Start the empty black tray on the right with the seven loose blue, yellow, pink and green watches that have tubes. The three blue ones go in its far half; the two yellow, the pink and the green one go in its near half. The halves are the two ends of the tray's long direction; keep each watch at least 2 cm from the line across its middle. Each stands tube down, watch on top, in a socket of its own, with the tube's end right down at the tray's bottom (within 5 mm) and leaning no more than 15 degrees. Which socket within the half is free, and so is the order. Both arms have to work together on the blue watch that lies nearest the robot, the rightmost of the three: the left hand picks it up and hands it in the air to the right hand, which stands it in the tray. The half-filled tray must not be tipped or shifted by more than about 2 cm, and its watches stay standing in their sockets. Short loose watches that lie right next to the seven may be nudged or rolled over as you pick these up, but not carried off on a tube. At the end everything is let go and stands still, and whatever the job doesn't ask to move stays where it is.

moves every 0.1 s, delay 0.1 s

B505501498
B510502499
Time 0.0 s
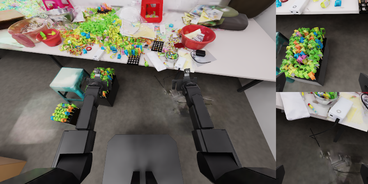C560 R575634349508553584599484501099e582609232 L438633348489553584599517502099e434609231

B514502500
B518503500
B520504500
B520504500
B520505500
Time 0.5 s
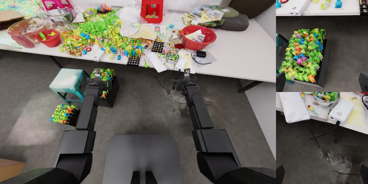C560 R578633348508553584599484501099e585607231 L441631347489553584599517502099e436607229

B520505500
B520505500
B520504500
B520504500
B520504500
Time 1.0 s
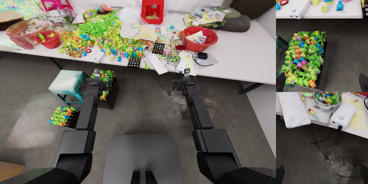C561 R574631352508553584599484501099e581606235 L437629351489553584599517502099e432605234

B520504500
B520504500
B520504500
B520505500
B520505500
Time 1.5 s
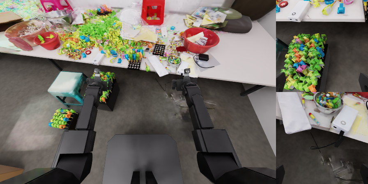C561 R576631349508553584599484500099e583606232 L439630349489553584599517502099e434606231

B520505500
B520505500
B521504500
B521504500
B520504500
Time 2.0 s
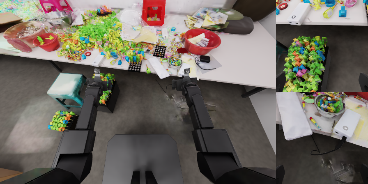C561 R573635350508553584599484501099e580610233 L436634349489553584599517503099e431610231

B520504500
B520504500
B520504500
B520505500
B520505500
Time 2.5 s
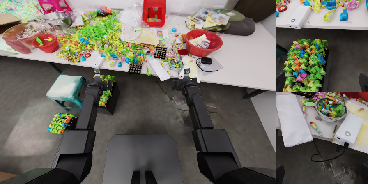C560 R571632346509553584599484499099e576607229 L434631348490553584599517501099e428607230

B520505500
B520504500
B520504500
B520504500
B520504500
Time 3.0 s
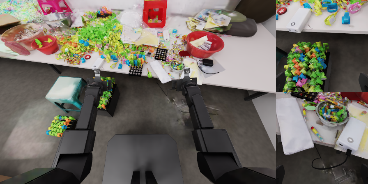C560 R572631352508553584599484501099e579605235 L435629352489553584599517502099e430605234

B520505500
B520505500
B520505500
B520504500
B520504500
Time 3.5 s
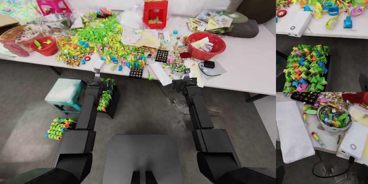C561 R575633349509553584599484500099e582608231 L438632349490553584599517502099e433608231

B520504500
B520504500
B520505500
B520505500
B520505500
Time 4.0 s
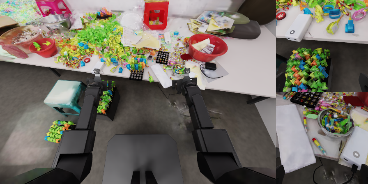C560 R574635345509553584599484500099e581610228 L437634345490553584599517501099e432610228

B520504500
B520504500
B520504500
B520504500
B520504500
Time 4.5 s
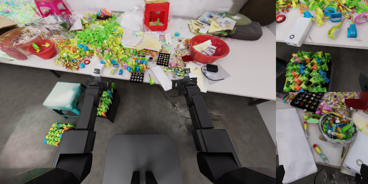C560 R577629350508553584599484501099e584604232 L440627349489553584599517502099e436604231

B520504500
B520505500
B520505500
B520505500
B521505500
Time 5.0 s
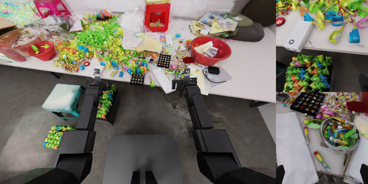C560 R568630346509553584599484500099e574604229 L431628346490553584599517501099e426604229

B520504500
B520504500
B520504500
B520504500
B520504500
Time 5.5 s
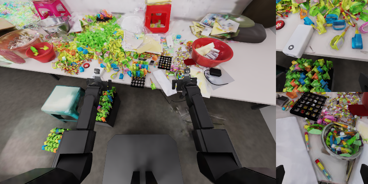C560 R575631350509553584599484500099e581606232 L438629350490553584599517501099e433605232

B520505500
B520505500
B520505500
B520504500
B520504500
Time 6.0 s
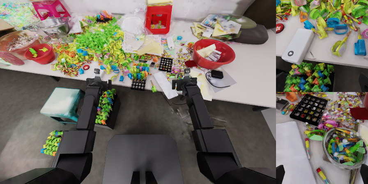C560 R574631349508553584599484501099e581605231 L437629348489553584599517502099e432605230

B520504500
B520504500
B521505500
B521505500
B521505500
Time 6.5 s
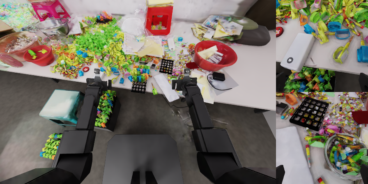C560 R571636353508553584599484501099e578610236 L434634352489553584599517503099e430610234

B520504500
B520504500
B520504500
B520504500
B515504500
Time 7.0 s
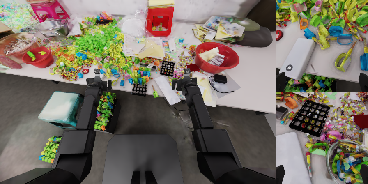C560 R571632350508553584599484501099e579607232 L434631349489553584599517503099e430607231

B510503500
B506502500
hold
hold
hold
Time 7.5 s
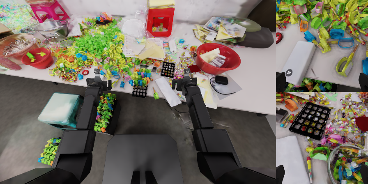C560 R575633351507553584599484502099e584608233 L438632347488553584598517504099e435608230

hold
R490505492502497502460 L501501497497505505460
R480510484504495504460 L503502494495510511460
R475519475503494505460 L501500492495513515460
R471521473503493505473 L500499491495513514462
R468516476503493506489 L501501489494512514478
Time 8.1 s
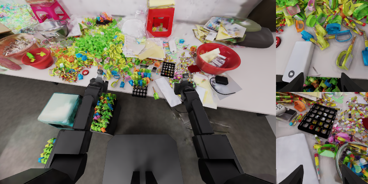C560 R570637345499548588599487508045e584609227 L439633346491558581595529490043e430606230

R468515477503494506500 L502501490494512514492
R469515477504494506500 L503501491494513514500
R469517476503494506500 L501500491494513514500
R471520477502494505500 L501499492495513514500
R471521477501495505500 L501498493496513514500
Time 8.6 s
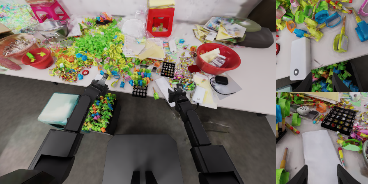C560 R557641336486539591598494518038e582609218 L441635340494566575581547465027e420602230

R473523477500496504500 L503497494495513514500
R473523478500496504500 L502495496495512514500
R481518484499497502500 L501493500499508508500
R485517487499498501500 L501495499499507507500
R485514488 L501498496497509509500
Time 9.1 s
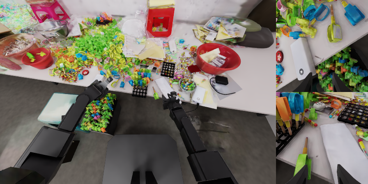C560 R548648329478534591597498524038e579609213 L442636337494571570563557447027e412597233

R484516486498499502500 L501496498497509509500
R485515486498499502500 L499494500498507509500
R489513489 L500495499498507509500
R489512491499499501500 L502497498498507507500
R489511491 L500496499499506507500
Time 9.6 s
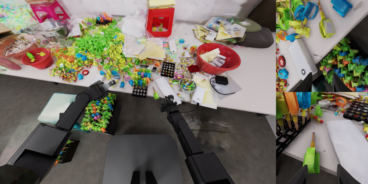C560 R544652325477533592597499525038e578609212 L444637334493576565546560435027e408594236

R491510491 L498495501500504505500
R491509491 L500496499499505505500
R491509492 L500497497497507508500
R490511492 L501497497497509510500
R491509492 L500495501500506506500
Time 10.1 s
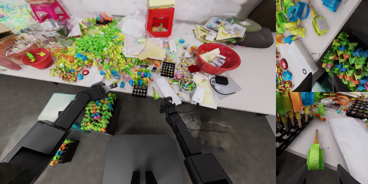C560 R543654324476533592597499526038e577609212 L444637332492578562534560428027e406592238

R493507493 L498495502501502502500
R494505495 L498497502
R494504495 L499497502
R494504495 L498497501
R496504496 L498497501
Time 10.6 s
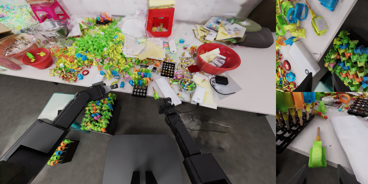C560 R541655323476533591597499526038e576609212 L445637332491578562530561427027e405591239

R498502498 L499497501
L500498501
L501498501
hold
hold
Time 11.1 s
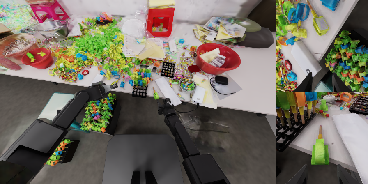C560 R541656322476534591597500526038e575609211 L444636333491578562530562427027e405591239

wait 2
R498504505
R495508510499500500500
R495509513
R496502517
R499498519
R499500516
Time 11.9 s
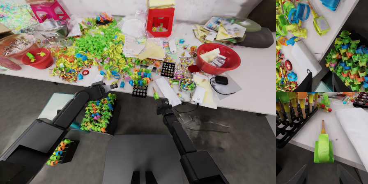C560 R539660324476536590597501526038e574610215 L444636333491578562530562427027e405591239

R498501514
R498500515
R498499515
R499498515
R499498512
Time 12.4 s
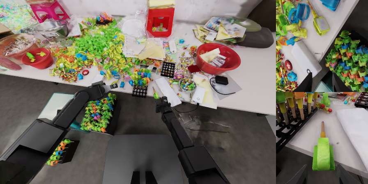C560 R538662328476536590597501526038e573611218 L444636333491578562530562427027e405591239

R499498512
R499499512e504500514
R499498513e505500514
R500497512
R506497510501500499462
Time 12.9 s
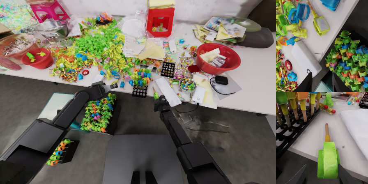C560 R535662330475536590596501526038e573611222 L444636333491578562530562427027e405591239

R506497508501500499462
R506497508501500499476
R506497508501500499484
R506497508501500499484
R506497506501500500484
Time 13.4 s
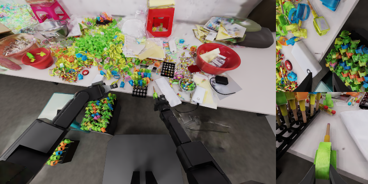C560 R535662331475536590596501526017e573611223 L444636333491578562530562427027e405591239

R506498503
R505500501
R503500501
hold
hold
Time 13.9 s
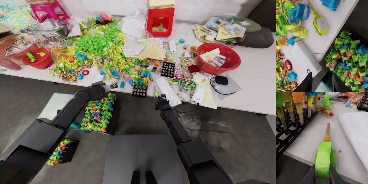C560 R536662332475535590597501526017e574611224 L444636333491578562530562427027e404590239

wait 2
R502485499 L502501496498507503500
R503470498500500499490 L504503491496514506500
R502469499 L500500494498510505500
R505476493500496497490 L500500495498510505500
R509482489496494494490 L505502492497515507500
R516478489497491490490 L504502490496518508500
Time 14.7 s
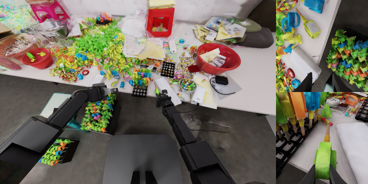C560 R538652333474539588596498530017e577610222 L446637329497581559509559420027e400586242

R513478491497489489490 L504501490496518508500
R513482490496487487490 L504501490496517508500
R514485489495487486490 L506501489496517507500
R516485491495486486490 L505501490496518508500
R514484492496486487490 L504502490496518508500
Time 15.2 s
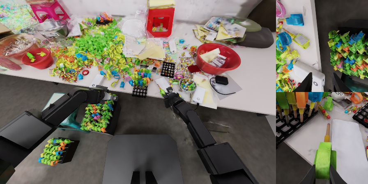C560 R547646328467555577585482549016e593605222 L449639323503586552475551418027e395579247

R515483494496487487490 L505501491496517508500
R513481497496486487490 L505502488495517508500
R513481497496486487490 L506502489496518507500
R515483496496486487490 L505502489496518507500
R514484495495486487490 L504502489495518508500
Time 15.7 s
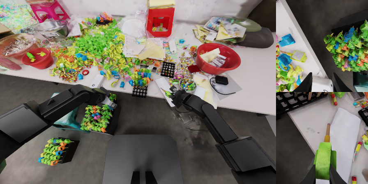C560 R556641324465571561565471571016e609597228 L451640318507590543444539427027e393572255

R514485495495487487490 L506502489495518507500
R514484496496486487490 L506502490496518507500
R514485494495486487490 L504502488496518508500
R515485494495487486490 L505503487495518508500
R514485495495486487490 L506502488495518508500
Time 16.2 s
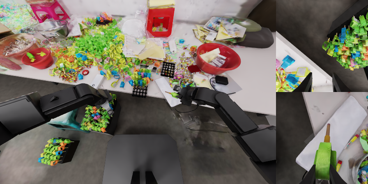C560 R565636321472585544538468587016e621588237 L453642312506594532419524447027e393564265

R513486495495486487490 L506502489496518507500
R516487496495486486490 L508503488496518507500
R512488495495487488490 L508503487495517506500
R511490496496490490490 L511502490496515505500
R509493496497492492490 L512502494497513504500
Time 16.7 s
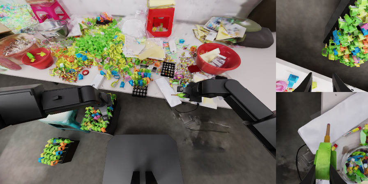C560 R572630318484594529509472596016e628578246 L453643306501597523404507471027e395557275

R505498497498495495490 L513502496498508501500
R503498498498496497490 L510501497499506501500
R503497496498495496490 L509501496499507501500
R506496498498495495490 L511501496499508501500
R506496497498495495490 L511501496498508501500
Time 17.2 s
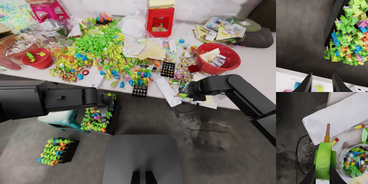C560 R575628317489596524497475597016e629574250 L454644304498598520401501483027e398554280

R506497498498495495490 L511501496498508502500
R505498497498496496490 L510500498499507501500
R503499499499499498490 L510500499500505500500
L508500500
R500502499 L509500500
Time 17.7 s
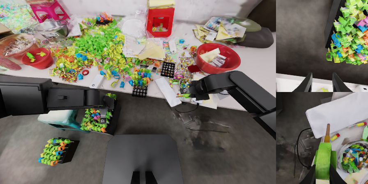C560 R578626316494597522490478597016e631572252 L455644303497598517400498492027e400553283

R500502499 L509500501
R500502499 L508500501
L506500501
L503500500
hold
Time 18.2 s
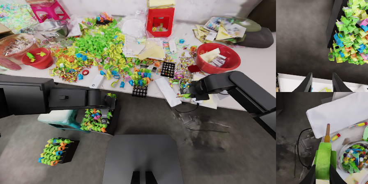C560 R578626316494598521490478597016e631572253 L457644303498598518400499493027e401553284

B505501500
B510501500
B515501500
B519501500
B520501500
B521501500
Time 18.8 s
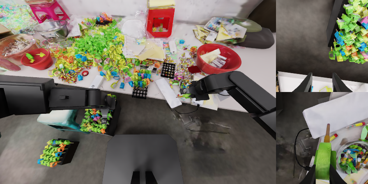C560 R580621314494598521492478597016e632566250 L459639303498598518400499495027e403548285

B521501500
B521501500
B521501500
B520501500
B520501500
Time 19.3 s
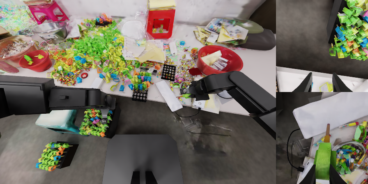C561 R573623315494598521493478597016e625569250 L453641305498598518400499496027e397550288

B520501500
B520501500
B521501500
B521501500
B521501500
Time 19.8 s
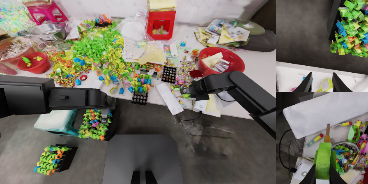C560 R571622318494598521491478597016e624568254 L450640305498598518400499494027e395549287

B521501500
B520501500
B520501500
B520501500
B520501500
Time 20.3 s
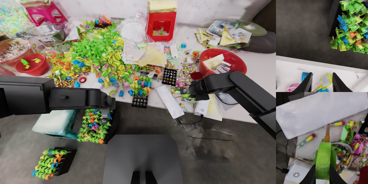C560 R576623315494598521492478597016e628568250 L456641304498598518400499495027e400550286

B521501500
B521501500
B521501500
B521501500
B520501500
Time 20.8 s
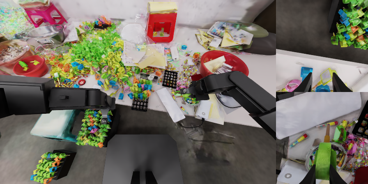C560 R571621316494598521490478597016e624567252 L450639302498598518400499493027e395548284

B520501500
B520501500
B520501500
B521501500
B521501500
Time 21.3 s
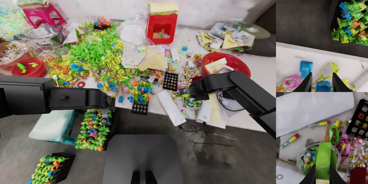C561 R575623318494598521492478597016e626568254 L454641307498598518400499495027e398550290

B521501500
B521501500
B521501500
B520501500
B520501500
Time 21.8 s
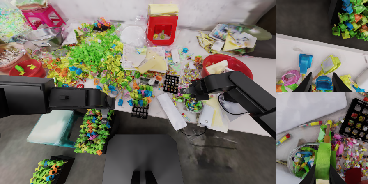C560 R574624317494598521492478597016e626569252 L453641306498598518400499495027e397551289

B520501500
B520501500
B521501500
B521501500
B521501500
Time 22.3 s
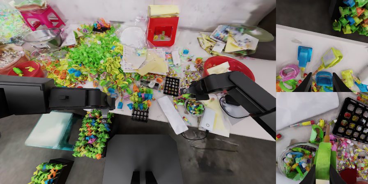C560 R574623316494598521492478597016e626569251 L453641304498598518400499495027e397550287

B521501500
B521501500
B521501500
B521501500
B521501500
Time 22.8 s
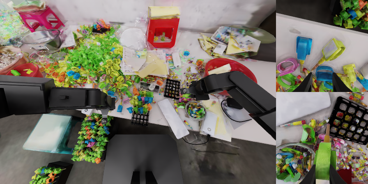C560 R573623320494598521492478597016e625568255 L452641309498598518400499495027e396550291

B521501500
B521501500
B520501500
B520501500
B520501500
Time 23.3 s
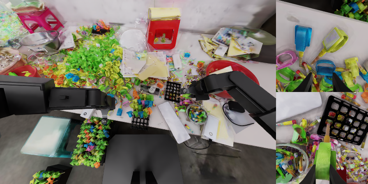C560 R573623314494598521493478597016e624569249 L452641304498598518400499496027e396550286

B516501500
B511501500
B506501500
hold
hold
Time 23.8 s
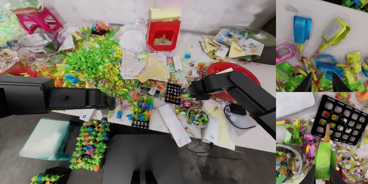C560 R575624314494598521493478597016e626570249 L454642303498598518400499496027e398551286

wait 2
R500500500497495494490 L500502502498507500500
R500500501494491489490 L500503503495514500500
R497497506494489490490 L496503507496517503500
R495498508495489490490 L494504511497517503500
R494501505494489489490e495478537 L495507506495517503500
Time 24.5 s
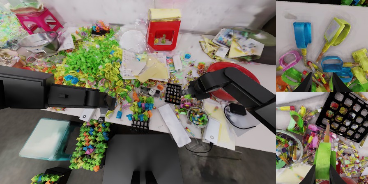C560 R577624313508599514478488597016e625567257 L455643303502599512401500516027e400545291

R494502504493489490490e494475539 L493508508496517503500
R501499506494488488490 L494512509496517503500e507500505
R502502505494490488490 L493517509496516503500e505507501
R496508503493491490490e485485531 L494523505496511502500
R492508505494491492490e484485531 L494522505498509503500
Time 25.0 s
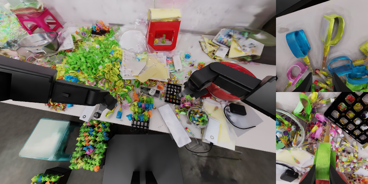C560 R577626314526597505460506591016e622559271 L455647305503600503412501547027e404542295

R498503507497493493490 L495518503498507503500e503515497
R497507503499497497490 L495513502498504502500e496516491
R495510500e495494510 L496511500
R495510500e495491511 L492507504
R499504503 L492506506501499501500
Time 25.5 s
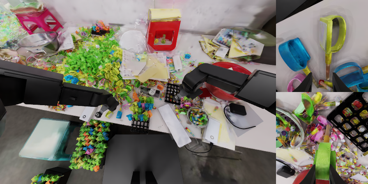C560 R576630314532595503454513588016e618555279 L456654305502600499417502556027e406548294

R498503505 L494507503e494510491
R497506503 L495507501500500501500e493512490
R495507501e495492510 L494507498
R494504501e496490510 L490504502
R499498502 L490502504
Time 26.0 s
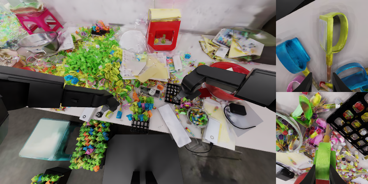C560 R576634314532595502455513588016e617553281 L457656306502600500418502558027e406551292

R496496505 L491502503
R497497503 L491502502
R496497503 L491502502
R496497503 L493502501
R497498503 L496501500
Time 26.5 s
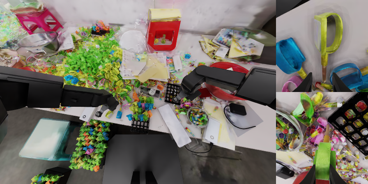C560 R577634315533594503454513588016e616552282 L455656307501600500417501556027e405551292

R497499502
R497500501
R498500501
hold
hold
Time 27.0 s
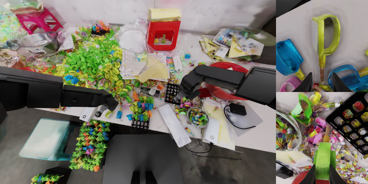C560 R576633315533594504454513588016e616552283 L454656307501600500417501556027e405551292

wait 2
R497500500 L500502498
R494501499 L499504497
R492502499 L498506496
R494504498e496496507 L498507499
R498505497e497495506 L499508500
R501503499 L500507501e499509495
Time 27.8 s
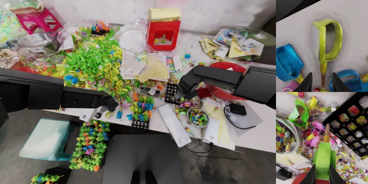C560 R574634316532595504454512588016e615552284 L454658305501600500417501556027e405552291

R501503499 L502506501e500509495
R500503498 L503506499
R501503498 L501504501
R501503498 L502502502
R501503497 L503500501
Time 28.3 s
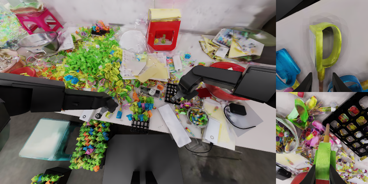C560 R574634316532595504453512588016e614551285 L453661305500600500417500556027e405555290

R501503497 L504500501
R501503497 L504500501
R500502498 L504500501
L503500501
L503500501
L502500500
L503500500
L503500500
L503500500
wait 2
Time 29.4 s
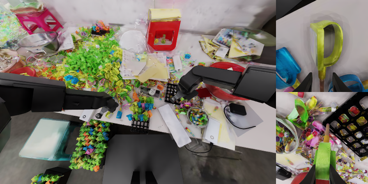C560 R574634316532595504453512588016e614551285 L454661306501600500417501556027e405555290

hold
R502501499 L499502500
R503502498 L499504500
R503503499 L499505499
R503503499 L500507497
R503504498 L500507497
R503504498 L499506497
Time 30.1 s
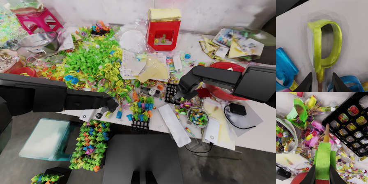C560 R574635316532595505453511588016e614551285 L453662306501600501417500556027e405556290

R503504498 L499504497
R503504499 L499503497
R503504498 L500503497
R502504498 L500502497
R501504498 L500502497
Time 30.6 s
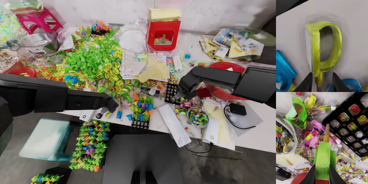C560 R575636316532594505454511588016e614551285 L453663306501600501417500556027e406556290

R501504498 L501502497
R500505497 L501501498
R500506497
R500507497
R500509496
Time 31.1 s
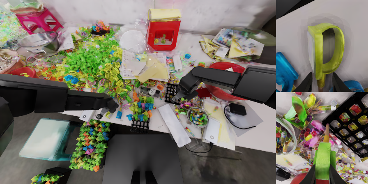C560 R575636317532594505453511588016e614552285 L453663305501600500417501556027e406557290

R499510495
R500500500500500500490
R500500500
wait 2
R500498500
R500496500
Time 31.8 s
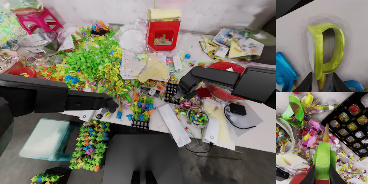C560 R575636317532594506453511588016e614552285 L453663305501600500417501556027e406557290

R500493498
R500490497
R502491497
R501493497
R504494498501500501490
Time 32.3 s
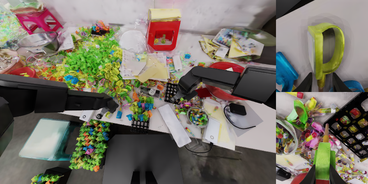C560 R573635316532595505453512587016e614552285 L453663305501600500417501556027e406557290

R506496498
R508497499
R509498500
R508498500
R508497500
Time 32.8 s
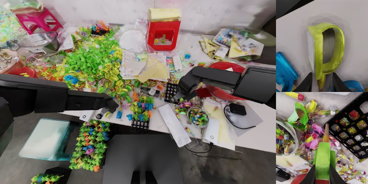C560 R572635315531595505452511587016e614551284 L453663305501600500417501556027e406557290

R508497500
R508497500
R506498499
R502499500
hold
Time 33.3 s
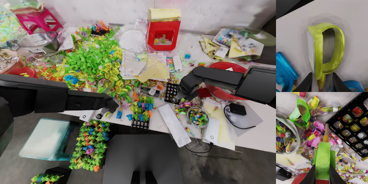C560 R574634315532595505453511587016e615551284 L453663305501600500417501556027e406557290

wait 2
R501501503
R501502506
R500502505
R499502504
R498502503
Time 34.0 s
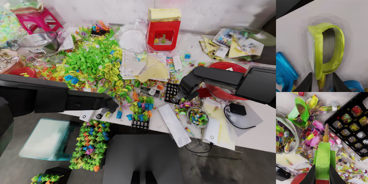C560 R575635316531595505453511587016e615551284 L453663305501600500417501556027e406557290

R499501502
R498501502
R498501502
R497501502
R499501501
R498501501
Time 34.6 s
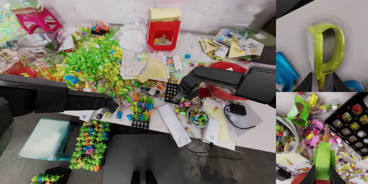C560 R575635316532595505453511588016e615551284 L453663305501600500417501556027e406557290

R497500501
R497500501
R497500500
R498500500
hold
hold
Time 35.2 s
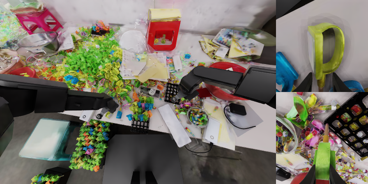C560 R575635316532595505453511588016e615551284 L453663305501600500417501556027e406557290

R498501500
R497503501
R498503501
R501503501
R503503500
R503503500
R502502500
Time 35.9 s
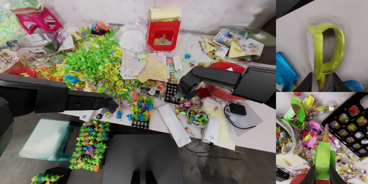C560 R574636317531595506453510588016e614551285 L453663305501600500417501556027e406557290

R502502500
R502503500
R502503500
R501503499
R500504498
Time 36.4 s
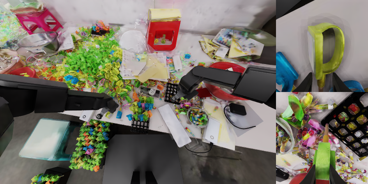C560 R575636318531595506453510588016e614552285 L453663305501600500417501556027e406557290

R500506497
R500508496
R500509494
R500511493
R500513492
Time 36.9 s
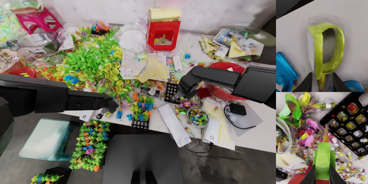C560 R575636319531595508452509588016e614552285 L453663305501600500417501556027e406557290

R500500500500500500490
R500500500
hold
R500502498
R500499498
R500497498
R500494498
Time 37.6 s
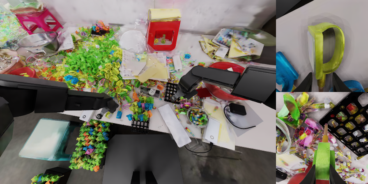C560 R574636319531595508453508588016e614552285 L453663305501600500417501556027e406557290

R500492495
R502492495
R501493495
R504494494
R506497496
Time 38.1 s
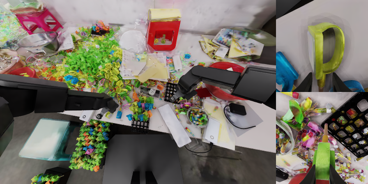C560 R572634317530595507452509587016e614552285 L453663305501600500417501556027e406557290

R508499497
R509500498
R508500498
R509499498
R509500498
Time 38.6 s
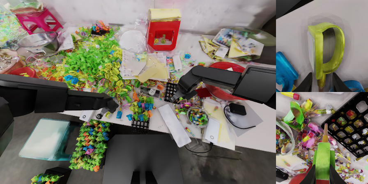C560 R572634317530595507452509587016e614552284 L453663305501600500417501556027e406557290

R508500497
R507499498
R504500498
hold
hold
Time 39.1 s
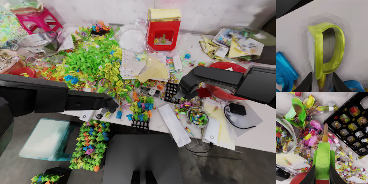C560 R574634316531595507453509588016e615551284 L453663305501600500417501556027e406557290

hold
R501501501
R502502503
R501502502
R500502501
R499503501
R499503501
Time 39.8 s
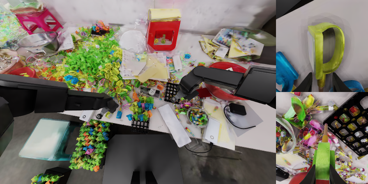C560 R574634317531595508452508587016e615551284 L453663305501600500417501556027e406557290

R499502502
R499501502
R499501502
R499501502
R499501502
R498501502
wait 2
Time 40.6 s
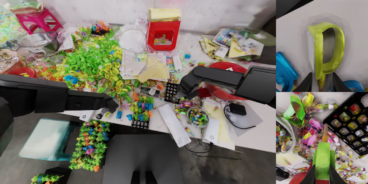C560 R575635317531595508453508588016e615551284 L453663305501600500417501556027e406557290

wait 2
R497501500
R496502500
R495503500
R495503500
R496503500
R497504499
R498504499
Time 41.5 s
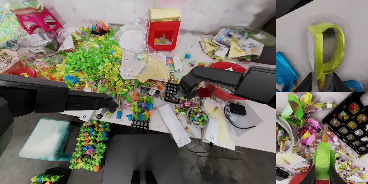C560 R575635318532595508453508588016e615551284 L453663305501600500417501556027e406557290

R497504498
R497504497
R497505497
R497505497
R497505497
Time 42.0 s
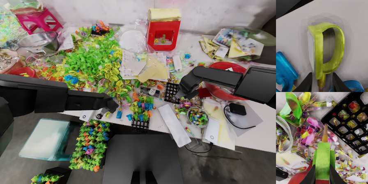C560 R575636318532594509453508588016e615551284 L453663305501600500417501556027e406557290

R496506496
R496507495
R495508494
R495509494
R500500500500500500490
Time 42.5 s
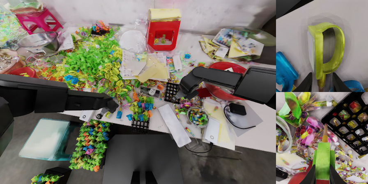C560 R576636319532594509453507588016e615552284 L453663305501600500417501556027e406557290

R500500500
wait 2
R500498499
R500496499
R498493498
R496491496
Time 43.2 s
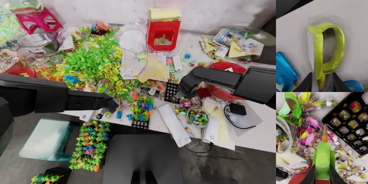C560 R576636318532594508453508588016e615552284 L453663305501600500417501556027e406557290

R496493497
R495494497500499502490
R496495497
R498496498
R500498499
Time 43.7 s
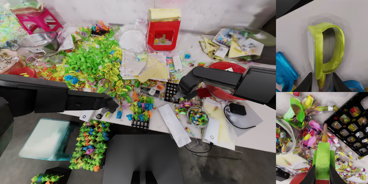C560 R573635317531595508453509588016e615552284 L453663305501600500417501556027e406557290

R502499500
R502498500
R502498500
R502498500
R502498499
R502498499
R502498500
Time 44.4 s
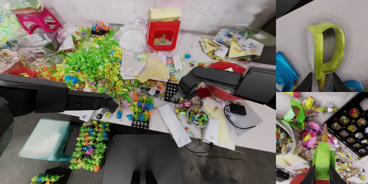C560 R573635316531595508453508588016e615552284 L453663305501600500417501556027e406557290

R502499500
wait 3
R500500503
R501501506
R501502506
R500502504
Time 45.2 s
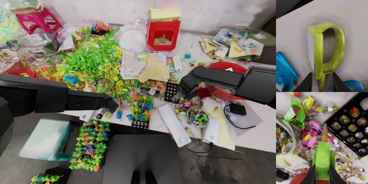C560 R574635317530595508453508588016e615551284 L453663305501600500417501556027e406557290

R498502503
R498502502
R498502502
R498501502
R497501502
R499501501
R498501501
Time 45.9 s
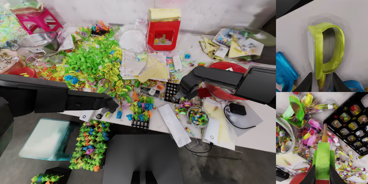C560 R575635317531595508453508588016e615551284 L453663305501600500417501556027e406557290

R498501501
R497500500
R497500500
R496500500
R497500500
hold
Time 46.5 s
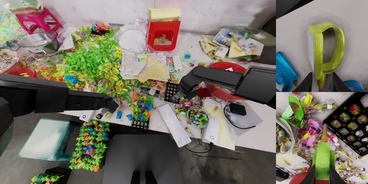C560 R574635318531595508453508588016e615551284 L453663305501600500417501556027e406557290

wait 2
R499501500
R498503501
R499503501
R501503501
R503503500
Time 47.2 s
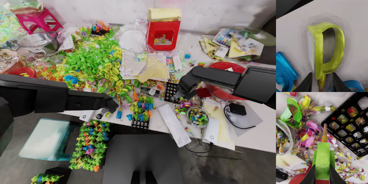C560 R573636318531595508453508588016e614552284 L453663305501600500417501556027e406557290

R503503500
R503504500
R503504499
R502504499
R501504499
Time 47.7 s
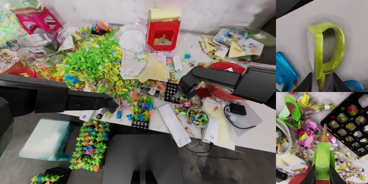C560 R574636319531595508453508588016e614552284 L453663305501600500417501556027e406557290

R501505498
R500505497
R500506497
R500508496
R500510495
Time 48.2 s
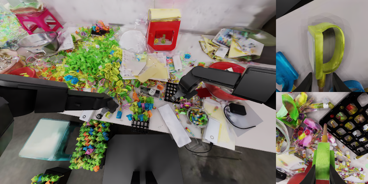C560 R574636319531595510452507588016e614552284 L453663305501600500417501556027e406557290

R501511493
R500513492
R500500500500500500490
hold
hold
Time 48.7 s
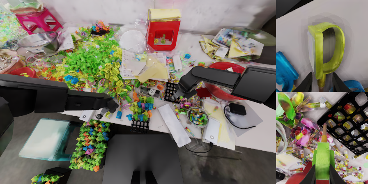C560 R574636320531595511452505588016e614552284 L453663305501600500417501556027e406557290

R500502498
R500500498
R500497498
R500494497
R501492495
R502493494
R502495494500500501490
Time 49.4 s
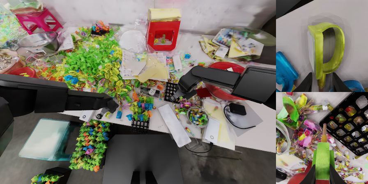C560 R573635319530595509452507588016e614552284 L453663305501600500417501556027e406557290

R506496493
R508498495
R508500497
R507500498
R507500498
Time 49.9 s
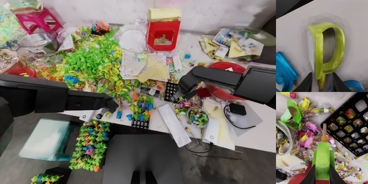C560 R572634318529595510452506587016e615552284 L453663305501600500417501556027e406557290

R507500498
R507499499
R506499499
R504500499
R501500500
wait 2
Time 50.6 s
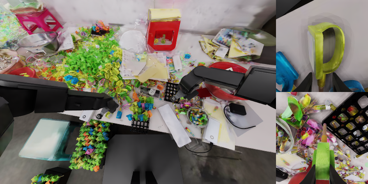C560 R573634317530595510452506588016e616551283 L453663305501600500417501556027e406557290

R501501501
R501502502
R501502501
R501503501
R500503500
R500503500
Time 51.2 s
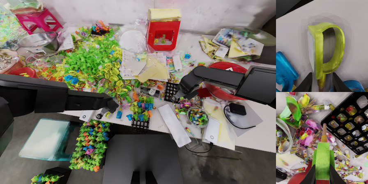C560 R573634318530595511452505588016e616551283 L453663305501600500417501556027e406557290

R499503499
R500503499
R499503499
R499503499
R499503499
R499503499
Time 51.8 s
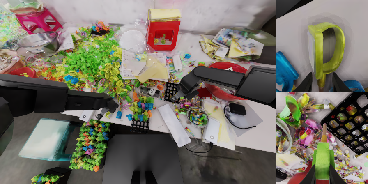C560 R574634318530595510452505588016e616551283 L453663305501600500417501556027e406557290

R499502499
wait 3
R498501500
R497502500
R497503501
R497503501
R496502501
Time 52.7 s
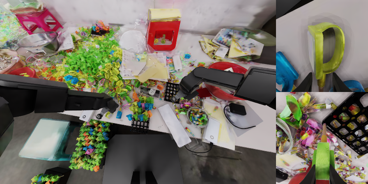C560 R575636318530595510453506588016e615552283 L453663305501600500417501556027e406557290

R497502501
R497502501
R497502500
R497503500
R497503501
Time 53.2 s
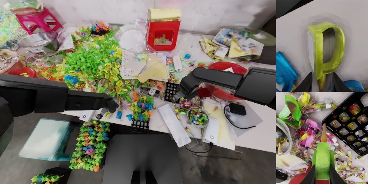C560 R575636318530595510453506588016e615552283 L453663305501600500417501556027e406557290

R497503501
R497503500
R497505499
R497506498
R497508497
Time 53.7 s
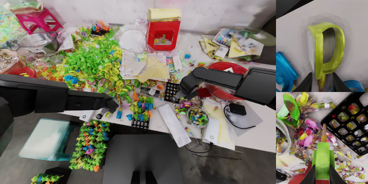C560 R575636319530595511452505588016e615552283 L453663305501600500417501556027e406557290

R500500500
R500500500500500500490
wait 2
R500498499
R500496499
R498492498
R497489499
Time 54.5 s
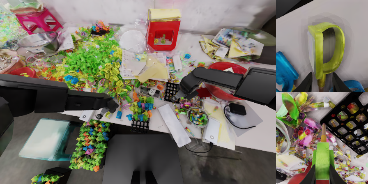C560 R575636319530595510453505588016e615552283 L453663305501600500417501556027e406557290

R496490500
R497493499
R497494498
R499496499
R500498500
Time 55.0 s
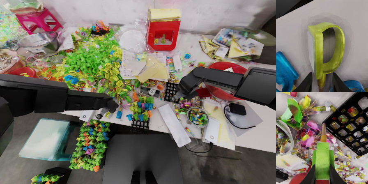C560 R573635317530595510453506588016e615552283 L453663305501600500417501556027e406557290

R501498501
R502497502
R502497502
R502497502
R502498501
R502498500
R502498500
R502499501
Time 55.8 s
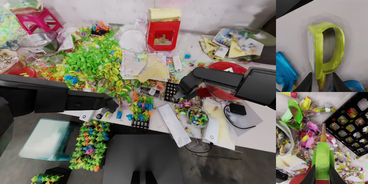C560 R573635317530595510452506588016e616552283 L453663305501600500417501556027e406557290

hold
R501499502
R501499502
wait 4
R501500502
R501501505
R500502506
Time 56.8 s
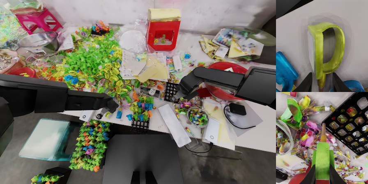C560 R573634317529595511452505588016e616552283 L453663305501600500417501556027e406557290

R500503506
R497503503
R496503502
R496503501
R496503501
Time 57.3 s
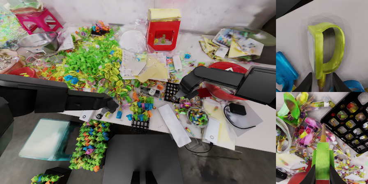C560 R575635319530595511453505588016e616551283 L453663305501600500417501556027e406557290

R495503500
R495502500
R495502500
R494502500
R494502499
R494502499
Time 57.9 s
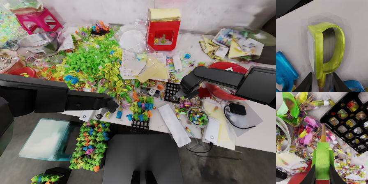C560 R575635319530595511453505588016e616551283 L453663305501600500417501556027e406557290

R495502499
R498501499
hold
hold
hold
hold
R499501499
R499502499
R499502499
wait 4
R499502499
R500502499
R500501498
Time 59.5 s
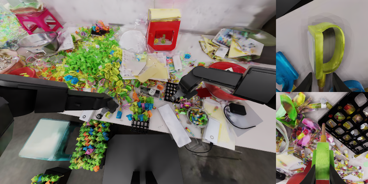C560 R574636320530595511452504588016e615552284 L453663305501600500417501556027e406557290

R501501498
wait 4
R501501500
R502501500
R503501500
R503501500
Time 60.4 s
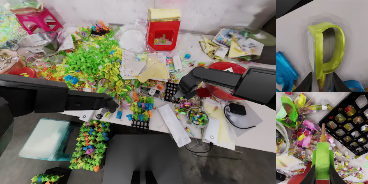C560 R573636319529595511452505588016e615552284 L453663305501600500417501556027e406557290

R503502500
R503502500
R503502500
R502503501
R500500500
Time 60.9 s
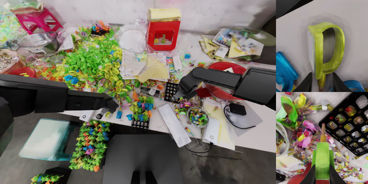C560 R574636319529595511452504588016e615552283 L453663305501600500417501556027e406557290

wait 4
R500501500
hold
hold
R500501500
R500502501
R500503500
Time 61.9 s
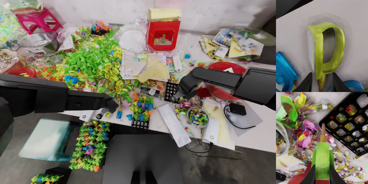C560 R574637319530595511453505588016e615552283 L453663305501600500417501556027e406557290

R500503500
R499502501
R499502501
R500502501
hold
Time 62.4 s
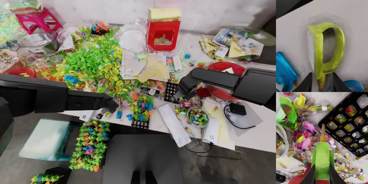C560 R574638319530595511453505588016e614553283 L453663305501600500417501556027e406557290

hold
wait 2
R500501500
R500502499
R500503498
R500504498
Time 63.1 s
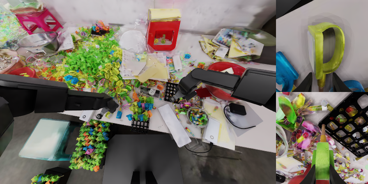C560 R574638319530595511453504588016e614553283 L453663305501600500417501556027e406557290

R500504498
R499504498
R499504498
R500505498
R500500500
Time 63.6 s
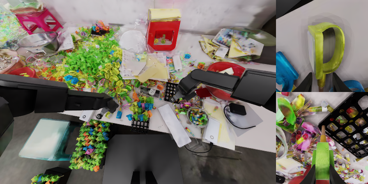C560 R574639319530595512452504588016e614554283 L453663305501600500417501556027e406557290

hold
hold
hold
hold
R500500501500500500521 L500500500500500500473
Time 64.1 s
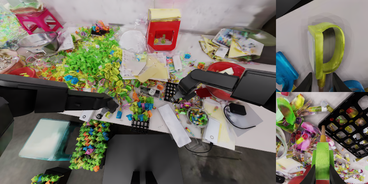C560 R574639319530595512452504588016e614554283 L453663305501600500417501556027e406557290

R500500501501500500521 L500500500500500500473
R500500501501500500518 L500500500500500500485
L500500500500500500491
L500500500500500500491
L500500500500500500491
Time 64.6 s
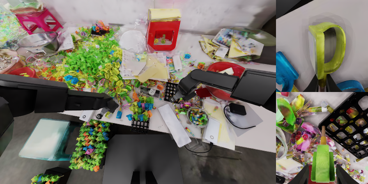C560 R574639319530595512453504588035e614554283 L453663305501600500417501556010e406556290

hold
R501494501 L500485500
R501490502 L501470500
R500490503 L502472502
R499487503 L503472506498498497491
R498481504501499501500 L508469505495495495491
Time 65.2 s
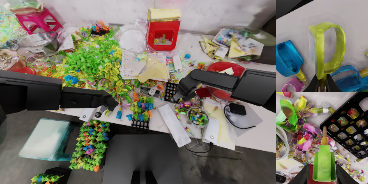C560 R573639318530595510453506588035e614554284 L454655305501600497417503555010e403551290

R499483507 L507474509499496496491
R497482507503498500511 L509474515498495495491
R496480505503497499511 L513474510493493493491
R495482504503498500507 L510477513497495494491
R489482505504496501500 L510476520497494494491
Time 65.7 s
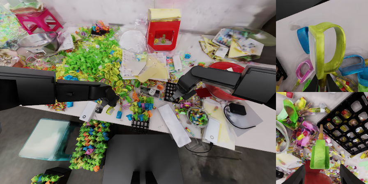C560 R569632319530594514448503586045e614552285 L461643310511599490413515547010e401547291

R483482503504493500500 L514476515491491492491
R484484503504494500500 L511481519495492494491
R477484503505492501500 L512482525496492494491
R467483502506488501500 L519482520492491492491
R470485502505490501500e488489516 L517486519496494494491
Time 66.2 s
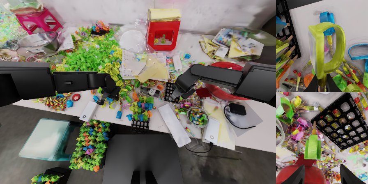C560 R564627319530593522441500581045e613550286 L466635313524594477410531532010e401544291

R469485503506490501500e485487518 L516488520496494494491
R471482504507488499500 L517489518492491493491
R470486501505489500500 L516491519495492494491
R466486500505489501500 L517493518495493493491
R467484503507488500500e478488519 L518494516491491492491
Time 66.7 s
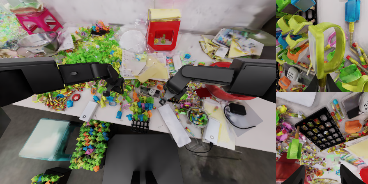C560 R550622319525591534429493570045e605548293 L475629321538588471412544517009e405545294

R470485503506489500500e479483519 L515498515494492494491
R469483503506488499500 L516498515494492494491
R468484501507488499500 L518496514490491492491
R470487499505490500500 L515498514493493494491
R468486500505489501500e474482518 L517497515494492493491
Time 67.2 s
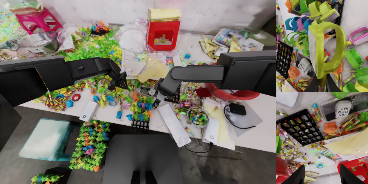C560 R534616319518586548416488554045e594545301 L484626328553577466417556497009e410549296

R468484504507488500500e470477520 L518496514491491491491
R473483505507488499500 L514499513493493494491
R469487502506489500500 L516498514492492493491
R469490502507488499500 L518495515490490491491
R473490503505490499500e472483513 L513499513494492494491
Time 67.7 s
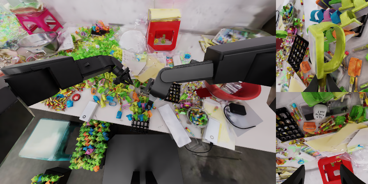C560 R522612320510581557409485538045e584540307 L491623333567565463427565480009e416552298

R474490505505491500500e471479513 L514499512493493494491
R478489510507491498500 L514497512491492493491
R478493506505492499500 L514499513493492495491
R480496504503493499500 L513498509494494495491
R486496508504495499500 L510499508495495495491
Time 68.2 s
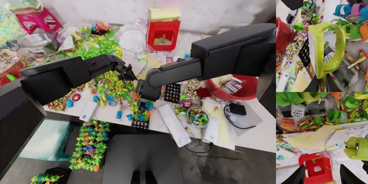C560 R509609320500577564404483522045e572536311 L498620339577553465437568464009e422556300

R487495510504496499500e484488505 L509500507495495496491
R489495508503496500500e485486504 L509500505496496497491
R493494509504497499500 L507500503497497498491
R495496507 L506499503497498498491
R493498505502499499500 L507500504498498498491
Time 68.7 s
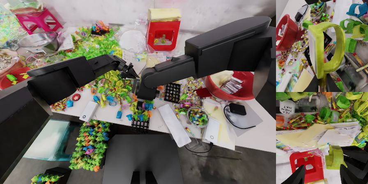C560 R504609322497574567403483514045e566533312 L501619342582547467443569456009e425557300

R492497506 L508500504498498498491
R493497506502498500500 L508499504498498498491
R495497507 L506499503
R498497505 L503500502
R499497505 L502499501
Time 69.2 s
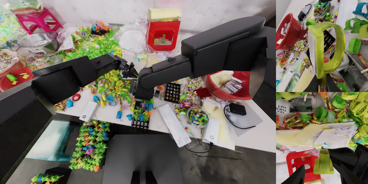C560 R501609323495574567402482512045e564533313 L503619343583545468445569453009e428557301

R499496504e496492502 L502499501
R499496504e496492502 L503499500
R499495504 L503499500
R500496504 L502500500
R500497503
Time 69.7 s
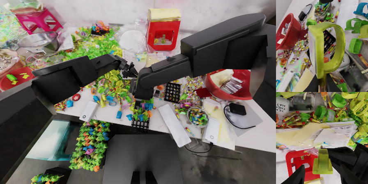C560 R501609324495573568402483512045e563532313 L503619344584545468445569453009e428557301

R500498503
hold
hold
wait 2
R499505503501502501500
R497510506502505502500
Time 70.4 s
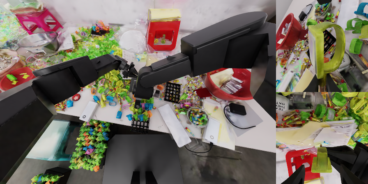C560 R501608325495573569402482512045e563532313 L503619344584544468445569453009e428558301

R498513508501504501500
R499515505
R501514503
R501512502
R500510499
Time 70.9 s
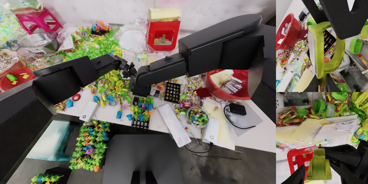C560 R500610330497571571403480516045e561533313 L503619344584544468445569453009e428558301

R500511499
R499512499
R500512500
R500510498
R501507497499500500460
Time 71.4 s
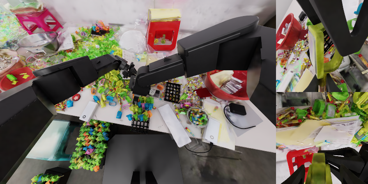C560 R500613332497570571403481516045e561534313 L503619344584544468445569453009e428558301

R500507495499500500460
R500505496500500500468
R499505496499500500484
R499505496499500500484
R499505496499500500484
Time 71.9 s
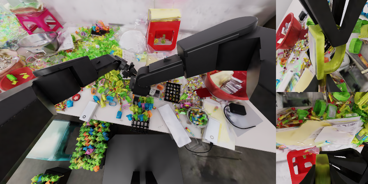C560 R500613332498571571403481516017e560534313 L503619344584544468445569452009e428558301

R500504497 L501498500
R500503498 L501497501
R500502498 L501497501
R500502498 L501497501
R500502498 L501497501
R500502498 L501497501
R500501498 L501497501
L501497501
L501497501500500499516
L501497501500500499516
L501497501500500499514
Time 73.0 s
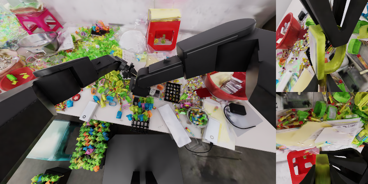C560 R500614331498571570403481516017e560535313 L503620343584544468445569452016e428558301

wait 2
L499502501
L499502501
R501498499500501501490 L489497504
R503496497499502502490 L479493507500499501500
R509498496497506504490 L471495507499496505500
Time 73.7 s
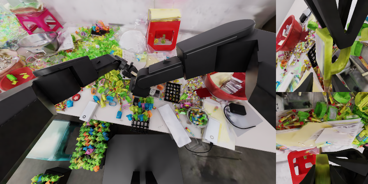C560 R500614331498571571403481517017e561536312 L503618343584543466446569452025e427557301

R516501495495509506490 L464498507499494509500
R525504498494512508490 L465503501498493511500
R531505501493515508490 L469510493496492512500
R531505501493516509490 L472513487495492513500
R528505500493516510490 L472515485495491514500
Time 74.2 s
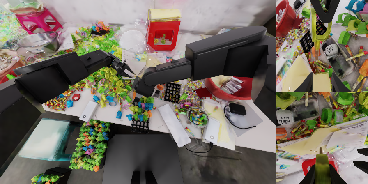C560 R506616328499578563411471535017e570538311 L491618345580555474442558443025e419553299

R530506500493516509490 L472516485495491514500
R531505501493516509490 L472517484494491514500
R530505500492516510490 L472519482493491514500
R531505500493517510490 L472520482494490515500
R531505500493517509490 L471519483494490515500
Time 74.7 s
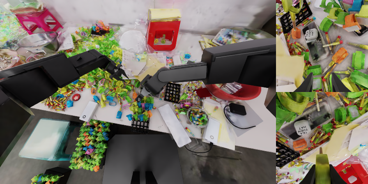C560 R516619327500586552430463561017e585543306 L480624341567572482441538429025e411552295

R530505499492516509490 L472518482494490514500
R530504500493516509490 L472519483494490514500
R531504500494516509490e535507478 L471519483493490514500e490507489
R531504498493516509490e534507477 L471519483493490515500
R531505497492517510490 L469519485494490516500
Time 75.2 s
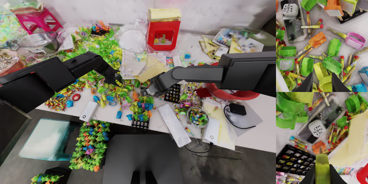C560 R527622326496592539455463582017e599546298 L469630336549586486448516416025e407556291

R531502500493517509490 L471518483494489514500
R532502500493517509490 L471519483494489514500
R532504500494516508490 L472520483493489514500e496513488
R533505499493517508490 L473520484493488514500e498511490
R533505499493517508490 L466524485493490518500
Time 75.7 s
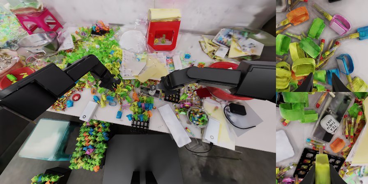C560 R537624323485595526488472595017e613548287 L457636331525596487463497407025e406563285

R535504501493517508490 L470525482492488515500
R538506500493517508490 L474529481492489514500
R541507501494517507490 L475531481492490513500e501502499
R541509498494515505490 L478528483493491511500e499495504
R538508499496512503490 L472524486495496513500
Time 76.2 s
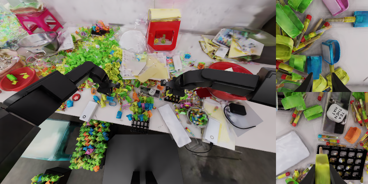C560 R548627321475595519514484598017e621548279 L449646325511597480481483403025e407567283

R533506500497509502490 L476516491496495509500
R528505500497508501490 L480513492497496507500
R521507501499506500490e507502489 L484513491497498505500
R515509502500503499490e504505492 L486512490497499504500e498494503
R512510501 L488512491498499504500e498493504
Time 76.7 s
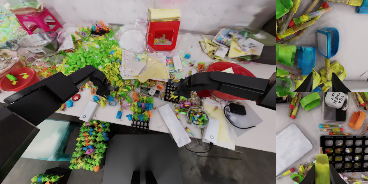C560 R555630319471594517525490596017e626548273 L444651324503597478489478403025e407567284

R510507504 L486508493498499505500
R508506504 L485506495499499504500
R508507503 L485508494498499504500
R506508502 L484508493498499504500
R504505502 L487507493498499503500
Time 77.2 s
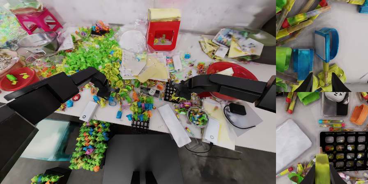C560 R558634320472595517526490596017e626549272 L443653322501597477490477403025e408565286

R502502501 L489505494499499503500
R502501501 L489505494499499503500e498496501
R502501501 L490505493e498496501
R502501501 L486503494498501503500
R502501501 L489501497
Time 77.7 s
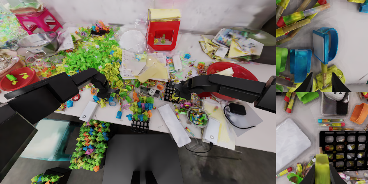C560 R558635320473595517526490596017e625550272 L442655321500597476490476403025e408565286

R502500501 L494501499
L497501499
L498501500
hold
hold
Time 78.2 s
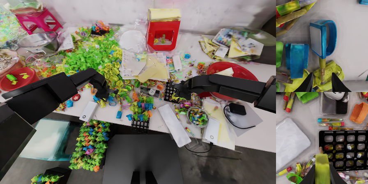C560 R558635320473595518526490596017e625550272 L440655321498597475491475403025e408564286

hold
hold
R501500501499500497490
R502499502499501494490
R498497504499501495490
R496497502498500495490
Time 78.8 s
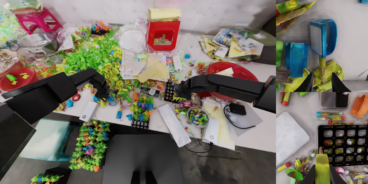C560 R560636320479596516527490596017e625550273 L440655321498597475491475404025e408564286

R497496504498499495490
R496494507499500495490
R498495508500500497490
R497498505
R499498504
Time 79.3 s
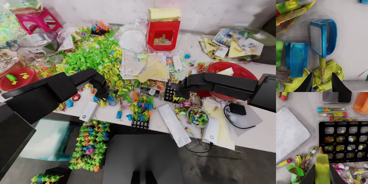C560 R560636320487598513526491596017e622551276 L440655321498597475491475404025e408564286

R499497504
R498496503
R498496504
R498496504
R498496503
R499498502
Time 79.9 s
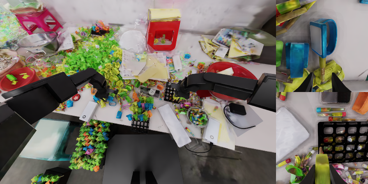C560 R560636321487598513526490596017e622551276 L440655321498597475491475404025e408564286

hold
hold
R497501501 L501502499
R495503502 L502505499
R495503502 L501505498
R499502501 L503507497
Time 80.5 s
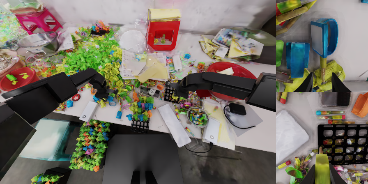C560 R558636321487598513525490596017e621551277 L439655321498597476491476403025e408564286

R503502500 L505509496
R503502500 L504508496
R503502500 L504506495
R502501500 L504504496
R502501499 L504504495
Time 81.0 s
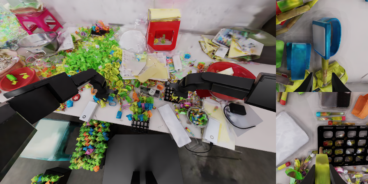C560 R558636321487598513525491596017e621551277 L439657321498597476492476403025e409565286

L504504495
L504504495
L504504496
L503502498
hold
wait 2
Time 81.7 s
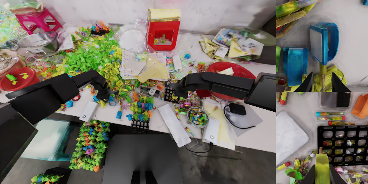C560 R558636321487598513525490596017e621551277 L440658320499597475491475403025e409565286

R501501501 L499503499
R502501502 L499505499
R503502501 L500507498
R502503501 L501507498
R501502500 L501504498
L500502499
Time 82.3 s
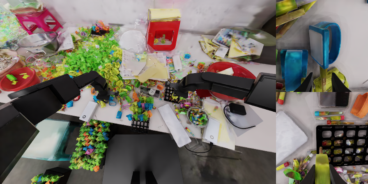C560 R559637322487598514526490596017e621551277 L440660320498597476491476403025e410566286

hold
hold
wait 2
R501501499 L500502500
R500501499 L501503499
L500504498
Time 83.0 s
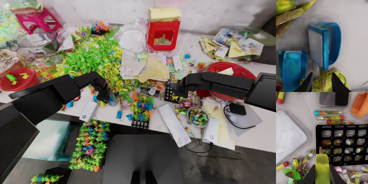C560 R559637322487598514526490596017e621551277 L440661320498597476491476403025e410566286

R500501499 L500505497
R501502499 L499506497
R501502499 L499505497
R501502500 L499503498
R500502500 L499502498
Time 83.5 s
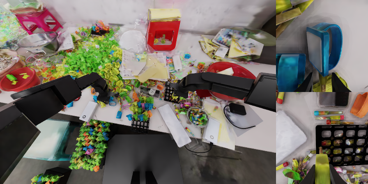C560 R559637322487598514525490596017e621551277 L440663319499597476491476403025e411567286

R500503500
R500503499
R500504499
R499504498
R499505497
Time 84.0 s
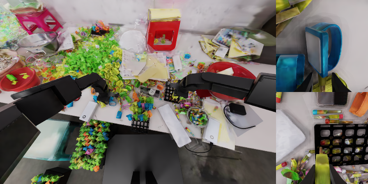C560 R560638323487598514526489596017e621551277 L440663319498597476491476403025e411567286

R498506496 Le500495504
R498508495 Le500495504
R498510494 L497497503
R500500500500500500490 L500500500500500500500
R500500500 L500500500500500500500
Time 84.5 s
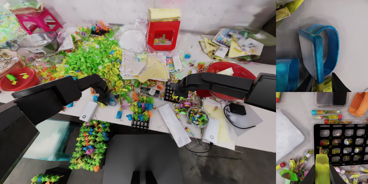C560 R560638323487598515525488596017e621551277 L440664318498597475491475404025e411567287

L499501498
L500501498
R500498501 L500502497
R500495501 L500502497
R499492499 L500502497
R497490496 L500501498
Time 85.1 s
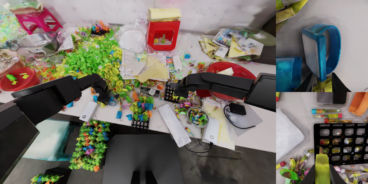C560 R560638323488598515526489596017e621551277 L440664318498597475491475404025e411567287

R496491496
R498493496
R500494497500500502490
R501496498
R501497499
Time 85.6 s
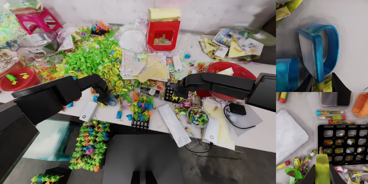C560 R559637321487598514525490596017e621551277 L440664317497597475490474404025e411567287

R502498500
R502498500
R502497500
R502497500
R502497500
R501498500
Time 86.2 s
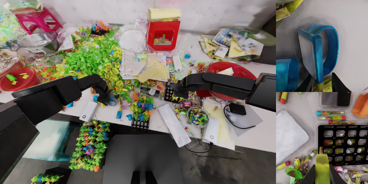C560 R559636321487598514525490596016e622551277 L440664317497597474490474404025e412567287

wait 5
R500501501
R500503502
R500503502
R499503502
R499503501
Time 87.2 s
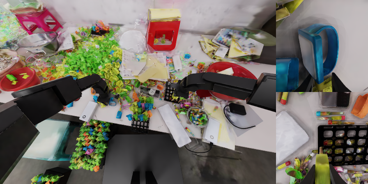C560 R559636321486598514525490596016e622551277 L440664317497597474490474404025e412567287

R499502501
R499502501
R499502501
R499502501
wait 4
R498501500
R498502501
R498503501
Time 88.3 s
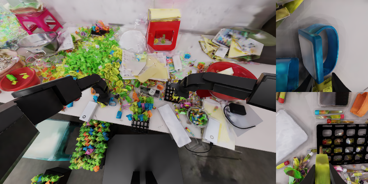C560 R559636322486598514526490596016e622551277 L440664317497597474490474404025e412567287

R497503501
R497503500
R497502499
R498502499
R498503499
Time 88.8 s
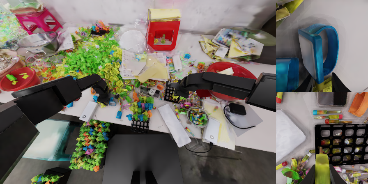C560 R559637322486598515526489596016e622551277 L440664317497597474490474404025e412567287

R498504499
R497504498
R497504497
R497504497
R498505496
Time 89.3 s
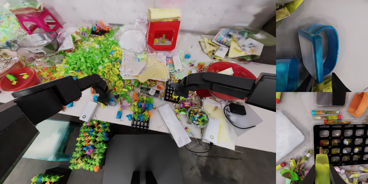C560 R560637323486598515526489596016e621551277 L440664317497597474490474404025e412567287

R497505496
R497506495
R496507495
R497508494
R497509494
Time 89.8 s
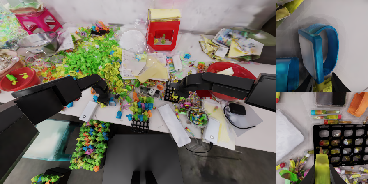C560 R560638323486598516526488596016e621551277 L440664317497597474490474404025e412567287

R500500500500500500490
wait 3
R499500499
R499500498
R499500496
R498500494
R499501493
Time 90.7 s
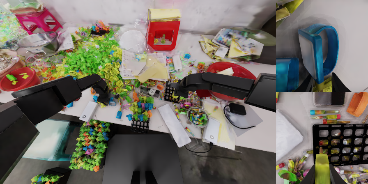C560 R560638324487598516526488596016e621551277 L440664317497597474490474404025e412567287

R498501492
R498502493
R499503495
R500503495
R501504495
R502505495
R502505495
R500500500
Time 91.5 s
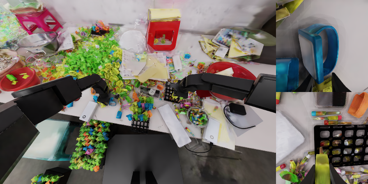C560 R559638323486598517526487596016e621552277 L440664317497597474490474404025e412567287

R500500500500500500490
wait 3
R499500499
R499500498
R499500497
R500501496
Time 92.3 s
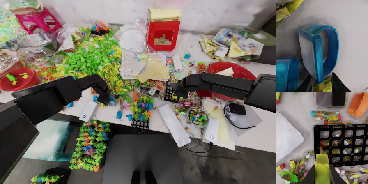C560 R559638323486598517526487596016e621552277 L440664317497597474490474404025e412567287

R501501495
R501501494
R500502494
R500503496
R501503496
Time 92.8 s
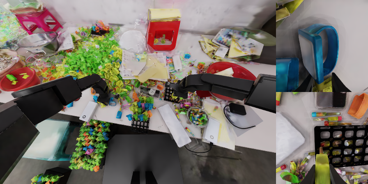C560 R559638323486598517526487596016e621552277 L440664317497597474490474404025e412567287

R502504496
R502505496
R500500500
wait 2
R498500500
R498500500
R498500499
R498500499
R498500497
R499500496
R500501496
R501501495
R501502495
R501502495
R502503496
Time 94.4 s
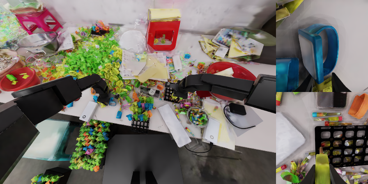C560 R558638322486598517526487596016e621552277 L440664317497597474490474404025e412567287

R502504497
R502504497
R502505496
R501506496
R501507495
R500500500
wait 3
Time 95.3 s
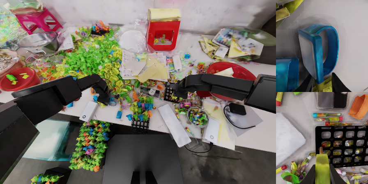C560 R558638322486598517526487596016e621552277 L440664317497597474490474404025e412567287

hold
R500499501
R500498501
R501497500
R501497499
R501498497
R503498496
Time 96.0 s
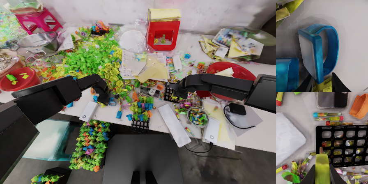C560 R558638322486598516526488596016e621552277 L440664317497597474490474404025e412567287

R504498497
R504498497
R503498498
R503498498
R503498498
R503498498
R504498499
R505499500
R505500500
R503500500
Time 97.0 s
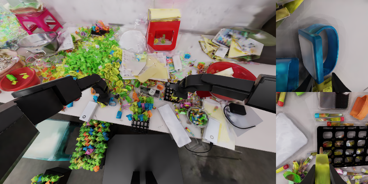C560 R558637321486598516526488596016e621552276 L440664317497597474490474404025e412567287

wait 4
R500501500
R500501499
R501502500
R501502500
R501503500
R501503500
R500503499
R500502499
R500502499
R500503499
R500503499
R500502499
R499502498
R499502498
R499502498
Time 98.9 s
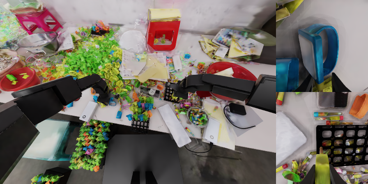C560 R558637322486598517526487596016e622552276 L440664317497597474490474404025e412567287

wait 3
R500500500
R501500501
R500501501
R501502501
R501502501
R502502501
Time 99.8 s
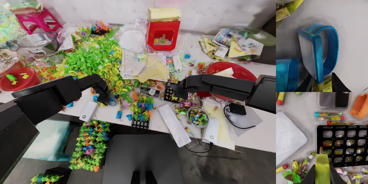C560 R558638321486598517526487596016e622552276 L440664317497597474490474404025e412567287

R502503500
R502504500
R501504499
R502504498
R501505498
R502506498
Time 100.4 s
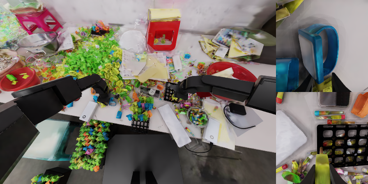C560 R559639321486598517525487596016e622552276 L440664317497597474490474404025e412567287

R502506498
R501505499
R500505499
R500505500
R500505500
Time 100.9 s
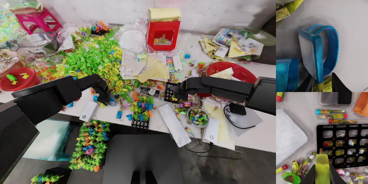C560 R559640320486597517526487596016e622553276 L440664317497597474490474404025e412567287

R500500500
hold
hold
hold
hold
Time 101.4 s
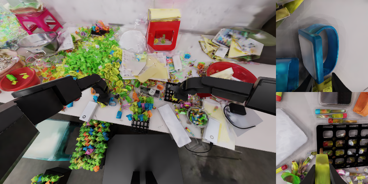C560 R560641321486598517526487596016e622553276 L440664317497597474490474404025e412567287

R499500501500500501520 L500500500500500500475
R499500501500500501520 L500500500500500500475
R500500501501500500518 L500500500500500500488
L500500500500500500491
L500500500500500500491
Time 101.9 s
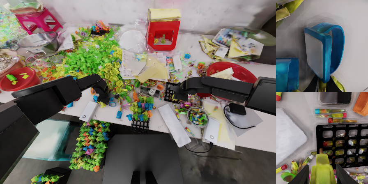C560 R560641321486597517526487596035e622553276 L440664317497597474490474404009e411567287

L500500500500500500491
hold
R499494501 L507498500500500497491
R500488503 L515496499500500494491
R499481504500500501500 L521495499500500492491
R497476504501501502500 L522494500500500491491
R495471509502503505511 L515484502500500493491
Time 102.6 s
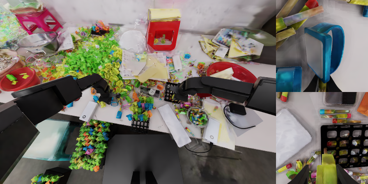C560 R558638319485598514525490596035e622552275 L445663317506597475489475404009e410566287

R494470510502504507511 L509473504500500496491
R491473509503505508507 L505466509503501496491
R486475507503506511500 L503462513505501495491
R490482504502504508500 L504471511505501496491
R490485503501505508500 L510473511506501495491
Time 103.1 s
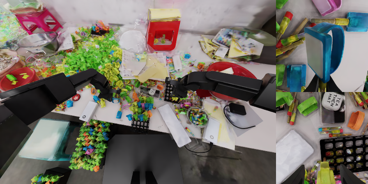C560 R551629321473595518533492594045e624551274 L450651319512596476487477404009e406563285

R484485502500507512500 L516470509507501493491
R487487500501505510500 L512473509507501494491
R485489498500505510500 L514473510508501493491
R481487499500507513500 L521472511509501490491e490491496
R485488499501505510500e501510491 L519476508508501491491
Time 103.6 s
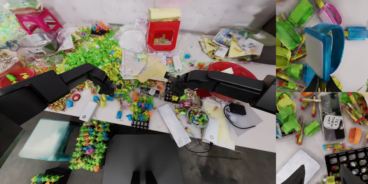C560 R543623322458588522544499590045e624552273 L457640323523596485484489402009e401560283

R481488498500505511500e500512491 L518478510509502492491
R475485499500507514500 L524478512511501489491
R480487499500504510500 L519483507508501492491
R474486498501503512500 L519487503508501492491
R471484500501506516500 L523489506510501489491
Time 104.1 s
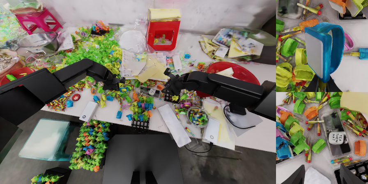C560 R534617323444578529554508584045e623558269 L469630329539592501483509402009e399560281

R465483498500507518500 L529486507511502486491
R463484497500507518500 L529486509512501486491
R462485500500507517500 L530487507511501487491
R465488500500505515500 L528490503509502489491
R474490500500503511500 L523492502506502492491
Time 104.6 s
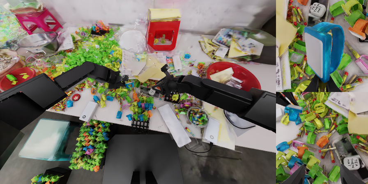C560 R520612324430561537560522577045e620566267 L479625333556581517486529405009e398563279

R481493502500503508500e488517497 L520493501504502493491
R483494503500503507500e489516497 L517494503505501494491
R481496503500503507500 L516495502504501495491
R485496503500502505500 L515495499503502495491
R491497503500502504500 L512495500503501496491
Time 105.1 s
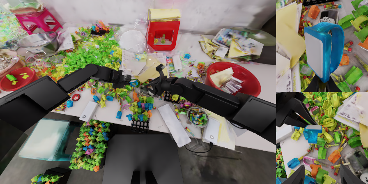C560 R511609324424551540560530574045e614573267 L486622335564574522488538408009e400566278

R493498504500502503500 L510497500502501497491
R492500503 L511497499502501497491
R491499503500501502500 L512496500502501497491
R491498503500501503500 L512497500
R493500503 L511497500
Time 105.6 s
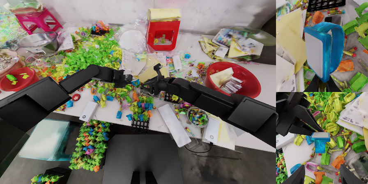C560 R507608324423548542560532573045e611575268 L489621336567571524489541410009e401566278

R496501503 L509497500
R498500502 L505498501
L504498501
L504498501
L504498501
L504498501
L503498501
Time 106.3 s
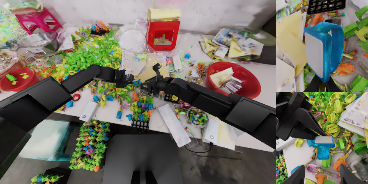C560 R506608325423548542560533573045e610576268 L491621336567570523488542410009e402567279

L501499501
hold
Le501504497
R497503504500501497500
R494506507499501493500 L501501498
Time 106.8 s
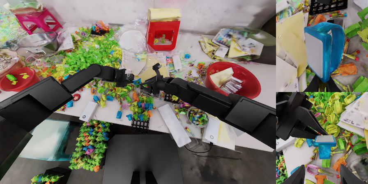C560 R506608325423548543561533572045e610576268 L491620337568569525489543410009e402567279

R490505507500499495500 L500502497
R489503506 L499502498
R493501510 L499501499
R494501508 L500501499
R494499506 L500501499
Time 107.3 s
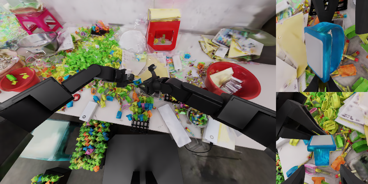C560 R502613327426553542563532571045e605578270 L491620336568569524489542410009e402568278

R495499506
R495499507
R494499508
R496498506502499500460
R498496505502500500460
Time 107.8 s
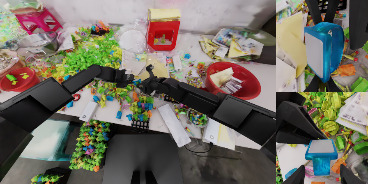C560 R500615328426553542563532571039e603579272 L491621336568570524489542410009e402568278

R500496504501500499468
R499496503501499499484
R499495503502499499485
R499495503502499499485
R500496502
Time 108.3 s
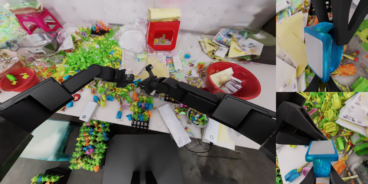C560 R500614329426553542563531571016e603579272 L491620336568570524489542410009e402568278

R500496502
R500497502
R501498502
R501498501
R501499501
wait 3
L500500500500500500516
L500500499500500499516
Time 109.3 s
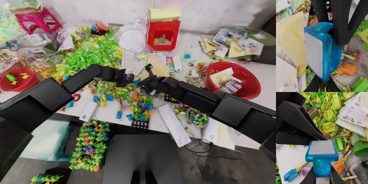C560 R499614329426553542563530572016e603578273 L491620337568569525489543410010e402568278

L500500499500500500514
R501502499
R500503498 L498501501
R500503498
R500502498
R506502498 L490493498
R512500499499499498490 L481486495
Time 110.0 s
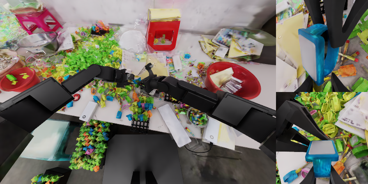C560 R499613330426553542562530572016e603578273 L492620336568569524489542410024e402568278

R525503505497497494490 L469489494501502504512
R538506510497497491490 L460496497501503507512
R533501516500499493490 L469498502501502506507
R533505516499499492490 L473499504502502506500
R534508512497497491490 L471505501501504508500
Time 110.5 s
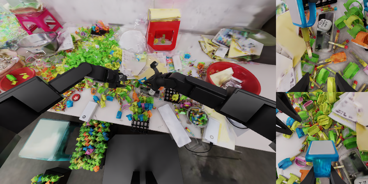C560 R509614331428560536560527576016e609572274 L481618332565573520482541410035e395563275

R542508518497497489490 L464509500500505510500
R546509521497497488490 L460510503501504511500
R544509519497497489490e511483503 L459512505501503511500
R543510518497498489490e509486502 L459515503500504511500
R532507514498500493490 L468510503499502508500
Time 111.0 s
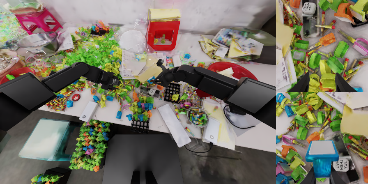C560 R524619335437573524555521581016e614564277 L469624330556582513465537414035e392558276

R534503517499500492490 L469508504500502508500
R537504515498497491490 L465511504501504510500
R544507518498497489490 L458514502500503512500
R536506515498500492490 L466509503500501509500
R534506514498500492490 L468508503500502508500
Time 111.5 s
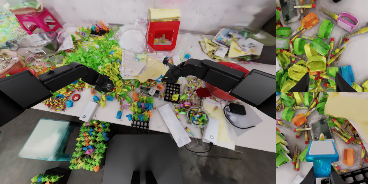C560 R539621341446582518552516584016e615558279 L457631329544589508453531418035e391553277

R537507511497497491490 L465511503500504510500
R544507517497498489490 L458513503500503511500
R536504516499500492490 L466508503500501508500
R535505514499500492490 L467509503500501508500
R537507510497497490490 L465511504501504510500
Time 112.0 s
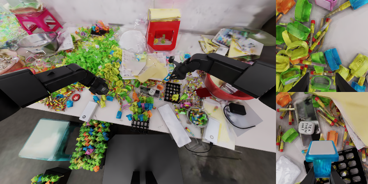C560 R552624345456589511548513587016e615552283 L445637328532595504442523422035e391550279

R544507515497497489490 L461514502500504511500
R530502515499499493490e496495507 L470508502500502508500
R528504511498500492490e495497506 L470509503500502509500
R525506508497496492490 L467512504501504510500
R529508509497496491490 L467516503500504511500
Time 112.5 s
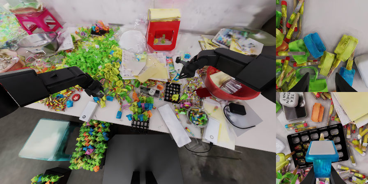C560 R572628348472596503542510590016e615548286 L432645327517599501431512429035e392549281

R531505509498497491490 L472516502500503510500
R527506503498497491490 L481513504501503507500
R520507499498497493490 L487510505501503505500
R512506499498497495490 L487509503500502505500
R507502502499498497490 L489505503500501504500
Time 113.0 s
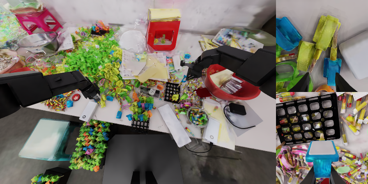C560 R584631349484599498538508592016e612546289 L423652326506600500426504433035e394550283

R500504504 L492504504
R497507504 L493503504501500502500
R495508502 L492503504
R495509501 L494504503500500502500
R497510500 L493504502500500503500
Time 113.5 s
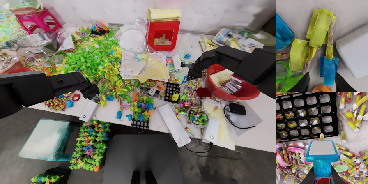C560 R586633350486599498537507592016e610546290 L421654327502600500425502434035e395550284

R497510499 L494505502
R496509499 L494504502
R496506500 L494503501
R496505500 L496502500
R496504499 L496501501
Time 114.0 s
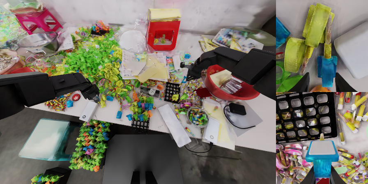C560 R586635350486599499538506592016e609547291 L420656327501600500424501435035e396551284

R497503499 L497500501
R496502499 L496500501
R496502499 L497500501
R496502499 L497500501
R497502499
R498502499
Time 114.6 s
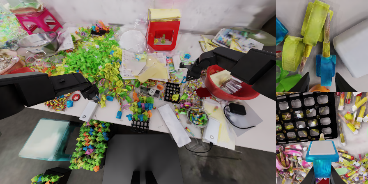C560 R585635350486599498537507593016e608547291 L419656327500600500425500434035e396551284

hold
hold
hold
hold
hold
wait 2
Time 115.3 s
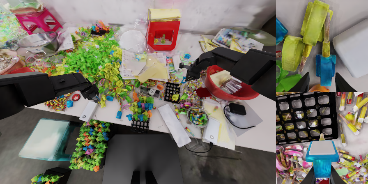C560 R585636350486599498537507593016e608547292 L419656327500600500425500434035e396551284

hold
R502500499 L501501497
R503501498 L501502494
R503501498 L501502494
R504501498 L502504494
R505501498 L502505497
R506501497 L501506497
R507502497 L500507498
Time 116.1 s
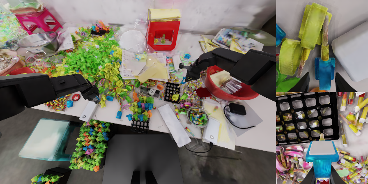C560 R585636350485599498537507593016e608548291 L419657326500600500424500435035e396552284

R507502497 L501507499
R506502498 L502507499
R506501498 L501507497
R506501498 L500507497
R506501499 L499506497
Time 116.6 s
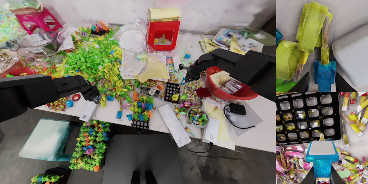C560 R585637349485599498537507593016e608548291 L419660326501600501425501434035e397553284

R506501499 L500505497
R507501499 L500504497
R506501499 L501503498
R506501499 L501502498
R506500499 L502502498
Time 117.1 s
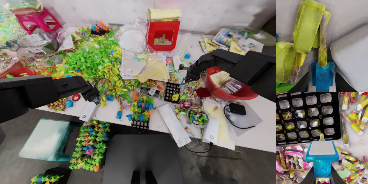C560 R586638349485599498537507593016e608548291 L418661326500600501425501434035e397554284

R505500499 L502502498
R504500499 L502502498
R502500500
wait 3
R503499501
R504499501
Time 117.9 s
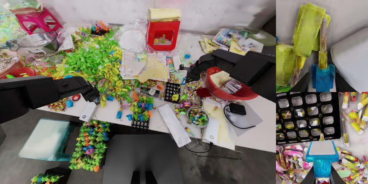C560 R586638349486599498537507593016e608548291 L419661325501600500425500434035e397554284

R504499501
R503498502
R502498502
R501498502
R500497502
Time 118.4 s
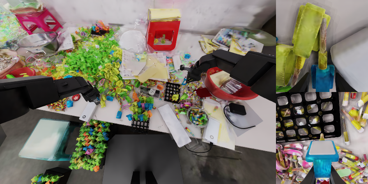C560 R587639348486599498537508593016e608548291 L419661325501600500425500434035e397554284

R500497502
R500497502
R500499502
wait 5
R501500502
hold
R500500500
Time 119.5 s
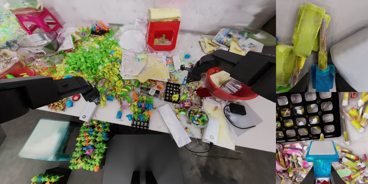C560 R588639348485599498537508593016e608548291 L419661325501600500425500434035e397554284

R500500500
R498499500
hold
R497499500
R497500501
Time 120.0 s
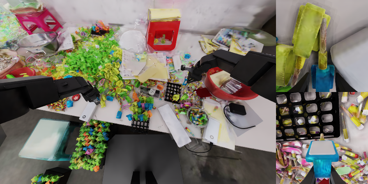C560 R589639348486599497538508592016e608548291 L419661325501600500425500434035e397554284

R496500500
R498500500
R498501500
hold
R499502499
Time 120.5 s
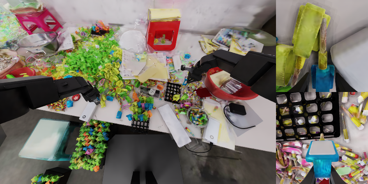C560 R589639348486599497537508592016e608548291 L419661325501600500425500434035e397554284

R498502499
R498502499
R499502499
R499503498
R498504498
R497505497
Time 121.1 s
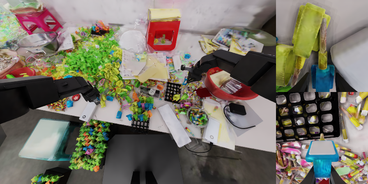C560 R589639349486599498538507592016e608548291 L419661325501600500425500434035e397554284

R498507496
R498508495
R498509495
R497508496
R496508496
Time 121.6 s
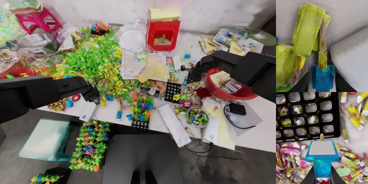C560 R589640349486599499538506592016e608548291 L419661325501600500425500434035e397554284

R495507497
R495507497
R495506497
R496505497
R495505497
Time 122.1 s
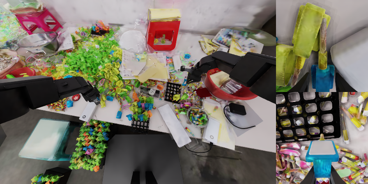C560 R589641348486599499538506592016e608549291 L419661325501600500425500434035e397554284

R495505497
R496504498
R497502499
R498502499
R500500500
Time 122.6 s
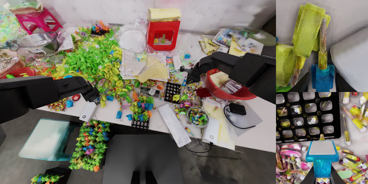C560 R588641348486599498537507593016e607549291 L419661325501600500425500434035e397554284

hold
R501499501
R500498501
R500497501
R500496501
R501496501
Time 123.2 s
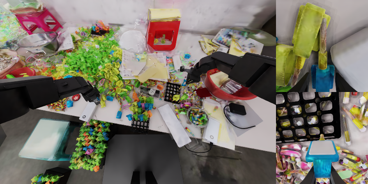C560 R588641348486599498538507592016e607549291 L419661325501600500425500434035e397554284

R502496501
R502496501501500500521 L500500500500500500465
R502497501501500500521 L500500500500500500465
R503497501501500500518 L500499500500500500478
R504497501 L500500500500500500484
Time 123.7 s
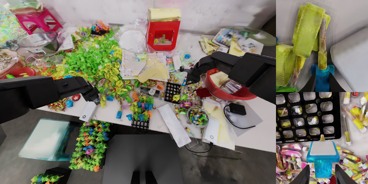C560 R588641348486599498537507593034e607549291 L419661325501600500425500434016e397554284

R502497501 L499500500500500500484
R501497501 L499500500500500500484
R503498501
R504495501 L500485500
R505491502 L500469500
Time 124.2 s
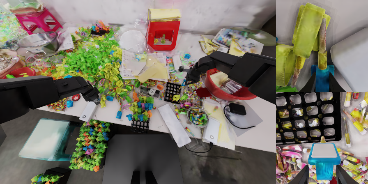C560 R587641348486599498536507593035e608549291 L419661324500600499424499435016e397553284

R504491503 L501469504
R500490504 L499469509502495499490
R498487503 L505471504499491498490
R498483504502501501500 L514470507499488496490
R498481505503501501500 L514470512499485495490
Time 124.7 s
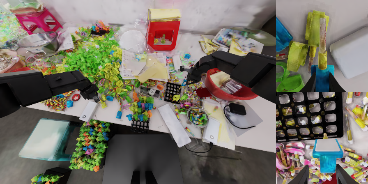C560 R587639347487599497537508593035e609548290 L423650324502600496430498428016e394549283

R494481503505501501511 L516476512499483495490
R489482502506500502511 L519480511498482495490
R483483497506499503507 L523484509497482494490
R482485495507500502500 L523488507496481494490
R476489490508500503500 L520488508497480494490
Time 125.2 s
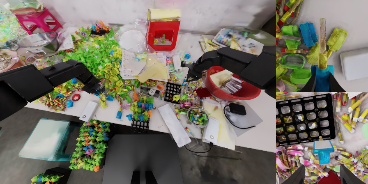C560 R584630349486599507540500592045e616546285 L432639327512599492455498411016e393552281

R473491486509500503500 L518487509497480494490
R469491486510500503500 L519488508495480495490e505511499
R468490486510499503500 L520489508494480495490e505501505
R467489486511499503500 L510492508493483501490
R467489486512500503500 L514490508492482499490
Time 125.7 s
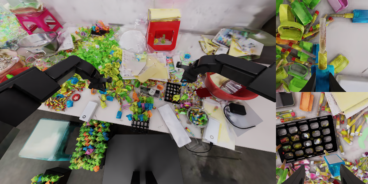C560 R571625345483595527545483588045e623550276 L445631329526596488492490401016e396559280

R467490484511500503500e505517483 L516493508491484501490
R466491484511500503500e502519484 L518493507490485500490
R466490485511501504500 L519493507489485500490
R464489485512500504500 L517492507489485501490
R462489486512499504500 L518492508490485501490
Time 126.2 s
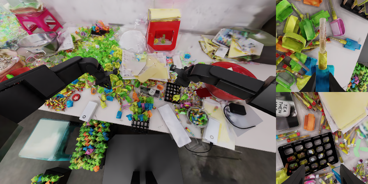C560 R559621340483587546549467581045e624557270 L455628330532592478518472406016e400558284

R461491484511499504500 L520492508490485500490
R459491486511500505500 L521491507490485499490e509490513
R455491484510499506500 L522491507490485499490e509488514
R457492484510500505500 L518489508490486501490
R459492485511500504500 L522489506490486500490
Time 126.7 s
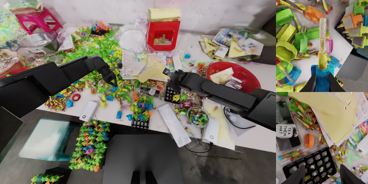C560 R545615336483572567554450568045e620566266 L465625334541586470547452426016e405555289

R457493483510499504500 L526489504490487499490
R458494482509499505500 L526488505490487498490e509492511
R459493484510500505500e475531494 L524488506490486498490e508489512
R461494485510501504500e473532493 L520489507491487501490
R460495485509501505500 L523488505490486498490
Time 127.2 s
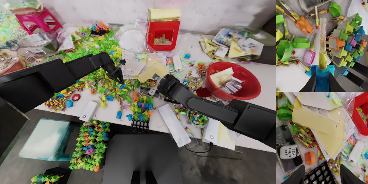C560 R531611331483557580557440556045e612576265 L475621335550579465563439451016e408554292

R462492489510501505500 L525488504490486498490
R464494491510501504500 L525488505490485498490
R464498491509501504500 L525487505491485497490e507495507
R466500493509501503500 L525489505491486497490e508495507
R469500495509501502500 L521490505490487500490
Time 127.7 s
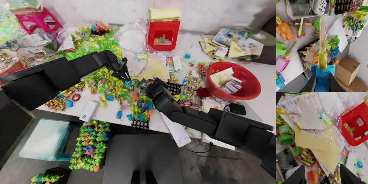C560 R516605327482538591563433540045e599588263 L486618337563571467570431485016e412555294

R471502497508502502500 L524487506490486499490
R474502498506502502500 L522487506492487498490
R481504498503501501500 L516488504496492498490
R485503499502500501500 L512491504497494498490e505511497
R488502499502500501500 L512493503496494499490e506514496
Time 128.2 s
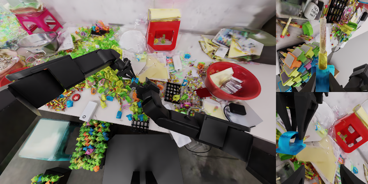C560 R507604327484525596566430529045e588594263 L494614339569566471571431512016e415556296

R486501498502500501500 L515494501496494497490
R486501498 L513494500497496498490
R487502498501500501500 L508494502498497499490
R488500499e487507495 L508494502499498499490
R487502498501500501500 L510493503499498499490e507510498
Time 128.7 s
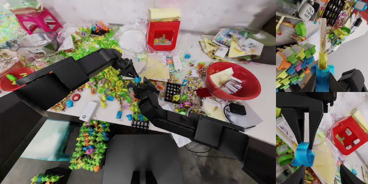C560 R503603327485521597566430526045e585595263 L498613340572564472569431522016e417560295

R490501499 L509493502499498499490e507511497
R493501501 L509495500499499497490
R495500501 L503498499
R495499501
R495499501
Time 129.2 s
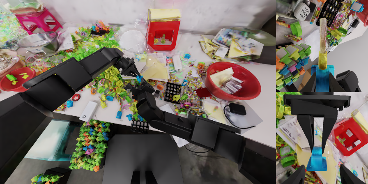C560 R501604327484520597566430526045e582597261 L501612340573563473568431525016e419562295

R495498501
R495499501
R496499500
hold
hold
hold
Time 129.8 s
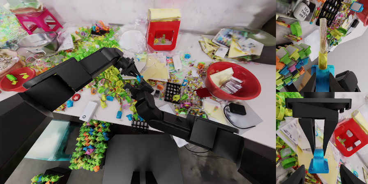C560 R500603327484520597567430525045e581597262 L501612341573563473568431525016e419562295

R497503506497503499500
R495507512494506498500
R494503511496504499500
R497501511
R501500514
R501499516
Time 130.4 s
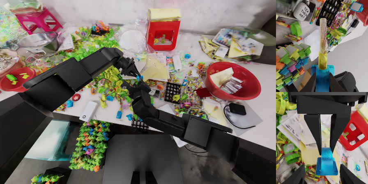C560 R498607329490527596567431527045e577598262 L501612341573563473568431525016e419562295

R499498514
R499497510
R500498510
R500498511
R500497512
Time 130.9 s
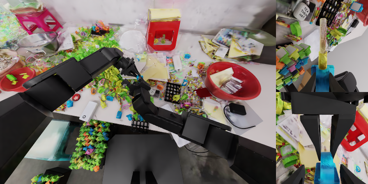C560 R498608333490527596567430526045e576597264 L501612341573563473568431525016e419562295

R500496509
R499495506501500500460
R499496504501500500460
R499496504501500500468
R498497503501499500484
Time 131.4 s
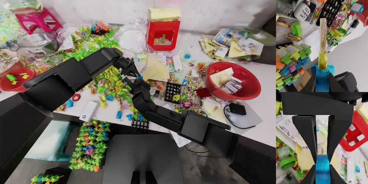C560 R499608335491527596567430525016e576597265 L500612341573563473568431525016e419562295

R498497503500499500484
R499497503500499500484
R499497502 L501499498
R499497502 L502499498
R499497502 L502500498
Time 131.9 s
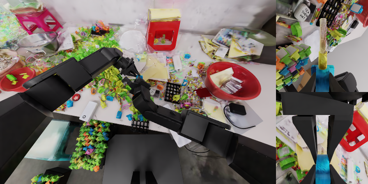C560 R499608336491527596567431526016e576597265 L500612341573563473568431526016e419562295

R499497502 L502500498
R499497502 L502499498
R499497502 L502499498
R499497502 L502499498
R499497501 L502500498
R499497502 L502500498500501500516
R499497502 L502499498500501500516
R499497501 L502499498501500500514
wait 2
L498502500
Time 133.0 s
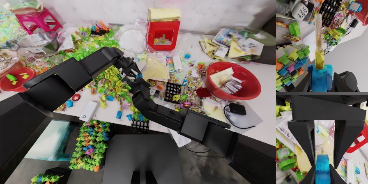C560 R498608336490527596567430526016e576596266 L501611340573562473568431524030e419562295

L498502500
R503500498 L490497502
R506501497498500500490 L483492503
R515504500493499499490 L478493501501501503506
R523505504490497499490 L473496500503501506506
R537505513489497497490 L476501495505502508500
R543503519488498497490 L478508488506503509500
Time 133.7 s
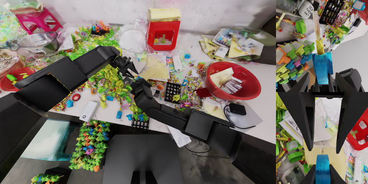C560 R501612335486540591565435539016e580594267 L495610339571565473571433523035e415560293

R542500521488498498490 L478515483506503510500
R541501520487497498490 L478519479505503511500
R532499515493499498490 L484517482503502508500
R534499517494500497490 L486518480503503508500
R532506513487497498490 L483522479505504511500
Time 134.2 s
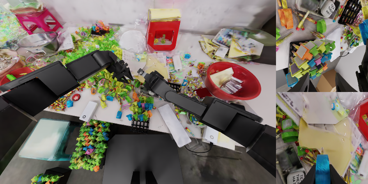C560 R515615342481560577560445558016e595585271 L488616333559577476581442513035e408559290

R534501516492499497490 L484519480503503508500
R541499522493501496490 L483520478503503508500
R537509516487498497490 L482522478506503511500
R536505517492500496490e516486502 L485518480504503509500
R542503521492502496490e516484502 L485519477503504508500
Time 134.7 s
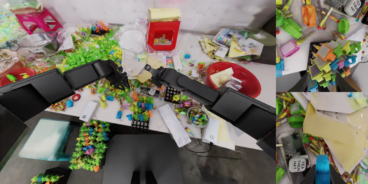C560 R525618345476576561554458573016e603576275 L482625324545587481589455504035e405560287

R539509515487499498490 L482522479505504511500
R538506517491501496490 L484519479503503509500
R544505519491502495490 L484520478503503509500
R540508514486498497490 L482521478506503511500
R538506516491501496490 L485518479503503508500e494507490
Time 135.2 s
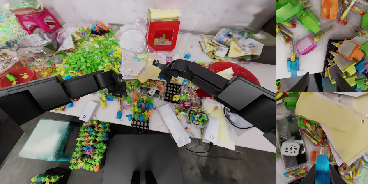C560 R536621350474587542547473584016e607569278 L476634316530595487595469496035e403562284

R545506519491502495490 L486520477502503508500e496509490
R542512511485498497490 L484523480505503510500
R539509514490502496490 L488517483503503507500
R540507515491503496490 L487518481501503508500
R536512504486498497490 L484520485504502510500
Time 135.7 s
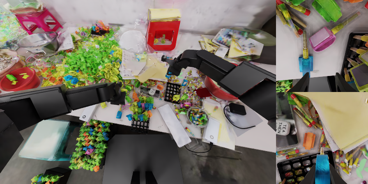C560 R550624355476594524543488590016e608560285 L471644308516598493598483489035e403565281

R535510508490501496490 L489516486503502507500
R528506506493502498490 L494514485501503504500
R518509496491498499490 L494510492502502504500
R520510496491500498490 L493511492502501505500
R519506499493501498490 L495510492501501504500
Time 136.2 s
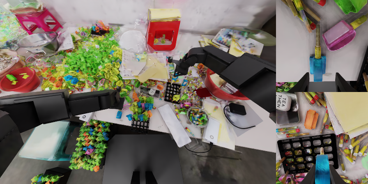C560 R564629354479598504539504592016e606555289 L466651303505600498599495486035e404567280

R511503501497501499490 L499506494
R503506502 L500505497501501501500
R499509501 L499506498
R499511500 L499507495500501502500
R500510499 L498506495
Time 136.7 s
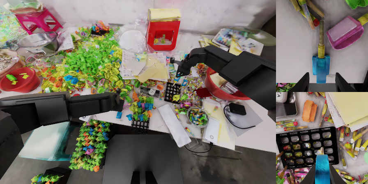C560 R567631355479598502539506592016e605554291 L465652301503600499599497485035e404568280

R501510498 L499506497501501502500
R501511498 L498506498
R500511497 L498507497
R500508497 L498505498
R500506497 L498504499
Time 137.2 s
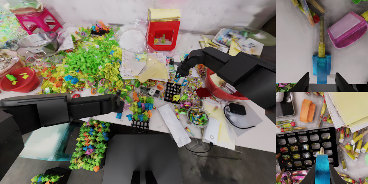C560 R567633355479598503540506592016e603555292 L465654300502600499599498485035e404569279

R501505498 L499503500
R500504498 L499503500
R500504498 L498503500
R499505497 L498503500
R500503498 L499502499
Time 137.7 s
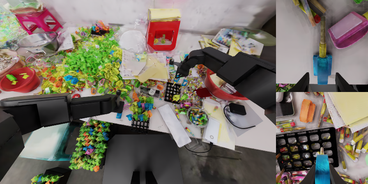C560 R567634355480598503540506592016e603555292 L464654300501600499599499485035e404569279

hold
hold
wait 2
R501502499499500499490 L502503501
R502503498 L503505501
R501502499 L503504500
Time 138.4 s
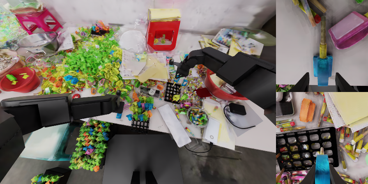C560 R567634355480598502540506592016e603555292 L465655300501600499599499485035e405570279

R502502498499500498490 L501505500
R502503498 L499506501
R501502498 L499507500
R501503498499499499490 L499506500
R502504498498499498490 L500505501
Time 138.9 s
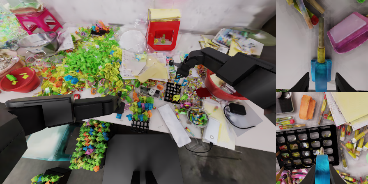C560 R568635355482598501539506592016e602555292 L465658300501600499599499484035e406571279

R501504499 L499505501
R500503501 L499505500
R501502500 L499504500
R501502500 L499504500
L500502501
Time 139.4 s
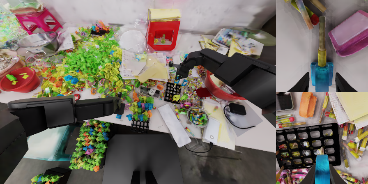C560 R568637354484599499539507592016e601555293 L465660300500600499599499484035e407572278

R501501501 L500501501
hold
hold
hold
hold
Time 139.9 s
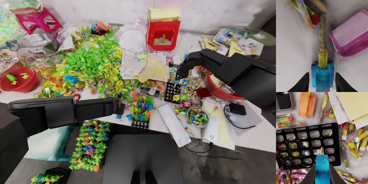C560 R569637354484599499539507592016e601555293 L465661300500600499599500484035e407573278

hold
R499500501
R499500503
R500500503
hold
R500500500
hold
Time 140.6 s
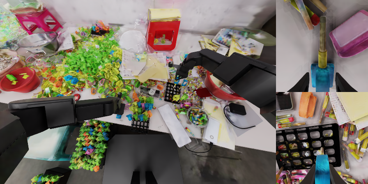C560 R568638354483599499539508592016e600555293 L465661300500600499599499484035e407573278

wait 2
R500498500
R500497500
R500497500
R500496501
R500496502
R500496503
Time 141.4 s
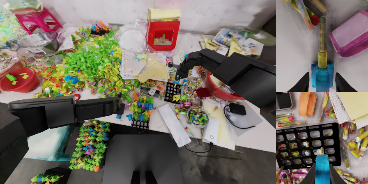C560 R569638354484599498539508592016e600555293 L465661300500600499599499485035e407573278

R500497503
R499496503
R499496504
R499496504
R499496503
R500498502
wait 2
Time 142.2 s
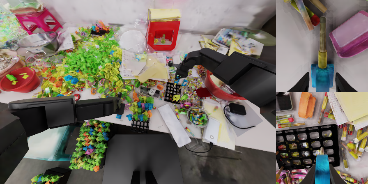C560 R568637355484599499539507592016e600555294 L465661300500600499599499485035e407573278

R501500500
R501501500
R501502499
R502502499
R501503499
R502503499
R501503499
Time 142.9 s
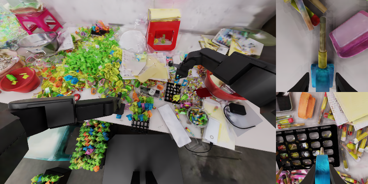C560 R568637355483599499539507592016e600555294 L465661300500600499599499485035e407573278

R500502499
R500502499
R499502499
R500501499
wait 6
R500501499
R501502498
R501502498
R501502499
R502502499
R502503499
R501503499
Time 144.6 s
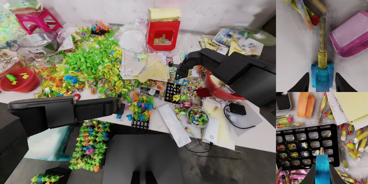C560 R569638355484599499539507592016e600555294 L465661300500600499599499485035e407573278

R500503499
R500503499
R500504498
R500505498
R499506497
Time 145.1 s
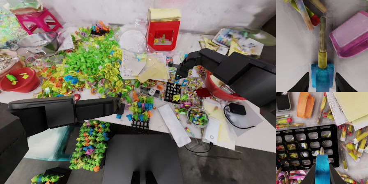C560 R568638355484599500538506592016e600555294 L465661300500600499599499485035e407573278

R499508496
R499510495
R499510494
R499510494
R500508496
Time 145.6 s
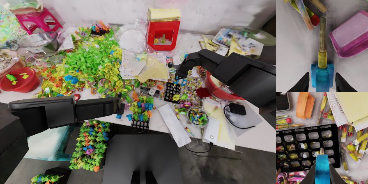C560 R568639355484599500538506592016e599556294 L465661300500600499599499485035e407573278

R500506496
R500505496
R499505496
R499505496
R500504496
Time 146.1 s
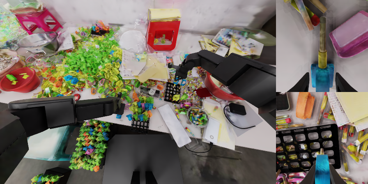C560 R568640354484599500539506592016e599556294 L465661300500600499599499485035e407573278

R500502498
R500502498
R500502498
R500502498
R500502498
R500502498
R500500500
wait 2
R500499501
R501498501
R501498501
R500498501
R500498501
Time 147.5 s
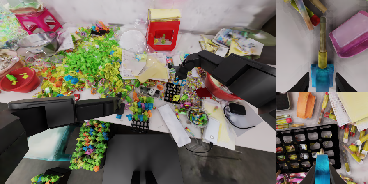C560 R568640354484599499539507592016e599556294 L465661300500600499599499485035e407573278

R500498501
R500498502
R500498501501500500520 L500500500500501500464
R500498501501500500520 L500500500500500500464
R501499501500500500518 L499501499500500501478
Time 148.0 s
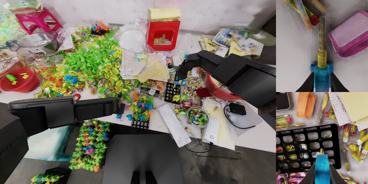C560 R568641354484599499539507592032e599556294 L465661300501600499599499484016e407573278

R502497502 L499501499500500501484
R502495504 L500500500500500500485
R500496504 L500500500500500500485
R502497503 L499500500
R502493503 L499485500
R501488504 L500470500
R500488505 L503472502
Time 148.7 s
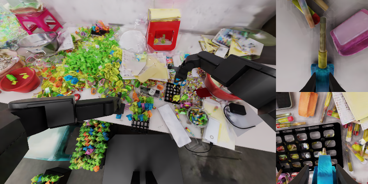C560 R568641353484599497539508592035e599557293 L465659299500600498599500485016e407572279

R497482506503500501500 L501471508500499496490
R498477505503500501500 L499469506497495496490
R493475500506499503511 L502462514497492493490
R489476496507500504511 L505460521497491491490
R478477489509499506507 L505466522496489490490
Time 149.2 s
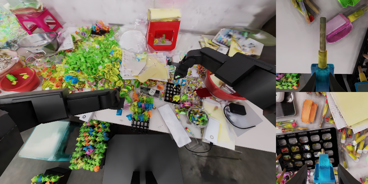C560 R565632355482598503540504592042e603556291 L468645302508599493599492492016e403566281

R472485481510498506500 L505470522496488490490e491497494
R477491482507497504500 L501480517498491493490e494500494
R477489484507497504500 L500486514497491494490
R474485488510499505500 L501489509493491493490
R474487483510498506500 L501487515495490493490
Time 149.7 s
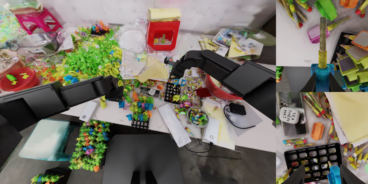C560 R553624350474595518540494591045e610560283 L472633310524596487597477508016e401565280

R472490480510498506500 L502488517496490493490
R472488482511498506500 L506489515495490493490
R472487481510498506500 L508490514495491493490
R472487481510499506500e501519482 L508491513495491492490
R470486481511499506500e498520482 L506491514494490491490
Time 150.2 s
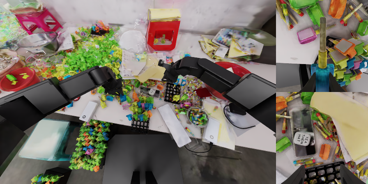C560 R539619344465587534541481589045e612566275 L474627317537591485591467526016e401566280

R467487481510498507500 L505493514494491492490
R464486481510497508500 L506493514495491493490
R461484483511498508500 L508492513494490492490
R460487480510498508500 L507492513495491492490
R459487480510497508500 L506493513494491492490
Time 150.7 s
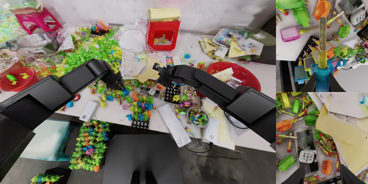C560 R526613337457575550544468584045e611574269 L478622324552584484581459542016e404568280

R460488481510497508500 L506493512494490491490
R462489482509498507500 L506493512495491492490
R460492482509498507500 L506493511494491492490
R458492483509498508500 L507493512494490492490
R462493484507498507500 L506493512495491492490e510512497
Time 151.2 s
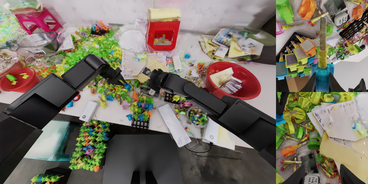C560 R508606332449557565548457576045e603584266 L481617331566574486565453559016e407571280

R467495487506498506500 L505495509495493493490
R474496491506498504500 L504497508496494495490
R477498493504498503500 L503496507497495496490
R481500494503499503500e484512494 L503496506497496496490
R485501495502500503500e487511493 L503497504498497496490
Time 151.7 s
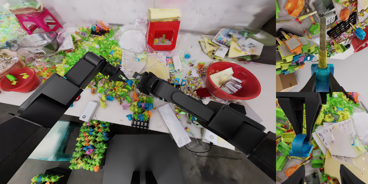C560 R498603329444547569549452573045e596589265 L483615335573568488556452567016e410574280

R488503495 L502498504499497498490
R491502499501500501500 L502497503499498498490
R490500499 L503497502498499498490
R489501498501500501500 L503497503498499498490
R488501498 L503496505
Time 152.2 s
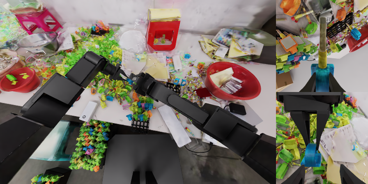C560 R493602328443543570551451571045e592592264 L484615336575566488553452570016e412575280

R490503497501499501500 L502494505500499498490
R494503498 L501494504
R497505497 L501495503
R497505497 L501496502
R497504497 L501497502
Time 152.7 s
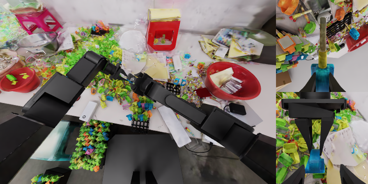C560 R491602328442541570551451571045e590592264 L484614337575565489552452571016e412575280

R497504498 L501497502
R497503498 L500498502
R498501499 L500498501
hold
hold
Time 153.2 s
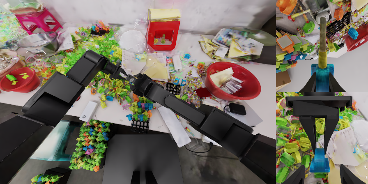C560 R491603328442541570551451571045e589593264 L485613338576564489551452571016e412575281

hold
R494505504498502497500
R490508507496503494500
R488504507498502496500
R493500509
R497499513
R497500514
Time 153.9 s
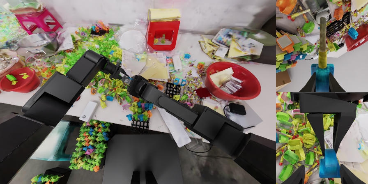C560 R487608328446548569550452572045e584594265 L485613338576564489551451571016e412575281

R495498512
R497497510
R497497510
R497497511
R496498511
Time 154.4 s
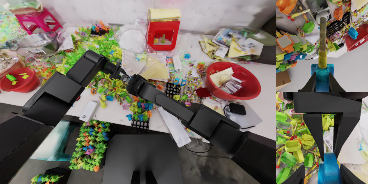C560 R485609331447548569550452572045e582594266 L485613338576564489551451571016e412575281

R498496509
R499495507501500500460
R501494506501500500460
R500494505501499500468
R497497499501498500484
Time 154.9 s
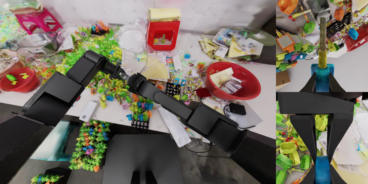C560 R485609334448548571552452571016e581594268 L484614338576564489551452572016e412575281

R497497499501498500484
R497497499501498500484
R497497499
R497497499
R498497499
R497497498
R497497498
R497497499
R498498499
R498498499
R498498499 L501500499500500500516
R498498499 L501500499500500500516
R498498499 L501500499500500500515
R501496502 L502500499
R502496503
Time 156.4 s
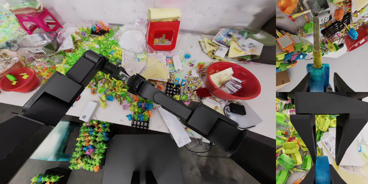C560 R484610333447548570550451572016e581594268 L484613338576564489551452572030e412575281

R502497503
R502498503
R506499501499501500490 L491494501
R510499500498501499490 L481488502
R519501505495500497490 L471492501502501505505
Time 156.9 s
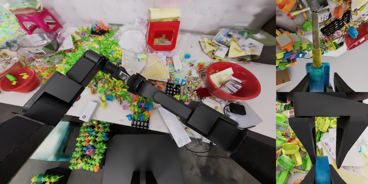C560 R484609333446548569550452572016e582593269 L485612337577563488551452571031e412574280

R532507511492500494490 L462500501504502509505
R543510520491501492490 L463510496504503511500
R543509522491501492490 L467517493503504512500
R536507521494502493490 L474516492502504510500
R537511520492502493490 L473518492503503511500
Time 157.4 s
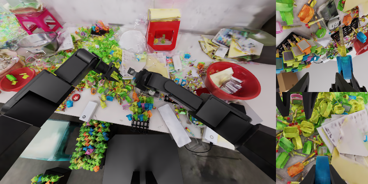C560 R495611337448562559544460581016e589587272 L472614336568572488560455566035e404569279

R539514518489501492490 L470520493504504513500
R543512523491502491490 L469523490503504513500
R544511525492503492490 L469524489503504513500
R543513522490502492490 L470525489503504513500
R543513520490502492490 L470526486502504512500
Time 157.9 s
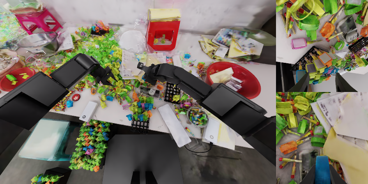C560 R509616343454577545538471588016e596579278 L462622334553584490572462557035e399566277

R545511523491503491490 L469527486502504512500
R545512521490502492490 L468526486502504513500
R544512520490502492490 L468525486502504513500
R547513520490503491490e504485510 L470526486502504513500
R546515517489503491490e502485511 L469527486502504513500e494504489
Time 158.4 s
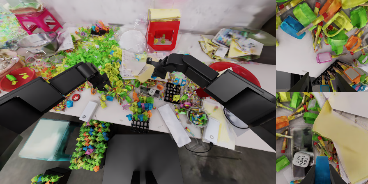C560 R528621352465589528532483593016e599569285 L450634329533594493584474548035e396565274

R542514516489504493490 L471526486502504512500e494504489
R542512516489502492490 L472527484501503512500
R542513513488501492490 L468527486502504514500
R537513510490503492490 L472524487501503511500
R531513504491503493490 L473523488501502510500
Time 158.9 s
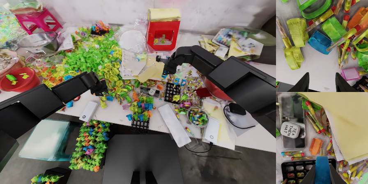C560 R545625357476596513532495595016e599562290 L442644326517599497591486540035e395567272

R521513497491500495490 L473522490501502510500
R518511497492500496490 L475520490500501509500
R516508499494501497490 L477517490499500508500
R509505500496501498490 L481512492499500506500
R502508500 L484510494499500504500
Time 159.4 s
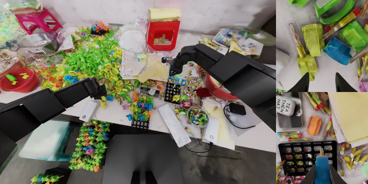C560 R556629357483599501532504595016e598558294 L436651324506600500593494536035e396568271

R496510499 L484509494499500504500
R497512499 L484510494499499504500
R498511498 L485510493499499504500
R499512498 L485510493499499504500
R498512498 L486509494499500504500
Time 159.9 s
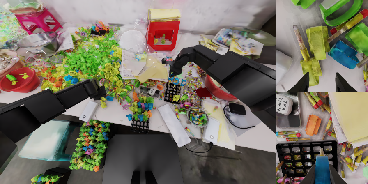C560 R557632357483599501533505594016e596558295 L435653323504600500593496535035e396569270

R498511497 L487509494499500503500
R498508497 L488507494499499503500
R499506497 L489506494499499503500
R498505497 L490505495
R498505497 L490505495
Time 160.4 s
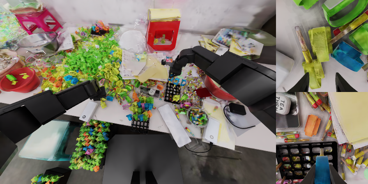C560 R557634357483599501533505594016e595558295 L434654323503600501594497534035e396569270

R498505497 L490505495
R498504498 L491504496
R499502499 L492502498
L494500499
L496500499
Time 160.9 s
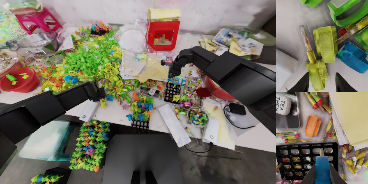C560 R556635357483599500532505594016e594558295 L432655322502600500594499535035e395569270

hold
hold
hold
R500501500 L500501497500494500500
R500502500 L499502494500488500500
L505501495499491498500
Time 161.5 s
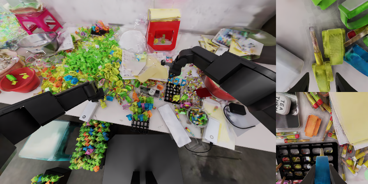C560 R556635357484599500533505594016e594558295 L429656321498600500591501541035e395569269

R498502499 L510499498500492497500
R498502499 L511498499501488497500
R498501500 L514499499501492496500
R498501501 L518503499501498496500
R498502500 L516504503501500497500
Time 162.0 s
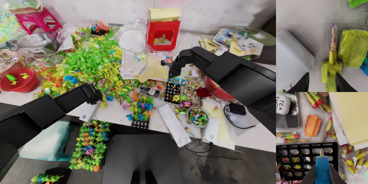C560 R556635357484599500532505594016e594558295 L426657318498600499583503555035e395572265

R499502500 L515505503500501497500
R499502500 L513505503500501497500
R500502500 L509505502
R499503500 L508506501
R499503500 L509507500
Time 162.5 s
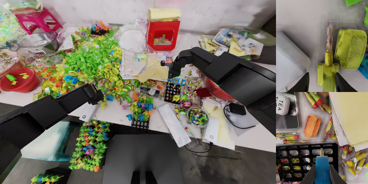C560 R556636357484599500532505594016e593558296 L428659318498600500584501555035e396574265

R499503500 L510506500
L509506500
R500501500 L508504500
R499502500 L508503500
L507503500
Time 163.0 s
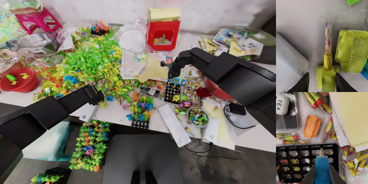C560 R556637357484599500533505594016e593558296 L428660318499600500584501555035e397574265

L508503500
L508502500
L508502501
L508502501
L507501501
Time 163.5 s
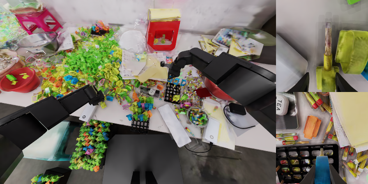C560 R556638357484599500532505594016e593559296 L428661318499600500584501555035e397575265

L505499501
L503499501
L503499501
L502499501
L502499501
hold
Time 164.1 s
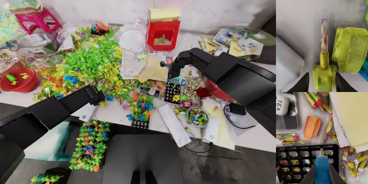C560 R556638357483599500532505594016e593559296 L430661318500600499583500555035e398575265

hold
hold
R501500499
R501501499
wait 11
R501501500
hold
R500501500
hold
hold
hold
hold
hold
hold
hold
hold
R500501499
R501501499
R501502499
R500502499
R500503499
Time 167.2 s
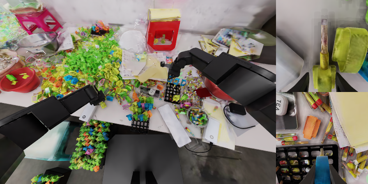C560 R556638357483599501532505595016e593559296 L430661318500600499583500555035e398575265

R500503499
R500503499
R499503499
R498503498
R497504498
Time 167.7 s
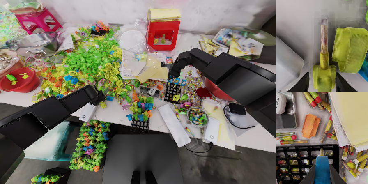C560 R557639357484599501533505594016e592559296 L430661318500600499583500555035e398575265

R496505497
R496506496
R496508496
R495509495
R495509496
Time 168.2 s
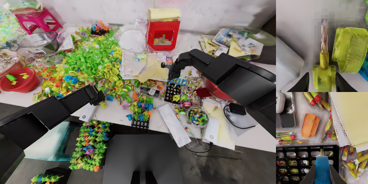C560 R557640357484599501533504594016e592559296 L430661318500600499583500555035e398575265

R493508496
R493506496
R500500500500500500490
hold
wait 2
R500500500500500500520 L500500500500500500464
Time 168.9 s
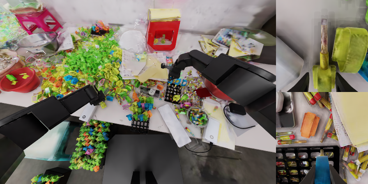C560 R558641357484599501533504594016e592559296 L430661318500600499583500555035e398575265

R500500500500500500520 L500500500500500500464
R500500500500500500518 L500500500500500500478
L500500500500500500484
L500500500500500500484
L500500500500500500484
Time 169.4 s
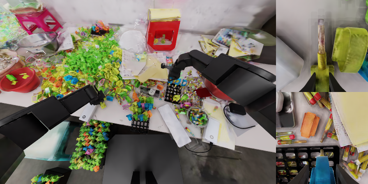C560 R558641357484599501533504594035e592559296 L430661318500600499583500555016e397575265

hold
R500494502 L501486500
R500487503 L501473500
R495479503 L506463506501500497490
R493476502503500503500 L502460509501499496490
R489473499507500505511 L508463509500499494490
R486474492508500506511 L514464510499498492490
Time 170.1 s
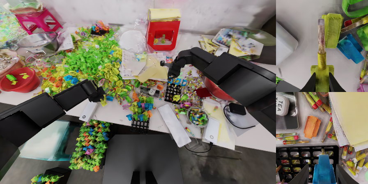C560 R555635358484599502534503594037e594559294 L435649319507600497583496556016e395571267

R476480482509498507507 L517467512499498491490
R469481480511498508500 L517470513500498491490
R472482483509498507500 L512478510500498493490
R473482483510498507500 L514482509499498492490
R473482484512499508500 L520483510498498491490
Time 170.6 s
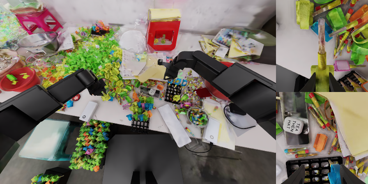C560 R544626352474595517535492593045e604566284 L444636322522597494580485558016e395568270

R472483479511498508500 L523482512499498491490
R471484478511499508500 L524483513499497490490e511507506
R470481480512499508500 L521485512498497490490
R472482479511498508500 L520489511498497491490
R472482479511499508500e499520479 L519491509497497491490
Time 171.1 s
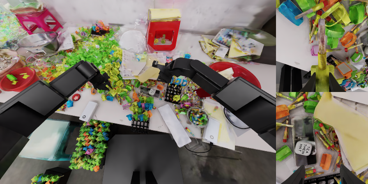C560 R530620344463586536537479590045e606573275 L457627327540591492575473561016e398570273

R471481479511500508500e496521479 L519489512497496490490
R467482478510499509500 L519489513498496490490
R461481478511498510500 L519491512498497490490
R459479480512498511500 L519491511497497490490
R461482478510498510500 L518492511497497491490
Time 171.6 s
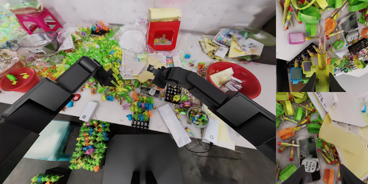C560 R519613337456572553542465584045e604582267 L468622330556582490567463565016e404573275

R462484479510498509500 L518490512497497491490
R460484482511499509500 L518490511497497491490
R461488481509498509500 L516492511498497492490
R464491483507498508500 L513494509498497493490
R473492489506499506500 L510496507498498494490
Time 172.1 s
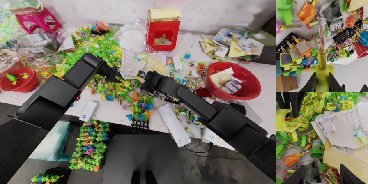C560 R504607331448555565547455576045e597590262 L478617334568572489558456568016e410575278

R476493491504499506500 L507496506498498496490
R480494492503499505500 L506497506498498497490
R483496492503499504500 L505497506499498497490
R486497494502499503500 L504498505
R487499494 L503499504499499498490
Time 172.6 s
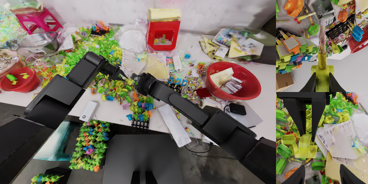C560 R496605329444546569550452572045e591594260 L483615336573567489554453570016e413577279

R488498496501499502500 L503499504
R487497496 L502499504499499499490
R487499495501500502500 L503497505499499499490
R489499496e490507495 L502498504
R493502495 L501499503
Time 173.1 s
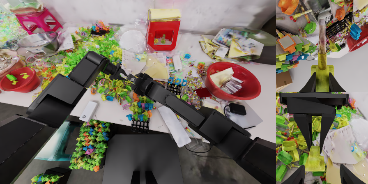C560 R492603328443542571551450570045e588595260 L485614337575565489553452570016e414577280

R497501497 L498500503
L498501502
L498501502
L498500502
R498499500 L499500502
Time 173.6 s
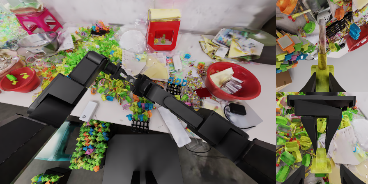C560 R491603327443542570551451571045e587596259 L485614337575565489552452570016e415577280

R498500499
hold
hold
hold
hold
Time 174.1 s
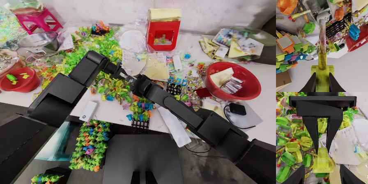C560 R490603327443542570551451571045e586597259 L485614338575565489552452571016e415577280

hold
R496502505498501499500
R492505510497502497500
R492502509498501498500
R493500509
R496499511
R494500511
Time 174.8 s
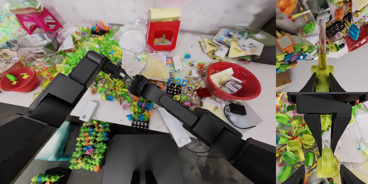C560 R488607329445547569551453572045e583597260 L485614338575565489552452571016e415577280

R494499510
R496498509
R496498509
R495498509
R494498509
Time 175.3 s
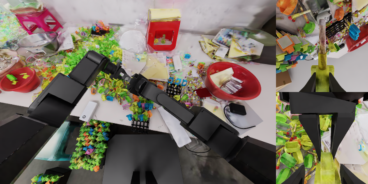C560 R486609332445547569552454572045e581597262 L485614338575565489552452571016e415577280

R496497507
R498496505502500499460
R498495503502499499460
R498495503502499500468
R497496500501499500484
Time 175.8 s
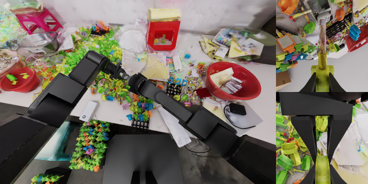C560 R486609334446547570552453571016e580597263 L485614337575565488552453571016e415577280

R497497500501499500484
R497496500501499500484
R497497500
R498497500
R498498500
R498498499
R498498500
R498498500
R498498500
R498498499
R498498500 L500500499500500499516
R498499500 L500500499500500499516
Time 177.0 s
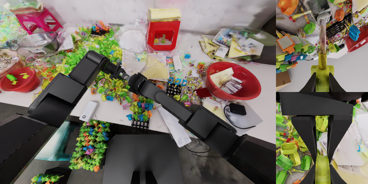C560 R486609334446547570552453571016e580597263 L485614338575565489552453571016e415577280

L500500499500500500514
R502499501
R503499502
R503499502
R502500501
R505500500499500499490 L491493501
R508500499 L482486502
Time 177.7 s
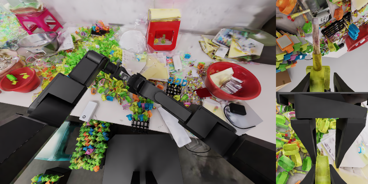C560 R485609333445547569551453572016e580597264 L485613338576564488552452571030e414576280

R512500499498499499490 L478488503503504500493
R515501498497499498490 L477492504505507501493
R525507500496499495490 L484502501506510502495
R528508501495499494490 L488509499506512502500
R534506505495499493490 L489518496505514503500e490482507
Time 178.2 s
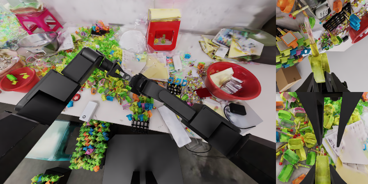C560 R488610331444553564547457577016e583595264 L481609337576563482559445559023e410572281

R535504505495499494490 L489521496506514503500e491481509
R538505506494499493490 L487521498507514504500
R538508504493498493490 L488521497507514503500
R540507507494499492490 L490522496506515503500
R543509507493499492490 L492521497506515503500e501488510
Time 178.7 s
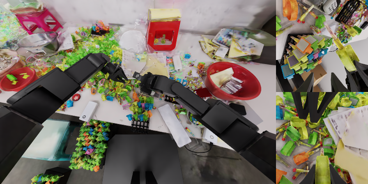C560 R502614331447566553539463584016e594589265 L481617334569566470573438530023e408567285

R542510506492499492490 L493519498507515502500e502486512
R545512507492499491490 L492519498507515502500
R545512507492499491490 L492521498507514503500
R546512507492500491490 L494521496506515502500
R545511507492500491490 L500519495507516501500e510491513
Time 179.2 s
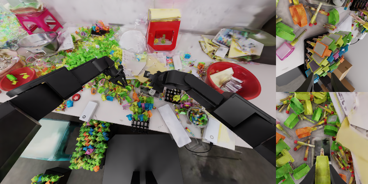C560 R517618331452579539529472592016e604581268 L480626331558571461577436498023e410564288

R545511506491499491490 L499519497507516501500e511489514
R545511505491499491490 L494518498507516503500
R546512506492500491490e515484501 L495519499507515503500
R544514502491500491490e513486501 L498519496507516502500
R543513501491500492490 L498519497507516501500
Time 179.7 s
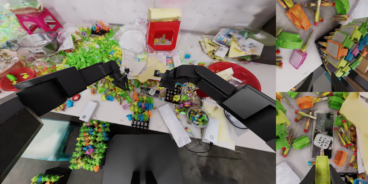C560 R535624330462590521520486597016e611573270 L481635327544578455569439462023e416562293

R544510504492500491490 L498519498508515501500e514493512
R544510503491500491490 L497521498508514502500e515491513
R541512500491499492490 L495522496507516503500
R539512500492500492490 L497523496507515502500
R530508500495501494490 L498517496504508502500
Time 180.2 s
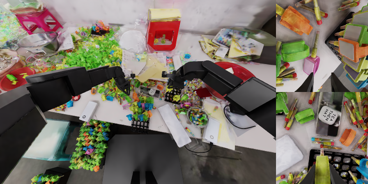C560 R549627330470595508515496599016e614568272 L482643325532583455554445437023e422561297

R521508501497501496490 L497516496502505502500
R515508499498501497490 L496517494503506501500
R515509500499502497490 L498518493502505501500
R513507500499501498490 L498516492501504501500e509502502
R512506499 L497512496e507499503
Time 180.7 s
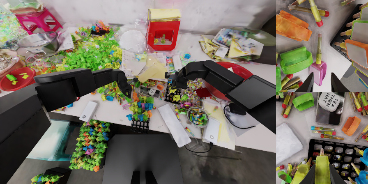C560 R554631331474596504514499599016e615566273 L483650322528586457545449427023e427563298

R510507499 L495509498500502503500
R509508500 L497505502
R507510499 L498507501502501501500
R506511498 L497508500502502501500
R506511497 L497508498
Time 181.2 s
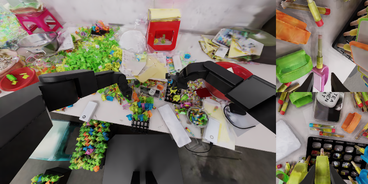C560 R556633331475597505515499599016e615566273 L483653321526587457543450425023e429563298

R505508496 L497507499
R503506496 L497505499
R502504497 L495505499
R502504497 L496505499
R502504497 L496505498
R502504497 L496505498
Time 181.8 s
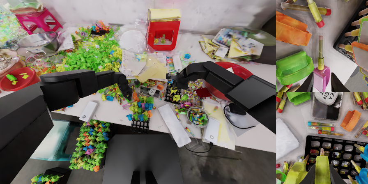C560 R557633332475597505516499599016e615566273 L483653321525587458543451424023e430564298

R502503498 L497503498
R502503498 L498502500
R501502498
R501502498
R501501498
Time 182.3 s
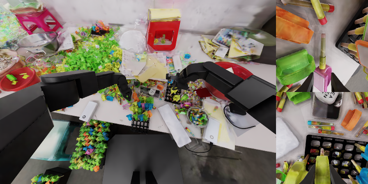C560 R557634332476597505516499599016e614566273 L482654321525587458544451425023e430564298

R501502498
hold
hold
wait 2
L502502500500502500500
L505503500500504500500
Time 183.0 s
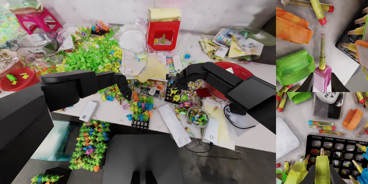C560 R557634331476597505516499599016e614567273 L482654321524587457543451424023e430564298

R500501499 L507504501500504500500
L504502501
R500501499 L500504501
R500501500 L498506499
L499508497
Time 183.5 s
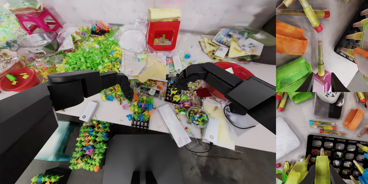C560 R557635331476597504516499599016e614567273 L485656321523587457539451422023e434565299

R501501499 L502508495
L501507496
R500502499 L500508494
R500500500 L500500500500500500500
hold
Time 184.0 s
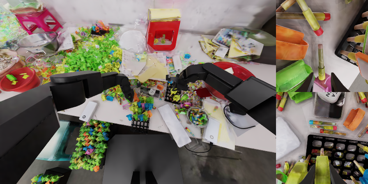C560 R557635330476597504515499599016e614567273 L486657320523587457538451422023e436565299

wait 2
R500501500
R501502499
R502503499
R502504499
R502504500
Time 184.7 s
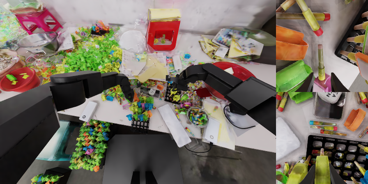C560 R557636330475597505515499599016e614567273 L486657320523587457538451422023e436565299

R501504500
R501504499
R501503499
R501502500
hold
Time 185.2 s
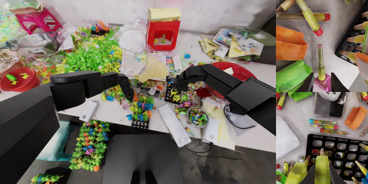C560 R558637330476597505516499599016e614567272 L486657320523587457538451422023e436565299

hold
hold
hold
R499501500
R498501501
R497501500
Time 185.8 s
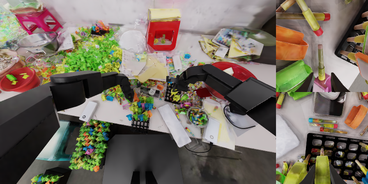C560 R558638330476597505516499599016e614567272 L486657320523587457538451422023e436565299

R496502501
R496502500
R496501500
R496500500
R496500500
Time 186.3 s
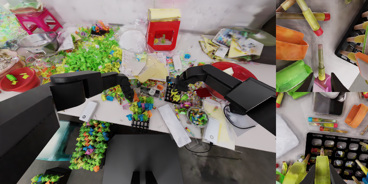C560 R559638330476597505516499599016e614568273 L486657320523587457538451422023e436565299

R496500500
R496500500
R497500500
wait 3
R499501500
R499501501
hold
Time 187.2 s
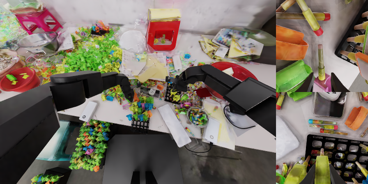C560 R557638330476597505515499599016e614568273 L486657320523587457538451422023e436565299

R501502501
R501502501
R500500500
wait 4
R500499500
R500497500
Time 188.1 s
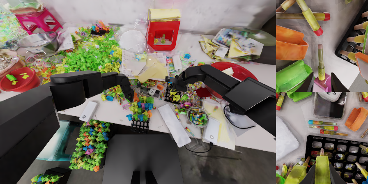C560 R557638330476597505515499599016e614568273 L486657320523587457538451422023e436565299

R500496500
R500496501
R502496501
R502497501
R503497502
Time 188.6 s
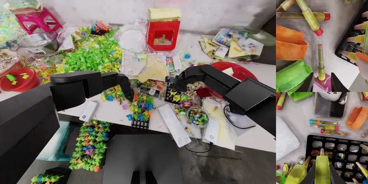C560 R557638330476597504516500599016e614568273 L486657320523587457538451422023e436565299

R503497502
R503497502
R503497502
R501498502
R500498501
hold
R502499501
R503500501
R504501501
R504502501
R504503500
R503503500
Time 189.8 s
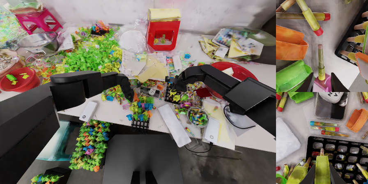C560 R556638330475597504515500599016e614568273 L486657320523587457538451422022e436565299

R503503501
R503503501
R502505500
R502506500
R502506500
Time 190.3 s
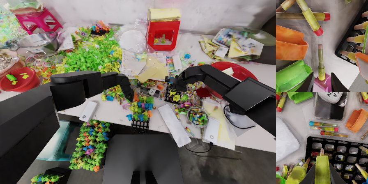C560 R557638330475597505515499599016e614568273 L486657320523587457538451422022e436565299

R503506499
R500500500500500500490
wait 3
R501500500
R500498500
R501497500
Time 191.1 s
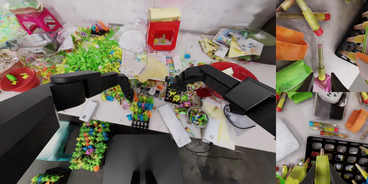C560 R557638330475597505515499599016e614568273 L486657320523587457538451422022e436565299

R501497500
R502498500
R502498500
R503499500
R503499500
R504499500
R504499500
R504499500
R504499500
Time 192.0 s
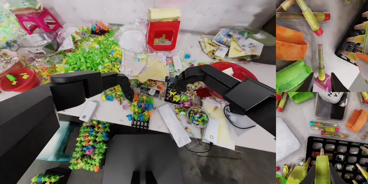C560 R557638330475597504515500599016e614568273 L486657320523587457538451422022e436565299

R503499501
hold
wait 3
R502500501
R502501501
R502502501
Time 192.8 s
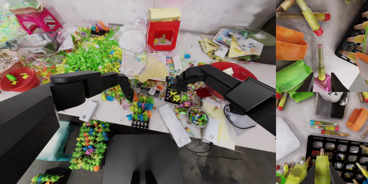C560 R557638330474597504515500599016e614568273 L486657320523587457538451422022e436565299

R502502501
R502501501
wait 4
R502501500
R503501501
R503500501
R503501501
R502501500
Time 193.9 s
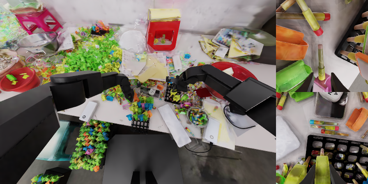C560 R557638330474597504514500599016e614568273 L486657320523587457538451422022e436565299

R502501500
R502501500
hold
R502501500
R500500500
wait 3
R498499500
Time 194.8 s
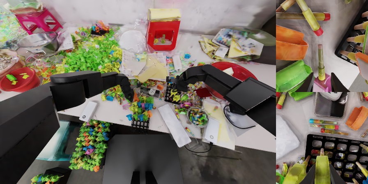C560 R558638330475597504515500599016e614568273 L486657320523587457538451422022e436565299

hold
R498500501
R498500501
R498501501
R498501501
R498502501
R497503500
R497503499
R496504499
R495505498
R495506497
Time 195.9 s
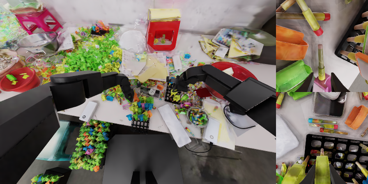C560 R558639330475597504515499599016e614568273 L486657320523587457538451422022e436565299

R495507496
R496507497
R495507497
R495508497
R494508497
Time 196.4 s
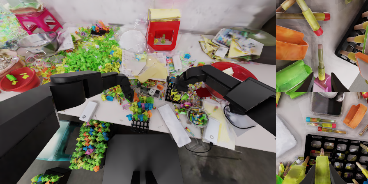C560 R559640331475597506516498599016e614568273 L486657320523587457538451422022e436565299

R493507496
R491505496
R491504496
R490504496
R490505496
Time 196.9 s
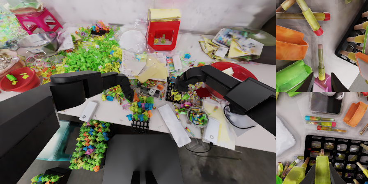C560 R560640331475597506516498599016e614568273 L486657320523587457538451422022e436565299

R492504496
R496504496
R498504496
R498503496
R500500500
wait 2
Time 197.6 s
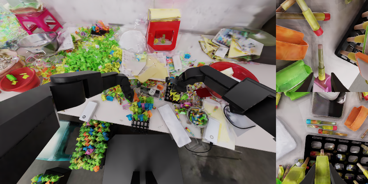C560 R558641331475597505515499599016e613568273 L486657320523587457538451422022e435565299

hold
hold
L498492504
L495483509
R501499501 L494476513
R501499501 L490473517
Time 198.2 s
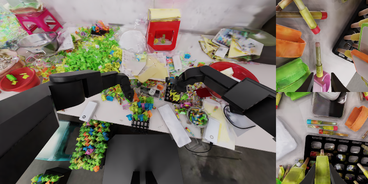C560 R558641331475597505515499599016e613568273 L485654321522587456538450422022e435564299

L494483511
R501499501 L499495504
L503502499
L503503497
L502503497
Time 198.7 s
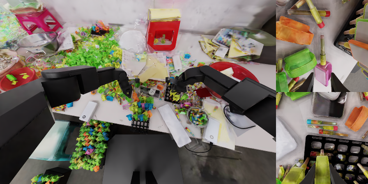C560 R558641331475597505515499599016e613568273 L483650324523587457539451422022e432561300

L501503497
L501502498
L501501499
L501501498
L501501498
L501501499
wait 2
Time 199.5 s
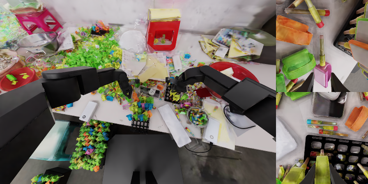C560 R558641331475597505515499599016e613568273 L483650324523587457539451422023e432562300

hold
L500502498500499501500
L498504497500498501500
L498504495
L499505494
L499506495
L499507495
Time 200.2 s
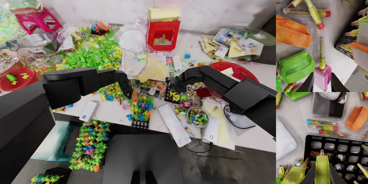C560 R558641331475597505515499599016e613568273 L484652322523587457540452422023e432563299

L499507495
L499508496
L499508497
L501508497
L503508495
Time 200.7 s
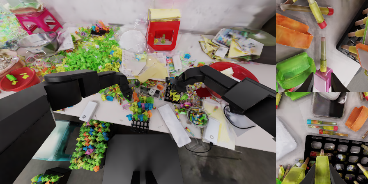C560 R558641331475597505515499599016e613568273 L483655321524588458541452423023e432564299

L503508495
L502509494
L501507496
L500509494
L500500500500500500500
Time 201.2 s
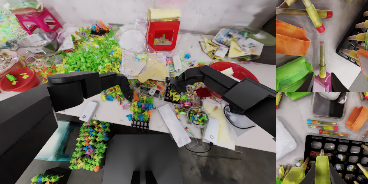C560 R558641331475597505515499599016e613568273 L485657320524587458540452422022e434565298

hold
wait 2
L497492504
L495483508
L494476512
L490471517
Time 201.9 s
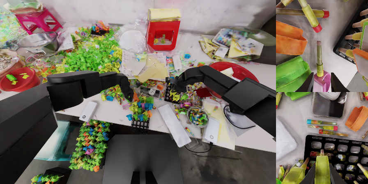C560 R558641331475597505515499599016e613568273 L485655320523587457540451423022e433565299

L492482513
L496494505
L499501499
L500503498
L499503497
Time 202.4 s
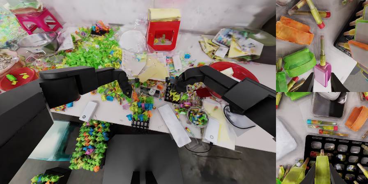C560 R558641331475597505515499599016e613568273 L483649324524588458540452422022e430561300

L498502498
L498501499
L498501500
L498501500
L498501500
L498501500
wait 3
L498502498
L497504496499500501500
L498505494498501502500
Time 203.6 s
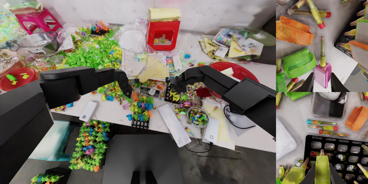C560 R558641331475597505515499599016e613568273 L483650324524588458540452422022e430562300

L499506494
L501507496
L504507495
L505507494
L506507494
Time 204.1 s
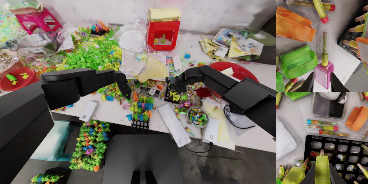C560 R558641331475597505515499599016e613568273 L481653322522588457542452423022e431563299

L506507495
L506507496
L506507495
L506507495
L506507495
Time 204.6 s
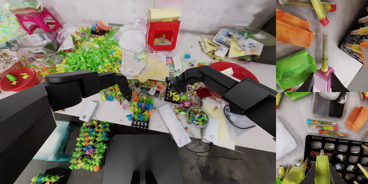C560 R558641331475597505515499599016e613568273 L482656321522588457542452423022e432565299

L506509494
L500500500500500500500
L500500500
L500499499
hold
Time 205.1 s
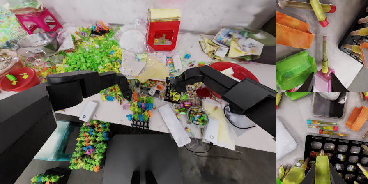C560 R558641331475597505515499599016e613568273 L483656321523588457541452422022e433565299

hold
hold
hold
L499491504
L496482508
L494475512
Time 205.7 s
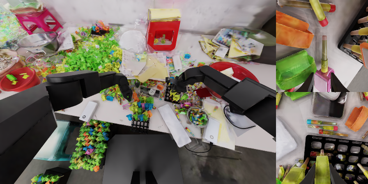C560 R558641331475597505515499599016e613568273 L482656321522587456541451423022e433564299

L492470517
L498481512
L503492505
L504500499
L504502498
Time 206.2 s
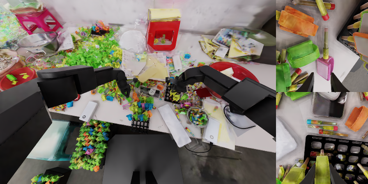C560 R558641331475597505515499599016e613568273 L480649325521588457542452423022e429560300

L503501497
L502501498
L502499499
L502499499
L502499499
L502499499
L502499499
hold
L502499499
hold
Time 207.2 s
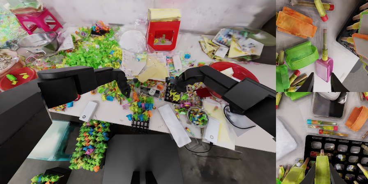C560 R558641331475597505515499599016e613568273 L480649324522588457541452423022e429561300

hold
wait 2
L507503499
L512506498
L514507497
L513507498
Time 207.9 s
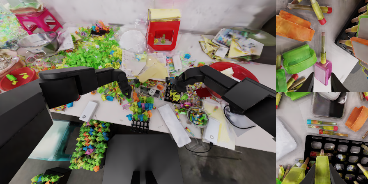C560 R558641331475597505515499599016e613568273 L483650323522588457541452423022e430561300

L507507500
L503508501
L503508500
L504508500
L505508500
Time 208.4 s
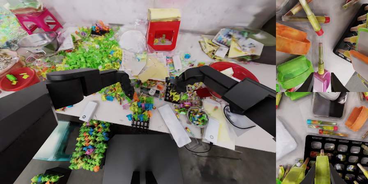C560 R558641331475597505515499599016e613568273 L486653323523588457541452423022e434563300

L503506500
L501504500
L499502501
L499502501
L499502500
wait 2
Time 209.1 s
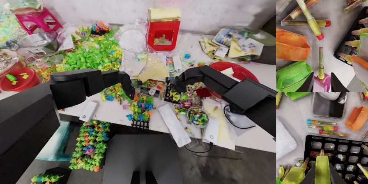C560 R558641331475597505515499599016e613568273 L487654323523588457541452423022e436564300

hold
hold
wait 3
L498501499499500499500
L496502497
L494503496500500500500
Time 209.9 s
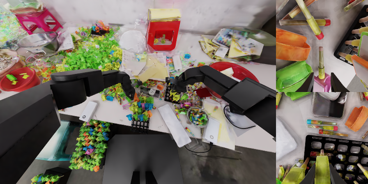C560 R558641331475597505515499599016e613568273 L487655323523587457540451423022e436564300

L493502495
L491502494500502500500
L488502495
L490504495
L494505495
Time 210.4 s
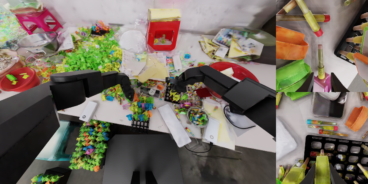C560 R558641331475597505515499599016e613568273 L486656321522587457539452422022e436565299

L497507495
L497507495
L497507496
L497509495
L500500500500500500500
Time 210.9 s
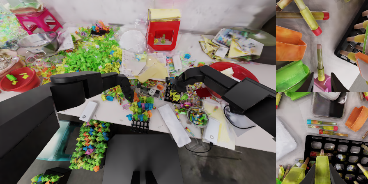C560 R558641331475597505515499599016e613568273 L486658320523587457538451421022e435566299

hold
hold
hold
L493493500504499500500
L486486499507499501500
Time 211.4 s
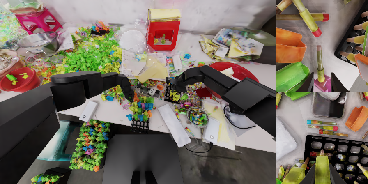C560 R558641331475597505515499599016e613568273 L487658320523588458538452421022e434565298

L477483493512500501500
L475484493516499501500
L484486485515500499500
L491491483514501499500
L497495482510501499500
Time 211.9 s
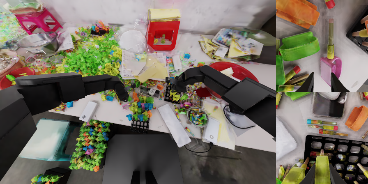C560 R558641331475597505515499599016e613568273 L476654319520596482544475414022e415561293

L497499482507501499500
L495499488507500500500
L492500490506499500500
L493500491505500500500
L494501491504500500500
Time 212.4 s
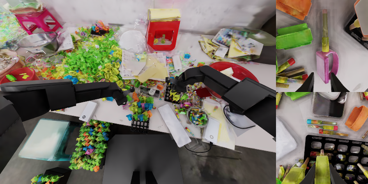C560 R558641331475597505515499599016e613568273 L474654314519598497545488412022e408562288

L495501492503500500500e491504490
L493502492502500500500
L494500495
L495497501
L497496503
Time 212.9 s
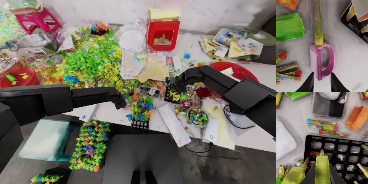C560 R558641331475597505515499599016e613568273 L473656310519598500545491411022e405564285

L497496503
L497496503
L497496503
L497497502
L498498502
L500498501
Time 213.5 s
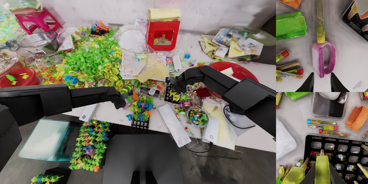C560 R558641331475597505515499599016e613568273 L472656311519598500545492411022e405563284

hold
hold
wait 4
L501502503501498500500
L501503505501496500500
L503506503
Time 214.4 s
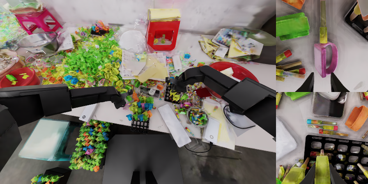C560 R558641331475597505515499599016e613568273 L472655312519598502547493412022e404563284

L504510499
L502510497
L505510497
L508510497
L508512497
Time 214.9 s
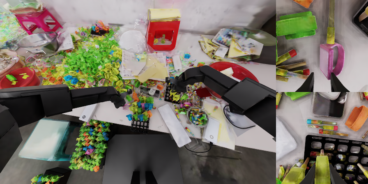C560 R558641331475597505515499599016e613568273 L471657313519598504549494413022e405564284

L507512496
L500500500500500500500
L500500500
L502500499
L501501499
L501502498
L501500498498501500500
L501498497497501501500
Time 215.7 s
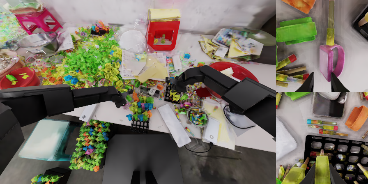C560 R558641331475597505515499599016e613568273 L472657314520598504549494413022e406564285

L502497497
L504497497
L506498495
L505501494
L503504494
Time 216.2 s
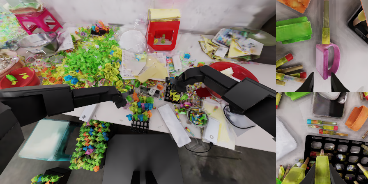C560 R558641331475597505515499599016e613568273 L473656313519598502548493413022e406564285

L503506495
L504508495
L504510495
L503512495
L505512496
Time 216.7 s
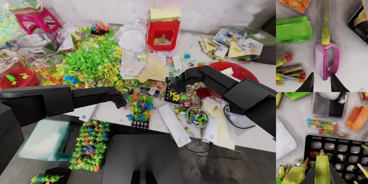C560 R558641331475597505515499599016e613568273 L473657313519598503549493413022e406565284

L507511495
L507510496
L505509496
L504507496
L505506495
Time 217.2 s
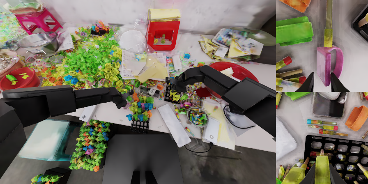C560 R558641331475597505515499599016e613568273 L473659313519598503549493413022e407566285

L505506495
L505506494
L505506494
L504504496
L502502499
hold
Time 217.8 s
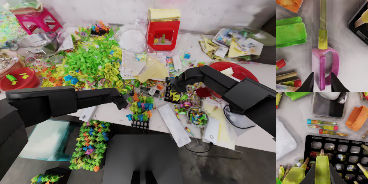C560 R558641331475597505515499599016e613568273 L474661312519598502549492413022e408567285

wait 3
L501501500
L500501501
L500501501500500500477
L499501501500500500477
L500501500500500500489
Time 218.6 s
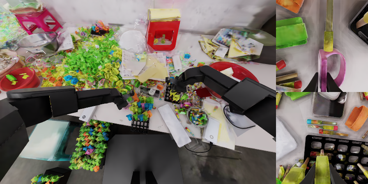C560 R558641331475597505515499599016e613568273 L474661312519598502548492413008e409567285

L499500501500500500494
L499500501500500500494
L499500501500500500494
L497499500
L495498498
L490497496
L486496493
L481496491
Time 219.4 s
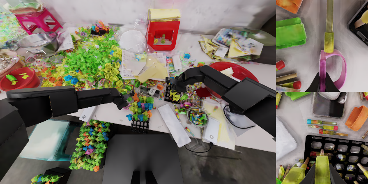C560 R558641331475597505515499599016e613568273 L473661311519598502548492413006e408566284

L481498490
L487499490
L491499491
L492499493
L490499493
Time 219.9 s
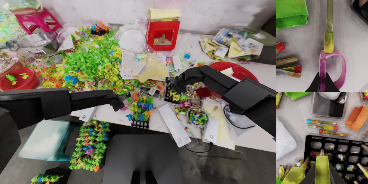C560 R558641331475597505515499599016e613568273 L468661309519598502548492413006e404565282

L489500493
L490500493
L491500493
L493500494
L494500495
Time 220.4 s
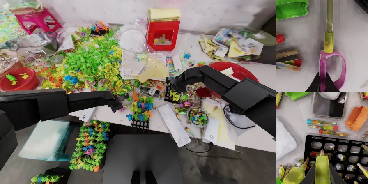C560 R558641331475597505515499599016e613568273 L466661308519598502548493413006e402564281

L495500495
L495500495
L495500495
L495500495
L496500497
L498500498
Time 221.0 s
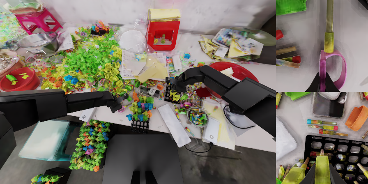C560 R558641331475597505515499599016e613568273 L465661307519598502548492413006e401564280

hold
hold
L499500500500500500522
L500500500500500500522
L500500500500500500518
hold
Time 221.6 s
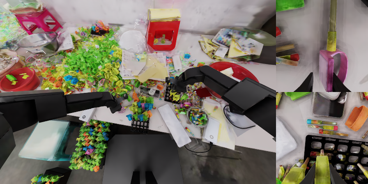C560 R558641331475597505515499599016e613568273 L464661306519598501548492413026e401564280

L500499502
L500499502
L500499502
L500490503
L500481503499500501500
L507480507496500501500
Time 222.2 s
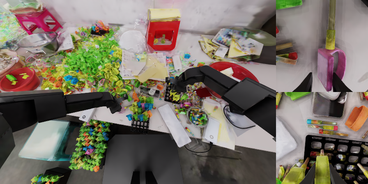C560 R558641331475597505515499599016e613568273 L464660305518598500548491412026e401564281

L516483515494501501500
L521489519493502501500
L525494519494501500500
L520497518495500501500
L513500515496500502500
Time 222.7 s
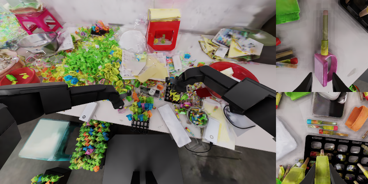C560 R558641331475597505515499599016e613568273 L469655308514598487546482413027e405562286

L512501514497500501500
L512500511497500500500
L511501511498500501500
L511500511498500501500
L513500510497500500500
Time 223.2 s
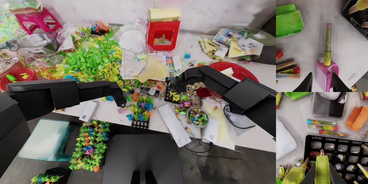C560 R558641331475597505515499599016e613568273 L472656311511597480546477414027e411563290

L511499509
L507499508
L505498506
L505498505
L506498505
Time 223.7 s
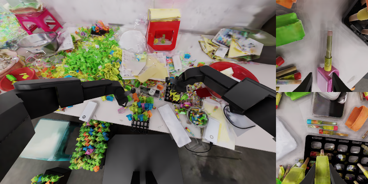C560 R558641331475597505515499599016e613568273 L473657312511597478546475415027e414563291

L506497505
L506498504
L504499502
hold
hold
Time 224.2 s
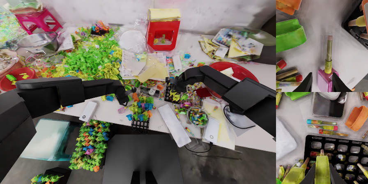C560 R558641331475597505515499599016e613568273 L475657313512597478546476414027e415563292

hold
L502501498495501497500
L504502495490503495500
L502504499490503496500
L500506502495501499500
L497508503
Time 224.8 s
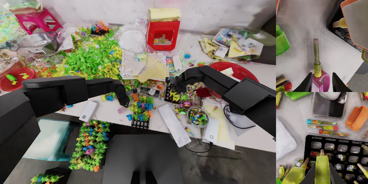C560 R558641331475597505515499599016e613568273 L477657310517592466540462417027e418564293

L498507500
L499508497
L500509496
L500510493
L500511492
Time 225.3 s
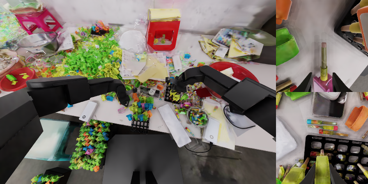C560 R558641331475597505515499599016e613568273 L477659312517593467541463417027e420565294

L500510491
L500510492
L499509492
L498510492
L498509492
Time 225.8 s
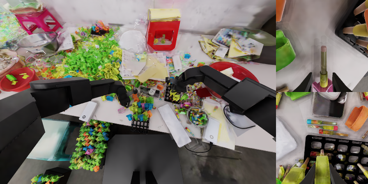C560 R558641331475597505515499599016e613568273 L478661311517593466541462417027e422566293

L498509492
L499507492
L499507493
L499505494
L499505494
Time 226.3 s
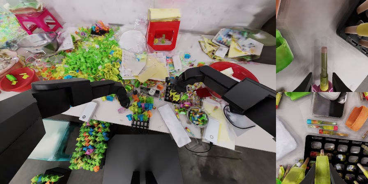C560 R558641331475597505515499599016e613568273 L478663310517593466541462417027e422567293

L498505494
L498505494
L499503495
L500501497
L500500499
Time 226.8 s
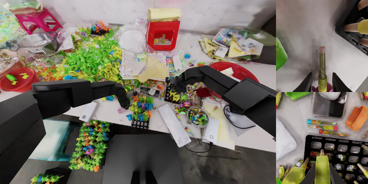C560 R558641331475597505515499599016e613568273 L477664309516593466541462417027e422568292

hold
R500500500501500500520 L500500499500500500473
R500500500501500500520 L500500500500500500473
R500500500500500500518 L500500499500500499486
L500500500500500500491
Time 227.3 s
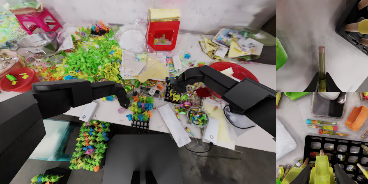C560 R558641331475597505515499599035e613568273 L477664309516593466541462417009e422568292

L499500500500500500491
L500500500500500500491
hold
R500494501 L498486503
R500488503 L497471507
R499489504 L498473509
R499485503502500500500 L498469520501495498491
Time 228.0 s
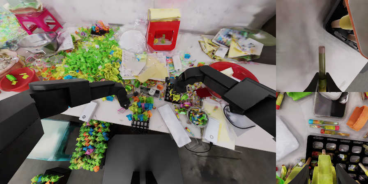C560 R557640330475597503515501599035e613568273 L477660308515592464539461417009e420566293

R499477504503500499500 L502464519498491499491
R494472504508500500511 L506458522498489499491
R491472503511500500511 L509457525498487498491
R483476496514499499507 L512460524497486498491
R477482490516499498500 L513463523496484498491
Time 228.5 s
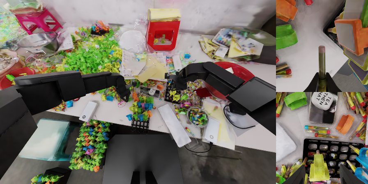C560 R553629333477596518517485597045e615568271 L481643316523589461556455430009e416560294

R482491486508498500500 L507475517499490498491
R480489488510498500500 L508477518499490499491
R478484495517501498500 L510476519495485499491
R465483485519498499500 L516472525495484498491
R461485481518497499500 L518473527496483498491
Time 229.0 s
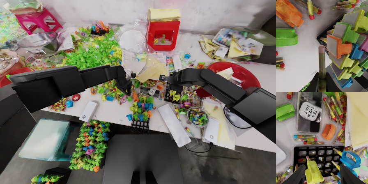C560 R546623331483590541518462591045e615573265 L484634321531586460569450448009e415558295

R455484482518497501500 L521477525496483498491e511488512
R454483483518497501500 L519481524495483498491e511489512
R457485481517497501500 L514483526496484500491
R458485483518497500500 L516484524495482499491
R459486484517498500500 L517483523495482499491
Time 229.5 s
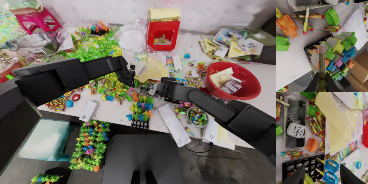C560 R530614327488568573514429569045e607583260 L493626331545581463581446480009e420555299

R458488485516498501500 L517482524495483498491
R462490489516498500500 L517481524496484498491
R467494492514498500500 L514483522497485498491
R476498494509499500500e480514495 L511486517498490498491
R481502497506499499500e483512496 L509488515498492499491
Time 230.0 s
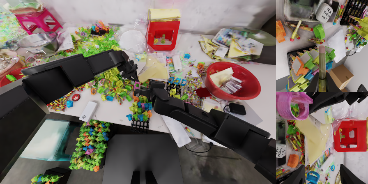C560 R515607324488544589512412545045e597591259 L499621338554578469583444505009e424555301

R485502500506500499500 L508488514498492499491
R486502501505500500500 L509487514499493498491
R487502500504500500500 L508488513499494498491
R490503499 L506491510500496499491
R490504498501499500500 L506490510500497499491
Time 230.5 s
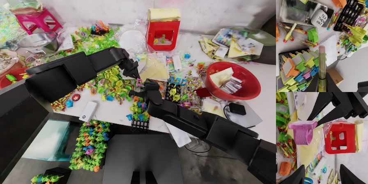C560 R511606325489535593511408536045e592594259 L501620341557577471582445515009e426555301

R490502500502499500500 L506489510500497499491
R489502500502500500500 L507488512500497498491e506501502
R488501501502500500500 L507489511500497498491e506502501
R491501500 L506493508500497498491
R495502500 L504498502
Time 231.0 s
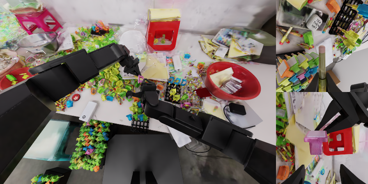C560 R508606326489532594511406533045e589595259 L503616345559577474581444518009e427555302

R497501500 L502498502
R497501500 L502498502
R497500500 L502498502
R497500500 L502498501
R497500500 L502499501
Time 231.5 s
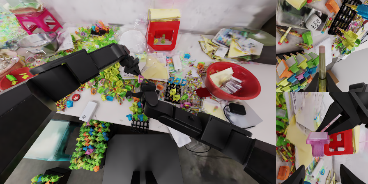C560 R507607326489532594511406533045e589595260 L503616345559576474581444519009e427555302

R497500500
hold
hold
hold
hold
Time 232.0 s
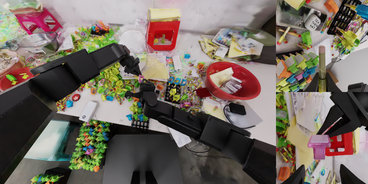C560 R507607326489532594511406533045e588595260 L504616345560576474580444519009e428555302

R500504504500500499500
R499507508501500498500
R499508512
R499506512
R500502513
R500499512
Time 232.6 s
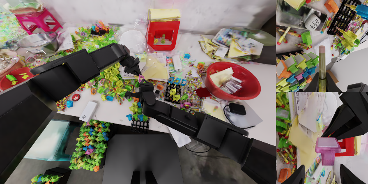C560 R506611328489532594508406533045e587596260 L504616345560576474580444519009e428555302

R500500509
R500499509
R500499511
R501499512
R501497510
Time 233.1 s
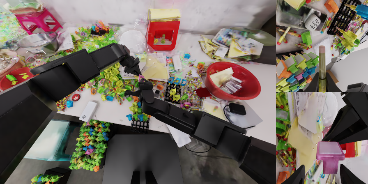C560 R505612331489532594508406533045e586595262 L504616345560576474580444519009e428556302

R502497506500501501460
R501497505500500501460
R501497504500500501468
R502500502500501500484 L500498499
R502500502500501500484 L501498499
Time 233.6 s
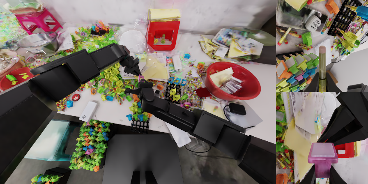C560 R505611333489531594510406532016e586595263 L503617345560576474580444520009e428556302

R501500501500500500484
hold
hold
R502501501
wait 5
L500499499500501500516
L500499499500501500516
L500500500500500500514
R500498500 L497503503
R499497500 L497504502
R499497500 L497504502
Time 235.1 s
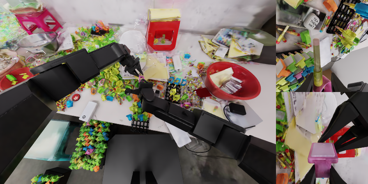C560 R505612333489532594509406533016e586595263 L504615345560576473580443519023e428555302

R500497500 L497503501
R502498497499500500490 L491497503
R503498495497500500490 L487490504500500501500
R509499494493499499490 L481486504502500502500
R517502494490498498490 L476483506504500503500
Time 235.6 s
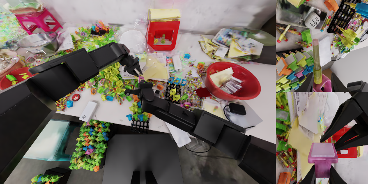C560 R505613332488537592508408538016e586594263 L502614345559576473581444519024e426554302

R527502498489498498490 L475485501505501503500
R529502499487499498490 L474488497506502504500
R530502499485499497490 L470491494508503506500
R529502499485498497490 L468492493509503508500
R532501501485498497490 L466493491509503508500
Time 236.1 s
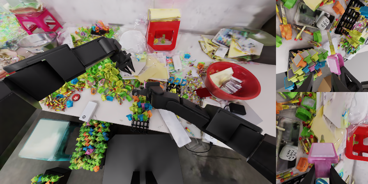C560 R516618328485564575502424565016e597589264 L488609345552583481585449513024e414549298

R533504500484498497490 L467493490509504508500
R533503501485499497490 L465494489510503508500
R533505500485499496490 L465494489511503508500
R533507499484499496490 L465494487510504509500
R536509500483499495490 L465495487510504509500
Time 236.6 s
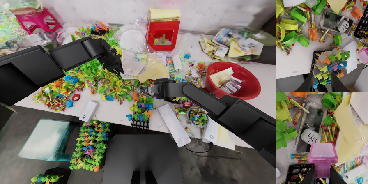C560 R527621324483583553495446584016e605581266 L473607342541591492591459503024e402544292

R537509501484499495490 L467494488510504508500e474493479
R537509501484500495490 L466494487509503508500e475494477
R539511501483500495490 L471496485507502506500
R540513502483500495490 L472498486507503506500
R540513505486501494490 L478499489505503505500
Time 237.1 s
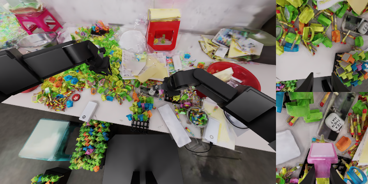C560 R542625322485597520487478597016e612572271 L455604338528596508596473493024e390540283

R535513504489501495490 L483501490503502504500
R529511502491500496490 L489501493503501503500
R525509502493500497490 L491501493
R517510502496501498490 L491502493501501502500
R511511501498502498490 L492503494
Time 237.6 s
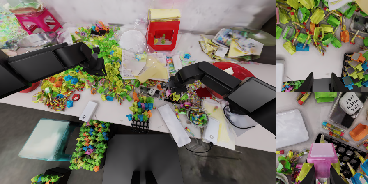C560 R551629323488599507484492598016e614567274 L450603336524596512597477490024e386538279

R507512499 L493503494
R504512498 L494503494
R502513496 L493503494501501502500
R502513496 L493502494
R500512496 L494502494
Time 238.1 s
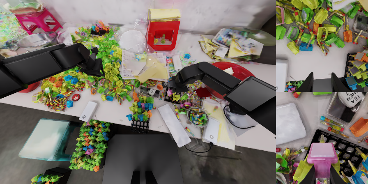C560 R554631325490599507486491599016e614567274 L448603336523596513597478490024e385537278

R499510495 L496503495
R497508493 L497503496
R496507493 L497503496
R496507493 L497503496
R497506495 L497503496
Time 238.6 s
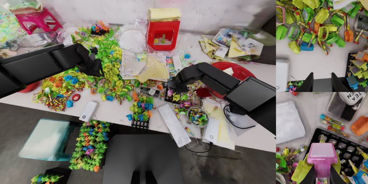C560 R555633325490599507486492599016e613567274 L447603335523596513597479489024e384537277

R499503498 L498502496
L499501498
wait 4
R500502498
R501503497
R501504497
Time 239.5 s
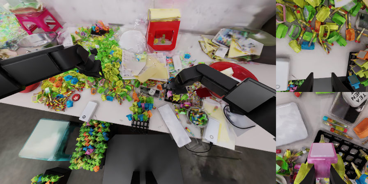C560 R554634323491599506486493599016e613568273 L447604334522597513597479489024e384537277

R501503498
R501503499
R501503499
R501502500
R501502501
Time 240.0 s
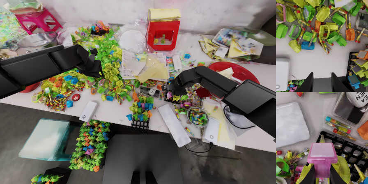C560 R554636322491599506485493599016e613569273 L447604334522597513597479489024e384537277

hold
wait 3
R500500502
R500500503
R500500503
R500500500
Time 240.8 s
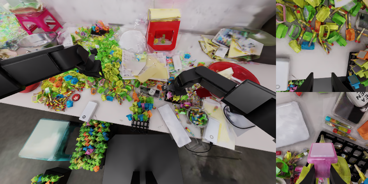C560 R554637323491599506486493599016e613569273 L447604334522597513597479489024e384537277

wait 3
R499499499
R500498500
R500497500
R500496500
R499496501
R499497502
R499498502
R499498502
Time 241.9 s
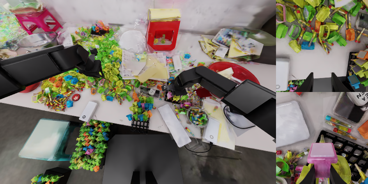C560 R555637322491599505486493599016e613569273 L447604334522597513597479489024e384537277

R499497503
R499497502
R499497503
R499498502
R499498501
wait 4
R500500502
R499501503
R499500504
R500500504
R502500504
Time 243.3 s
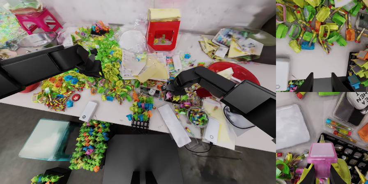C560 R553637322490599505486494599016e612569273 L447604334522597513597479489024e384537277

R500500500500500500490
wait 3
R501499500
R501498500
R501497501
R502496502
R503496504
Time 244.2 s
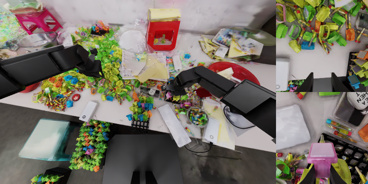C560 R553637322490599504486494599016e612569273 L447604334522597513597479489024e384537277

R504497505
R504497506
R504497505
R504497505
R505497505
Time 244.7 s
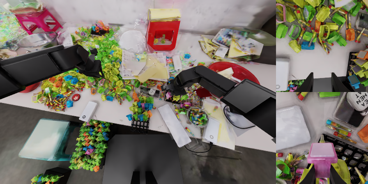C560 R553636322489599504485494599016e612569273 L447604334522597513597479489024e384537277

R505498505
R504498503
R504499502
R502499501
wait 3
R502501500
R504502501
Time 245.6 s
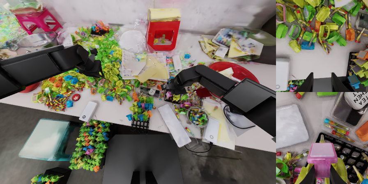C560 R553636323489599505485494599016e612569274 L447604334522597513597479489024e384537277

R505502501
R504503500
R503502500
R503502499
R503502499
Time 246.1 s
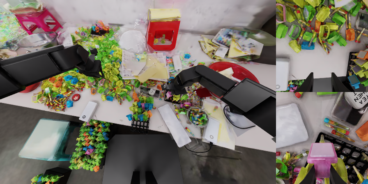C560 R554636323489599505485494599016e612569274 L447604334522597513597479489024e384537277

R503502499
R503502499
R503502499
R502502499
R502501498
R501501498
R501501498
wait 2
R502500499
R501501500
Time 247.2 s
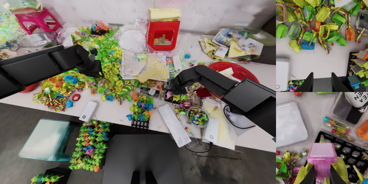C560 R554637324490599505485494599016e612569274 L447604334522597513597479489024e384537277

hold
R500502500
R500502500
R499503500
R499503500
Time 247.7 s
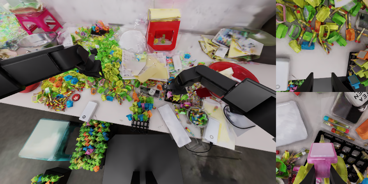C560 R555637324490599505485493599016e613569274 L447604334522597513597479489024e384537277

R499504499
R498505499
R498506498
R500500500
hold
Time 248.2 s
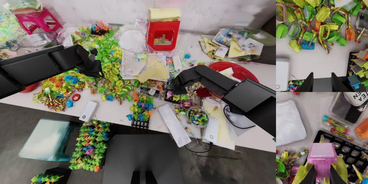C560 R555637324490599506485492599016e613569274 L447604334522597513597479489024e384537277

hold
hold
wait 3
R499500500
R499498500
R499497500
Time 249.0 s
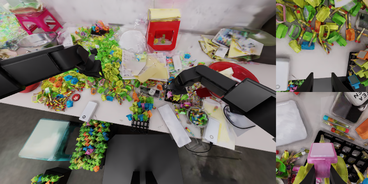C560 R555637324490599505485493599016e613569274 L447604334522597513597479489024e384537277

R498497499
R497497499
R497497498
R497498498
R497499499
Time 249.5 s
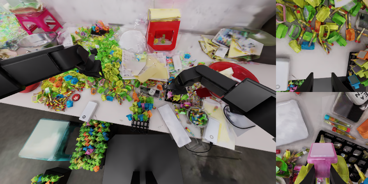C560 R555637324490599504486494599016e613569274 L447604334522597513597479489024e384537277

R497498500
R497498500
R497498500
R497498500
R497498500
R498498499
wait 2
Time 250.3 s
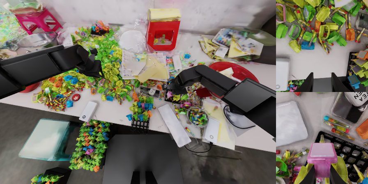C560 R555636324490599505485493599016e613569274 L447604334522597513597479489024e384537277

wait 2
R501501500
R501502499
R502502500
R501503499
R502504499
R502504499
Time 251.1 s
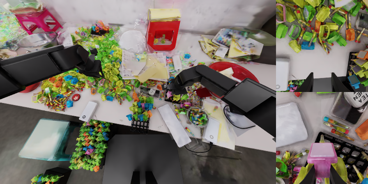C560 R554636324489599505485493599016e613569274 L447604334522597513597479489024e384537277

R502504499
R502504499
R501503498
R501503498
R501503498
R501503498
R500503498
hold
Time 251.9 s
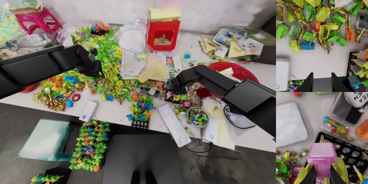C560 R554637324489599505485493599016e613569273 L447604334522597513597479489024e384537277

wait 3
R500500500
R500501500
hold
R500502500
R501502500
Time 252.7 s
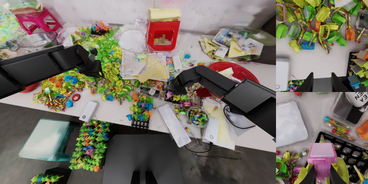C560 R555637323490599506485493599016e613569273 L447604334522597513597479489024e384537277

R501502500
R501503500
R501503500
R501502500
hold
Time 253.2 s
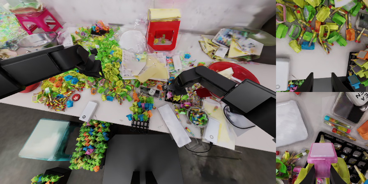C560 R555638323490599505485493599016e613569273 L447604334522597513597479489024e384537277

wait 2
R500502500
R500503500
R500504499
R499505498
R498505498
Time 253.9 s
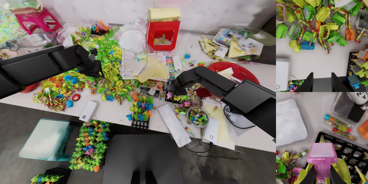C560 R556639324490599506485493599016e613569273 L447604334522597513597479489024e384537277

R498506498
R498507498
R498508498
R500500500500500500490
R500500500
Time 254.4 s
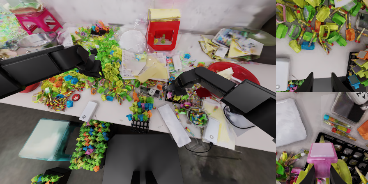C560 R556640324489599506485492599016e612569273 L447604334522597513597479489024e384537277

hold
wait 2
R500500500500500500520
R499500500500500500520
R499500500500500500518
hold
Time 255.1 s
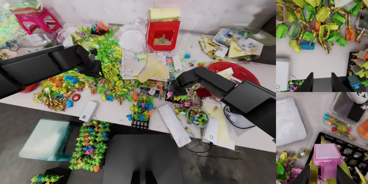C560 R556640324490599507485492599033e612569273 L447604334522597513597479489024e384537277

hold
hold
hold
R500493501
R500487503
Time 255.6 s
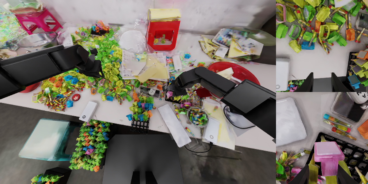C560 R556639324490599506485492599035e613569273 L447604334522597513597479489024e384537277

R501480505501500501500
R503476506501501502500
R509472508503503504500
R519471511504506505500
R527474508504509508500
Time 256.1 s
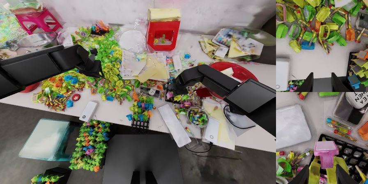C560 R556634322486599503488495599035e615568271 L447604334522597513597479489024e384537277

R528477506504511510500
R532480503503513512500
R534487497501513513500
R536487497501514513500
R537485501502514512500
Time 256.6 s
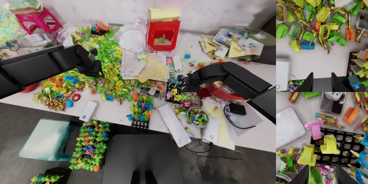C560 R567625325465593512510491599035e626562261 L447604334522597513597479489024e384537277

R537486501501514512500
R536486500501515513500
R537489500501514511500
R534491499500512508500
R527491501500510507500
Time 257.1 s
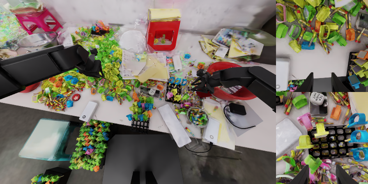C560 R580619324447582523534495594035e634557249 L447604334522597513597479489024e384537277

R518493501501505503500
R517495500501505502500
R515493501501505503500
R517494499500505503500
R517494501501505502500
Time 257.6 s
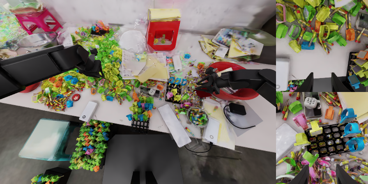C560 R585616324442576529543498590035e636555245 L447604334522597513597479489024e384537277

R515494501501505502500
R514495500500504503500
R515494500500504502500
R514495501500504501500
R511496500e502499495
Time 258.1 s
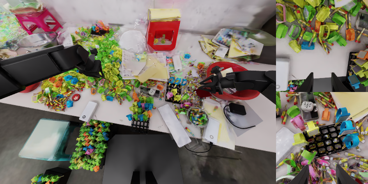C560 R589615324440573532548501588035e637554243 L447604334522597513597479489024e384537277

R507497501
R504497502
R503498501
R503498501
R501498501
R501498501
hold
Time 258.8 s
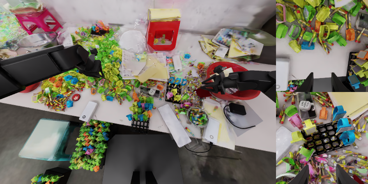C560 R591614325440573534550501587035e638554242 L447604334522597513597479489024e384537277

hold
hold
hold
hold
hold
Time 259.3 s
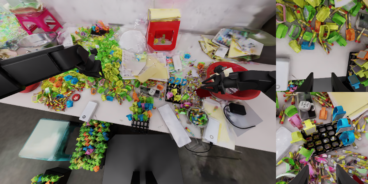C560 R591614325440573534550500587035e638554241 L447604334522597513597479489024e384537277

hold
hold
hold
hold
hold
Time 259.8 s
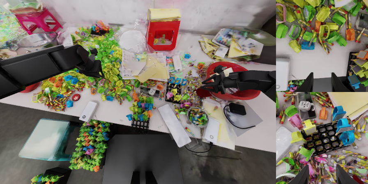C560 R591614325440573534550500587035e638554241 L447604334522597513597479489024e384537277

hold
hold
hold
hold
hold
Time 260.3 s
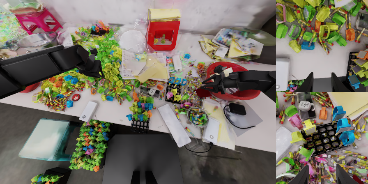C560 R591614325440573534550500587035e638554241 L447604334522597513597479489024e384537277

done
